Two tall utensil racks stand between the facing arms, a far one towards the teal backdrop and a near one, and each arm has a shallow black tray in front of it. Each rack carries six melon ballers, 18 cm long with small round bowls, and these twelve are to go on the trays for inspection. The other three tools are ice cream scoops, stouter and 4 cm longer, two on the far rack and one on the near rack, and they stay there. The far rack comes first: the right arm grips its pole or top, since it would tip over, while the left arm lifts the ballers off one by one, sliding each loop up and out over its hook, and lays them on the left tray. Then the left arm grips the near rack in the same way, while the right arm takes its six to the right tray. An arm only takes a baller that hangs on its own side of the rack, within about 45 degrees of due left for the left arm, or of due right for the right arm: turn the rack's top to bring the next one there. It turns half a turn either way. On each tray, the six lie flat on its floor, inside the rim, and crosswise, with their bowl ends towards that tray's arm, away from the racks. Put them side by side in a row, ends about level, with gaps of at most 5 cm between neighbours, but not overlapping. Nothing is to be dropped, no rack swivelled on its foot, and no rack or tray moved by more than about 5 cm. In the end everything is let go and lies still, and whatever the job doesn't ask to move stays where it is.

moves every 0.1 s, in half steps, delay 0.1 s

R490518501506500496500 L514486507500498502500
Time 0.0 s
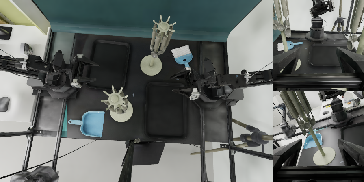C577 R536671297400502495496536593065 L453671311600501492492495400065

R478538501511500489500 L527470512500494504500
R469556514517504485500 L545448521502492506500
R465568524521508481500 L554438529502488506500
R466570530521510481500 L556436533502488506500
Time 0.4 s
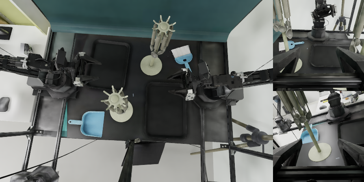C577 R532680298401511497500528596065 L459666313600505495495495400065

R474566542517512483500 L556436535502488506500
R479558553515516485500 L554436539502488506500
R484556563515518485500 L555436541504488506500
R490552567513518485500 L553436543504488506500
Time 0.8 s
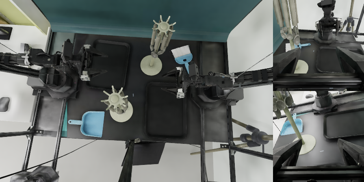C577 R528691306403522507511518598065 L468657319599511502502496400065

R496548572511520487500 L553436545502488506500
R500544574511522489500 L553438545502488506500
R508540574509522489500 L551440549502488506500
R512536575507524490500 L551438551502488506500
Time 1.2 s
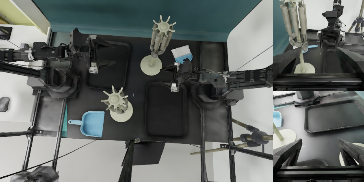C577 R528700318407530520524510597065 L478649326598517508509497400065

R517534579507524490500 L547440553502488506500
R520530575507524490500 L545442555502488506500
R522524569506522492500 L539448552502488504500
R521520557504518494500 L531452546502490502500
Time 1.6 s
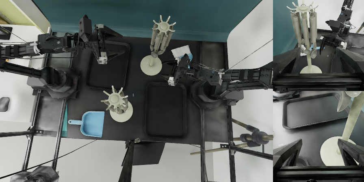C577 R531706331413535534538505593065 L487643334596523514515498401065

R519514545504514496500 L524458539502492502500
R514512535504510498500 L518462531500494500500
R512508529504508498500 L512464527502494498500
R511504523502508498500 L507468524
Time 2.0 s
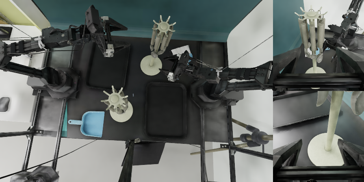C577 R533709337416537540544503590065 L491640339595526517518498402065

R511502521502508500500 L505470520502496498500
R509502517502506500500 L505470520
R509502517502506500500 L505472518502496498500
R509502517502506500500 L503470518
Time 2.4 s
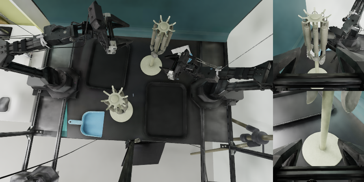C577 R535710341418538544548502588065 L493639341594527519520499402065

R511502517 L501470518502496498500
R509500512 L499472514
R504498506 L496476508
R502496502 L494476506502498494500
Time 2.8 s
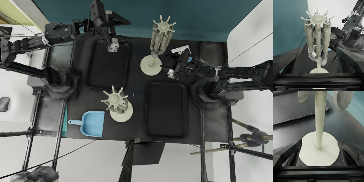C577 R536711343419538545549501587065 L494638343594528520521499402065

L494476506502498494500
R502496500 L494474506502498494500
R502496502 L494478506
R500494502 L494478504
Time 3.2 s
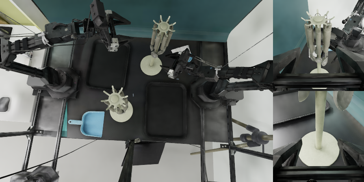C577 R536711343419538545549501587065 L494637343594528520521500402065

L494482502
L494488500
L494490500
L498494498
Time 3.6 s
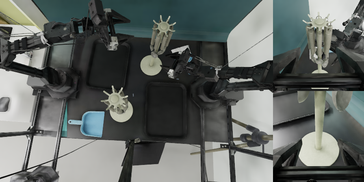C577 R536710343419538545549501587065 L493635344594526521522500402065

L500498502
hold
hold
hold
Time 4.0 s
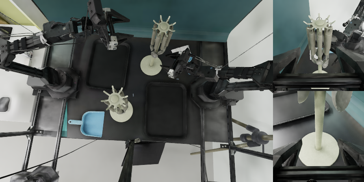C577 R536710343419538545549501587065 L493635344594526521522499402065

hold
R477504511500500500489 L506510502
R455510523500500498489 L512518501500500502500
R436516534500500500490 L524534503498500506487
R426518536502500500495 L534554504499500510487
R434518532 L540558504497500510484
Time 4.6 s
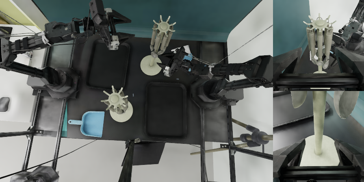C577 R529713347420539546550501587052 L495637344594526521522500402057

R446516527 L540558502498500508490
R463506514502496502486 L540556502498500508486
R478498505502496502486 L538554498498500508491
R488496501502498502492 L528540494498502508495
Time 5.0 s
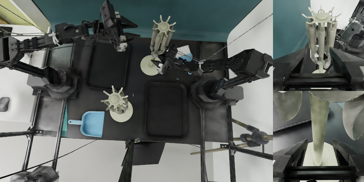C577 R522716351420539545550501587037 L502646347592531523524499403036

R490496501502500502475 L528530492500502506491
R490496501502500502475 L530524492500502504491
R490494501502498502486 L530524494498502504494
R492496500502498500495 L524520493
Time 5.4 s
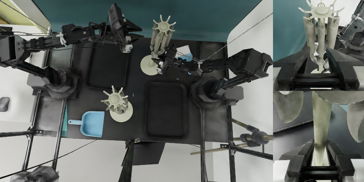C577 R521716351420539546550501587018 L506650347592533523524499403028

R492494500502498500483 L520508493
R494496500502498500483 L520504493
R494496500502498500483 L520502493
R496496500 L515504491
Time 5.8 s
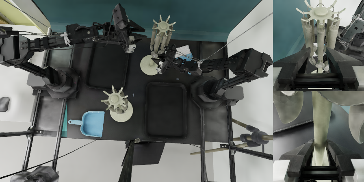C577 R521716351420539546550501587018 L509650348592533522524499403027

R496496500 L512504491
R498498500 L507506490
R498504500 L503506490
R498508500 L503506490
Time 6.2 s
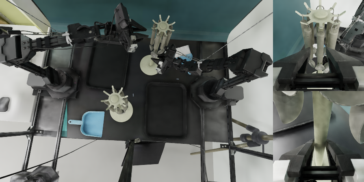C577 R521716351420539545550501587018 L510650348592533522524499403027

R500508500 L503506490
R502508500 L504506492
R504508498 L502502492
R504508498
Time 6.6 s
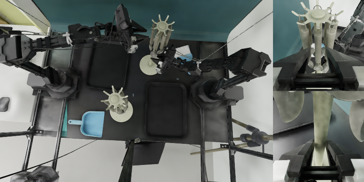C577 R520716351419537546549501587018 L510651347592534521523499403027

R504506498
R504508500
R504508500
R502506500
R504506498
R504508498
R502506498
R504508498
R504506498
R504506500
R502506498
R504508498
R502506498
R504506500 L518508507
R502504498 L537514512
R502504498 L545520515
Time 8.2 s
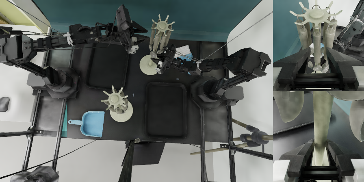C577 R520716352419537546549501587018 L513652347592534521523499403027

R502506498 L541516516
R504508500 L527508514
R504508500 L515502511
R502504498 L504498508
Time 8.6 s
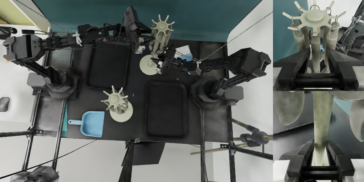C577 R520716352419537546549501587018 L518654348592535521522499403027

R504506498 L502496508
R502506498 L500498508
R504506500 L500500508
R504506500 L500498506500498500495
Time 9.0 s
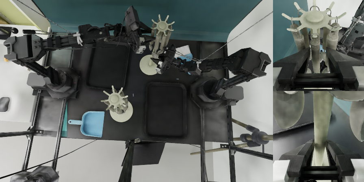C577 R520716352419537546549501587018 L519654348592534521522499403027

R502504498 L502498506502498500495
R504508498 L500500506500498500475
R502506498 L500500506500500500477
R504506500 L492494502495500516489
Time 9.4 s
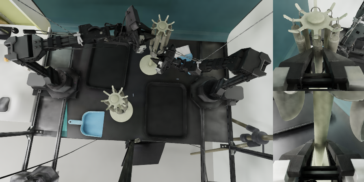C577 R520716352419537546549501587018 L519654349592534521523500403013

R504506500 L486492499492500533489
R502504498 L476486493490500541489
R502504498 L469486492490500543490
R502504498 L459480488491500545490
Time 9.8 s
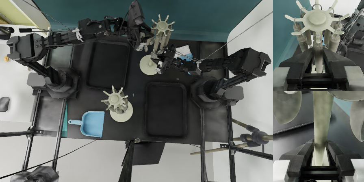C577 R520716352419537546549501587018 L516652348582554519524499403012

R504506500 L455476487491502545490
R504506500 L451472485491502545490
R504506498 L449468483490502543490
R504506498 L465478488496502526490
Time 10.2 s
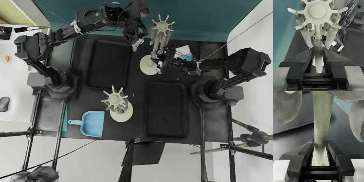C577 R520716352419537546549501587018 L509648347567572516524499403012

R504506498 L483490491499502512490
R502506498 L496498494
R502504498 L498502494
R504506500 L500500496
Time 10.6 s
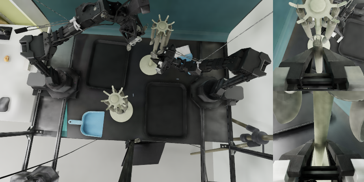C577 R520716352419537546549500587018 L506646346562577514523499403012

R504508500 L500500496
R504506500 L498500496
R504506498
R504506498 L500502496
R504506498
R502506498 L500502496
R502506498
R504506500
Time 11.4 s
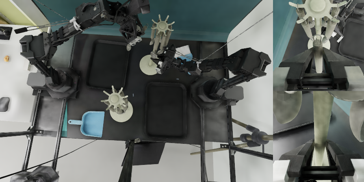C577 R520716352419537546549500587018 L506646346561578515523500403012

R504506500
R504506498
R504506498 L477508515497504510490
R502506498 L454514531495508520490
R502506498 L437524548494508528490
R502506498 L433526558494506528490
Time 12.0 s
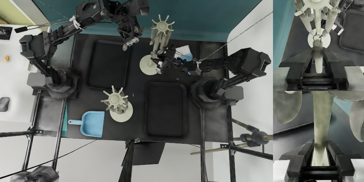C577 R520716352419537546549500587018 L500650349553584510518501402012

R504508498 L441524550493506524490
R504506500 L444534541493508524490
R504506500 L446546539494508528490
R504506498 L450546535494508526490
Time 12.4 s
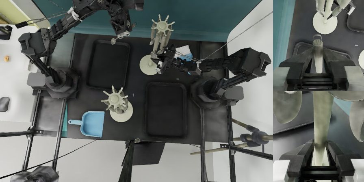C577 R520716352419537546549500587018 L490655356539592506511501401012

R502504498 L452554537494508528490
R504506498 L454564537496508530490
R504506500 L460564532496506530490
R504506500 L460566532496506530490
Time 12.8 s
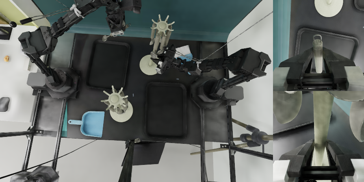C577 R520716352419537546549500587018 L482664361524597502505501400012

R504508498 L460572532496508532490
R504506498 L462570530498508528490
R504506498 L464574530498506530490
R504506500 L465580526500508530490
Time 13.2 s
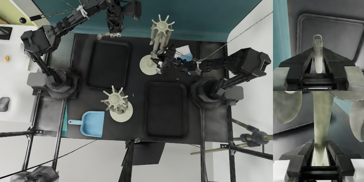C577 R520716352419537546549500587018 L476675365507600501498501400012

R502506498 L467576526500506530490
R504506498 L471578524500506530490
R504506498 L473582524500506530490
R504506498 L473584522500508530490
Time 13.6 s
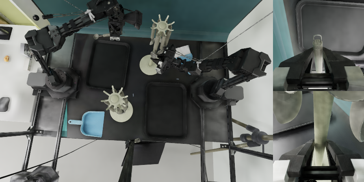C577 R520716352419537546549500587018 L471688369490599502492501400012

R502506498 L475586518502508530490
R502504498 L477586515502508530490
R502506498 L481586513504508528490
R504506500 L488558507501506520490
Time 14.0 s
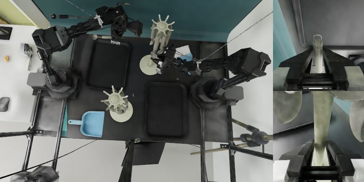C577 R520716352419537546549500587018 L468701372475597504488501401012

R504504500 L490560505501504512490
R502506498 L490570505501502510490
R502504498 L490584505500500508490
R504508498 L492560502500500506490
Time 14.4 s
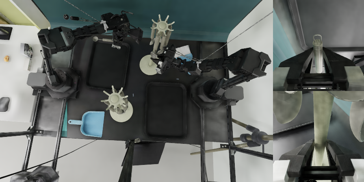C577 R520716352419537546549500587018 L467714373468595506484501401012

R504506500 L492562500
R504506500 L494572500
R502504498 L494582502
R504506498 L494562502
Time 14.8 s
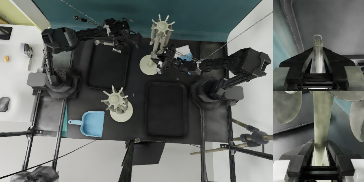C577 R520716352419537546549500587018 L466726373468594506483501401012

R502504498 L492552500
R504504500 L494546500
R504504500 L494544500
R504508498 L494538500
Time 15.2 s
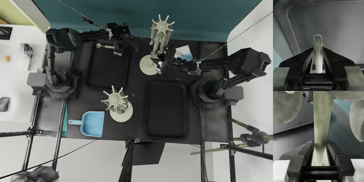C577 R520716352419537546549500587018 L466734373468595506483501401012

R502506498 L492532502
R504506498 L494526502
R504506498 L492522502
R504506500 L492520500
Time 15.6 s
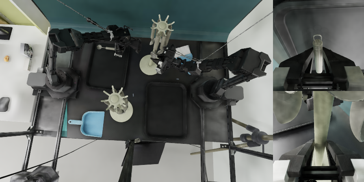C577 R520716352419537546549500587018 L466738373468595506483501401012

R504508498 L494520500
R504506498 L494520500
R504506498 L492516502
R502504498 L492510502
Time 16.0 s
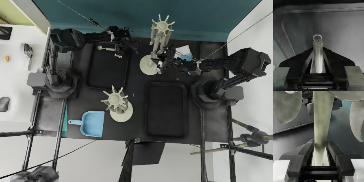C577 R520716352419537546549500587018 L466741373468595506483501401012

R502504498 L492504502
R504506498 L494504500
R504504500 L494502500
R504506500 L494504500
R502506498 L494502500
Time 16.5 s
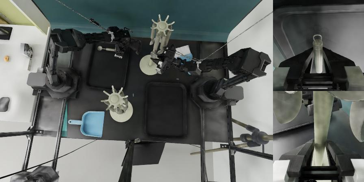C577 R520716352419537546549500587018 L466741373468594506484501401012

R502504498 L496502500
R504506498
R504506498
R502504498
R504508498
R504506498
R504506498 L496502496
R502506498 L496504492
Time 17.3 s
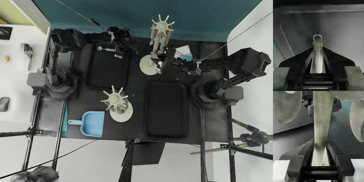C577 R520716352419537546549500587018 L465742372467594506485500401012

R504506498 L497504490
R502506498 L500506494
R504504500 L504508496
R504506498 L504508496
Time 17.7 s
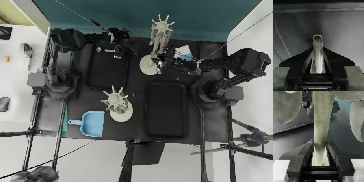C577 R520716352419537546549500587018 L464743372466594505485500401012

R504506498 L506512496
R502506498 L504516496
R504506498 L504518496
R504506498 L500500500
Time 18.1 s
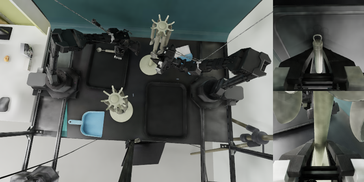C577 R520716352419537546549500587018 L465744372467594505486501401012

R504504500 L500500500500500500490
R504506498 L500500502
R504508498 L502496500
R504506498 L502494498
R502506498 L504494500
R502506498 L504496500
R504506498 L504496502
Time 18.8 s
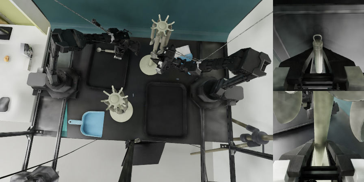C577 R520716352419537546549500587018 L464744372466594505486500401012

R504506500 L504498502500500498514
R504508498 L504502502500500498509
R502504498 L506498500502500498514
R502506498 L504498502500500498507
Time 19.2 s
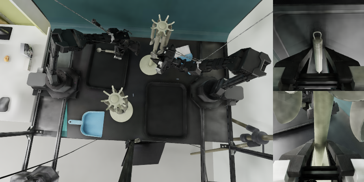C577 R520716352419537546549500587018 L464744372466594505486500401022

R504506498 L504476500500500496500
R504504500 L504454500500502494500
R504506500 L510418499499502478500
R504508498 L514394499496502462500
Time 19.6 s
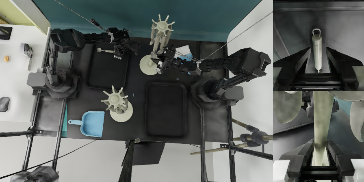C577 R520716352419537546549500587018 L465739371469595505485500401027

R504506498 L518384497495502454500
R504506498 L520386495493502452500
R504508498 L525388488493502454500
R502506498 L529388486493502454500
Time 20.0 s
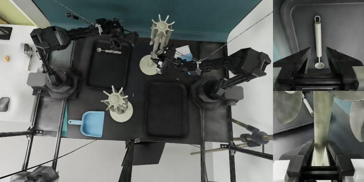C577 R520716352419537546549500587018 L468720371495600501485500401027

R502506498 L535388484493502454538
R504506498 L539386484493502452538
R504506498 L545384483493502452524
R504506500 L551380485495502450506
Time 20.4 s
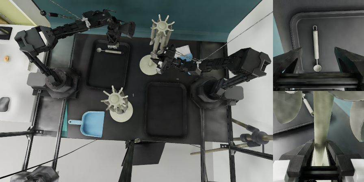C577 R520716352419537546549500587018 L473703368519598496484499401064

R502506498 L557378483495502450500
R504506498 L561378480495502450500
R502506498 L565376478493502450500
R502506498 L565374478495504450500
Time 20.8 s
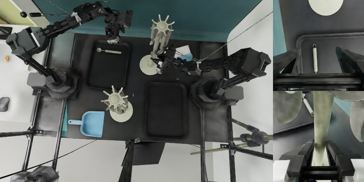C577 R520716352419537546549500587018 L483685364544589492483499401064

R502506498 L569374476495502448500
R504506500 L571372474495502448500
R504504500 L574374470493504450500
R504506498 L576372465493504450500
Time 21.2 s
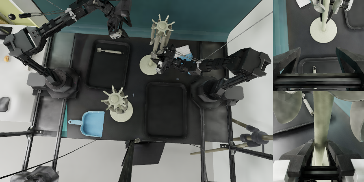C577 R520716352419537546549500587018 L493666361566574488483499401064

R502506498 L580378461493504452500
R502506498 L584386459493506452500
R504506500 L576406463494504460500
R504504500 L566418470494504466500
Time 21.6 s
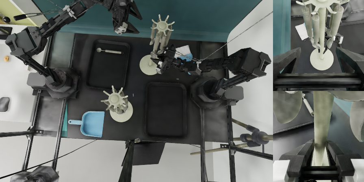C577 R520716352419537546549500587018 L505647356583554485482501402064

R504506500 L543450479495504480500
R502506498 L523472487497502488500
R504506498 L512486493498500494500
R504506498 L510488495
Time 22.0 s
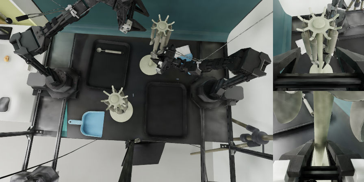C577 R520716352419537546549500587018 L510642354586548484481501402064

R502506498 L510492491
R504506498 L510492491
R504506500 L508494492
R504506500 L504494496
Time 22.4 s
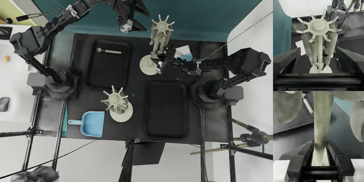C577 R520716352419537546549500587018 L511641353587547483481500402064

R504506498 L502496498
R504506498
R504506498
R504506498
R504506498 L518504497
R502506498 L538510492
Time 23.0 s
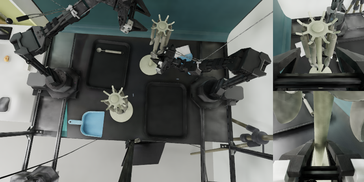C577 R520716352419537546549500587018 L512641353587546483481500402064

R504506498 L535510488
R502506498 L523506487
R504504500 L507500482502496500500
R504504500 L497500478502492498500
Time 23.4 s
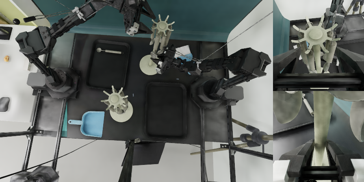C577 R520716352419537546549500587018 L517642351587546483481500402064

R504506498 L492498474502486498500
R502506498 L486492473502482498500
R504506498 L486488475502478498500
R504504500 L488490473502478498500
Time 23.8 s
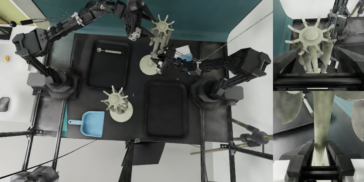C577 R520716352419537546549500587018 L517643347589546492492498400064

R504504500 L490490467504476498500
R502506498 L492490460506472498500
R502504498 L497494456506468498500
R502504498 L501496452506466500500
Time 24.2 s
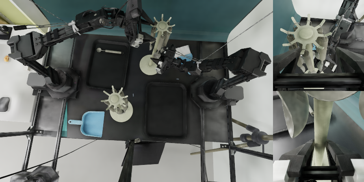C577 R520716352419537546549500587018 L517643343589546508511497401064

R504506500 L511494455508464500500
R502504500 L518492463510464499500
R502504498 L526494472510468499500
R504506498 L529496480510472499500
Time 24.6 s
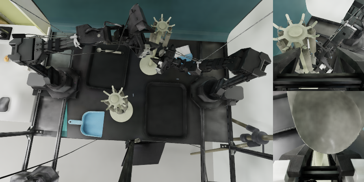C577 R520716352419537546549500587018 L520643335585545527532496405065

R502504498 L522494493510480497500
R502504498 L514496499508486500500
R502506498 L486488493506494498500
R502504498 L459482484506498496500
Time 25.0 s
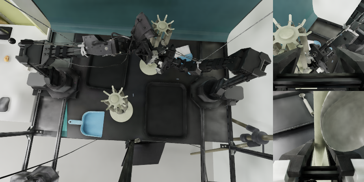C577 R520716352419537546549500587018 L523643333582544535540498409065

R502504500 L440494506508506492480
R502504498 L434504530509512485480
R502504498 L439514552509512485488
R502504498 L454524565508508492480
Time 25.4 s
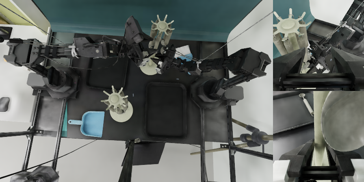C577 R520716352419537546549500587018 L515645333587538530534497406045

R502506500 L469530558506506496482
R502504500 L479530547504504498490
R502504498 L484524539504504498500
R502504498 L486520531
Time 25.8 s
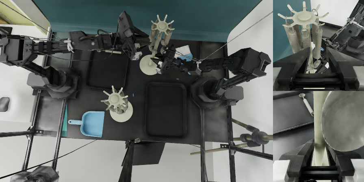C577 R520716352419537546549500587018 L512650340589536527530498405028

R502504498 L486516529504500498500
R502504500 L485514525
R502504500 L485508523504500498500
R502504498 L487508521
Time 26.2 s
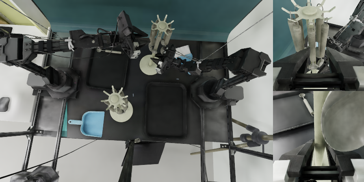C577 R520716352419537546549500587018 L511653343590535526528498404028

R502504498 L489496517
R502504498 L491488513
R502504500 L491486511
R502504498 L491486513
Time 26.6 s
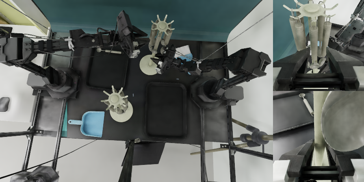C577 R520716352419537546549500587018 L511653344590535526528498404028

R502504498 L491486513
R502504498 L491486513
R502504500 L491486513
R502504498 L491486513
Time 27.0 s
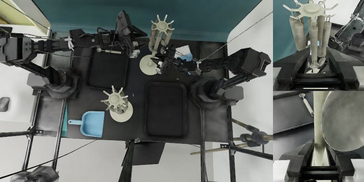C577 R520716352419537546549500587018 L511653344590535526528498404028

R502504498 L493490510
R502504498 L496496506
R502504500 L498496502
R502504498
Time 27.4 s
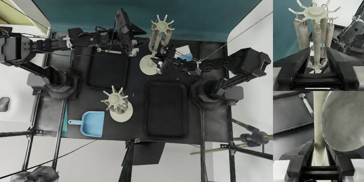C577 R520716352419537546549500587018 L510652345590534527529499404028

R502504498
R502506498
R502504498 L518504507
R502504500 L539506514
R502504500 L549516519
R502504498 L549524515
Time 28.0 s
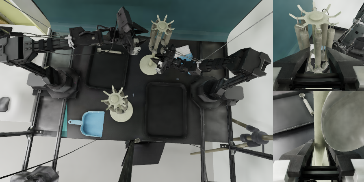C577 R520716352419537546549500587018 L514651347590533527529500404028

R502504498 L535520510
R502506498 L522516505
R502504500 L512512501
R502504498 L510510499
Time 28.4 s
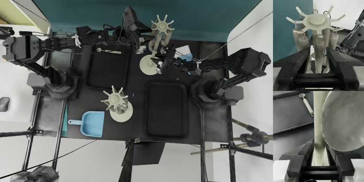C577 R520716352419537546549500587018 L517652348590533527529499404028

R504506498 L508512502
R502504498 L508512500
R502504498 L506510502500500500494
R502504498 L504506502500500500494
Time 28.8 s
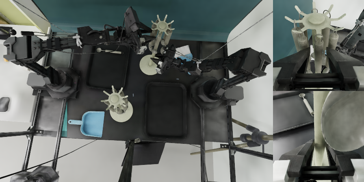C577 R520716352419537546549500587018 L518653348590534527529499404027

R504506500 L504502500500500500475
R504506500 L502500500500500500477
R502504498 L494494498495500516489
R502504498 L486490497490500531489
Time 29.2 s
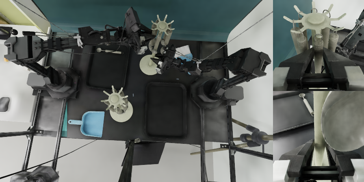C577 R520716352419537546549500587018 L518653348589536527529500404013

R504506498 L475486491486500539489
R502504500 L469486488485500543490
R502504500 L461480482485500543490
R504506498 L457476481487500543490
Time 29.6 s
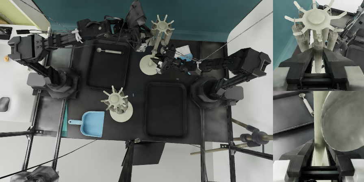C577 R520716352419537546549500587018 L515651347579556524529500404013

R502504498 L453470479486500541490
R502504498 L453464477488502541490
R502504498 L467476482492502527490
R502504500 L483490487497502512490
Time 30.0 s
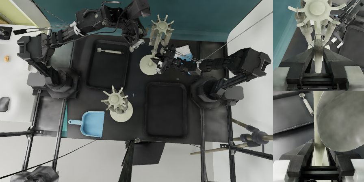C577 R520716352419537546549500587018 L506646345561576519530500405013

R502504498 L495498490
R502504500 L499500490
R502504498 L499498490
R502504498 L499498490
R502504498 L500500492
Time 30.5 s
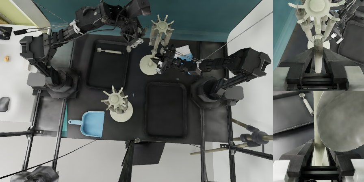C577 R520716352419537546549500587018 L506646344561577519530500405013

R502504500 L500498494
R502504500
R502504498
R502504500
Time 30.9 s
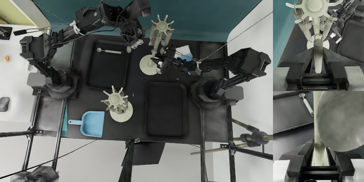C577 R520716352419537546549500587018 L506646344561577518529500404013

R504506498
R502504498
R502504498 L475508510497504510490
R502504498 L451514521493508520490
R502504500 L432526532492510529490
R502504500 L424530543492508529490
R502506498 L434530534491508525490
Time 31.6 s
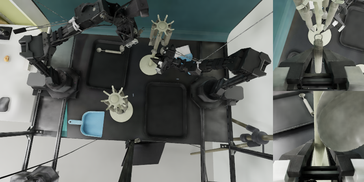C577 R520716352419537546549500587018 L497650347549586512522501402013

R502504498 L438538528492508527490
R502504498 L437546526492510529490
R504506500 L445546523494508526490
R502504500 L445550523494508526490
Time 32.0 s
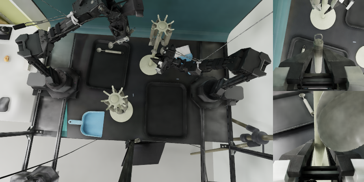C577 R520716352419537546549500587018 L489657351537593507516501401013

R502504498 L445556523496508528490
R502504498 L451554521496508528490
R502504498 L453558521496508528490
R502504500 L455568521496508530490
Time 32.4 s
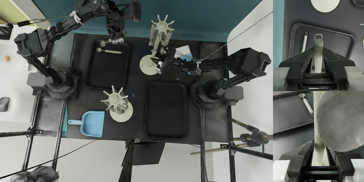C577 R520716352419537546549500587018 L480667354520598503508501400013

R502504500 L459570520496508528490
R502506498 L463578520498508530490
R502504498 L465586520498508532490
R504506498 L465588518498506532490
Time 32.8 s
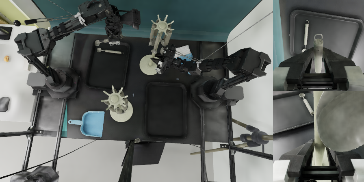C577 R520716352419537546549500587018 L474678357504600502501502400013

R502504498 L467588516498506532490
R502504498 L471590516498508532490
R502504498 L473594518500508532490
L481564511499504522490
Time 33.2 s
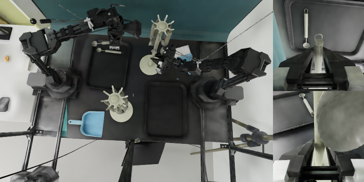C577 R520716352419537546549500587018 L469693359487599502495502400013

R502504500 L482564507499504522490
R502504500 L482574507499508524490
R502504498 L482588507502510528490
R502504498 L484566503501506522490
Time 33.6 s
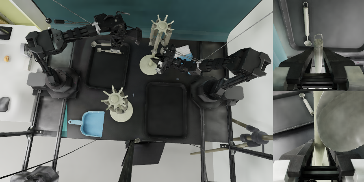C577 R520716352419537546549500587018 L467704361475597504490502400013

R502504498 L488568499501504516490
R502504500 L488576501499502510490
R502504500 L488590501499502510490
R502504498 L488566503498500508490
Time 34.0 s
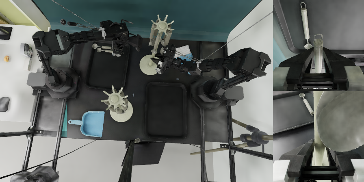C577 R520716352419537546549500587018 L466715361470595505487501401013

R502504498 L488568501500500506490
R502504498 L488576501
R502504500 L490586499
R502504500 L490568499498496504490
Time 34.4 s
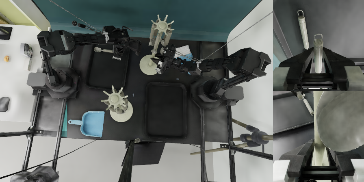C577 R520716352419537546549500587018 L466727362469595506486501401013

R504506498 L490558501
R502504498 L490552501
R502504500 L490550501
R504506498 L488544499498496504490
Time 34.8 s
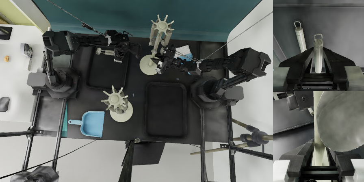C577 R520716352419537546549500587018 L466735362469595506486501401013

R502504498 L490536499
R504506498 L488530499
R502504498 L488528501
R502504498 L488526501
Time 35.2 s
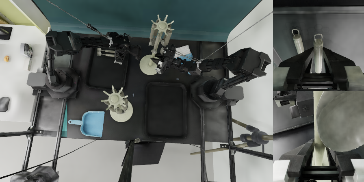C577 R520716352419537546549500587018 L466740362469595505486501401013

R502504498 L488524501500496504490
R504506500 L488524499500496506490
R504506500 L488520499500496506490
R502504500 L488514501
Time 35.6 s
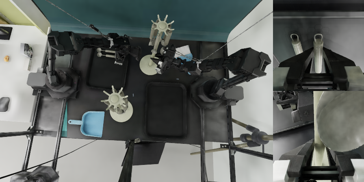C577 R520716352419537546549500587018 L466742362469595506487501401013

R502504498 L488510499
R502504498 L488508499
R502504498 L488508499
R502504498 L488508499
R502504500 L490506499
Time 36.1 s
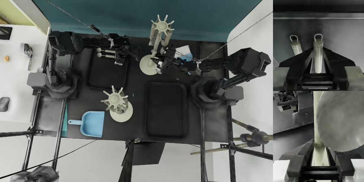C577 R520716352419537546549500587018 L466743362468595506487501401013

R502504500 L494504500
R502504500
R502504498
R502504500
R502504498
R502504498 L500498502500500498514
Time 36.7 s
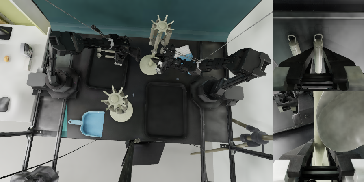C577 R520716352419537546549500587018 L465744361467594505488501401013

R502504498 L500496502500500498509
R502504500 L500496502500500500514
R502504500 L500494502500500500507
R502504500 L502470500500500494500
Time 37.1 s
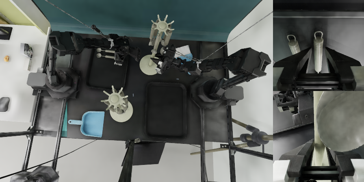C577 R520716352419537546549500587018 L464744361466594505488501401027

R502504498 L506444502499500488500
R502504500 L510416501496498472500
R502506498 L514402499496498458500
R502504498 L520398501495498450500
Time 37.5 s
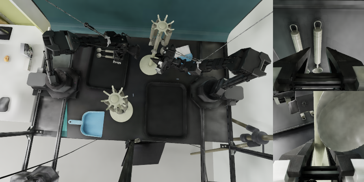C577 R520716352419537546549500587018 L465734361477597503489500401028

R502504500 L524398499497498450500
R502504498 L528398496495496450500
R504506498 L530398494495498450500
R502504498 L536398496497498448500
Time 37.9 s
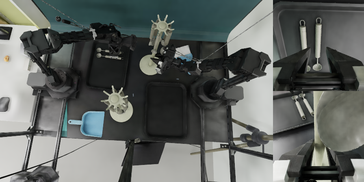C577 R520716352419537546549500587018 L469718361505600500491500400028

R502506498 L538398496497496448500
R502504498 L544398493497496448500
R502504498 L548398493497498448500
R504504500 L552398493497498448500
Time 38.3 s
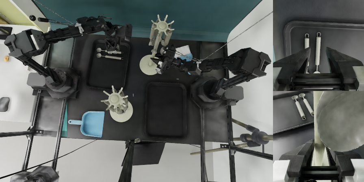C577 R520716352419537546549500587018 L475702360533594498493500400028

R502504500 L554396493497498448500
R502504498 L558392495497496448500
R502504498 L564386494499498446500
R504506498 L568384496501496444500
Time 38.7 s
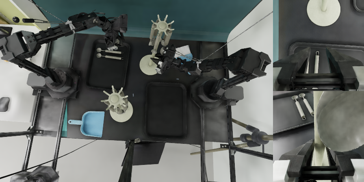C577 R520716352419537546549500587018 L484687358557582496494499400028

R502504500 L570380494501496444500
R502504500 L572380494501496446500
R504506498 L576380490499498446500
R502504498 L579378487499498444500
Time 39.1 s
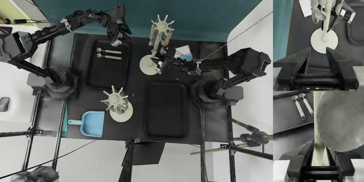C577 R520716352419537546549500587018 L493672358576565497497500400028

R504504498 L581380483499500446500
R502504498 L573400486499498454500
R502504498 L565416488500498462500
R502504500 L543444489500500474500
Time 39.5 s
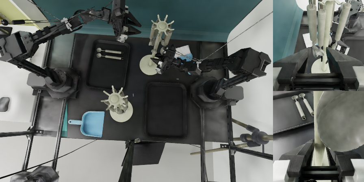C577 R520716352419537546549500587018 L506654356592539499499500400028

R504506500 L526468492499500486500
R502504498 L514482495500500494500
R502504498 L510486497
R504506498 L510488495
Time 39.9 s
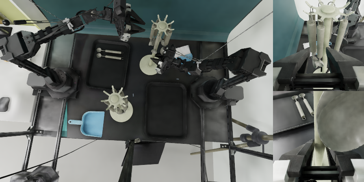C577 R520716352419537546549500587018 L508651356593536499499500400028

R502504500 L510488495
R502504500 L508488496
R504506498 L504492498
R502504498
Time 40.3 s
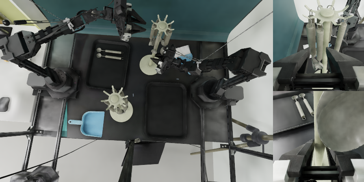C577 R520716352419537546549500587018 L509650356594534499499500400028

R502504498
R502504498
R502504500
R504506500
R502504498
R502504498 L522508497
R502504498 L546518493
R502504498 L556528493
R502504500 L554524493
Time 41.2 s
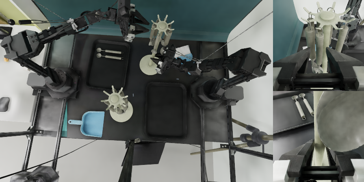C577 R520716352419537546549500587018 L515652355594534498498500400028

R504506500 L532514498
R504506498 L516508501
R504506498 L504502502
R502504498
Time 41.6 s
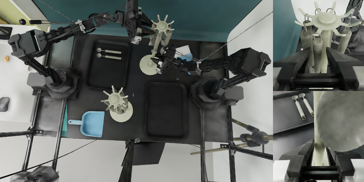C577 R520716352419537546549500587018 L519654354594534498498500400028

R502504498
R504506498
R502504500 L500500500500500500495
R502504498 L502500500500500500495
R502504500 L502500500500500500474
R502504498 L500496500500500500477
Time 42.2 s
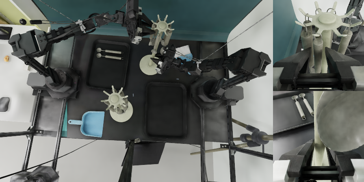C577 R520716352419537546549500587018 L519654355594534499499500400012

R502504498 L492492500501500516490
R502504498 L486490501502500532489
R504506498 L476486503504502542489
R502504498 L468486508507502546490
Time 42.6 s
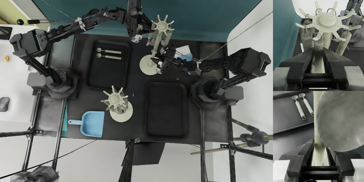C577 R520716352419537546549500587018 L518653354588547498499498400012

R502504500 L461482512505502546490
R502504498 L453476517505500546490
R502504498 L449468521505500544490
R502504498 L449462521504500540490
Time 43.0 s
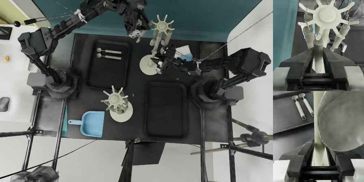C577 R520716352419537546549500587018 L511649355572570498497500400012

R502504498 L463474518502498526490
R502504500 L479488513501498512490
R502506500 L491498511
R502504498 L495498510
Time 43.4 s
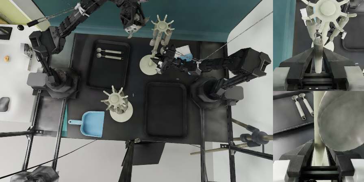C577 R520716352419537546549500587018 L507646356564577498496500400012

R504506498 L493498510
R502504498 L495500510
R502504498 L495498510
R502506498 L496498506
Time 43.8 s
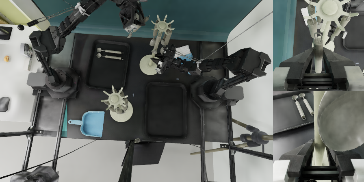C577 R520716352419537546549500587018 L507646357563577498497500400012

R504506500
R502504500
R502504498
R504506498
R502504498
R502504500
R502506498
R504504500
R502504498
R502504498
R502504498 L474508496501500510490
R502504500 L448516493501502522490
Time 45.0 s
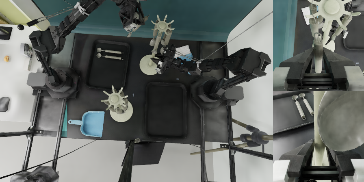C577 R520716352419537546549500587018 L506647358562578499497500400012

R502504500 L425526490502502530490
R502504500 L417534489502504532490
R502504498 L427532492502502528490
R502504498 L431540492502502528490
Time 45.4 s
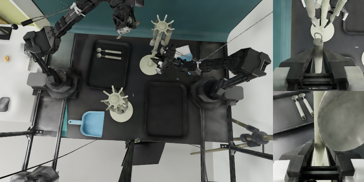C577 R520716352419537546549500587018 L494652356547588498496500400012

R502504498 L432550494502502532490
R502504500 L438548494502504530490
R502504500 L444554493502504530490
R502504498 L443560491502504530490
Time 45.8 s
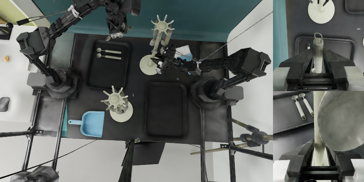C577 R520716352419537546549500587018 L484661355531595498495500400012

R502504498 L447560491502504530490
R502504500 L451564491504504530490
R502504498 L453570489504506532490
R502504498 L457570489504506530490
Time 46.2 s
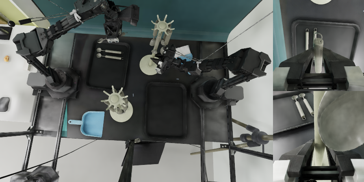C577 R520716352419537546549500587018 L476672355514599500494501400012

R502504498 L459572488502506530490
R502504500 L461574490502504530490
R502504500 L463576490504504530490
R502504498 L469582492504506530490
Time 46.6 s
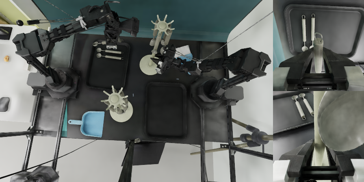C577 R520716352419537546549500587018 L470684354498600501492501400012

R502504498 L471590492502506532490
R502504498 L474596494502504534490
R504506498 L482566493501502524490
R502504500 L484566493501502522490
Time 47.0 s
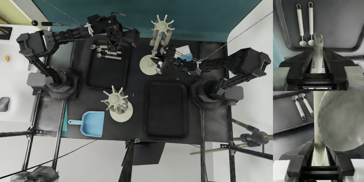C577 R520716352419537546549500587018 L466697354483598503489501401012

R502504500 L482576493502504526490
R502504498 L480592493502504530490
R502504498 L486566493503504522490
R502504498 L486566495501502514490
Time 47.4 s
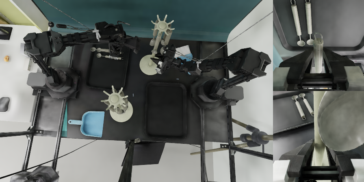C577 R520716352419537546549500587018 L464708354471596504488501401012

R502504500 L488576495501500510490
R502504500 L486592495501500510490
R502504498 L486566497500500508490
R504506498 L488566495500502506490
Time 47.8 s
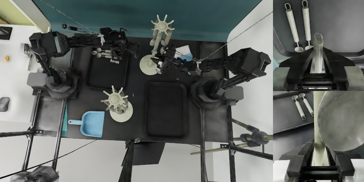C577 R520716352419537546549500587018 L464719354470595504488501401012

R504504498 L488576495500502506490
R502504498 L488586495500500506490
R502504498 L488566495500500506490
R502504500 L488556495500500506490
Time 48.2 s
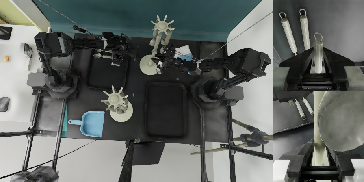C577 R520716352419537546549500587018 L464729354469595505488501401012

R504506498 L488550495
R504504500 L488548495500502506490
R502504498 L488542495498502506490
R502504500 L490538495
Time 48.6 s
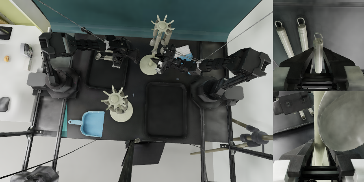C577 R520716352419537546549500587018 L464737354469595505488501401012

R502504500 L488532495498500506490
R502504498 L486528495500500506490
R504504498 L486528493500500506490
R504506498 L486526495
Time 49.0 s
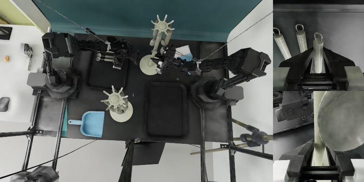C577 R520716352419537546549500587018 L464740354469595505488501401012

R502504498 L488526493500502506490
R504506498 L486520495498502506490
R504504498 L486514495498502506490
R502504498 L486512495500500506490
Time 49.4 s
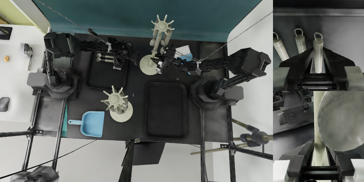C577 R520716352419537546549500587018 L464742354469595505488501401012

R502504500 L486510495
R502504500 L486510495498500506490
R502504498 L486510493498502506490
R502504498 L488506495
R504506498 L494504496
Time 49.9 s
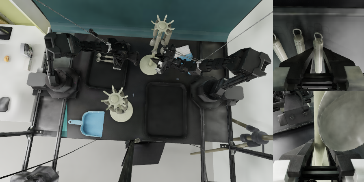C577 R520716352419537546549500587018 L463743354468595505488501401012

R502504500 L498502496
R504506500
R504506498
R504506498
R502504498
R502504498 L500498500500500500514
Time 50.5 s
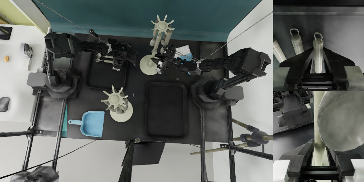C577 R520716352419537546549500587018 L462744353467594505488501401012

R502504498 L500498500500500500509
R502504500 L500496500500500500514
R504506500 L500494500500500500507
R502504500 L502472500500498496505
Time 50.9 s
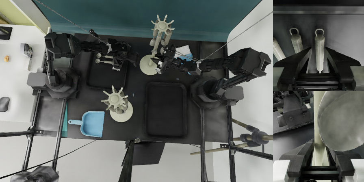C577 R520716352419537546549500587018 L462744353466594505488500401027

R502504498 L504446502499494490500
R504506498 L510418499499486476500
R504506498 L514402499500478464500
R502504500 L516398503500472458500
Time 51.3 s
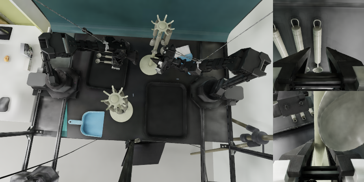C577 R520716352419537546549500587018 L463734351475597502493500400028

R502504498 L520398505500470458500
R502504500 L524398501502470458500
R502504498 L528400498504470458500
R502504498 L536400496505472456537
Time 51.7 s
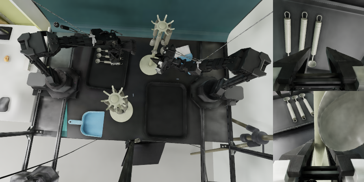C577 R520716352419537546549500587018 L467717351498600501510501400028

R504506498 L538400496506472458537
R504504498 L542398496508472457524
R502504500 L548396493510472457506
R502504498 L558390491513474455500
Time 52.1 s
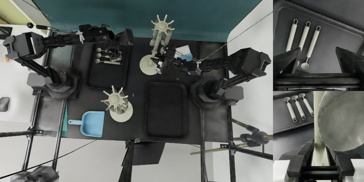C577 R520716352419537546549500587018 L472702350520598506528500404064

R502504500 L561390488515476455500
R502504498 L566388490517476457500
R504504498 L568386490517476457500
R502504498 L569386488520476459500
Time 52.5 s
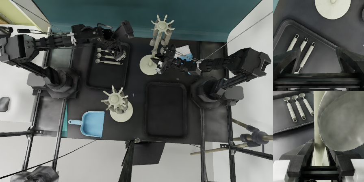C577 R520716352419537546549500587018 L482686347539590519543500410064

R502504498 L571384488522476459500
R502504498 L575384486524476461500
R502504500 L577388485526476460500
R502504500 L581392485526476464500
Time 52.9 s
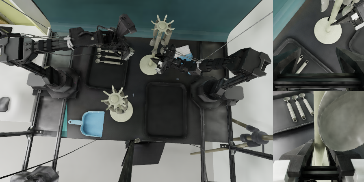C577 R520716352419537546549500587018 L494668344553576536557499418064

R504506500 L583394485528476466500
R502504500 L585392485530474468500
R502504500 L587392483530474468500
R502504500 L575406488526478472500
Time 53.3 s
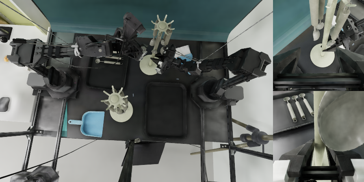C577 R520716352419537546549500587018 L508652341558559556569500428064

R502504500 L563418488523482477500
R502504498 L538444498515488485500
R504506498 L516466503507494490500
R502504498 L504480506504498494500
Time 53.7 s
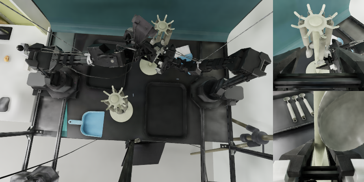C577 R520716352419537546549500587018 L515644339558549565574500433064

R502504498 L502484506502498494500
R502504498 L502484506
R502504500 L502484506
R502504498 L502490504
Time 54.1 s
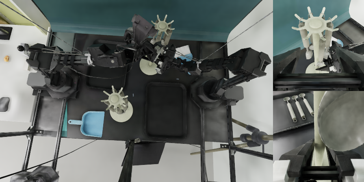C577 R520716352419537546549500587018 L516642339559548565575499434064

R502504500 L500494504
R502504498
R502504498
R504504498
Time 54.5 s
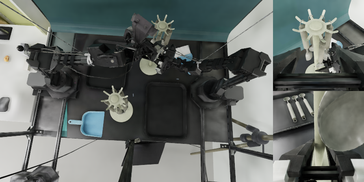C577 R520716352419537546549500587018 L516642339559547566575499434064

R504506498
R502504498
R504506498
R502504498
R502504500 L509502517
R502504498 L518502537
R502504498 L516504541
R504504498 L508504538
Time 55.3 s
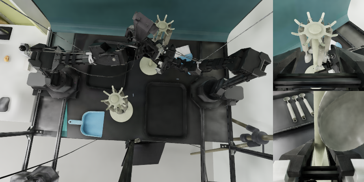C577 R520716352419537546549500587018 L518642343559547566575498434064

R502504498 L496504526502504502500
R502504498 L487504519502508500500
R502506498 L479498517502512500500
R502504500 L475488520500516498500
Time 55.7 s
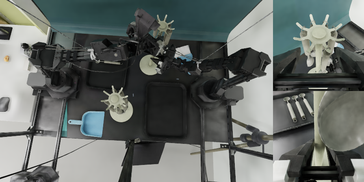C577 R520716352419537546549500587018 L518643346562546564572499431064

R502504500 L475488520500518498500
R504506500 L477490519500520498500
R502504500 L477494521500520500500
R504506498 L477492523500520500500
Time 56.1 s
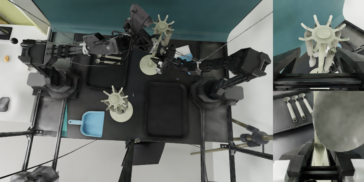C577 R520716352419537546549500587018 L516643348569546556563499422064

R502504500 L477492525500520498500
R502504500 L478492527500520498500
R502504500 L480492531500522498500
R504504498 L480492533500524496500
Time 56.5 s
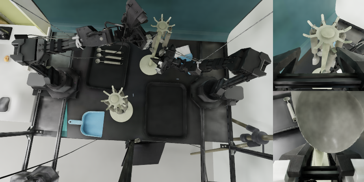C577 R520716352419537546549500587018 L514642351576545546552500414064

R502504500 L484496539498530496500
R502504498 L485496545498534496500
R502504500 L495498550496534496500
R504504498 L501498550496534496500
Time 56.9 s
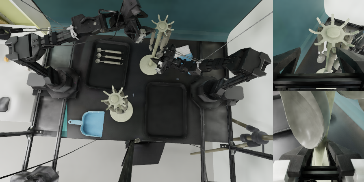C577 R520716352419537546549500587018 L513642357585544530532503405064

R502504500 L504496540494524496500
R502506500 L508496526492516494500
R504504498 L481494509494508496500
R502504500 L454494495496504496500
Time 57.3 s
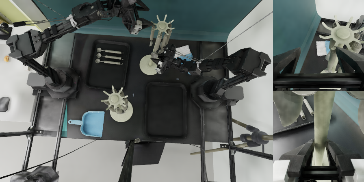C577 R520716352419537546549500587018 L513642362588544519520501402065

R502504500 L453504487498512494488
R502504498 L469508478499524490488
R502504500 L489524479497530488467
R502504498 L497532480493528488473
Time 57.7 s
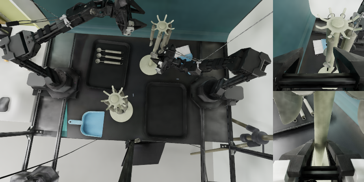C577 R520716352419537546549500587018 L508644359591541508508504400043

R502504498 L499522488491518488485
R502504498 L501520488491514490500
R504504500 L503520490494512492500
R502504500 L504522492494512494500
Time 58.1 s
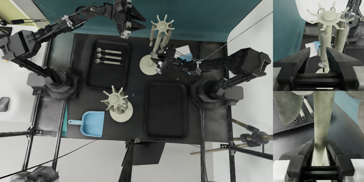C577 R520716352419537546549500587018 L508648356593536498497503400028

R504504498 L504524494494510496500
R502504500 L504526496492510498500
R502504500 L504526498494508498500
R502504500 L502514500494504498500
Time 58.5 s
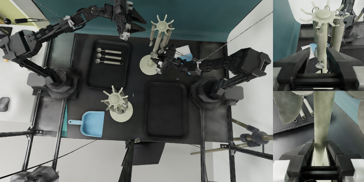C577 R520716352419537546549500587018 L509650355594534492490503401028

R502506498 L502502502494502500500
R502504500 L502502502494500500500
R502504500
R502504500 L500500506
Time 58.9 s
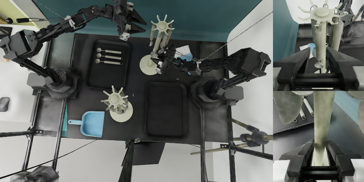C577 R520716352419537546549500587018 L509650355594534491490502401028

R502504498 L500500504
R502504498
R504504498
R502504500
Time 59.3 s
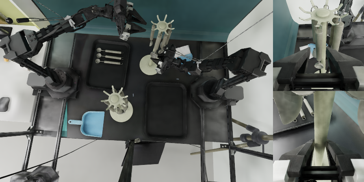C577 R520716352419537546549500587018 L509650355594534491490501401028

R502504500
hold
R504504498
R502504498
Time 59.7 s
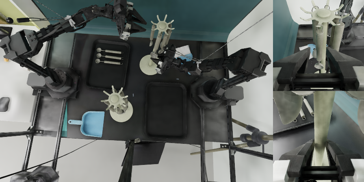C577 R520716352419537546549500587018 L509650355594533491490500400028

R502504500 L524512497
R502504498 L546518491
R504506498 L557516489
R502504498 L557510479
R502504498 L539500484
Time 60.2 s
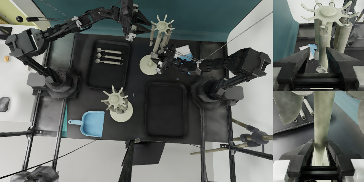C577 R520716352419537546549500587018 L517655356594534492491500400028

R502504498 L521494487
R504504500 L508486492
R502504500 L503488490
R502504500 L503488490
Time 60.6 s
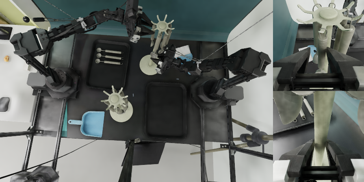C577 R520716352419537546549500587018 L519656355594534492491500400028

R502504500 L503488490
R504506498 L504490492500502498495
R502504500 L504492494500502500495
R502504498 L502496498500500500474
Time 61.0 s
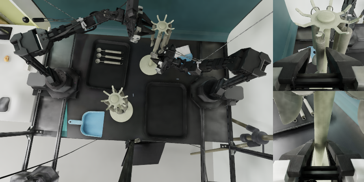C577 R520716352419537546549500587018 L519654354594534491491500400025

R504504498 L502496498500500500477
R502504498 L494494498503500516488
R502506500 L486492501504500532488
R502504498 L476488505506502542488
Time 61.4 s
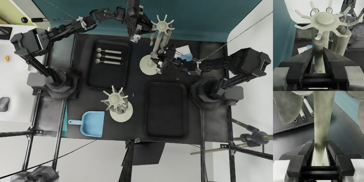C577 R520716352419537546549500587018 L519653354591541491491498400013

R504504498 L470490508509502546490
R502504498 L461486516509500548490
R502504498 L455480517509500546490
R502504498 L449470519509500544490
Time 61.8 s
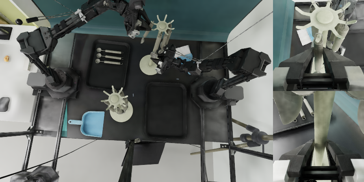C577 R520716352419537546549500587018 L513651355576565491490499401013

R502504500 L449464521508500542490
R502504500 L465476514506498526490
R502504498 L481492511503498512490
R504506498 L492498508
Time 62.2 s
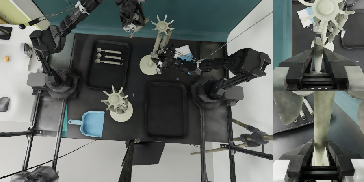C577 R520716352419537546549500587018 L507646356564577493489501401013

R504506498 L496502506
R502504498 L496500506
R502504498 L496500508
R504506498 L498502504
R502504500 L498500504
R502504498 L498500504
R504506498
R502504500 L498500504
R502504498
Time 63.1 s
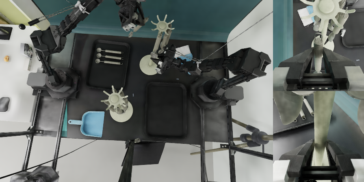C577 R520716352419537546549500587018 L507646357563577494489501401013

R502504500
R502506498
R504504498
R504506498
R502504498
R502504498
R504506498
R502504500
R502504498 L473506490501500512490
R504506498 L445516481501500522490
R504506498 L426522470504502528490
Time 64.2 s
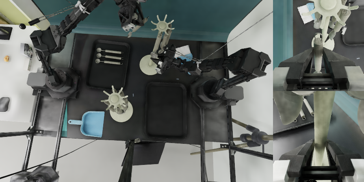C577 R520716352419537546549500587018 L503650357558581494490500400013

R502504498 L420522467504502528490
R502504498 L430524464504502528490
R504506498 L434532466504502528490
R502504500 L436542466504502530490
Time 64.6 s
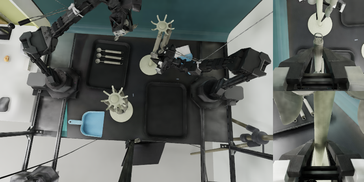C577 R520716352419537546549500587018 L491655353543590496490500400013

R502504500 L440540469504502528490
R504506498 L444546471504502528490
R502504498 L444554473504502528490
R502504498 L448554475504502528490
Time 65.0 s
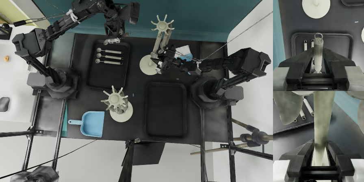C577 R520716352419537546549500587018 L481665350527596497490500401013

R502504498 L453558477504502530490
R502504498 L455562477504502530490
R502504498 L457564479504502528490
R504506500 L461566480504502528490
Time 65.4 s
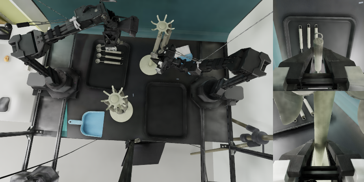C577 R520716352419537546549500587018 L473676347509600499490500401013

R502504500 L465568482504502528490
R502504498 L467572484504502530490
R504506498 L471578486504502530490
R502504498 L475584487504502532490
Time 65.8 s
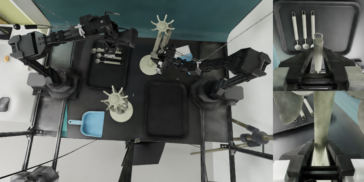C577 R520716352419537546549500587018 L468686346495600501489500401013

R502504500 L477588487504502532490
R502504498 L485560489503502522490
R504506498 L485560491503502522490
R502504498 L485568491503502524490
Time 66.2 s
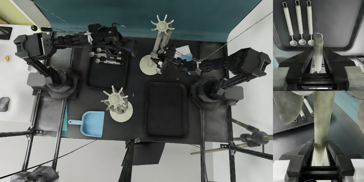C577 R520716352419537546549500587018 L464699344480598503489501401013

R502504498 L483586489502502528490
R502504498 L489558491501502520490
R502504498 L492560492503502512490
R502504500 L492570494502502508490
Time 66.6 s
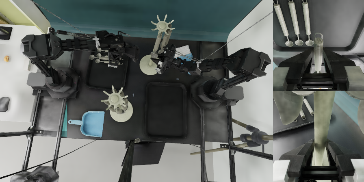C577 R520716352419537546549500587018 L462710344470595504489500401013

R502504500 L492586492500502508490
R502504498 L494560492500502506490
R504504498 L494560494
R502504498 L494570492
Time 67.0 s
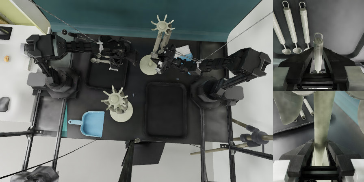C577 R520716352419537546549500587018 L462722344469595504489501401013

R502504498 L494580492
R504504498 L494558494
R502504498 L494550494
R502504500 L496546494
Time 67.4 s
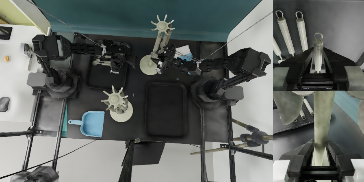C577 R520716352419537546549500587018 L461732344469595504489501401013

R504504498 L496544494
R502504498 L496538494
R502504498 L496532494
R504506498 L494526494
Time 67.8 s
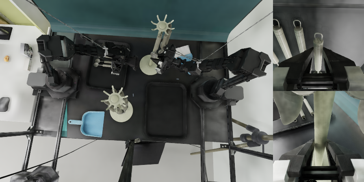C577 R520716352419537546549500587018 L462739344469595504489501401013

R504504498 L494522494
R502504498 L494522494
R504504498 L494522494
R502504500 L494522494
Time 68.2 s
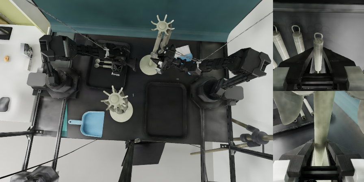C577 R520716352419537546549500587018 L462741344469595504489501401013

R502504498 L494514494
R502506498 L494510494
R502504500 L494508494
R502504500 L494506492
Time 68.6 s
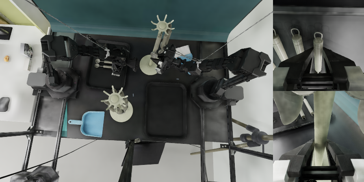C577 R520716352419537546549500587018 L462743344469595504489501401013

R502504498 L494506494
R502504500 L494506494
R502504500 L496506494
R502504500 L496502494
R502504498
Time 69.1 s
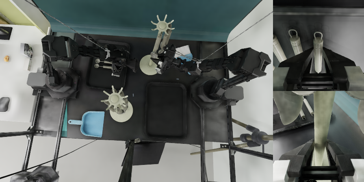C577 R520716352419537546549500587018 L461744343468595505488501401013

R502504498
R502504500
R504506498
R504506498 L500498500500500502514
R502506498 L500498500500500500508
R502504498 L502496500500500500513
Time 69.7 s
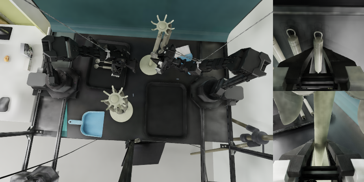C577 R520716352419537546549500587018 L460744343467594505488501401022

R502504498 L504494502500500498507
R504504500 L504470502500496496505
R502504500 L504446502499494490500
R502504498 L512416501499486476500
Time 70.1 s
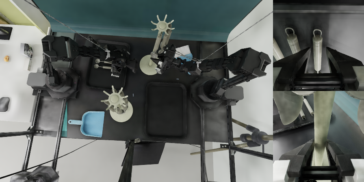C577 R520716352419537546549500587018 L460743342466594504489500401028

R502504500 L516400501500478464500
R504504498 L516398505500472460500
R502504498 L518398507500472458500
R502504500 L524400505502472458500
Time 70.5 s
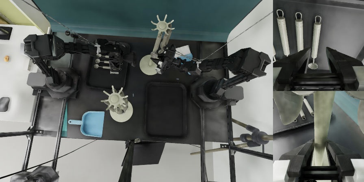C577 R520716352419537546549500587018 L463725341487599500503501400028

R504504498 L530400504504472458500
R502504498 L534398504506472458537
R504504498 L536398504508474457537
R504504498 L544396505510474457524
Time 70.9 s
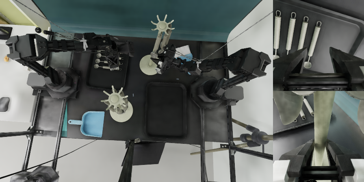C577 R520716352419537546549500587018 L468710341509600502520500402059

R504504498 L552392503511474455506
R502504498 L560390500513476455500
R502504500 L562388500515478457500
R504504498 L564388500518476459500
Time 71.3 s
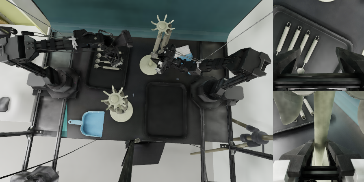C577 R520716352419537546549500587018 L476694341531595512537499407064

R504504498 L566388500520476459500
R504504498 L568388500522478459500
R502504500 L570384502524478459500
R504504498 L576384502526478460500
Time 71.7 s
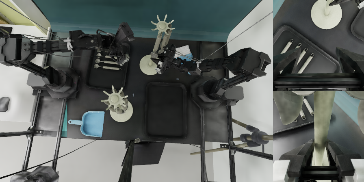C577 R520716352419537546549500587018 L487677341547584527552499414064

R504504498 L580388501526476462500
R504504498 L582392501528476466500
R504506498 L582392501528476466500
R504506498 L586392501530476468500
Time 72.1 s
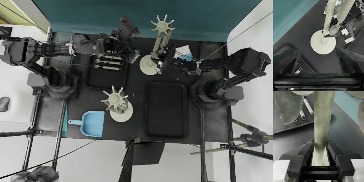C577 R520716352419537546549500587018 L500660340557568546564498423064

R502504498 L586392501530476470500
R502504498 L576404502529478474500
R504506498 L564416502525482477500
R502504500 L536446504517488485500
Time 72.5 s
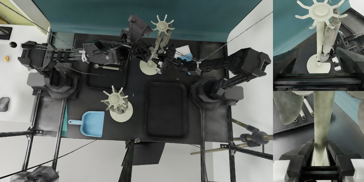C577 R520716352419537546549500587018 L514646339558552563573499432064

R504506498 L514466505510494491500
R502504498 L502476506504498494500
R504506498 L500482508
R502504498 L500482506
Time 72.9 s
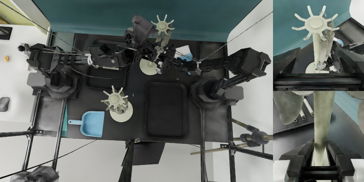C577 R520716352419537546549500587018 L516643339558549565575500434064

R502504500 L500484506
R502504498 L500484506
R504504500 L500492504
R504506498 L500496504
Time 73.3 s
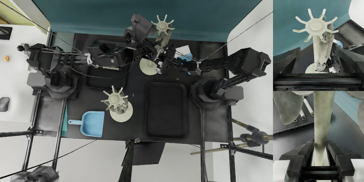C577 R520716352419537546549500587018 L516642339559547566575499434064

R504504498
R502504498
R502504500
R502504498 L507500520
R504504498 L518504535
R504504498 L516506537
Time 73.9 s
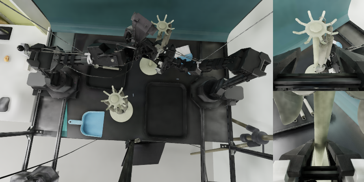C577 R520716352419537546549500587018 L517641341560547566575498434064

R504504498 L510508531
R502504498 L497504520500504500500
R502504500 L491504515502508500500
R504504498 L483500515502512500500
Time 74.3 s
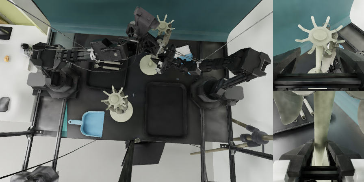C577 R520716352419537546549500587018 L519643346560546565574499433064

R504504498 L481492513502516500500
R504504498 L481490513500520498500
R502504500 L483494515500520498500
R504504498 L483494515500520498500
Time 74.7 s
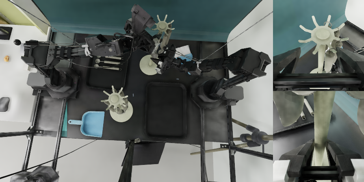C577 R520716352419537546549500587018 L517643347567545558566499425064

R504504498 L483494517500520498500
R502504500 L481494517500520498500
R502504498 L481494519500522498500
R502504500 L483496521500522498500
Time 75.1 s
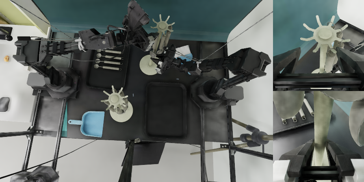C577 R520716352419537546549500587018 L515642349575545549555500417064

R504504498 L483494521500524496500
R504504498 L483496525500526496500
R504504498 L486496529498530496500
R502504500 L490498531496534496500
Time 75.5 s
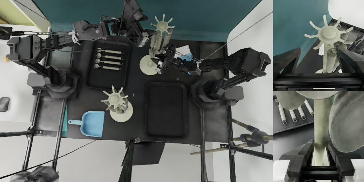C577 R520716352419537546549500587018 L514642352581543539542502409064

R502504498 L492502535496538496500
R502504500 L496500536494540494500
R502504500 L502500536492542494500
R502504500 L508500532490538495500
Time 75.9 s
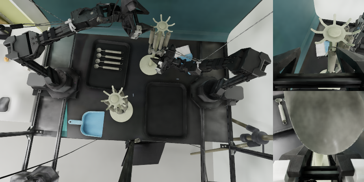C577 R520716352419537546549500587018 L513642359589542515515505401064

R504504498 L516502527488534495500
R504504498 L517498521490530495500
R502504500 L517498517492528494500
R502504500 L517498515494526494500
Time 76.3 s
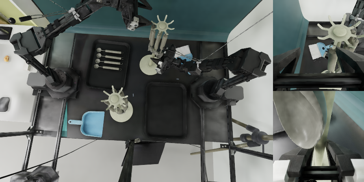C577 R520716352419537546549500587018 L515642363591541497496503400064

R504506498 L517498513494524496500
R504504498 L517498511494522496500
R504504498 L517498509494522496500
R502504500 L517496509494520496500
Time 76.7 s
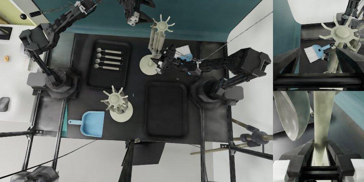C577 R520716352419537546549500587018 L518642365590540484482502402064

R502504498 L514496507496518496500
R504504498 L514494505496518496500
R502504498 L514496501496516496500
R502504498 L512494501496514496500
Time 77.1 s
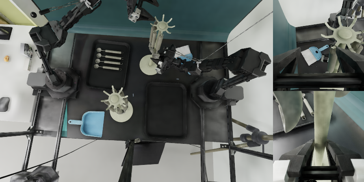C577 R520716352419537546549500587018 L520642367589540476473501404064

R502504498 L512494503496514494500
R502504498 L510494501496512496500
R504504500 L506492500496508496500
R504506498 L479490511498504494500
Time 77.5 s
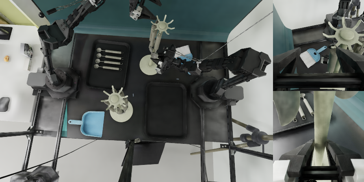C577 R520716352419537546549500587018 L522642367587539470467501406064

R502504500 L455484521498500494500
R504506498 L440484506496484494494
R502504498 L437480478498470492494
R502504498 L447482449497462490464
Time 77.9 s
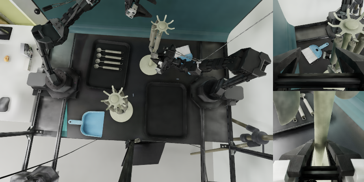C577 R520716352419537546549500587018 L516644372589539476474501404061

R502504498 L456494434500462492467
R502504498 L470506428498464494480
R504504498 L478514429498464494500
R502504498 L486520431498464496500
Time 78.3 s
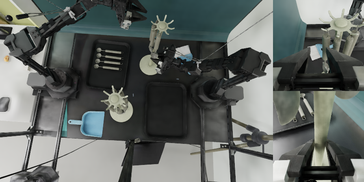C577 R520716352419537546549500587018 L508644362594535502501501400027

R502504498 L492522430498464496500
R504504498 L500528434500466498500
R504504498 L505528444504470500500
R502504498 L505524456506478502500
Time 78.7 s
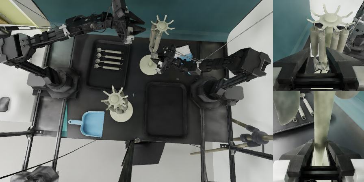C577 R520716352419537546549500587018 L508649352591535522524496403027

R502504500 L508518465508482502500
R504504498 L508512471508484500500
R502504498 L509514475506486502500
R502504500 L509520477506490504500
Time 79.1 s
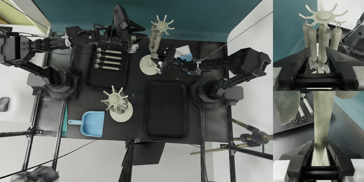C577 R520716352419537546549500587018 L509649347589533533536497407027

R504504498 L511526479504490504500
R504504498 L511526483502492504500
R502504500 L509518485
R502504500 L507508490
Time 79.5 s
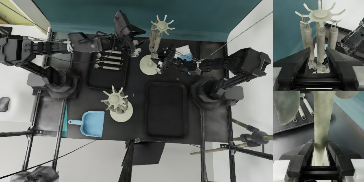C577 R520716352419537546549500587018 L510651345586533538541499409027

R502504500 L506504492
R502504500 L506502494
R502504498 L505506490
R504504498 L506506492
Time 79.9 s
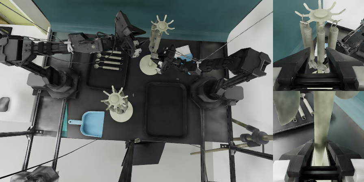C577 R520716352419537546549500587018 L510650345586533539541499409027

R502504498 L505508490
R504506498 L506506492
R502504498 L506506492
R502504498 L504504496
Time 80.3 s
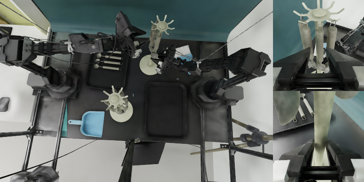C577 R520716352419537546549500587018 L510651344586534538541499409027

R502504500
R502504500
R504504498
R504504498
R504504498 L521506509500502500500
R502504500 L539512516500504498500
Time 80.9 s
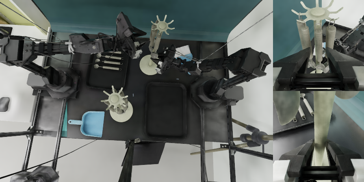C577 R520716352419537546549500587018 L511651344586534538540499408027

R502504498 L547514519
R502504498 L542514528
R502504500 L525508523
R502504500 L513502515
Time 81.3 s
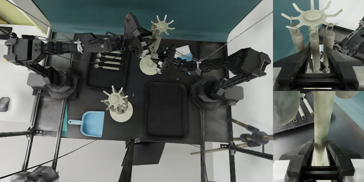C577 R520716352419537546549500587018 L519654346587534536538500408027

R504504498 L505498510
R502504498 L500496508
R502504500 L497494510
R504504498 L497496510
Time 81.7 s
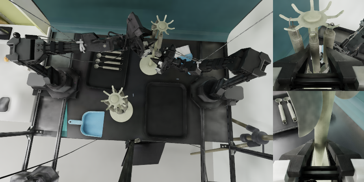C577 R520716352419537546549500587018 L520654346587534536538499408027

R504504498 L498496508500500500495
R504504498 L500498506500500500495
R502504500 L500496502500500500475
R502504498 L500496500500500500477
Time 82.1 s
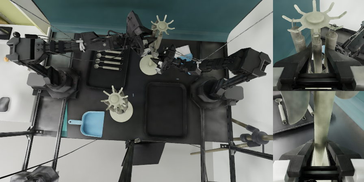C577 R520716352419537546549500587018 L519654348587534536538499408012

R502504500 L494494496493500514489
R502504498 L488490495488500529489
R502504498 L479490487480500539489
R502504498 L473490486478498541490
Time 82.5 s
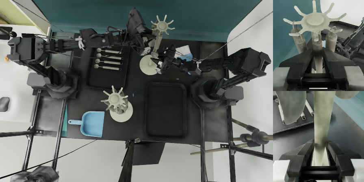C577 R520716352419537546549500587018 L518652347581547534538501408012

R504506500 L465486480478498541490
R502504500 L459482476478500541490
R502504498 L454474475480500541490
R502504500 L454470473482502539490
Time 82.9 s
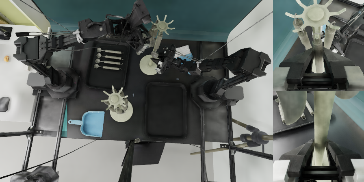C577 R520716352419537546549500587018 L511648344567569528539500408012

R502504498 L471482484489502525490
R504504498 L485492489495502512490
R502504498 L498500494
R502506498 L500504496
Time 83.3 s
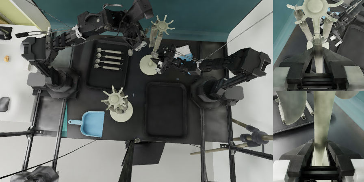C577 R520716352419537546549500587018 L507646342559577525539500408012

R502504500 L500504496
R502504498 L500504498
R502504498 L500504496
R502504498
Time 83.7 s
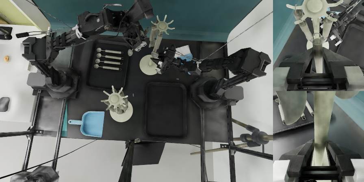C577 R520716352419537546549500587018 L507646342559577524539500408012

R504504500
R502504500
R502504500
R504504498
R502504498
R504504498
R504504498
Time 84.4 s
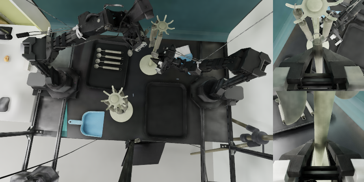C577 R520716352419537546549500587018 L507646342558577524539500408012

R502504498
R502504500 L472508494497506510490
R502504500 L443514487493510518490
R504504498 L423518485489514525490
R504504498 L415518491489514525490
R504504498 L426522494491512523490
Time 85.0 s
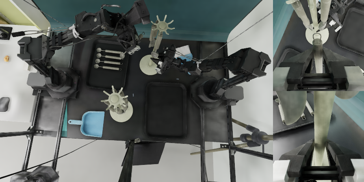C577 R520716352419537546549500587018 L499651339550585517531501405012

R502504500 L429530492491512525490
R502504498 L429538488492512527490
R502504498 L435538490491512525490
R502504500 L439544492493512524490
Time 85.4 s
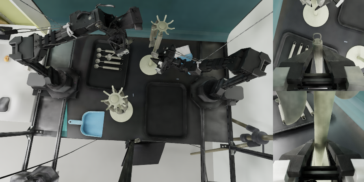C577 R520716352419537546549500587018 L487658337536593509523501403012

R504504500 L439552492494514526490
R502504498 L446550493496512526490
R504504498 L448554493496512526490
R504504498 L449560493496512528490
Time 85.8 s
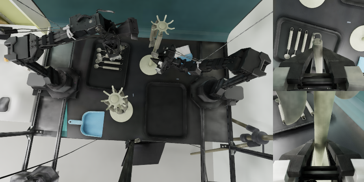C577 R520716352419537546549500587018 L477669335519598503512501401012

R504504498 L454558495496512526490
R502504498 L458560494498512526490
R504504498 L460566496498512528490
R502504498 L462566496500512526490
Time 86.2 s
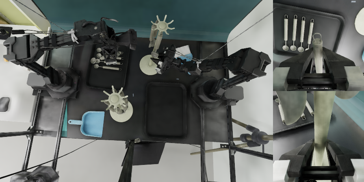C577 R520716352419537546549500587018 L470679334505600501505501400012

R502504498 L466574496500514528490
R502504498 L470580494500514530490
R502504498 L474584494500514532490
R504506498 L476586493502514530490
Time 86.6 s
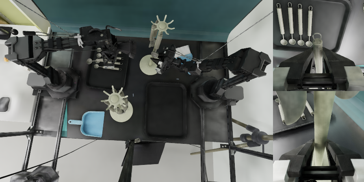C577 R520716352419537546549500587018 L463692334487599501496501400012

R504504500 L480588493502514530490
R502504498 L482588495502514530490
R502504500 L486562495501510522490
R502504500 L488562497503506514490
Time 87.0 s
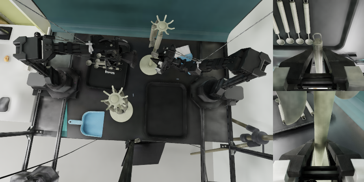C577 R520716352419537546549500587018 L460706333473596504488501401012

R502504498 L490572497503506510490
R502504500 L488584497501506512490
R502504500 L490566497501504510490
R504504498 L492568496500502506490
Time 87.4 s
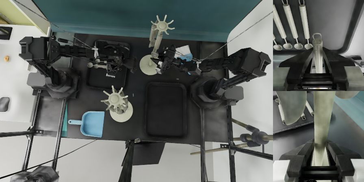C577 R520716352419537546549500587018 L459716333469595505486501401012

R504504498 L494576496
R502504500 L494584496
R504504498 L494566496
R502504500 L494558496
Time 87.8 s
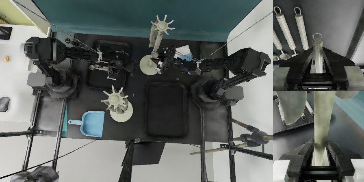C577 R520716352419537546549500587018 L459729333469595506484501401012

R504504498 L494552496
R502504500 L496548498
R502504500 L496540496
R502504500 L494534496
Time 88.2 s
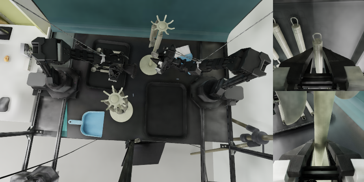C577 R520716352419537546549500587018 L459737333469595506484501401012

R502504500 L494528496
R502504498 L494524496
R504504498 L494522496
R504504498 L494522496
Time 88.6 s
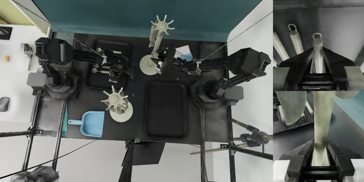C577 R520716352419537546549500587018 L459741333469595506484501401012

R502504500 L494522498
R502504498 L496516496
R504506498 L494510496
R502504498 L494508498
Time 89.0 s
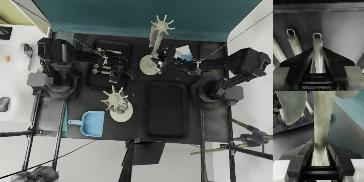C577 R520716352419537546549500587018 L459743333469595506484501401012

R504506498 L494506496
R502504498 L494504496
R502504500 L494504496
R502504498 L494504498
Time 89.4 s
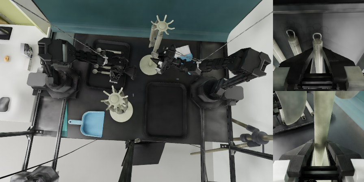C577 R520716352419537546549500587018 L459744333468595506485501401012

R502504500 L496502498
R502504500
R502504500
R504506498
R504504498
R502504498
R502504500
R502504500 L500498500500500500514
R502504500 L500496500500500500509
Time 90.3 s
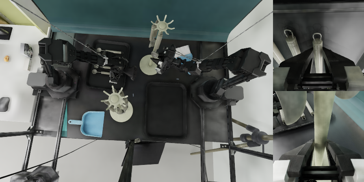C577 R520716352419537546549500587018 L458744333467594506485501401013

R504506498 L498498500500500500514
R504504498 L502496502500500500507
R504504498 L504470502500500494505
R502504498 L504446502499498490500
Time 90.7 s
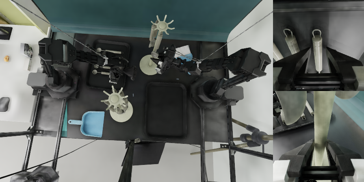C577 R520716352419537546549500587018 L458744333466594506485500401027

R502504500 L512418503496496472500
R502504498 L516404503494496458500
R502504500 L523400509493494450500
R504504498 L525400515493492450500
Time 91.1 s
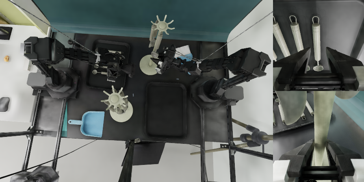C577 R520716352419537546549500587018 L460730332484599503486501401028

R504504498 L529402516495492450500
R502504500 L535400518495492448500
R502504500 L539400520495494448500
R502504500 L543400523495494448500
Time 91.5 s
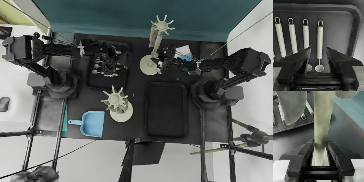C577 R520716352419537546549500587018 L464716334509600500490500401028

R502504498 L548400525497492448500
R502504500 L554398525497492448500
R504504498 L562394528497492446500
R504504498 L566388532499492446500
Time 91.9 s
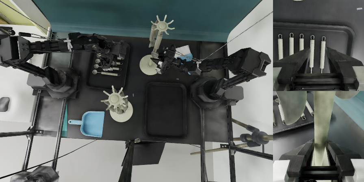C577 R520716352419537546549500587018 L471701336535593497494500400028

R504506498 L570386536499492446500
R504504498 L572384536501492446500
R502504498 L576382538501492444500
R502504500 L578380539501492444500
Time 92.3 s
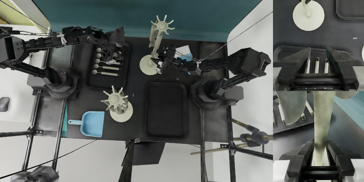C577 R520716352419537546549500587018 L484684341563578498498499400028

R502504498 L581380543501492444500
R502504498 L583382545503490446500
R502504498 L587388547503490448500
R502504500 L589388549503490448500
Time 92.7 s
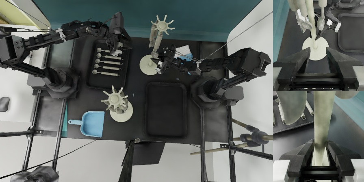C577 R520716352419537546549500587018 L497666346583556501501500400028

R502504500 L579398545501492454500
R504506498 L567414544502492460500
R504504498 L540438534500494474500
R502504500 L520462525501494486500
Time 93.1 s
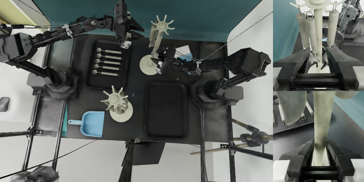C577 R520716352419537546549500587018 L508654351593537503504499400028

R502504500 L507474516502496492500
R504504498 L503476516502496492500
R502504500 L503480514502498494500
R502504500 L503480514502498494500
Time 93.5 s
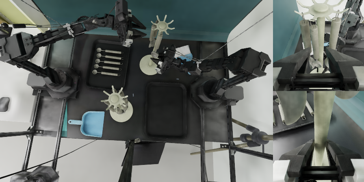C577 R520716352419537546549500587018 L509652352593535504504499400028

R504504498 L503486512
R504506498 L500490508
R502504500 L500496504
R502504498
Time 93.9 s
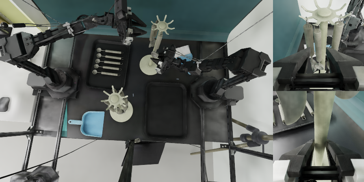C577 R520716352419537546549500587018 L509651353594534505505499400028

R504506498
R502504498
R504506498
R504504498
R502504500 L524510501
R504504498 L546518501
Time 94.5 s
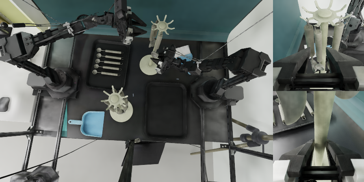C577 R520716352419537546549500587018 L510651354594533505505499400028

R504506498 L558524499
R504504498 L556520495
R502504500 L537510490
R502504500 L519502491
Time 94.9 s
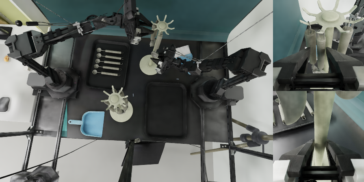C577 R520716352419537546549500587018 L519655355594534505506500400028

R504504498 L508500492
R504504498 L503496490
R502504498 L503496488
R504504498 L501496490
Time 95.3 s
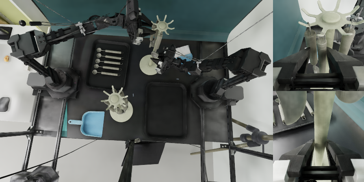C577 R520716352419537546549500587018 L519655356594534506506500400028

R504506498 L503498490500500500495
R502504500 L503498490500500500495
R504504498 L504496492500500500474
R504504498 L502496496500500500477
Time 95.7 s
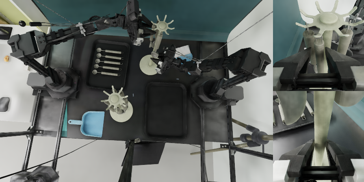C577 R520716352419537546549500587018 L520655354594534505506500400012

R504504498 L492494502499500516490
R504506498 L486492503500500532490
R504504498 L474488506500500542490
R502504500 L466488508503500546490
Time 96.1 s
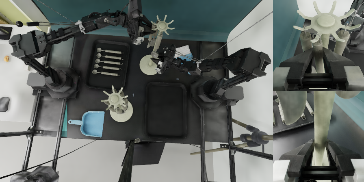C577 R520716352419537546549500587018 L518653354588547504505498400012

R502504500 L459484510501500546490
R502504500 L453478513501500546490
R502504500 L449468517501500544490
R502504500 L447460519500498542490
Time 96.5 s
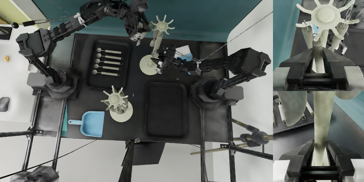C577 R520716352419537546549500587018 L511650354572570502504500400012

R504504500 L463474514500498526490
R504504500 L477482513501496510490
R502504500 L491498515
R504506498 L495500514
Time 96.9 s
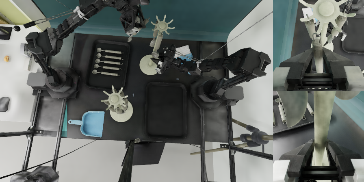C577 R520716352419537546549500587018 L507646354564577502503500400012

R504504498 L495500514
R504506498 L495500512
R504504498 L495502510
R502504498 L496502506
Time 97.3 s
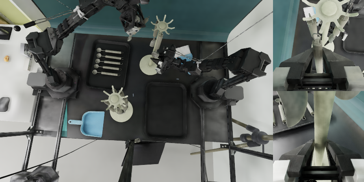C577 R520716352419537546549500587018 L507646356564577503505500400012

R504504498
R502504500
R504504498
R504506498
R502504500
R502504498
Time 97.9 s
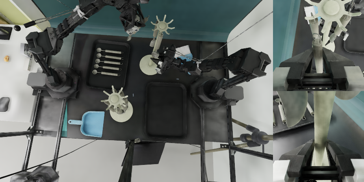C577 R520716352419537546549500587018 L507647356563577503505500400012

R504506498
R502504498
R502504498
R502504498
R502504498 L475504483500502508490
R502504498 L450508465499504518490
R504504500 L454506465499504516490
R504506500 L451512457499506518490
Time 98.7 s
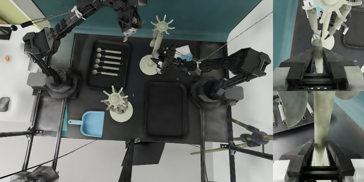C577 R520716352419537546549500587018 L501648353558582503505500400012

R504504498 L445524453499508522490
R504504498 L435530448500508526490
R504506498 L455520459501506518490
R504506498 L458528462501506518490
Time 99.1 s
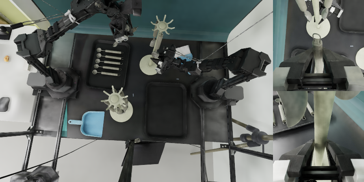C577 R520716352419537546549500587018 L492652347547588501502500400012

R504504498 L452540461499506524490
R502504498 L441546455500506528490
R502504498 L460534464499506520490
R502504498 L462540466501506520490
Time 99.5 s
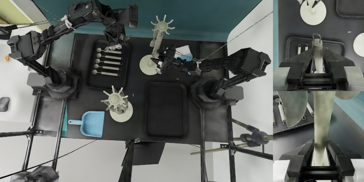C577 R520716352419537546549500587018 L484658341537593500499500400012

R504506498 L458550466501506524490
R504504500 L450558461502508530490
R502504498 L464542470501506522490
R502504500 L466546474501506522490
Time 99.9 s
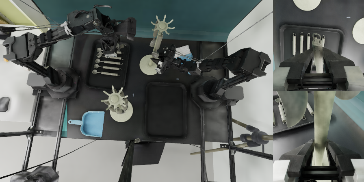C577 R520716352419537546549500587018 L476667336523597500495501400012

R504504498 L462558472502506526490
R504504500 L458570468502506530490
R502504498 L471548476501504522490
R502504500 L475550477501506522490
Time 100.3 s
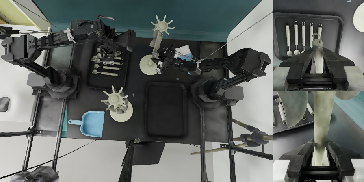C577 R520716352419537546549500587018 L470676332509600500493501400012

R502504498 L471562478501506524490
R504504498 L466576474502508530490
R504504498 L477556479501506522490
R502504500 L481562481503506524490
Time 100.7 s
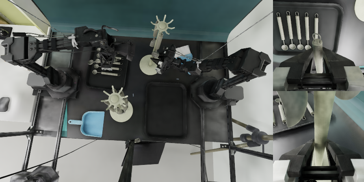C577 R520716352419537546549500587018 L465685329498600501490500401012

R502504498 L479576483504506528490
R504504498 L477590481504508532490
R504504498 L483566485503506524490
R502504498 L485568487504504526490
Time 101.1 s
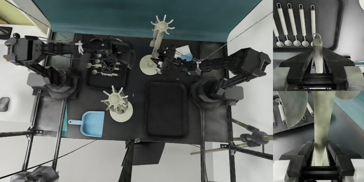C577 R520716352419537546549500587018 L462695326485599503487501401012

R502504498 L485578489504506528490
R504504498 L481592487504506532490
R502504500 L487568489503506524490
R502504500 L487568491501504516490
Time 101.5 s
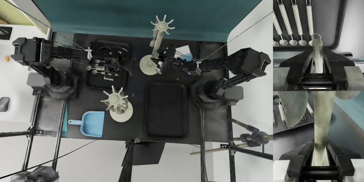C577 R520716352419537546549500587018 L460706325474596505485501401012

R502504498 L490578493503502512490
R504504498 L487590491503502510490
R504506500 L489568491501502510490
R502504498 L492568492500502508490
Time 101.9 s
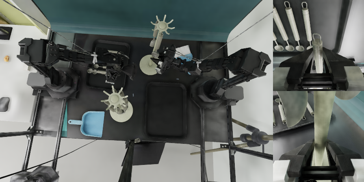C577 R520716352419537546549500587018 L459718324470595506484501401012

R504504498 L490580495500502508490
R502504498 L492588494500502506490
R502504500 L490568495500502506490
R502504500 L492558494500502506490
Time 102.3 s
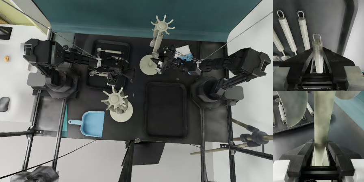C577 R520716352419537546549500587018 L459730324470595506484501401012

R504504500 L492554494500502506490
R502504498 L492552494500502506490
R504504498 L492546496500502506490
R504506498 L490540497500502508490
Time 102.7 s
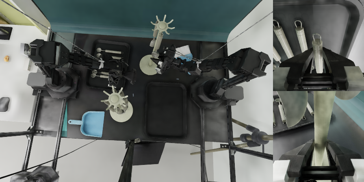C577 R520716352419537546549500587018 L459737324470595505484501401012

R504506498 L488534495500502508490
R502504498 L490530497500502506490
L492528496500502506490
R502504498 L490528497500502508490
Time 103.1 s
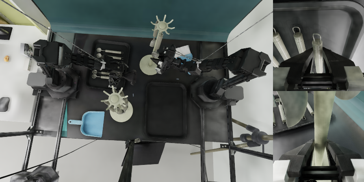C577 R520716352419537546549500587018 L459740324470595505484501401012

R502504500 L488528497500502508490
R504504500 L490522497502502506490
R504504500 L490516497
R502504498 L490514497500502506490
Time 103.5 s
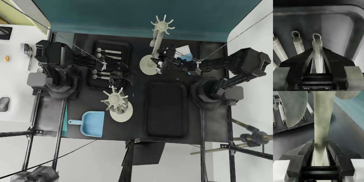C577 R520716352419537546549500587018 L459742324470595506484501401012

R502504498 L488512495500502508490
R504506498 L490510495500502506490
R504504498 L490510495500502508490
R504506498 L492508496
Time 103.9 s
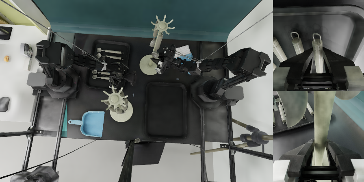C577 R520716352419537546549500587018 L458743324469595506484501401012

R502504500 L494504498
R502504500
R504504498
R502504500
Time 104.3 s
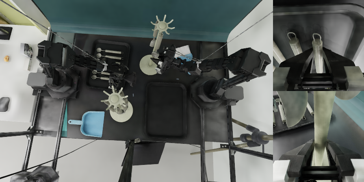C577 R520716352419537546549500587018 L458744323467594506483501401012

R502502498498500500518 L500500500500500500514
R504502498498502500518 L502498502500500498510
R506502498498502500540 L500496500500500498514
R502492498500500502527 L500496500500500498507
R519484487502500504515 L500470500500500498505
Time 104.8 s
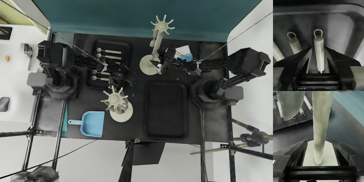C577 R521718351420540545550500587058 L457744323467594506483501401027

R537476478 L502446500
R554466467 L510442497499500488500
R560460462502498506500 L520450495499500476500
R564464458 L524460493498500470500
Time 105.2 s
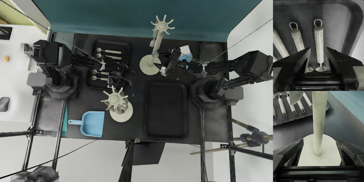C577 R530716346420540546550500587060 L458737323470595506484501401028

R531464446502490504500 L521478491498500466510
R500462432500482504500 L521490489496498462510
R482466433500478504500 L519496491496500466506
R468468436502476504500 L519496491498500468506
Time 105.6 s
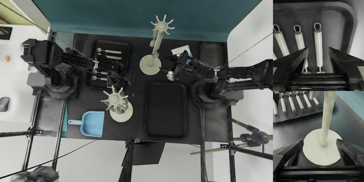C577 R533711336417539539542500591060 L461736322489599505484503401037

R458470436502476504500 L519496489498500468506
R446464433502474506500 L521496487496500466500
R444456431500474508500 L519494483496500466506
R446454433500474508500 L521490483496500466506
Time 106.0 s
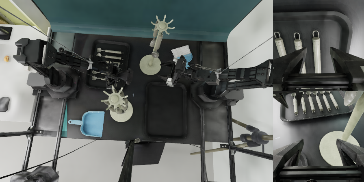C577 R527708325412540526529500596060 L464736320506600503485504401044

R448452431500474508500 L519490481496502466500
R452448429500476508500 L519486481496502466506
R454444429500478508500 L517486479496502466505
R454442427501476510500 L517484477496502466500
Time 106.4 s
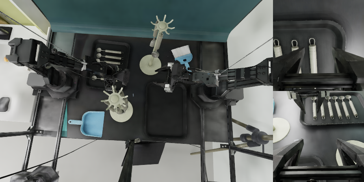C577 R520703313409540513514500599060 L467735317525597501485505401052

R456438430501478510500 L515482475496504466506
R458434432501480510500 L512478473496504466506
R460432430498480508500 L512478471494504466500
R464424434499482510500 L510478469494504466505
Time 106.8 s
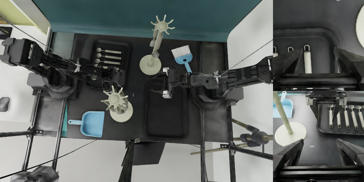C577 R514696302408538502502500600060 L469732313542591498484506402057

R466418438499482510500 L508476469494506466505
R469416442499484510500 L508474467494506468500
R469408448499486510500 L504474466494508468500
R471404452499488510500 L500470464492508468500
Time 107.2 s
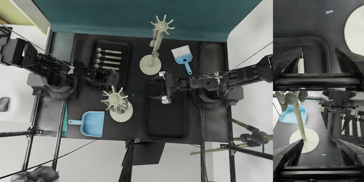C577 R509687292407537493492500600060 L470728307558581494481506402062

R473400455499490512500 L498470462492508468500
R478396461499490512505 L496468462492510468500
R480390469499494512505 L494468458492510468500
R482388473499494512500 L490468459490512471500
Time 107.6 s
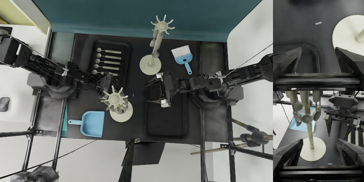C577 R505674286407535488487500599064 L469723300571569487477505403062

R487386477497494512500 L485468457490512473500
R493384480497496512500 L481466455490516471500
R495384484497496512500 L481468453490514473500
R499386486497496512500 L477470457490514475500
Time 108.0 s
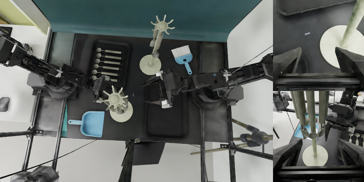C577 R504660284407533485485500599064 L466718293580556477470503405062

R503394490497496512500 L476472461491514479500
R506406492497498512500 L478476467491512481500
R506418492497498510500 L482480473491510485500
R506428494499498510500 L487484477493508486500
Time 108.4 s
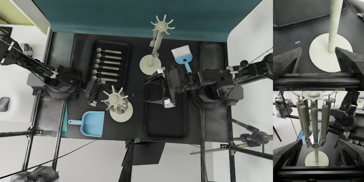C577 R504649283406532484483500599064 L462714286583545468464501407062

R508434494497498510500 L489488483495506490500
R508440494497498510500 L489492487496504492500
R508444492499498510500 L489492489498504492500
R508448494498498508500 L491492490498504494500
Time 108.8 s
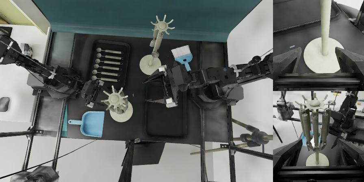C577 R504644282406531484483501599064 L461712284584541464461500408062

R508450494499498510500 L491494490498504494500
R506452496496498508500 L491494490498504494500
R508452496496498508500 L493496490498504494500
R506456498499500510500 L496498494
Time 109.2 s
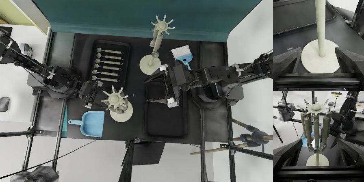C577 R505641282406531483482501598064 L459710282584538462459500409062

R506464498499500510500
R504466496498498508500
R504466496496498508500
R504468498496500508500
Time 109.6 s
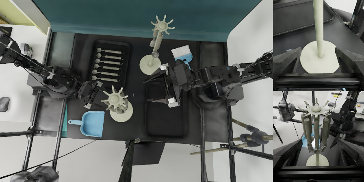C577 R505640282406531483482500598064 L459710282585536461458500409062

R504468498498500508500
R504474498498500508500
R502484496
R500492498
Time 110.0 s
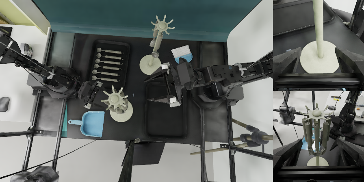C577 R505637282405527483482500598064 L459710282585537461458500409062

hold
hold
hold
R496506498500500498500 L523508489500500500493
R492514496 L549514477500500500493
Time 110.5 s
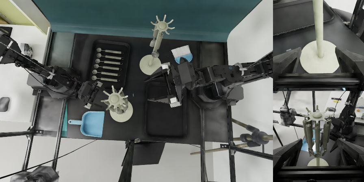C577 R505636281405526483482500598064 L459712282584538462458500409060

R484528495500500496488 L568516468498500498491
R477540491502498492488 L576516463498500496495
R482540495502500492492 L558508473
R480548493502500492490 L547506479
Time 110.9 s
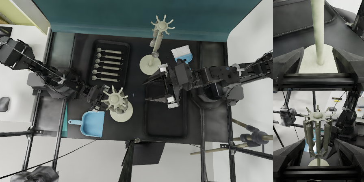C577 R503638281405527482482501598052 L470716277584538461458500409052

R476556493503500490491 L545504479
R471562492503500488486 L535500484500500496485
R471560492501500488491 L521494491500500496485
R482546493502500492495 L512490495500500498491
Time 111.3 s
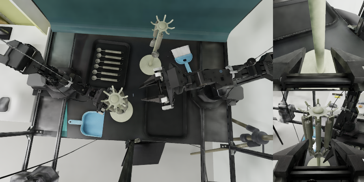C577 R499645279406531483482501598035 L475718274584538462458500409038

R482540495502500492491 L510488497498500498474
R480534495502500494491 L508488498498500498475
R478532493502500494495 L508488496498500496486
R484522495 L508490498498500496494
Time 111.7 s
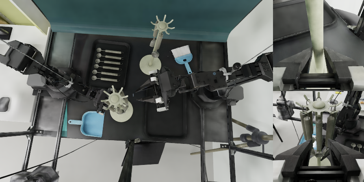C577 R495649279407533483482501598027 L475718274584538461458501409020

R484510495 L508490500498500498482
R484504495 L506492500498500498481
R484502495 L506492500498498498482
R490504497 L504494500
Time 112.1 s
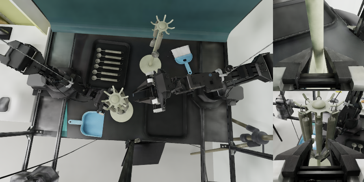C577 R493650278407534483482500598027 L475718274584538461458500409020

R494502498 L504494500
R498504500 L504500500
R498504500 L502506500
R498506500 L502506500
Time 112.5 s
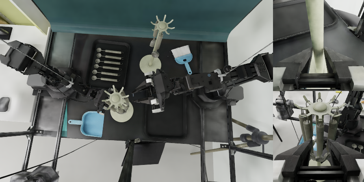C577 R492650278407534483482500598027 L476718274584537461458500409020

R498506500 L500504500
R498504500 L498504500
L498504500
hold
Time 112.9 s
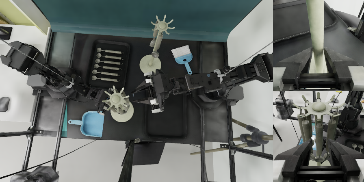C577 R492650278408534483482501598027 L476718274585537461459500409020

hold
L498504500
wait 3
R484508497
R468516494 L498504502
R459518492
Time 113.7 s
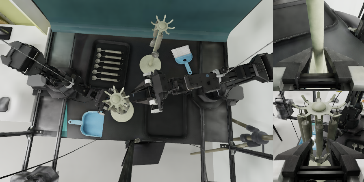C577 R490652277408535483482501598027 L476718274585536461459500409020

R461514492
R476508495 L498504500
R488502497 L498504502
R496496498
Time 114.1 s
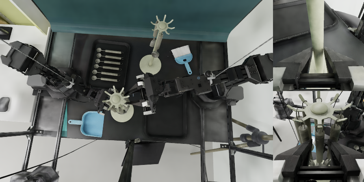C577 R485654276408535483482500598027 L476718274585536461459500409020

hold
hold
R502494498
R500496498498500500495
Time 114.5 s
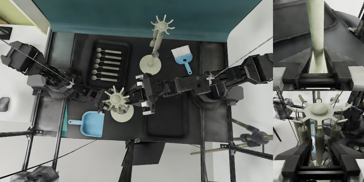C577 R484654276408535483482500598027 L476718274585536461459500409020

R500498498500498500495
R500500498500498500475
R500498500500500500478
R506494504503500484489
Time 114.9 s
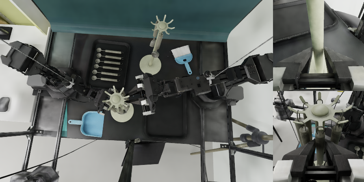C577 R484654276408535482482501598012 L476718274585536461459500409020

R512490503506500468489
R522486507508500457489
R533486508509500455490
R541482512509500455490
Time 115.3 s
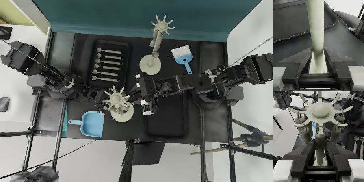C577 R487652276416552484482501598012 L476718274585536461459500409020

R547476511509500455490
R549470511508500457490
R551468513508500457490
R533480510504500472490
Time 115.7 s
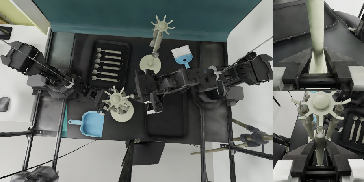C577 R496647277435575487482501598012 L476718274585536461459500409020

R517492509503500486490
R504498506
R502502504
R502500506
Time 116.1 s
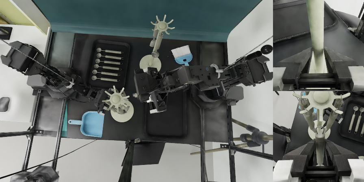C577 R498645278439578488482501598012 L476718274585536461459500409020

R500500504
R500500506
R500502504
hold
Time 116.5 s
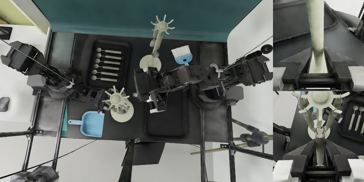C577 R498645278439578488482501598012 L476718274585536461459500409020

hold
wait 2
R523508517501502490490
R548518535503506480490
R544514533503506482490
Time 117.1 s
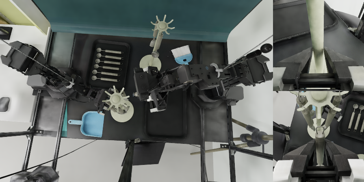C577 R500647281444582490483501599012 L476718274585536461459500409020

R552518535503506480490
R558532537503506476490
R565540542504508472490
R565546542504508470490
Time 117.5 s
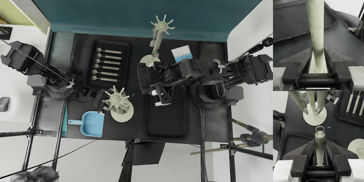C577 R509652287455589493487501599012 L476718274585536461459500409020

R562554538504508470490
R560558539504508470490
R556562535502508470490
R552566533502508470490
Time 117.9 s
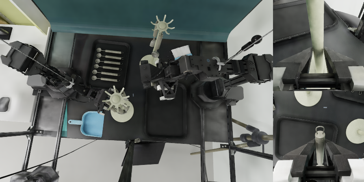C577 R518661294471596497492501600012 L476718274585536461459500409020

R550570531502508468490
R535546518501504478490
R533548516501504480490
R533562518501506476490
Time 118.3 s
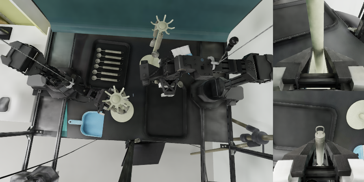C577 R524671298485599498496501600012 L476718274585536461459500409020

R539576520502508470490
R529558516501506476490
R525562513501506476490
R525572515500508474490
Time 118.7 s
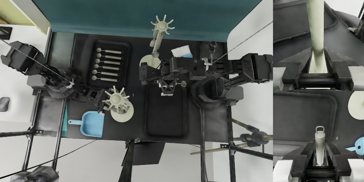C577 R528680301498600499499501600012 L476718274585536461459500409020

R529588516500508470490
R523568513501508476490
R521568509501508476490
R523576509498508474490
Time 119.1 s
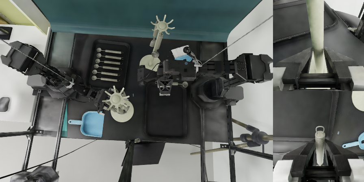C577 R531692303512599499503501600012 L476718274585536461459500409020

R523588511498508472490
R521566509499506478490
R516566505501506484490
R516574503501504488490
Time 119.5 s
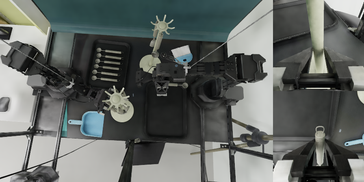C577 R533704304523597497506501600012 L476718274585536461459500409020

R516586503499504488490
R516568503499504490490
R514568503500502492490
R514576501500502494490
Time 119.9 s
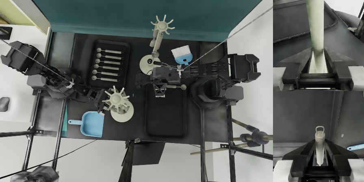C577 R534716305527596497508501600012 L476718274585536461459500409020

R514584501
R512566501
R512556499
R514550499
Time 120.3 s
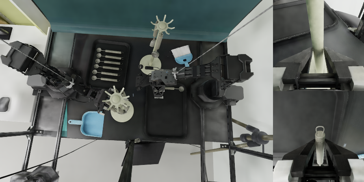C577 R534728305527596497508501600012 L476718274585536461459500409020

R512546499
R514540499
R514534499
R514528497
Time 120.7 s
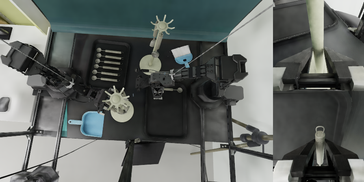C577 R534735305527596497508501600012 L476718274585536461459500409020

R512524499
R514522499
R514522499
R514520497
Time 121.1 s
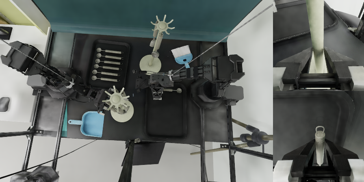C577 R534738305527596497509501600012 L476718274585536461459500409020

R514514497
R514510497
R514506499
R516506497
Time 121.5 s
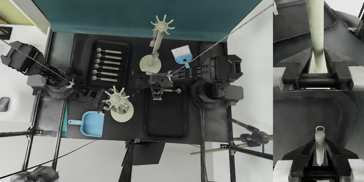C577 R534739305527596497509501600012 L476718274585536461459500409020

R516504497
R514504497
R512502497
R508500500
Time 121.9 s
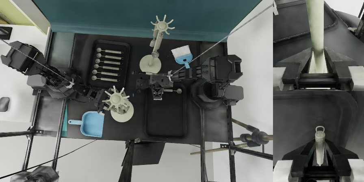C577 R536740305528596497509501600012 L476718274585536461459500409020

hold
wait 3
R494500500
R488504501
R486506501
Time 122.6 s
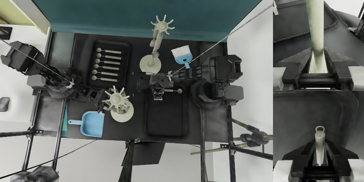C577 R536740305529596497509501600012 L476718274585536461459500409020

R486510501
R490512501
R490512501
R490512501
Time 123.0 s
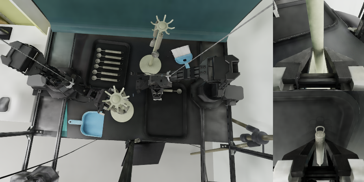C577 R535742305529595497509501600012 L476718274585536461459500409020

R492516500
R492510498
R494512500
R494516500
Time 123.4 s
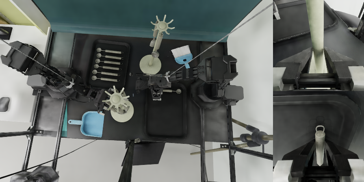C577 R535744305529596497509501600012 L476718274585536461459500409020

R500500500
hold
R500498500
R500496500
hold
R500500500500500500514 L500508500
R500504500500500500509 L500514500
R500502500500500500514 L498514500
R500500500500500500506 L498512500
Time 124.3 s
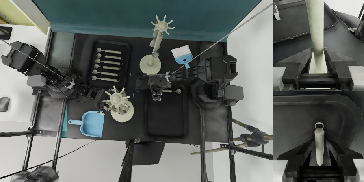C577 R535744305529596496509501600023 L476718273585535461458500409020

R500476500500498504500 L496512502
R498452502500496506500 L496512502
R494428500501492518500 L498512502
R488416499502486528500 L496512502
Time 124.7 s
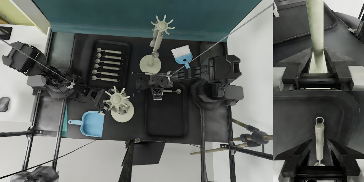C577 R535738305526596497507502600027 L477718273585535461458500409020

R488428499502488528500 L496512502
R486428495502486530500 L496512500
R483424491500484532500 L496512502
R481432489500486528500 L496512500
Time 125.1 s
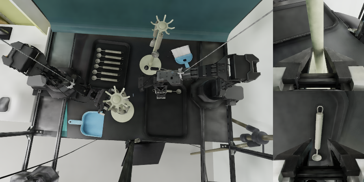C577 R533725305509600499498501600027 L477718273585535461458500409020

R479430489500486528500 L496512502
R477428487498486530500 L496512502
R477432487498488528500 L496512502
R471430486496488528538 L496512502
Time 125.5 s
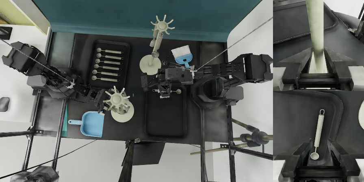C577 R531713304493600498490501599027 L477718273585535461458500409020

R465424482496486532538 L496512502
R463424484496486532524 L496512502
R461422482494486532505 L496512502
R457420481492486533500 L498510502
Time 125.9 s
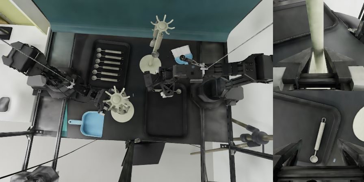C577 R527702302478597494481501598064 L477718273585535461458500409020

R457422483494488530500 L496512502
R455420485492490531500 L496512502
R453418483492488531500 L496512502
R453418485492490531500 L496512502
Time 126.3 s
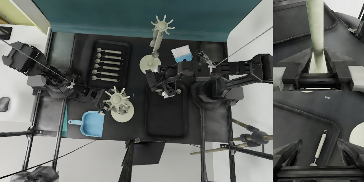C577 R521690298463592488472502596064 L477718273585535461458500409020

R451418485490490531500 L498510502
R449416481488490533500 L496512502
R449416483488490531500 L496512500
R449416481488490531500 L496512502
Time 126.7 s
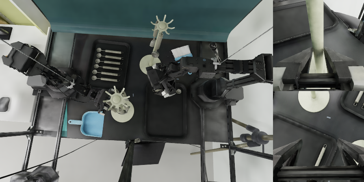C577 R514679295451584479464502593064 L477718273585535461458500409020

R447414481488490531500 L496512502
R447416479488490529500 L496512502
R443420479486490529500 L496512502
R441422479486488527500 L496512502
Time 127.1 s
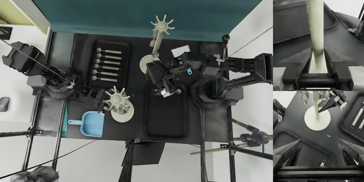C577 R507666291440574470456501590064 L477718273585535461458500409020

R439422480484490527500 L498510502
R457446487489494519500 L496512502
R457446487487494519500 L496512502
R453440485487492519500 L496512502
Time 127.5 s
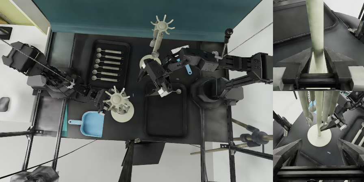C577 R501656287434565462450501587064 L477718273585535461458500409020

R451440485487494519500 L496512502
R457448487489494517500 L496512502
R467460490491496515500 L496512502
R472466494491498511500 L496512500
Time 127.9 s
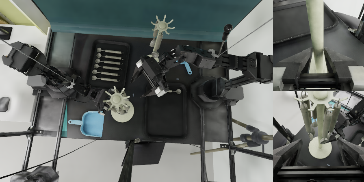C577 R495649285431557456446501584064 L477718273585535461458500409020

R474468494491498511500 L496512500
R474470496492498508500 L496512500
R476472497494498508500 L496512502
R478474497494500508500 L496510502
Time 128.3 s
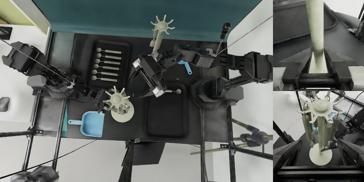C577 R492645283430552452444501583064 L477718273585535461458500409020

R480476497494500508500 L496512502
R480476497494500508500 L496512500
R482476497494498506500 L496512502
R484480499494500504500 L496512502
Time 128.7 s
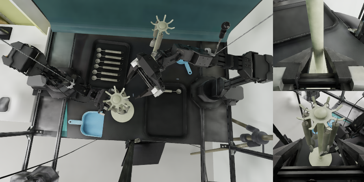C577 R490643282429550450443501582064 L477718273585535461458500409020

R488484501 L496512502
R490488501 L496512502
R492490502 L496512502
R492488500 L498510502
R490490501 L496512502
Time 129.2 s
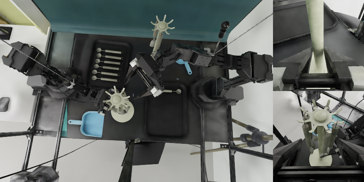C577 R490642282429549450443501582064 L477718273585535461458500409020

R492492502 L496512502
R494494502 L496512502
R498496502 L496512502
L498510502
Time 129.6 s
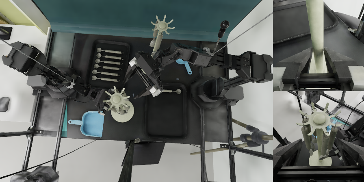C577 R489641282428548450443501582064 L477718273585535461458500409020

L496512502
L496512502
R487504491 L496512502
R477506483 L496512502
R479508479 L496512502
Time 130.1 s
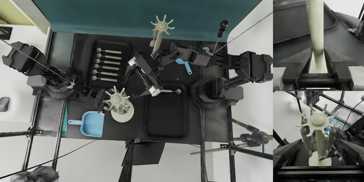C577 R487641283427547450445502583064 L477718273585535461458500409020

R488504471502498502500 L496512502
R504500468502502502500 L496512500
R514500465500506502500 L496512502
R524500465500512502500 L496512502
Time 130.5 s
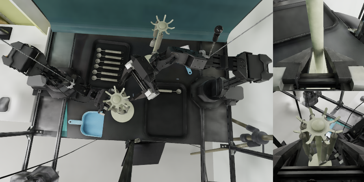C577 R485642279426547452447502585064 L477718273585535461458501409020

R526498466502516504500 L496512502
R524498467502518504500 L496512500
R524498467502518504500 L496512502
R523498457502520502500 L496512502
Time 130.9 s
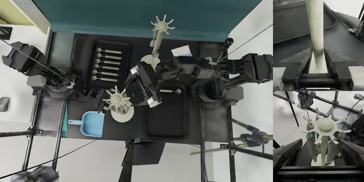C577 R488642275420546461458503591064 L477718273585535461458501409020

R523500451504524502500 L496512502
R513502447506524504500 L498510502
R505502446506524506500 L496512502
R502502460508516506500 L496510500
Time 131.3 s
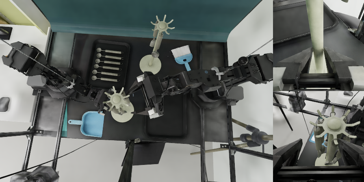C577 R489642269415546474473505596064 L477718273585535461458501409020

R498504470508508504500 L496512502
R521500489506502504500 L496512502
R548494499504500504500 L496512502
R550504527504488506480 L496512502
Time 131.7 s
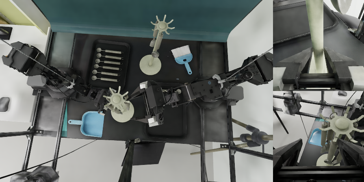C577 R492642265413545481480503598064 L477718273585535461458501409020

R535518550503478510480 L496512502
R516534571498478508489 L496512500
R507524558494490504500 L496510502
R500524538492490504482 L496512502
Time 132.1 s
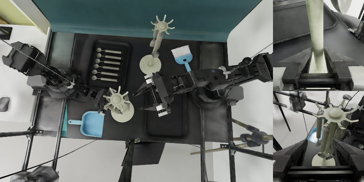C577 R495645275413541471468500595045 L477718273585535461458501409020

R495528522496486504482 L496512502
R492532527496488504489 L496510502
R492530527494492502500 L496512502
R493534518496492500500 L496510502
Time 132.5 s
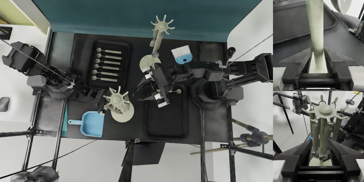C577 R494647279414536463461500592027 L477718273585535461458501409020

R493530514498494498500 L496512500
R495528512498494498500 L496512500
R497528510498494498500 L496512502
R498526506 L496510502
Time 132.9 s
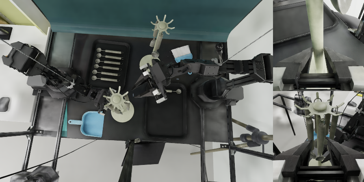C577 R493649281415534460458501591027 L477718273585535461458501409020

R500514502 L496512502
R500504500 L496512502
R502504498 L496512502
R500504500 L496512502
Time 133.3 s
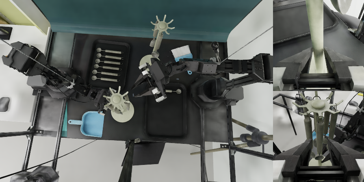C577 R493650282415534459457502590027 L477718273585535461458501409020

L496512502
L496512502
R500504500 L496512502
R500504500 L496514502
L496512502
L496510502
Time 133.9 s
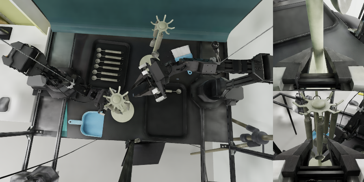C577 R493651282416535459457502590027 L477718273585535461458501409020

L496512502
L496512502
L496512500
L496512502
L496510502
R479508489 L496510502
R459514482 L496512502
R451518477 L496512500
R454514469 L496512502
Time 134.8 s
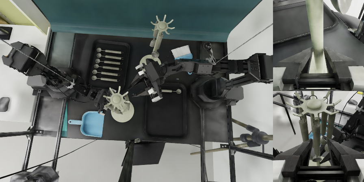C577 R487653282416535460458502591027 L477718273585535461458501409020

R473508476 L496514502
R487502483 L496510502
R497498490 L496510502
R499496490 L496510502
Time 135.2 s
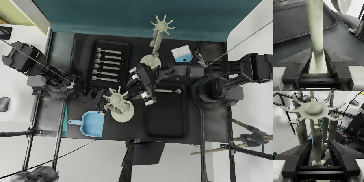C577 R483655280416535460457502590027 L477718273585535461458501409020

R501496490 L496510502
R502496492 L496512502
R502498492500498502495 L496512502
R500498494502498502495 L496510502
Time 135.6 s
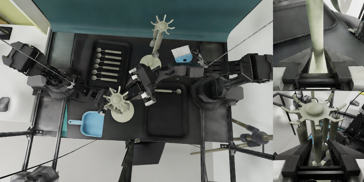C577 R483654279416535459457502590025 L477718273585535461458501409020

R500500496502498500475 L496512500
R500498498502498500478 L496510500
R506494502507500486489 L496512502
R512492505514500471489 L496510502
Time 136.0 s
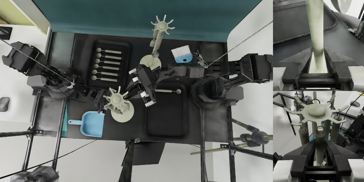C577 R484654278417537459457502590012 L477718273585535461458501409020

R521488511520500463489 L496512502
R527488516524498461490 L496512500
R533482524524498461490 L496510502
R538478528524500459490 L496510502
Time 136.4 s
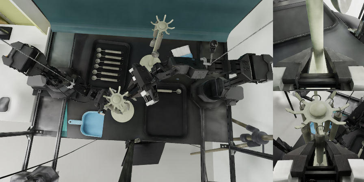C577 R488651280429560464456502590012 L477718273585535461458501409020

R542472530522500461490 L496510502
R544468531520500463490 L496512502
R529480524513502477490 L496510500
R513490513507502490490 L496512502
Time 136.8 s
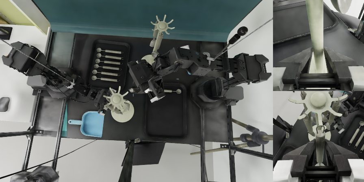C577 R495646284443577471455501589012 L477718273585535461458501409020

R500500508 L496512502
R500500506 L496512502
R500500504 L496510500
R500500504 L496510502
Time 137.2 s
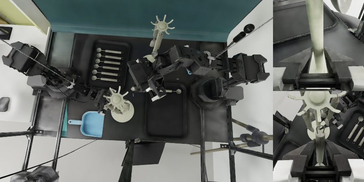C577 R495646284444578472456501590012 L477718273585535461458501409020

L496512500
L496512502
L496512502
R519508509503506490490 L496512502
R539516516509512481490 L496512502
R559530519512514471490 L496512502
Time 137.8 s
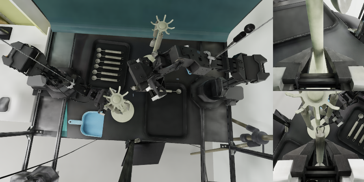C577 R497648286448582476460502592012 L477718273585535461458501409020

R571536520514516469490 L496510502
R557530513511510475490 L496512502
R555536511511510475490 L496512502
R557548513510514471490 L496512502
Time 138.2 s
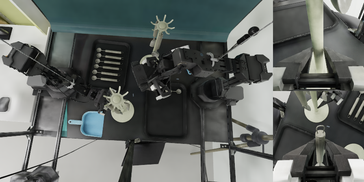C577 R507653289460591485468501595012 L477718273585535461458501409020

R551544509509512475490 L496512502
R549550509508510473490 L496510502
R551558509508512471490 L496512502
R545554509506512474490 L496512502
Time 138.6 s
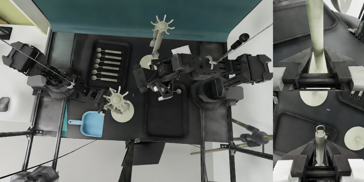C577 R514662292475597493477502597012 L477718273585535461458501409020

R541558510507512476490 L496510502
R543566510506512472490 L496512502
R541564508506510474490 L496510500
R538570506504510472490 L496510502
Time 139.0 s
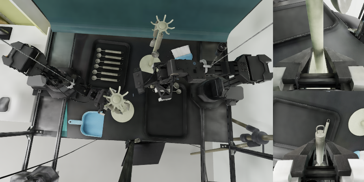C577 R520672293490599497485501599012 L477718273585535461458501409020

R534578506504512470490 L496512502
R532580506504512468490 L496512502
R528584506504512468490 L496512502
R528586506502512468490 L496510502
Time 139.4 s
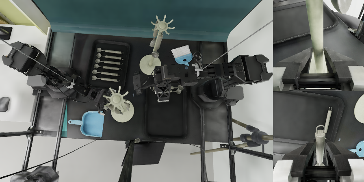C577 R524683294504600499493502600012 L477718273585535461458501409020

R528586506502512470490 L496510502
R524588507502512470490 L496512500
R522588507500514470490 L496510502
R522590507500514470490 L496510502
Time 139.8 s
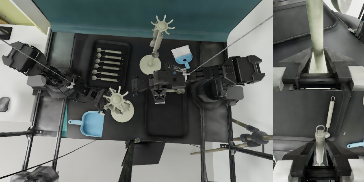C577 R528699294523597499501501600012 L477718273585535461458501409020

R518562507501510478490 L496514502
R516564507499506484490 L496512502
R516572505499504488490 L496512502
R516586507499504490490 L496512502
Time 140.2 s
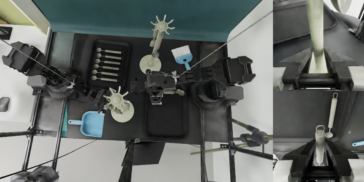C577 R529711295532595497506501600012 L477718273585535461458501409020

R516566505500502492490 L496512502
R514566505500502494490 L496512502
R512572505 L496512502
R514582505 L494512502
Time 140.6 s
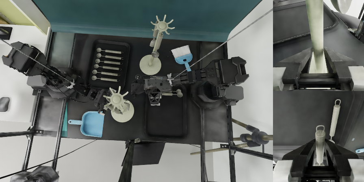C577 R530723295533594497507501600012 L477718273585535461458501409020

R514564505 L496510502
R514556505 L496512502
R512550503 L496512502
R512546503 L496512502
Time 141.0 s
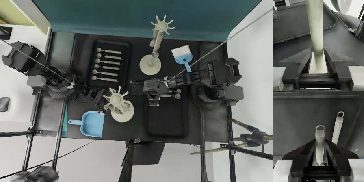C577 R530733295533594497508501600012 L477718273585535461458501409020

R512538503 L496512502
R514532503 L496512502
R514526503 L496512500
R514522503 L496510502
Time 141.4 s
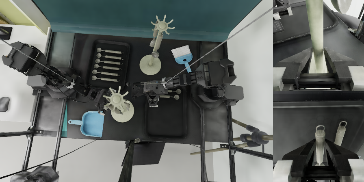C577 R530739295533594497508501600012 L477718273585535461458501409020

R514520503 L496510502
R514520503 L496512502
R514520503 L496512502
R514516503 L496512502
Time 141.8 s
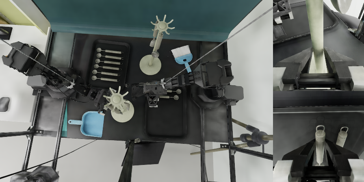C577 R530742295533594497508501600012 L477718273585535461458501409020

R514510503 L496512502
R514504503 L496512500
R514502503 L496512502
R514502503 L496510502
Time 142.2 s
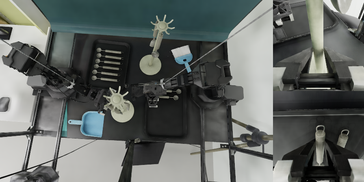C577 R530743295533594497509501600012 L477718273585535461458501409020

R514504503 L496512502
R510502503 L496512500
R508500504 L496512500
R504498502 L496510502
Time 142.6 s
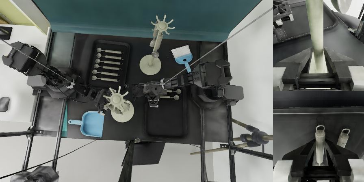C577 R531743295535594496508501600012 L477718273585535461458501409020

L496512502
L496512502
L496510502
L496510502
R498496500500500500514 L496510502
R498496500500500500509 L496512502
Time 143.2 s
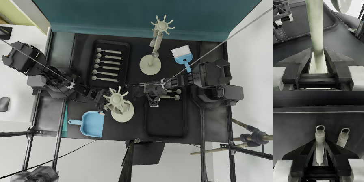C577 R532743296535593496508501600014 L477718273585535461458501409020

R498494500500500502513 L496510502
R496494502500500502506 L496510502
R496470500500500506500 L496512502
R496448500501500510500 L496510502
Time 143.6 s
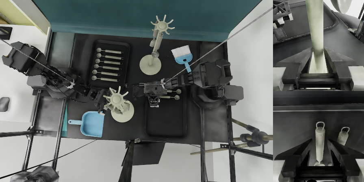C577 R532742296535594496508501600027 L477718273585535461458501409020

R492424496502500526500 L496510502
R492416494502500538500 L496512502
R485410491505500546500 L496512502
R483410487505502546500 L496510502
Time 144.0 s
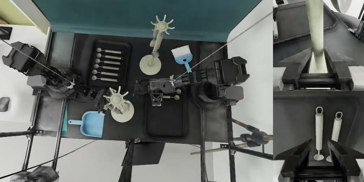C577 R530728296516599498508501600027 L477718273585535461458501409020

R481412483503500546500 L496512500
R475412479503500546500 L496510502
R471412478503500548500 L496510502
R468412474503498548500 L496512502
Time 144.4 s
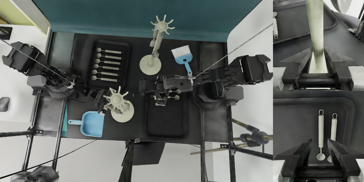C577 R527712294488599500508501600027 L477718273585535461458501409020

R464412472503498548500 L496512502
R462410470505500546500 L496510502
R458410468505500546500 L496510500
R452406465503498548500 L496512502
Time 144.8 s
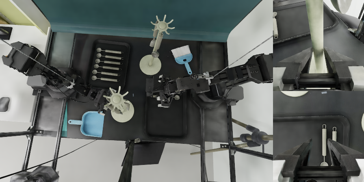C577 R522697290461592503509500600027 L477718273585535461458501409020

R444402463503498550500 L496510502
R442400461503498550500 L496512504
R439398458503498550500 L496510502
R437398456503496552500 L496510502
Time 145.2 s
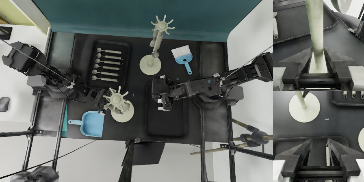C577 R514681285437578505509501600027 L477718273585535461458501409020

R435398454503496552500 L496510502
R435394452505496552500 L496510502
R433394448505496550500 L496510502
R429400446505496548500 L494514502
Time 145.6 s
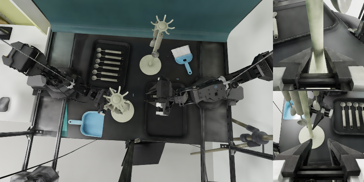C577 R504664280417556507509501600027 L477718273585535461458501409020

R435418450504496542500 L496512502
R443430453506496536500 L496510502
R462458466505496522500 L496510502
R477480475503496510500 L496512502
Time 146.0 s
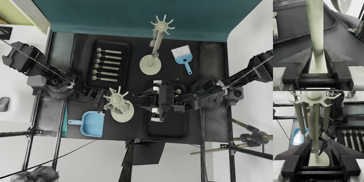C577 R496652274407537508509500600027 L477718273585535461458501409020

R487492483 L496512502
R487498485 L496510500
R489498485 L496510502
R489498485 L496510502
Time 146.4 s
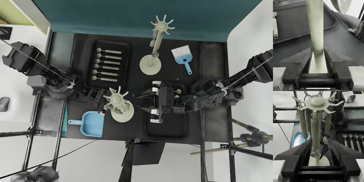C577 R495651274407536508508500600027 L477718273585535461458501409020

R493500488 L496510502
R496500492 L496512502
R498500494 L496510502
L494512502
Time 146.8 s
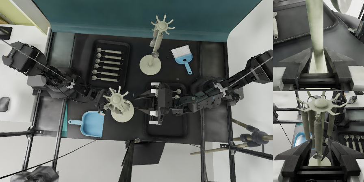C577 R494651272407535507508501600027 L477718273585535461458501409020

L496510502
L496512500
L496510502
R478506501 L496512502
R456516501 L496510502
R448520503 L496510502
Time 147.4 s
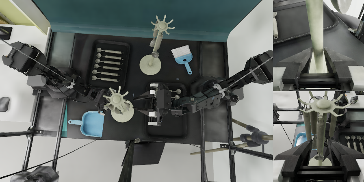C577 R491652271407535506506501600027 L477718273585535461458501409020

R451516513 L496510502
R469508514 L496512502
R483502511 L496510502
R492498508 L496512502
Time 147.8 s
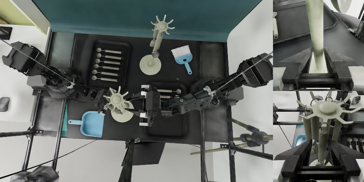C577 R485655271407536506507500600027 L477718273585535461458501409020

R497496510 L496512502
R499498510 L496514502
R499498510 L496512502
R499498510500502500495 L496510502
R497500510500502500495 L496510502
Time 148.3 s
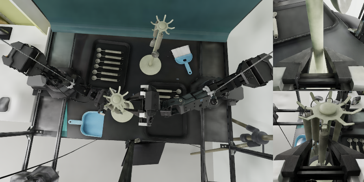C577 R485654271407536506507501600026 L477718273585535461458501409020

R498496506500502500474 L496512502
R500496502502500500477 L496512502
R508496498499500484488 L496512502
R514492497498500468489 L496510502
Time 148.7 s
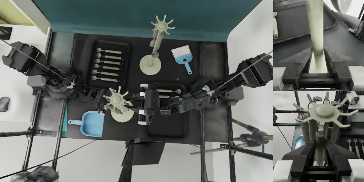C577 R485654272408538507507500600013 L477718273585535461458501409020

R524490497496500458489 L498510502
R532488494493500454490 L496510502
R542484492493500454490 L496512502
R547478487493500454490 L496510502
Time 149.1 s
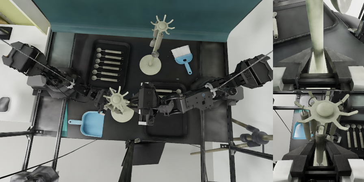C577 R489651271420560506507500600013 L477718273585535461458501409020

R551472487493500456490 L496510502
R551468487495500456490 L496510502
R535478490496500472490 L496510502
R520490495499498486490 L496512502
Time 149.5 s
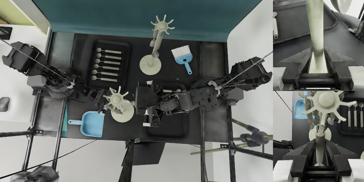C577 R497646270437577505508501600013 L477718273585535461458501409020

R508498498 L496512502
R504502498 L496512502
L496512502
L496510502
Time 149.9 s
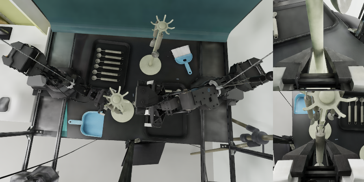C577 R498646270438579504508501600013 L477718273585535461458501409020

L496512502
L496512502
L496510502
R527510510499500490490 L496510502
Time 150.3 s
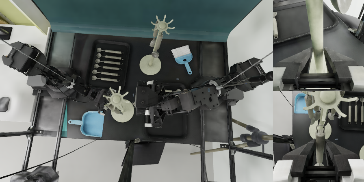C577 R498646269438579504507500600013 L477718273585535461458501409020

R551520523497500478490 L496510502
R568534532496500470490 L496512502
R572540536498502470490 L496510502
R570546532498502468490 L496510502
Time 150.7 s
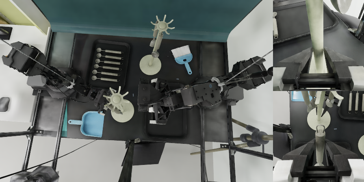C577 R505650272449586503507501600013 L477718273585535461458501409020

R568552528498500470490 L496512502
R566560526496500470490 L496512502
R564562524496500470490 L496512502
R547546517499500478490 L496512502
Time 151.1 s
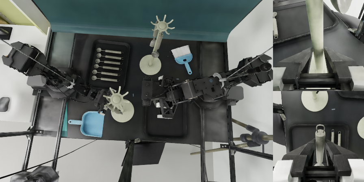C577 R518661277467594501507501600013 L477718273585535461458501409020

R543550515499502478490 L494512500
R547560515499500476490 L496512502
R551570517498500472490 L496510502
R539552514499500480490 L496510502
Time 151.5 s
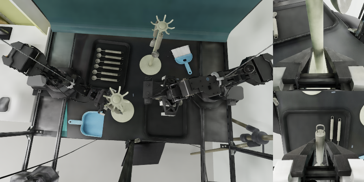C577 R525670280480598501507500600013 L477718273585535461458501409020

R537556512499500480490 L496510502
R539566512499500478490 L496512502
R541576514496502474490 L496510502
R529558510497502480490 L496510502
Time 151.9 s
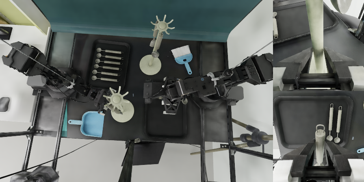C577 R530680282493600500507500600013 L477718273585535461458501409020

R525562509499502480490 L496512502
R525574509499500476490 L496512500
R527588508498500472490 L496512502
R520570507499502478490 L496510502
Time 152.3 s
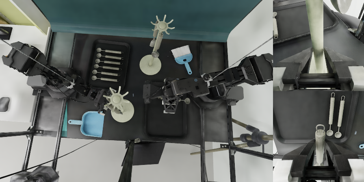C577 R534691283504600499506501600013 L477718273585535461458501409020

R514570507499502478490 L496510502
R512578505499500476490 L496512502
R512590507498500472490 L496512502
R512570505499500478490 L496510502
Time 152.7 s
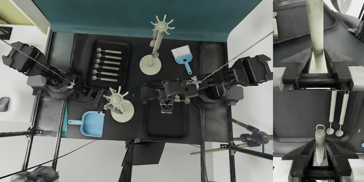C577 R535703284516599499506500600013 L477718273585535461458501409020

R506568506499502480490 L496512502
R504576504499502478490 L496510502
R502588506498500474490 L496512502
R504568504499500480490 L496512502
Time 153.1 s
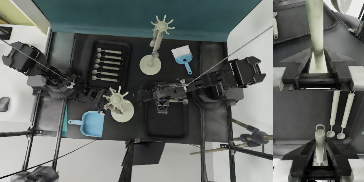C577 R535715284527596498506500600013 L477718273585535461458501409020

R500566504499502486490 L496510502
R494572502497502490490 L496512500
R492582504499502490490 L496510502
R496566504499502490490 L496510502
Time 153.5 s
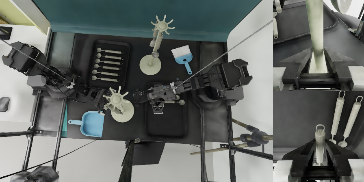C577 R532726285532595498507500600013 L477718273585535461458501409020

R502556504500500494490 L496510502
R504550502 L496510502
R506546502 L496512502
R508540502 L496512500
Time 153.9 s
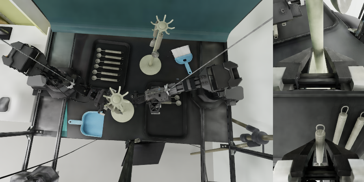C577 R531734285533594498506500600013 L477718273585535461458501409020

R510534501 L496510502
R510526501 L496510502
R510524503 L496510502
R512522501 L496510502
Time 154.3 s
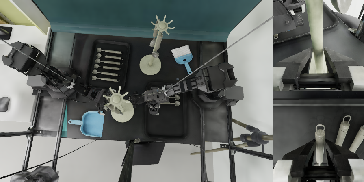C577 R530739285533594498506500600013 L477718273585535461458501409020

R512522501500502494490 L496510502
R512522501 L496510502
R512516501 L496510502
R510508503 L496510502
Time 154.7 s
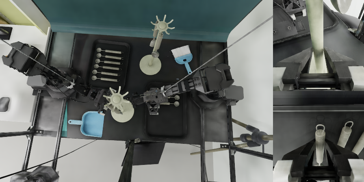C577 R530742285534594498506500600013 L477718273585535461458501409020

R512504501 L496510502
R512504503 L496510500
R512504503 L496510502
R512504503 L496510502
R510502501 L496510502
R506502500 L496512502
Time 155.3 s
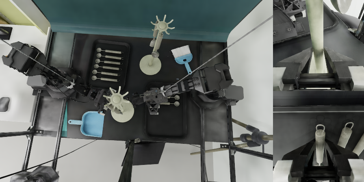C577 R531743285534594497507500600013 L477718273585535461458501409020

L496512502
L496512502
L496512502
L496512502
R500498500500500500514 L496510502
R502498502500500500509 L496510502
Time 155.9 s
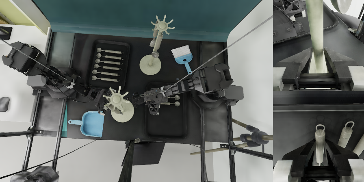C577 R532743285535594497507500600014 L477718273585535461458501409020

R500496500500500500513 L496510500
R500496500500500500506 L496510502
R496468500500500506500 L496510502
R496446500501498510500 L496514504
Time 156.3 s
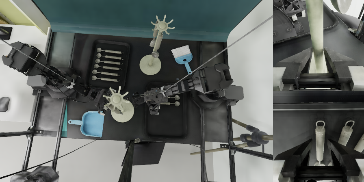C577 R532743285536593497507500600027 L477718273585535461458501409020

R490410499500498528500 L496512502
R486390497500496540500 L496510500
R480380495503496548500 L496512502
R475380491503494550500 L496510502
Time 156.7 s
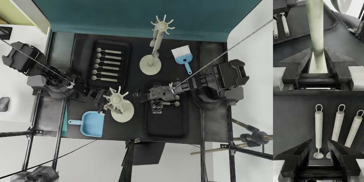C577 R530726286518598498506501600027 L477718273585535461458501409020

R473382488503494550500 L496510502
R467380486501494552500 L496510502
R463380486501494552537 L496510502
R459378484501494552537 L496510502
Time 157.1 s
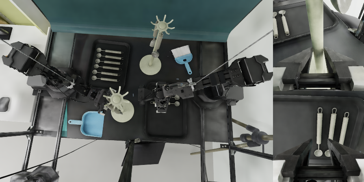C577 R526708285490600500502501600040 L477718273585535461458501409020

R451376483499494552524 L496510500
R447372479499494554505 L496512502
R441372479499494554500 L496510502
R439368478497494554500 L496510502
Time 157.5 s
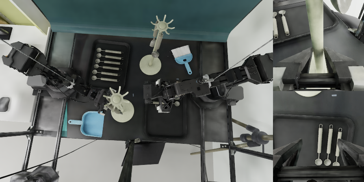C577 R519689283463593499499500600064 L477718273585535461458501409020

R435366478497494554500 L496510502
R434366476497494554500 L496510500
R432364474497494556500 L496514502
R430362472495494556500 L496512502
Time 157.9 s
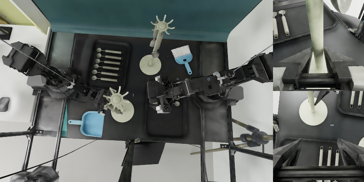C577 R509669281438579498496500600064 L477718273585535461458501409020

R426362472495494554500 L496510502
R424362470495492554500 L496510502
R432382472495494546500 L496512502
R440402473496494540500 L496512504
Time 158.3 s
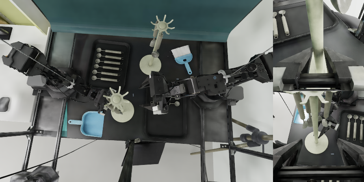C577 R497649278418558494493500600064 L477718273585535461458501409020

R463436478498496526500 L496510502
R479462483497498514500 L496512500
R489480487498498506500 L496510502
R493480488498498506500 L496512502
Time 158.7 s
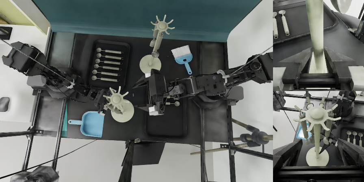C577 R493643277414550493492500600064 L477718273585535461458501409020

R493484490498498506500 L496512502
R495484488498498506500 L496510502
R495486490 L496512500
R498492494 L496510502
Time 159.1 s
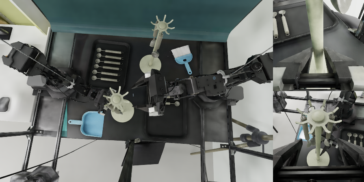C577 R492642276413549492492500600064 L477718273585535461458501409020

R498496498 L496510502
L496510502
L496510502
L496510502
L496510502
R484502501 L496510500
R466504500 L496510502
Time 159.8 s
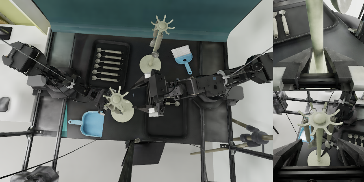C577 R491641275413548492491501600064 L477718273585535461458501409020

R466508504 L496510502
R475504512 L496512502
R488502531500492500500 L496510502
R495500544502484500500 L496510500
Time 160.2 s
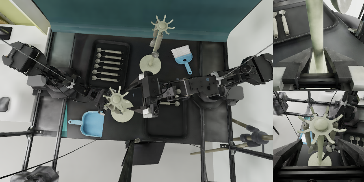C577 R487642275413548490488500599064 L477718273585535461458501409020

R493500552498474500500 L496510502
R495502550496466500500 L496510502
R494500542494466500500 L496510502
R490506541492468498500 L496512502
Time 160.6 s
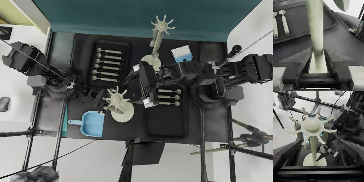C577 R485642282416548473469498595064 L477718273585535461458501409020

R488502531492472498500 L496510502
R486498527492474498500 L496512504
R485496523494474500500 L496510502
R483494521494476500500 L496512502
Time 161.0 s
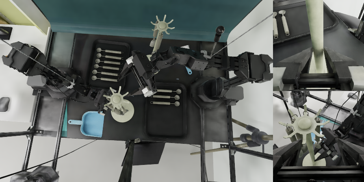C577 R483643286422547460454500589064 L477718273585535461458501409020

R483494519494476502500 L496510502
R481494517496476502500 L496512502
R481496513496478502500 L496510502
R483494513496478500500 L496512502
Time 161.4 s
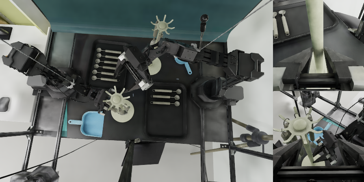C577 R479643288429546447440501580064 L477718273585535461458501409020

R483494509496480500500 L496510500
R485494509496480502500 L496510502
R484492505496482502500 L496512502
R486490505498482502500 L496510502
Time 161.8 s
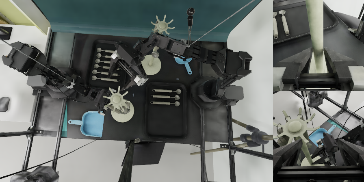C577 R475643289436546438431502573064 L477718273585535461458501409020

R490492505498486502500 L496512502
R496490504498490504500 L496510500
R516488525498496504500 L496510502
R533484546496500504500 L496510502
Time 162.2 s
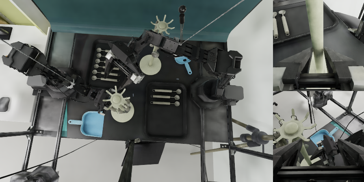C577 R473643290440545434427501568064 L477718273585535461458501409020

R556488537496516506493 L496512502
R575486512494530508493 L496510500
R579486479495536510465 L496512502
R574498462495536510468 L496510502
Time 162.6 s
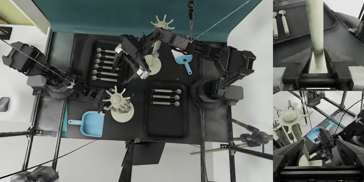C577 R481643295429542444439500579046 L477718273585535461458501409020

R563512450494536508481 L496510502
R555516447494536508500 L496510502
R545522441494534508500 L496512502
R535524444496532506500 L496514502
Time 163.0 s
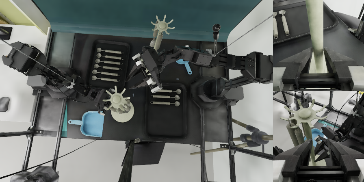C577 R490646286416538461458501591027 L477718273585535461458501409020

R526520458498522504500 L496510500
R518520467502516504500 L494512500
R513524477502516502500 L496512502
R511520475502514502500 L496510502
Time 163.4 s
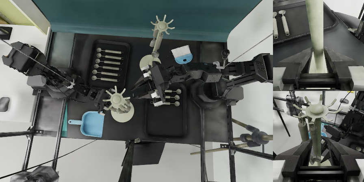C577 R492649280411536473472502596027 L477718273585535461458501409020

R511518475502510502500 L496512502
R511516483504508502500 L496510502
R509514489504506500500 L496512504
R509512489504504500500 L496510502
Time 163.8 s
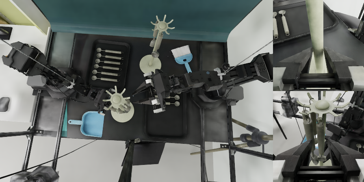C577 R493651276409535478478502597027 L477718273585535461458501409020

R508502496 L496510502
R506494496 L496512502
R506494502 L496510502
R506494500 L496510502
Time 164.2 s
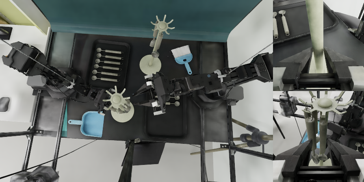C577 R494652275409536480478501598027 L477718273585535461458501409020

R506494500 L496512502
R506494500 L496512502
R506494500 L496510502
R504494500 L496510502
R504494500 L496512502
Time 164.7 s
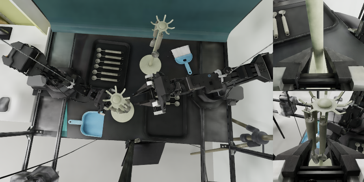C577 R494651275409536480479500598027 L477718273585535461458501409020

L496510502
L496512502
L496510502
L496510502
L496510502
R490502503500496500500 L496512502
R482506507500492500500 L496510502
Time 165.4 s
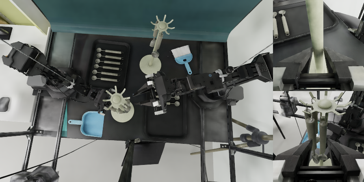C577 R494651275409535479478500597027 L477718273585535461458501409020

R469514510498492500500 L496510500
R455524513496496498500 L496512502
R454524505 L496510502
R456522501 L496510502
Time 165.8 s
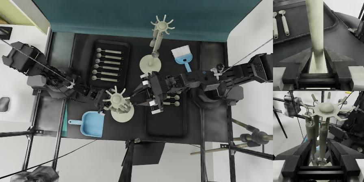C577 R489652275410535473472500596027 L477718273585535461458501409020

R470516502 L496512502
R480512503 L496510502
R490506505 L496510502
R492508504 L496512502
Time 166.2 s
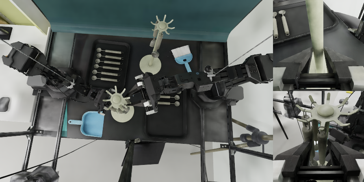C577 R486653274410535473472501596027 L477718273585535461458501409020

R494508506 L496510502
R494508506 L496510502
R494506504500500498495 L496512502
R494504504500500498495 L496510502
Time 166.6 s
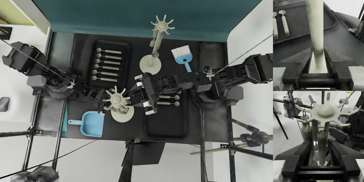C577 R485654274410535473472501596025 L477718273585535461458501409020

R496500504500502500475 L496510502
R500498502502500500478 L496510502
R506494502505500484489 L496512502
R514492503508500467489 L496510502
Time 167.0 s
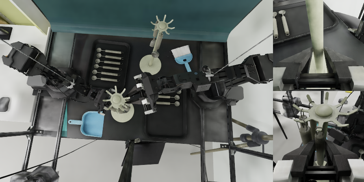C577 R485654275411538474472501596012 L477718273585535461458501409020

R524488505512500459489 L496512502
R531486508513500457490 L496514502
R541482508513500457490 L496510502
R547476507513500455490 L496510502
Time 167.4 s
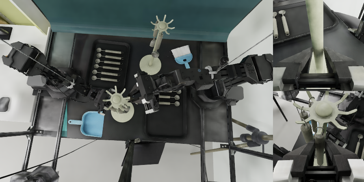C577 R490651276423560477473501596012 L477718273585535461458501409020

R550470505513500457490 L496510502
R552468505512500459490 L496510502
R538478498506500474490 L496510502
R520490495503498488490 L496510502
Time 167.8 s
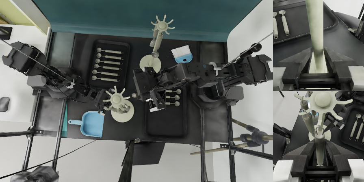C577 R497646278439577482473501596012 L477718273585535461458501409020

R508498494 L496510502
R504500492 L496510502
R504500494 L496510502
R502502494 L496512502
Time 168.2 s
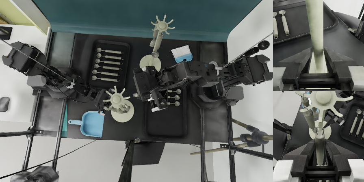C577 R498645278440578483473501596012 L477718273585535461458501409020

R504500494 L496510502
R502500496 L496510500
L496512502
L496512502
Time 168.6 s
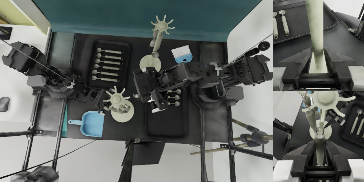C577 R498646277440578482473501596012 L477718273585535461458501409020

L496512502
L496510502
R528508500503504490490 L496510502
R554520497505508480490 L496514504
R572536496506510474490 L496510502
R578544495506508472490 L496512502
R578552497508508471490 L496512502
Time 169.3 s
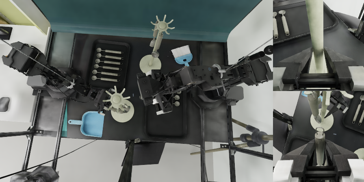C577 R507651276451586487478502598012 L477718273585535461458501409020

R556538503507506480490 L496510502
R552542501505506482490 L496510502
R556552503505508480490 L496510502
R564564500505508476490 L494512500
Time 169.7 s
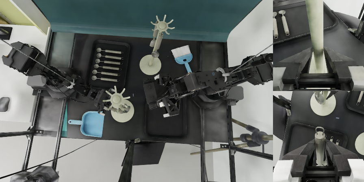C577 R517658276462592492483501598012 L477718273585535461458501409020

R550548501505506480490 L494512500
R546552501505506480490 L496510502
R548560503505506480490 L496512502
R556572501505506476490 L496512504
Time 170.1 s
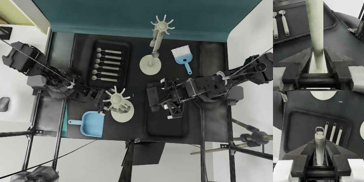C577 R525667275473596495487501599012 L477718273585535461458501409020

R544556501503506482490 L496512502
R540558502503506482490 L496512502
R540568502503506480490 L496512502
R544578499503506476490 L494512500
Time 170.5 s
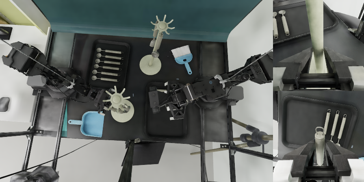C577 R532677275484599498491501600012 L477718273585535461458501409020

R534560500501506480490 L496512502
R530564500501506480490 L496510502
R528576500503506478490 L496510502
R528590500502508474490 L496510502
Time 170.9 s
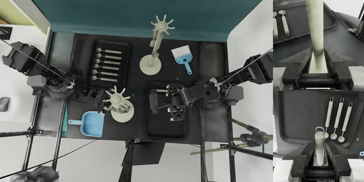C577 R536688275494600499495501600012 L477718273585535461458501409020

R522570501503506480490 L496512502
R516570501501504480490 L496510502
R510580501501504480490 L494512500
R510594505503506476490 L496510502
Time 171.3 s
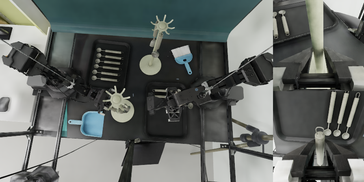C577 R538699274505600499498501600012 L477718273585535461458501409020

R508572508501506480490 L496510502
R500570508501508480490 L496510502
R497578510501508478490 L496512504
R493590510501508476490 L496510502
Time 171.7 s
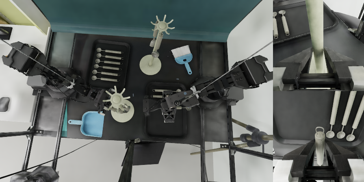C577 R538711273516599499501501600012 L477718273585535461458501409020

R497568512501506482490 L496510502
R493566510501506482490 L496510502
R486572509499506482490 L496512502
R479576509499506482490 L496510502
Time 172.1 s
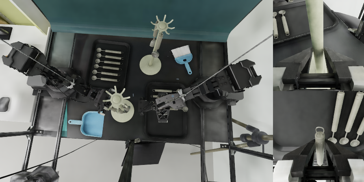C577 R535724274526597499505500600012 L477718273585535461458501409020

R483558509499506486490 L496510502
R490550509499504490490 L496512502
R494544506498502492490 L496512502
R496542506498502494490 L496510502
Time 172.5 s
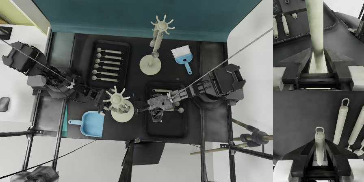C577 R533734274532595498508500600012 L477718273585535461458501409020

R496536508 L496512502
R498528508 L496510502
R500522508 L496512502
R500518508500500496490 L496510502
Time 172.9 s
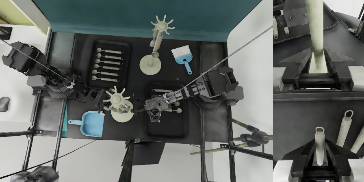C577 R531739274533595497508500600012 L477718273585535461458501409020

R502518508 L496512502
R502516508 L496510502
R502516508498502496490 L496510502
R502512508 L496512502
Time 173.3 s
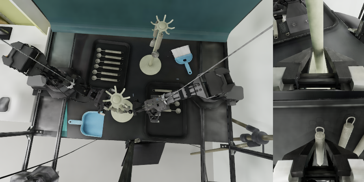C577 R531742274534594497508500600012 L477718273585535461458501409020

R502506508 L496510502
R502500508 L496510500
R503500510 L496510500
R504500508 L496510502
R504500508 L496510502
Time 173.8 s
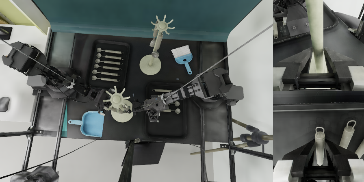C577 R531743274534594496509501600012 L477718273585535461458501409020

R506500506 L496510502
R504500504 L496510500
R504500504 L496512502
R504500502 L496510502
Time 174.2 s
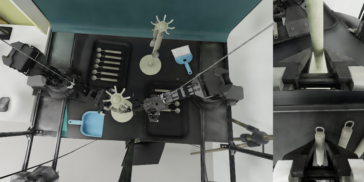C577 R531743275534594496509501600012 L477718273585535461458501409020

R504500502 L496510502
L496510502
L496510502
L496510502
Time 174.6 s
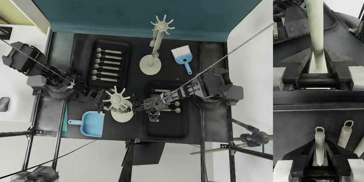C577 R531743275535594496509501600012 L477718273585535461458501409020

L496512502
R500498500502500500514 L496512502
R500498500500500500509 L496512502
R500496500500500502514 L496510500
R500496500500500502506 L494512500
R500472500500500504500 L494512500
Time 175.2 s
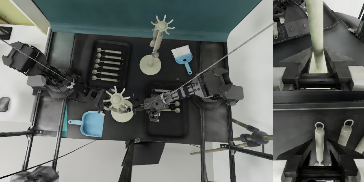C577 R532743275536593496509501600027 L477718273585535461458501409020

R498450498500500508500 L496510502
R502420498503504522500 L496510502
R506404498504506534500 L496510502
R502394494504506542500 L496510502
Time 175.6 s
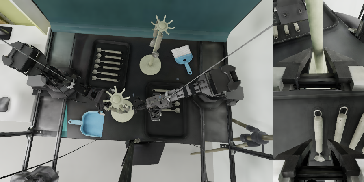C577 R532732276526596497512500599027 L477718273585535461458501409020

R495394490505504544500 L496510502
R489396491507504546500 L496512504
R483396491507504546500 L496512504
R475396491507504544538 L496510502
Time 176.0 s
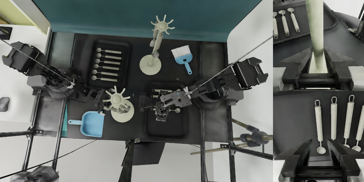C577 R531714275500600500515500599027 L477718273585535461458501409020

R467396492507504544538 L496512502
R457394490507506546524 L494512500
R449388489507506548505 L496512502
R443388487509504546500 L496512502
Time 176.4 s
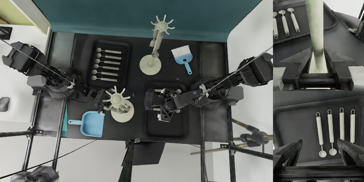C577 R527699275479598504519500598064 L477718273585535461458501409020

R439386486509504548500 L496510502
R437386486509504548500 L496512502
R435384486509504548500 L496510502
R431384486511504545500 L496512504
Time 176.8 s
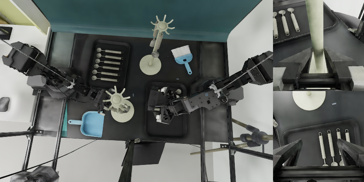C577 R517679274452587512523500597064 L477718273585535461458501409020

R427382486511506547500 L496512502
R425386484511506545500 L496510502
R423388483513504545500 L496510502
R421388481513504545500 L496510502
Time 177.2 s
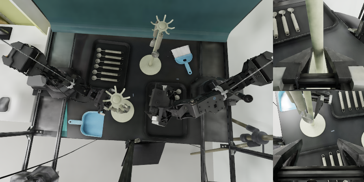C577 R506660273432571519527500596064 L477718273585535461458501409020

R421388481513504545500 L496510502
R431402480512504539500 L496510502
R441416481510504533500 L496510502
R461446486507502522500 L496512502
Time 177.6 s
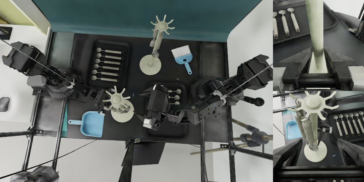C577 R494644272419553526531500595064 L477718273585535461458501409020

R479472487503500512500 L496510502
R487486489500498508500 L496510502
R491490486500498506500 L496512502
R491490488 L496512502
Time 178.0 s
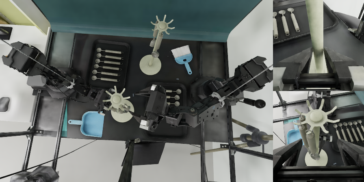C577 R493642271418550527531500595064 L477718273585535461458501409020

R493494488 L496512502
R493494490 L496514502
R496496494 L496510500
R498496498 L496512502
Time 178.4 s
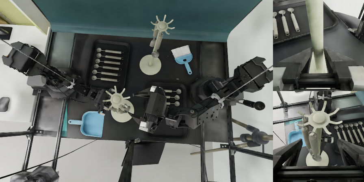C577 R492641270417548527531500595064 L477718273585535461458501409020

L496510502
L496512504
L496510502
L496510502
R484504507 L496510502
R469508512 L496510500
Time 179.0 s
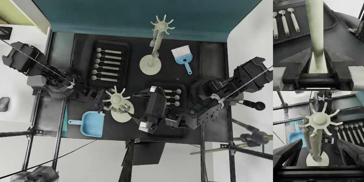C577 R491641270416548527530500595064 L477718273585535461458501409020

R471508518 L496514502
R479508525 L496512502
R494502532500496500500 L496512502
R502500534500490500500 L496512502
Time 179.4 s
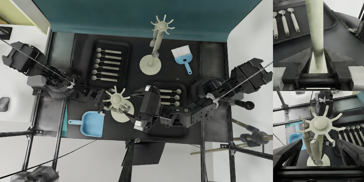C577 R487642271416548526530501596064 L477718273585535461458501409020

R508500538500486500500 L496510502
R512496537500484502500 L496510502
R510498535500480502500 L496510502
R510500533500480500500 L496510502
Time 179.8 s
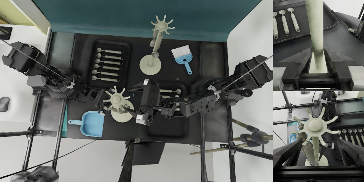C577 R487642275413547518520500598064 L477718273585535461458501409020

R508498540500480500500 L496510502
R506498542498478502500 L496510502
R505498546496474502500 L496510502
R501502550496472500500 L496512502
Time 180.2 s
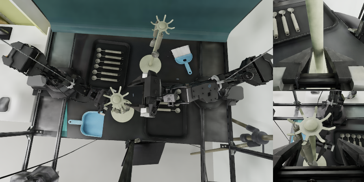C577 R488642280411546502502499600064 L477718273585535461458501409020

R493502551496468500500 L496510500
R485504549494466500500 L496510502
R477504545492468500500 L496512502
R468504538490468501500 L496510502
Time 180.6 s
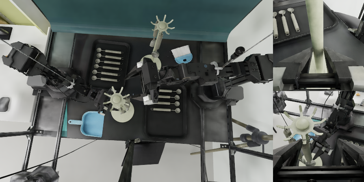C577 R485642287413546483479497598064 L477718273585535461458501409020

R471500524490478501500 L496510500
R479500517490486501500 L496510502
R511494517492494502500 L496512502
R540488526494500504500 L496512502
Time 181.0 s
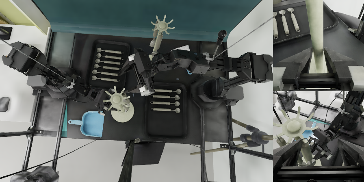C577 R482642290415545472468499595064 L477718273585535461458501409020

R556502501494508508480 L496512502
R560512470493510512480 L496512502
R549524451493508512489 L496512502
R535532448494506508481 L496512502
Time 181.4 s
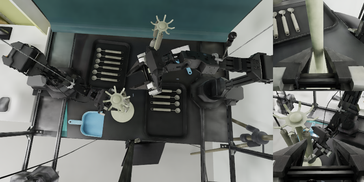C577 R491643288411539476473500596045 L477718273585535461458501409020

R522536459496506504482 L496512502
R512536467498504502489 L496512502
R508530473498504502500 L496512502
R509528477 L496510502
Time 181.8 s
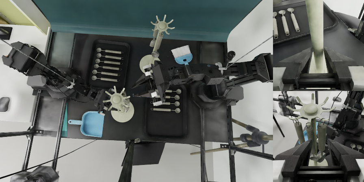C577 R493649282410537478477500597027 L477718273585535461458501409020

R509522483 L496510502
R507518488498502502500 L496510502
R505516488 L496510502
R505514490 L496510502
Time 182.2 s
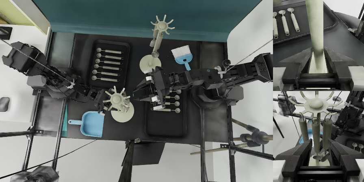C577 R493651279409536479478500598027 L477718273585535461458501409020

R506504494 L496510502
R504494498 L496512502
R504494500 L496512502
R504492500 L496512502
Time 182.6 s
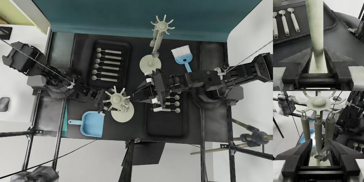C577 R494652278409536480478499598027 L477718273585535461458501409020

R504492500 L496510502
R504494500 L496512502
R504492500 L496512502
R504494500 L496512502
R502496500 L496510502
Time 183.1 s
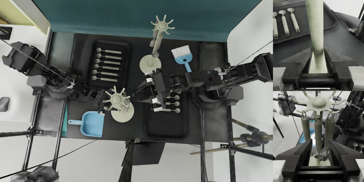C577 R494651278409536479478500598027 L477718273585535461458501409020

L496512502
L496510502
L496512502
L496510502
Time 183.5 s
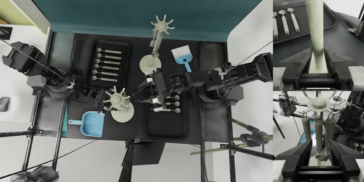C577 R494651278409536479478501598027 L477718273585535461458501409020

L496510502
L496512502
L496510500
L496512502
L496510502
L496512502
L496512502
L496510502
R478508493 L496510500
R457516489 L496512502
R445520485 L496510502
R447522483 L496512502
R463516488 L496510502
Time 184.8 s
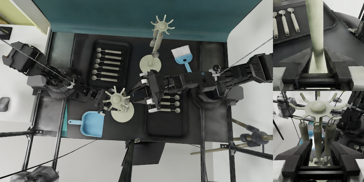C577 R487653277409535480478500598027 L477718273585535461458501409020

R479512491 L494512500
R492504492 L496510502
R496504496 L496512502
R496504496 L496512502
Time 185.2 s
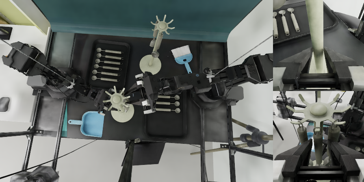C577 R485654277409535480478500598027 L477718273585535461458501409020

R496504496 L496512502
R496504494 L496512502
R496502494 L496510502
R498500496500500500474 L496510502
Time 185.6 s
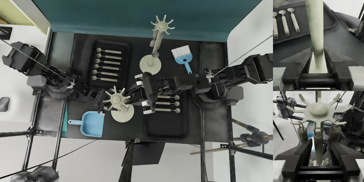C577 R484654276409536479478501598027 L477718273585535461458501409020

R498498498500500502474 L496512502
R506496502503500484487 L496514502
R512492503506500468489 L496512502
R524488507510500459489 L496512502
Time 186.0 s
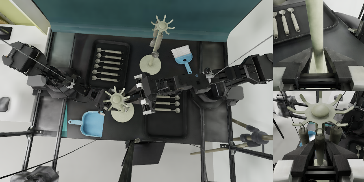C577 R485654276412543479478501598012 L477718273585535461458501409020

R533486510511500457489 L494512502
R539482512511502455490 L494512500
R545478511511502453490 L494512500
R551472513511500455490 L496510502
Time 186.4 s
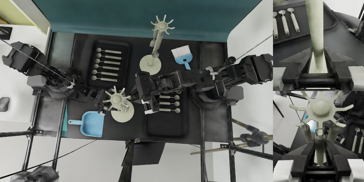C577 R491650277426566483478501598012 L477718273585535461458501409020

R553468513510500457490 L496510502
R535478510506500474490 L496512504
R516492507503502488490 L496510502
R504500506 L496512502
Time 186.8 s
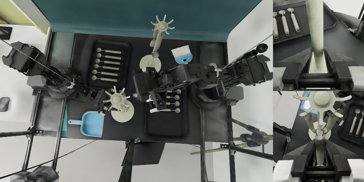C577 R497646278439578485478501597012 L477718273585535461458501409020

R502502504 L496512502
R502502504 L496512502
R502502504 L494512500
R504500504 L494512500
L496510502
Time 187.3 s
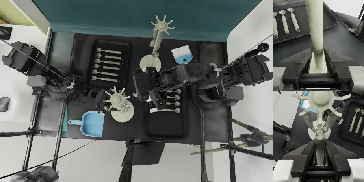C577 R497646278439578486478501598012 L477718273585535461458501409020

L496510502
L496510502
R527510490503504490490 L496512504
R555522481505506478490 L496512504
R549518479503502482490 L496512502
R553522479505502482490 L494512500
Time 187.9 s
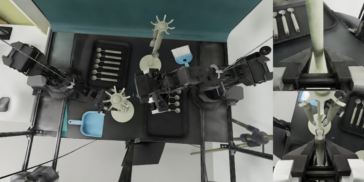C577 R503649276447584488481501598012 L477718273585535461458501409020

R559534482505506480490 L496512502
R571546478505506476490 L496512502
R555534481503502482490 L496510502
R551540483505502482490 L496512502
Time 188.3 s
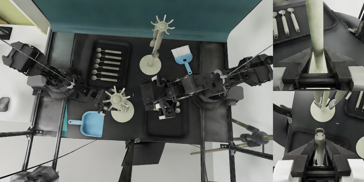C577 R512655273457590492485502599012 L477718273585535461458501409020

R553548487505506480490 L496510502
R561558482505506476490 L496512504
R547544485503502482490 L496512502
R545548487503502482490 L496510502
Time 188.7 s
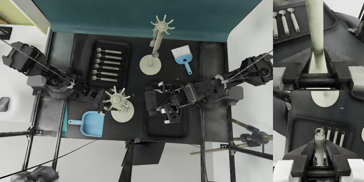C577 R521663270468595495489501599012 L477718273585535461458501409020

R548556491503504480490 L494512500
R555566487503506478490 L496512502
R543552489503504482490 L496512502
R539554488503502482490 L496510502
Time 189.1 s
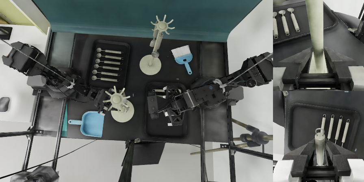C577 R528673269479598498493501600012 L477718273585535461458501409020

R539564490501504480490 L496512504
R541574488501504478490 L496510502
R531556490501504484490 L496512502
R527560490501504482490 L496510502
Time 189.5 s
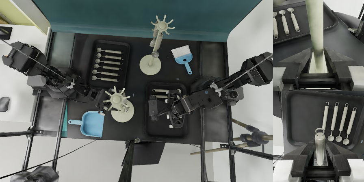C577 R534683267490599499496501600012 L477718273585535461458501409020

R526572492501504478490 L496512502
R526586492503504476490 L496510502
R520568493503504482490 L494512500
R514570495501504482490 L496512502
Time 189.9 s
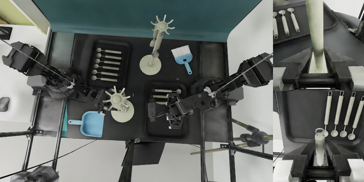C577 R538694266500600499500501600012 L477718273585535461458501409020

R510580493501504478490 L496514502
R506590496501504476490 L496510502
R504570500501504480490 L496512502
R498570504501504482490 L496512502
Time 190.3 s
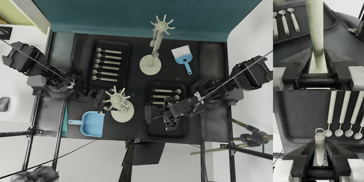C577 R538706264511599499502501600012 L477718273585535461458501409020

R492576504501504480490 L496512502
R490588505501506478490 L496512502
R492566506499504482490 L496510502
R488566507499504484490 L496510500
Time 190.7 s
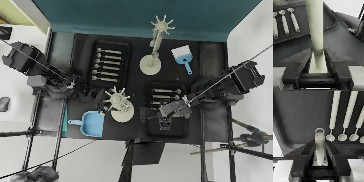C577 R536718264521598499505500600012 L477718273585535461458501409020

R482572505499504482490 L496510502
R476576505499504482490 L496512504
R478556505499504486490 L496512504
R484548505499502490490 L496510502
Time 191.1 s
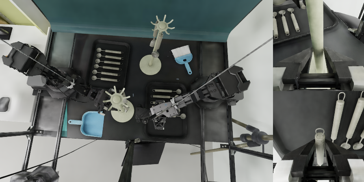C577 R534729265530595498508500600012 L477718273585535461458501409020

R490544503498500494490 L496510500
R492542500 L494512500
R494534502498500496490 L496512502
R496526504 L496512504
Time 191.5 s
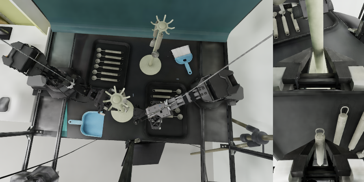C577 R532737265533594497508500600012 L477718273585535461458501409020

R496522504 L496510502
R496518504 L496512502
R496516502500500498490 L496512502
R496516504 L496512504
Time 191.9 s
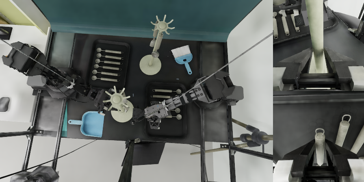C577 R531741265534594497509500600012 L477718273585535461458501409020

R496516502498500496490 L496510502
R498510502 L496512502
R498506504 L496510502
L496512502
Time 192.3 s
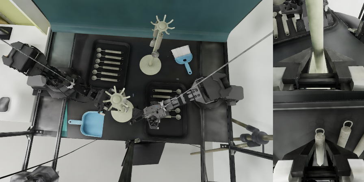C577 R531743265535594497509500600012 L477718273585535461458501409020

L496512502
R500498504 L496512502
L496510502
R498498504 L496512502
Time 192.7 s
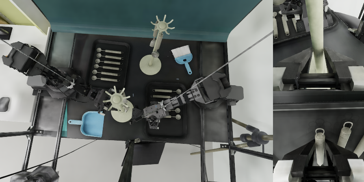C577 R531743265535594496509500600012 L477718273585535461458501409020

L494512500
L496510502
L496512502
L496512502
R500498498500500500514 L496512502
R500498498500500500509 L494512502
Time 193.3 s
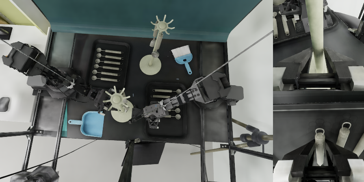C577 R531743265535594496509501600013 L477718273585535461458501409020

R500496500500500500514 L496512502
R500496500500500502507 L496510502
R500472500502500506500 L496510502
R500448500503502510500 L496510500
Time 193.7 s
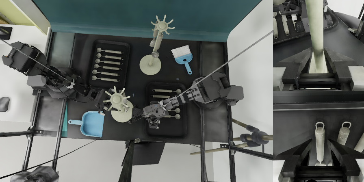C577 R531743265535594496509501600027 L477718273585535461458501409020

R496420498502504526500 L496510502
R494408498504504538500 L494512502
R492404496505504546500 L496512504
R490404497507504548500 L496510502
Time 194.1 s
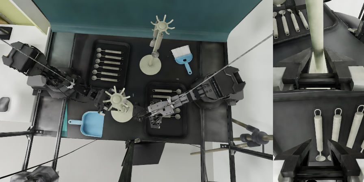C577 R529728266517599497512501599027 L477718273585535461458501409020

R486408497507504548500 L496510502
R482408499507504548500 L496512502
R478408499507504548500 L496512502
R474408500509504548500 L496510502
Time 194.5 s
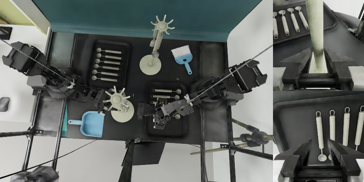C577 R525712266488599501516501599027 L477718273585535461458501409020

R470410500509504548500 L496510502
R468410498509502548500 L496512502
R462404496509504550500 L496510502
R456400495511504549500 L496510502
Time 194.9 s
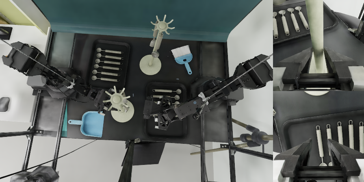C577 R520697267462592508520500598027 L477718273585535461458501409020

R451398493511502549500 L496510502
R450396495511502549500 L496512502
R446396495511502551500 L496510500
R444396495511504551500 L496512502
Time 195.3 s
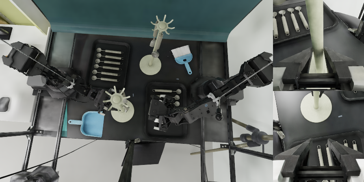C577 R511681267439578515524500597027 L477718273585535461458501409020

R442396493511502551500 L496510502
R442394495513502549500 L496510502
R438396494513502549500 L496510502
R434398494515504549500 L496512502
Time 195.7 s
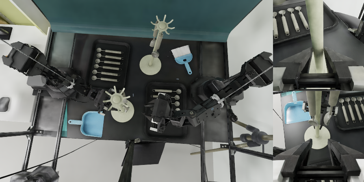C577 R501664268420556522527501596027 L477718273585535461458501409020

R441414491515502543500 L496510502
R449430489512500535500 L496512502
R469456488507498522500 L494512500
R483478489505498512500 L496512502
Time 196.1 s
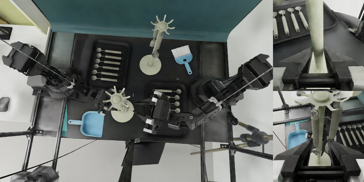C577 R493652268411537527529501596027 L477718273585535461458501409020

R492492492 L496510502
R493496490 L496512504
R496496492 L496510502
R495498490 L494512500
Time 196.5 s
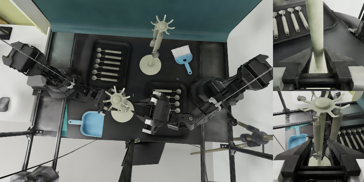C577 R493651268411536527529500596027 L477718273585535461458501409020

R497498490 L494512500
R500498492 L496510502
R500498496 L496512502
L496512504
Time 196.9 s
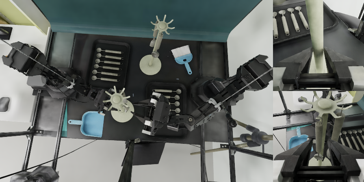C577 R492651267410535527529500596027 L477718273585535461458501409020

L496510502
L496510502
L496510502
R480510505 L496510502
R459520512 L494514502
R447524519 L496512502
R448518527 L496510502
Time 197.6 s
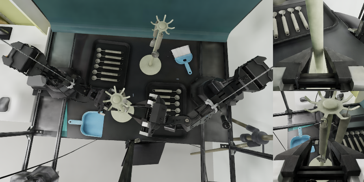C577 R488653267410535525527500596027 L477718273585535461458501409020

R467508520 L496512502
R485502515 L496510502
R495500510 L496510502
R497498510 L496510502
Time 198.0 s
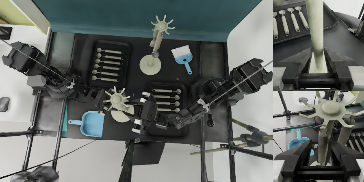C577 R483655269410535526528500596027 L477718273585535461458501409020

R497498510 L496512502
R499498510 L494512500
R498500508500502500494 L496512502
R498502504500500498495 L496512502
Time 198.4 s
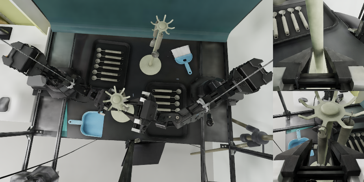C577 R483655269410535526528500596026 L477718273585535461458501409020

R498500504500500498475 L496510502
R498500500500500500477 L496512502
R506494498495500484489 L496510502
R514490495492500468489 L496510502
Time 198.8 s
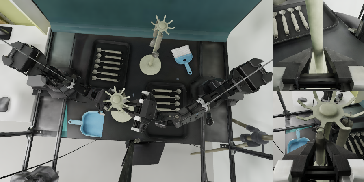C577 R483655270411538526528500596012 L477718273585535461458501409020

R521484491486500461489 L496512502
R529486486484502459490 L496510502
R537482480483502457490 L496510502
R541476478483500455490 L496512502
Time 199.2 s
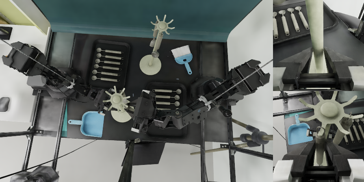C577 R487652268424560523529499596012 L477718273585535461458501409020

R545470473484500459490 L496510502
R545468473486500461490 L496510502
R531478482490500475490 L496510502
R517490489495498486490 L496510502
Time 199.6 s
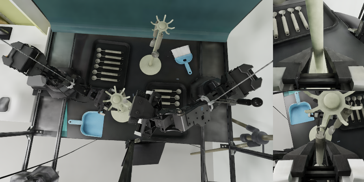C577 R494647264439577519529500596012 L477718273585535461458501409020

R506498496 L496512502
L496510502
L496512502
L496510502
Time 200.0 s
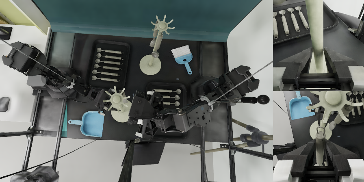C577 R495647263441579518528500596012 L477718273585535461458501409020

L496512502
L496510502
L496512502
R522506495497498490490 L496510502
R543514489493496480490 L496514502
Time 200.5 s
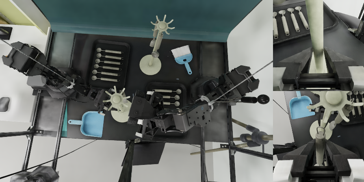C577 R495647263442580517528500596012 L477718273585535461458501409020

R563526484490494473490 L496510502
R575534484490492469490 L496512502
R563528488492492474490 L496512502
R559538486492492472490 L496510502
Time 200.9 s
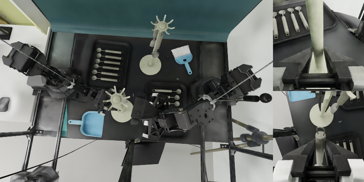C577 R505653261456589511525500597012 L477718273585535461458501409020

R563548484492492470490 L496512502
R557546489494494472490 L496512502
R556550491494492472490 L496512502
R557556489494492470490 L494512502
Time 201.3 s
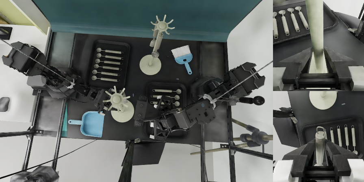C577 R514661259471596506521500598012 L477718273585535461458501409020

R552556491494494472490 L496512502
R550560493494494472490 L496510502
R548566495494494470490 L496512502
R546564495494494470490 L496510502
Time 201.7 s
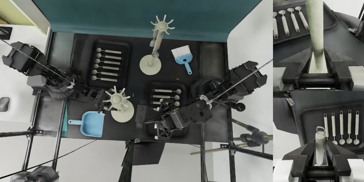C577 R521672257488599502517500599012 L477718273585535461458501409020

R542568494494494472490 L496510502
R540574494494494470490 L496512502
R538578494494494470490 L496512502
R534582494496494470490 L496512502
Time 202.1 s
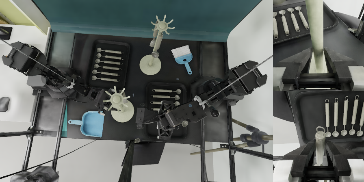C577 R527683256504600499513501599012 L477718273585535461458501409020

R530590494498494468490 L496512502
R528592494498492468490 L496512502
R520564497499496476490 L496512502
R518562497497496478490 L496510502
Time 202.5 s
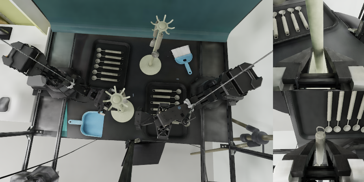C577 R531696255519598498510500600012 L477718273585535461458501409020

R516574497496496474490 L496512502
R518588497498494470490 L496510502
R516562499499498478490 L496512502
R512562499499498486490 L496512502
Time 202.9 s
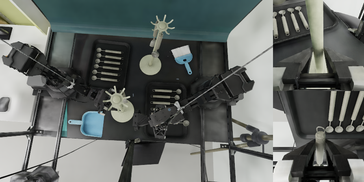C577 R532707255531595498507500600012 L477718273585535461458501409020

R510572499500500492490 L496510502
R508588500500500492490 L494512500
R510562499500500494490 L496512502
R506562500 L496510502
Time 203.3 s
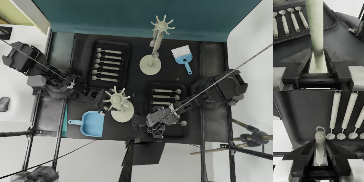C577 R531718255533594497507500600012 L477718273585535461458501409020

R504572500 L496512504
R504582500 L496512502
R506560502 L496510502
R508550502 L496512502
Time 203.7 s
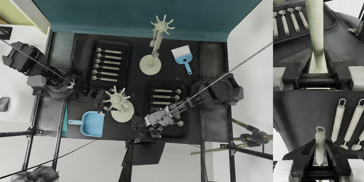C577 R530730255533594497506501600012 L477718273585535461458501409020

R510546501 L494512500
R512546501 L496512502
R512538501 L496510502
R512532501 L496510502
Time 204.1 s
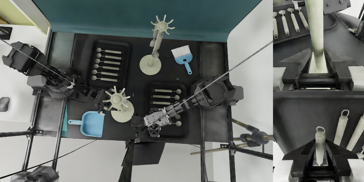C577 R530737255533594497506501600012 L477718273585535461458501409020

R512526501 L496510502
R512524501 L496512502
R512522501 L496512504
R512522503 L496512502
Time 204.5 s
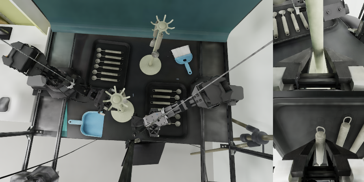C577 R529740255533594497506501600012 L477718273585535461458501409020

R512522503 L496512502
R514516503 L496512502
R516508501502500494490 L496512502
R514504501 L496512502
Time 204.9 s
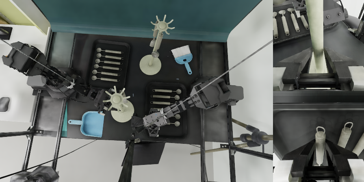C577 R529743255533594497506501600012 L477718273585535461458501409020

R514504501 L496512502
R512502499 L496510502
R512502499 L496512502
R508502502 L496512502
R508502500 L496512502
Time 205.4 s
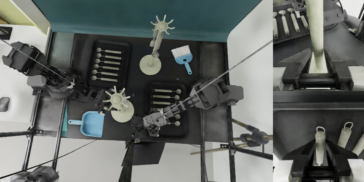C577 R530743255534594498506500600012 L477718273585535461458501409020

R506502500 L496512502
R504500498 L496512502
L494512500
L496512502
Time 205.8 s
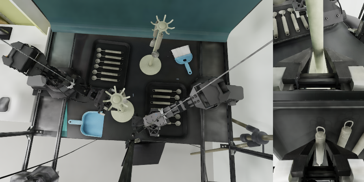C577 R531743255535594498507500600012 L477718273585535461458501409020

L496512502
R500500500500502500514 L494512504500500504517
R502498500500500500509 L494510502500500504517
R500496500500500500514 L492510502498500504539
R498496500498500500507 L492502504498498502527
R498474500 L485494509498498500515
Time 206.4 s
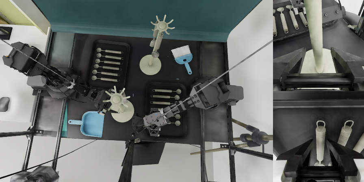C577 R531743255536593498507500600027 L476720273584537461457501410058

R498450498 L477486511
R500426498498500508500 L467474518
R500408496499500516500 L459468520
R504406496499500518500 L457470521
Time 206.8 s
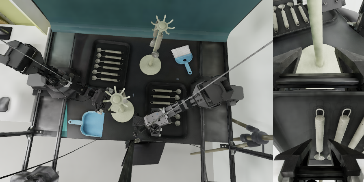C577 R532734255534594498507500600027 L470719276584538461458501409060

R516420495501500522528 L457472521
R522436497501500524528 L461474520
R520448497499500524516 L465478518
R516456497499500520500 L473480516
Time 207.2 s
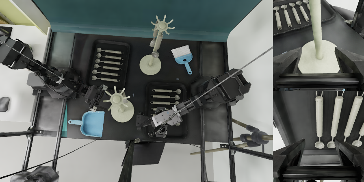C577 R536723255524597498507500600055 L463715279584538461457502410060

R512464497499498516500 L479486513
R508472498501498514510 L483486511496498498505
R506476498501500512510 L485488511496498500505
R506478498501500512506 L487490511
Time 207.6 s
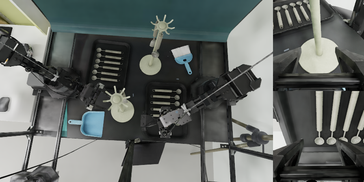C577 R538719255517599499507500600064 L460714280584537461457502410064

R506478498499500512500 L489492511
R506480498499500510500 L489492511
R504480498501500510500 L490490509
R502486498500500508500 L494492506
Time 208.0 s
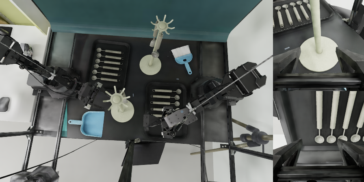C577 R539716255512599499507500600064 L458713281584538461457502410064

R500490498 L498496506
R498494500 L500496506
R496494500 L500496504
R496494498 L500498504
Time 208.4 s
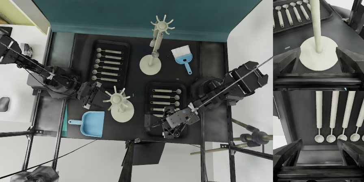C577 R540716255511599499507500600064 L457712282584537461457501410064

R496494498 L500498504
R496496498 L502498502
R498496498 L500498500
hold
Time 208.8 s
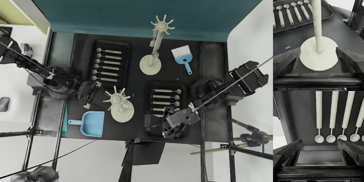C577 R539716255510599499507500600064 L457712282584537461458501409064

hold
hold
hold
hold
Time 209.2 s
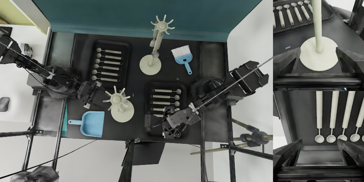C577 R539715255510600499507500600064 L457712282584537461458500409064

hold
hold
hold
hold
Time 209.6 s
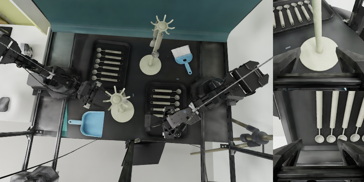C577 R539715255510600499507500600064 L457712282584537461458500409064

hold
hold
hold
hold
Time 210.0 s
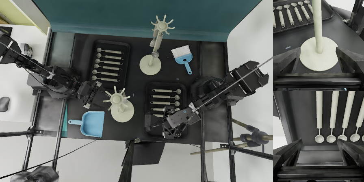C577 R539715255510600499507500600064 L457712282584537461458500409064

done
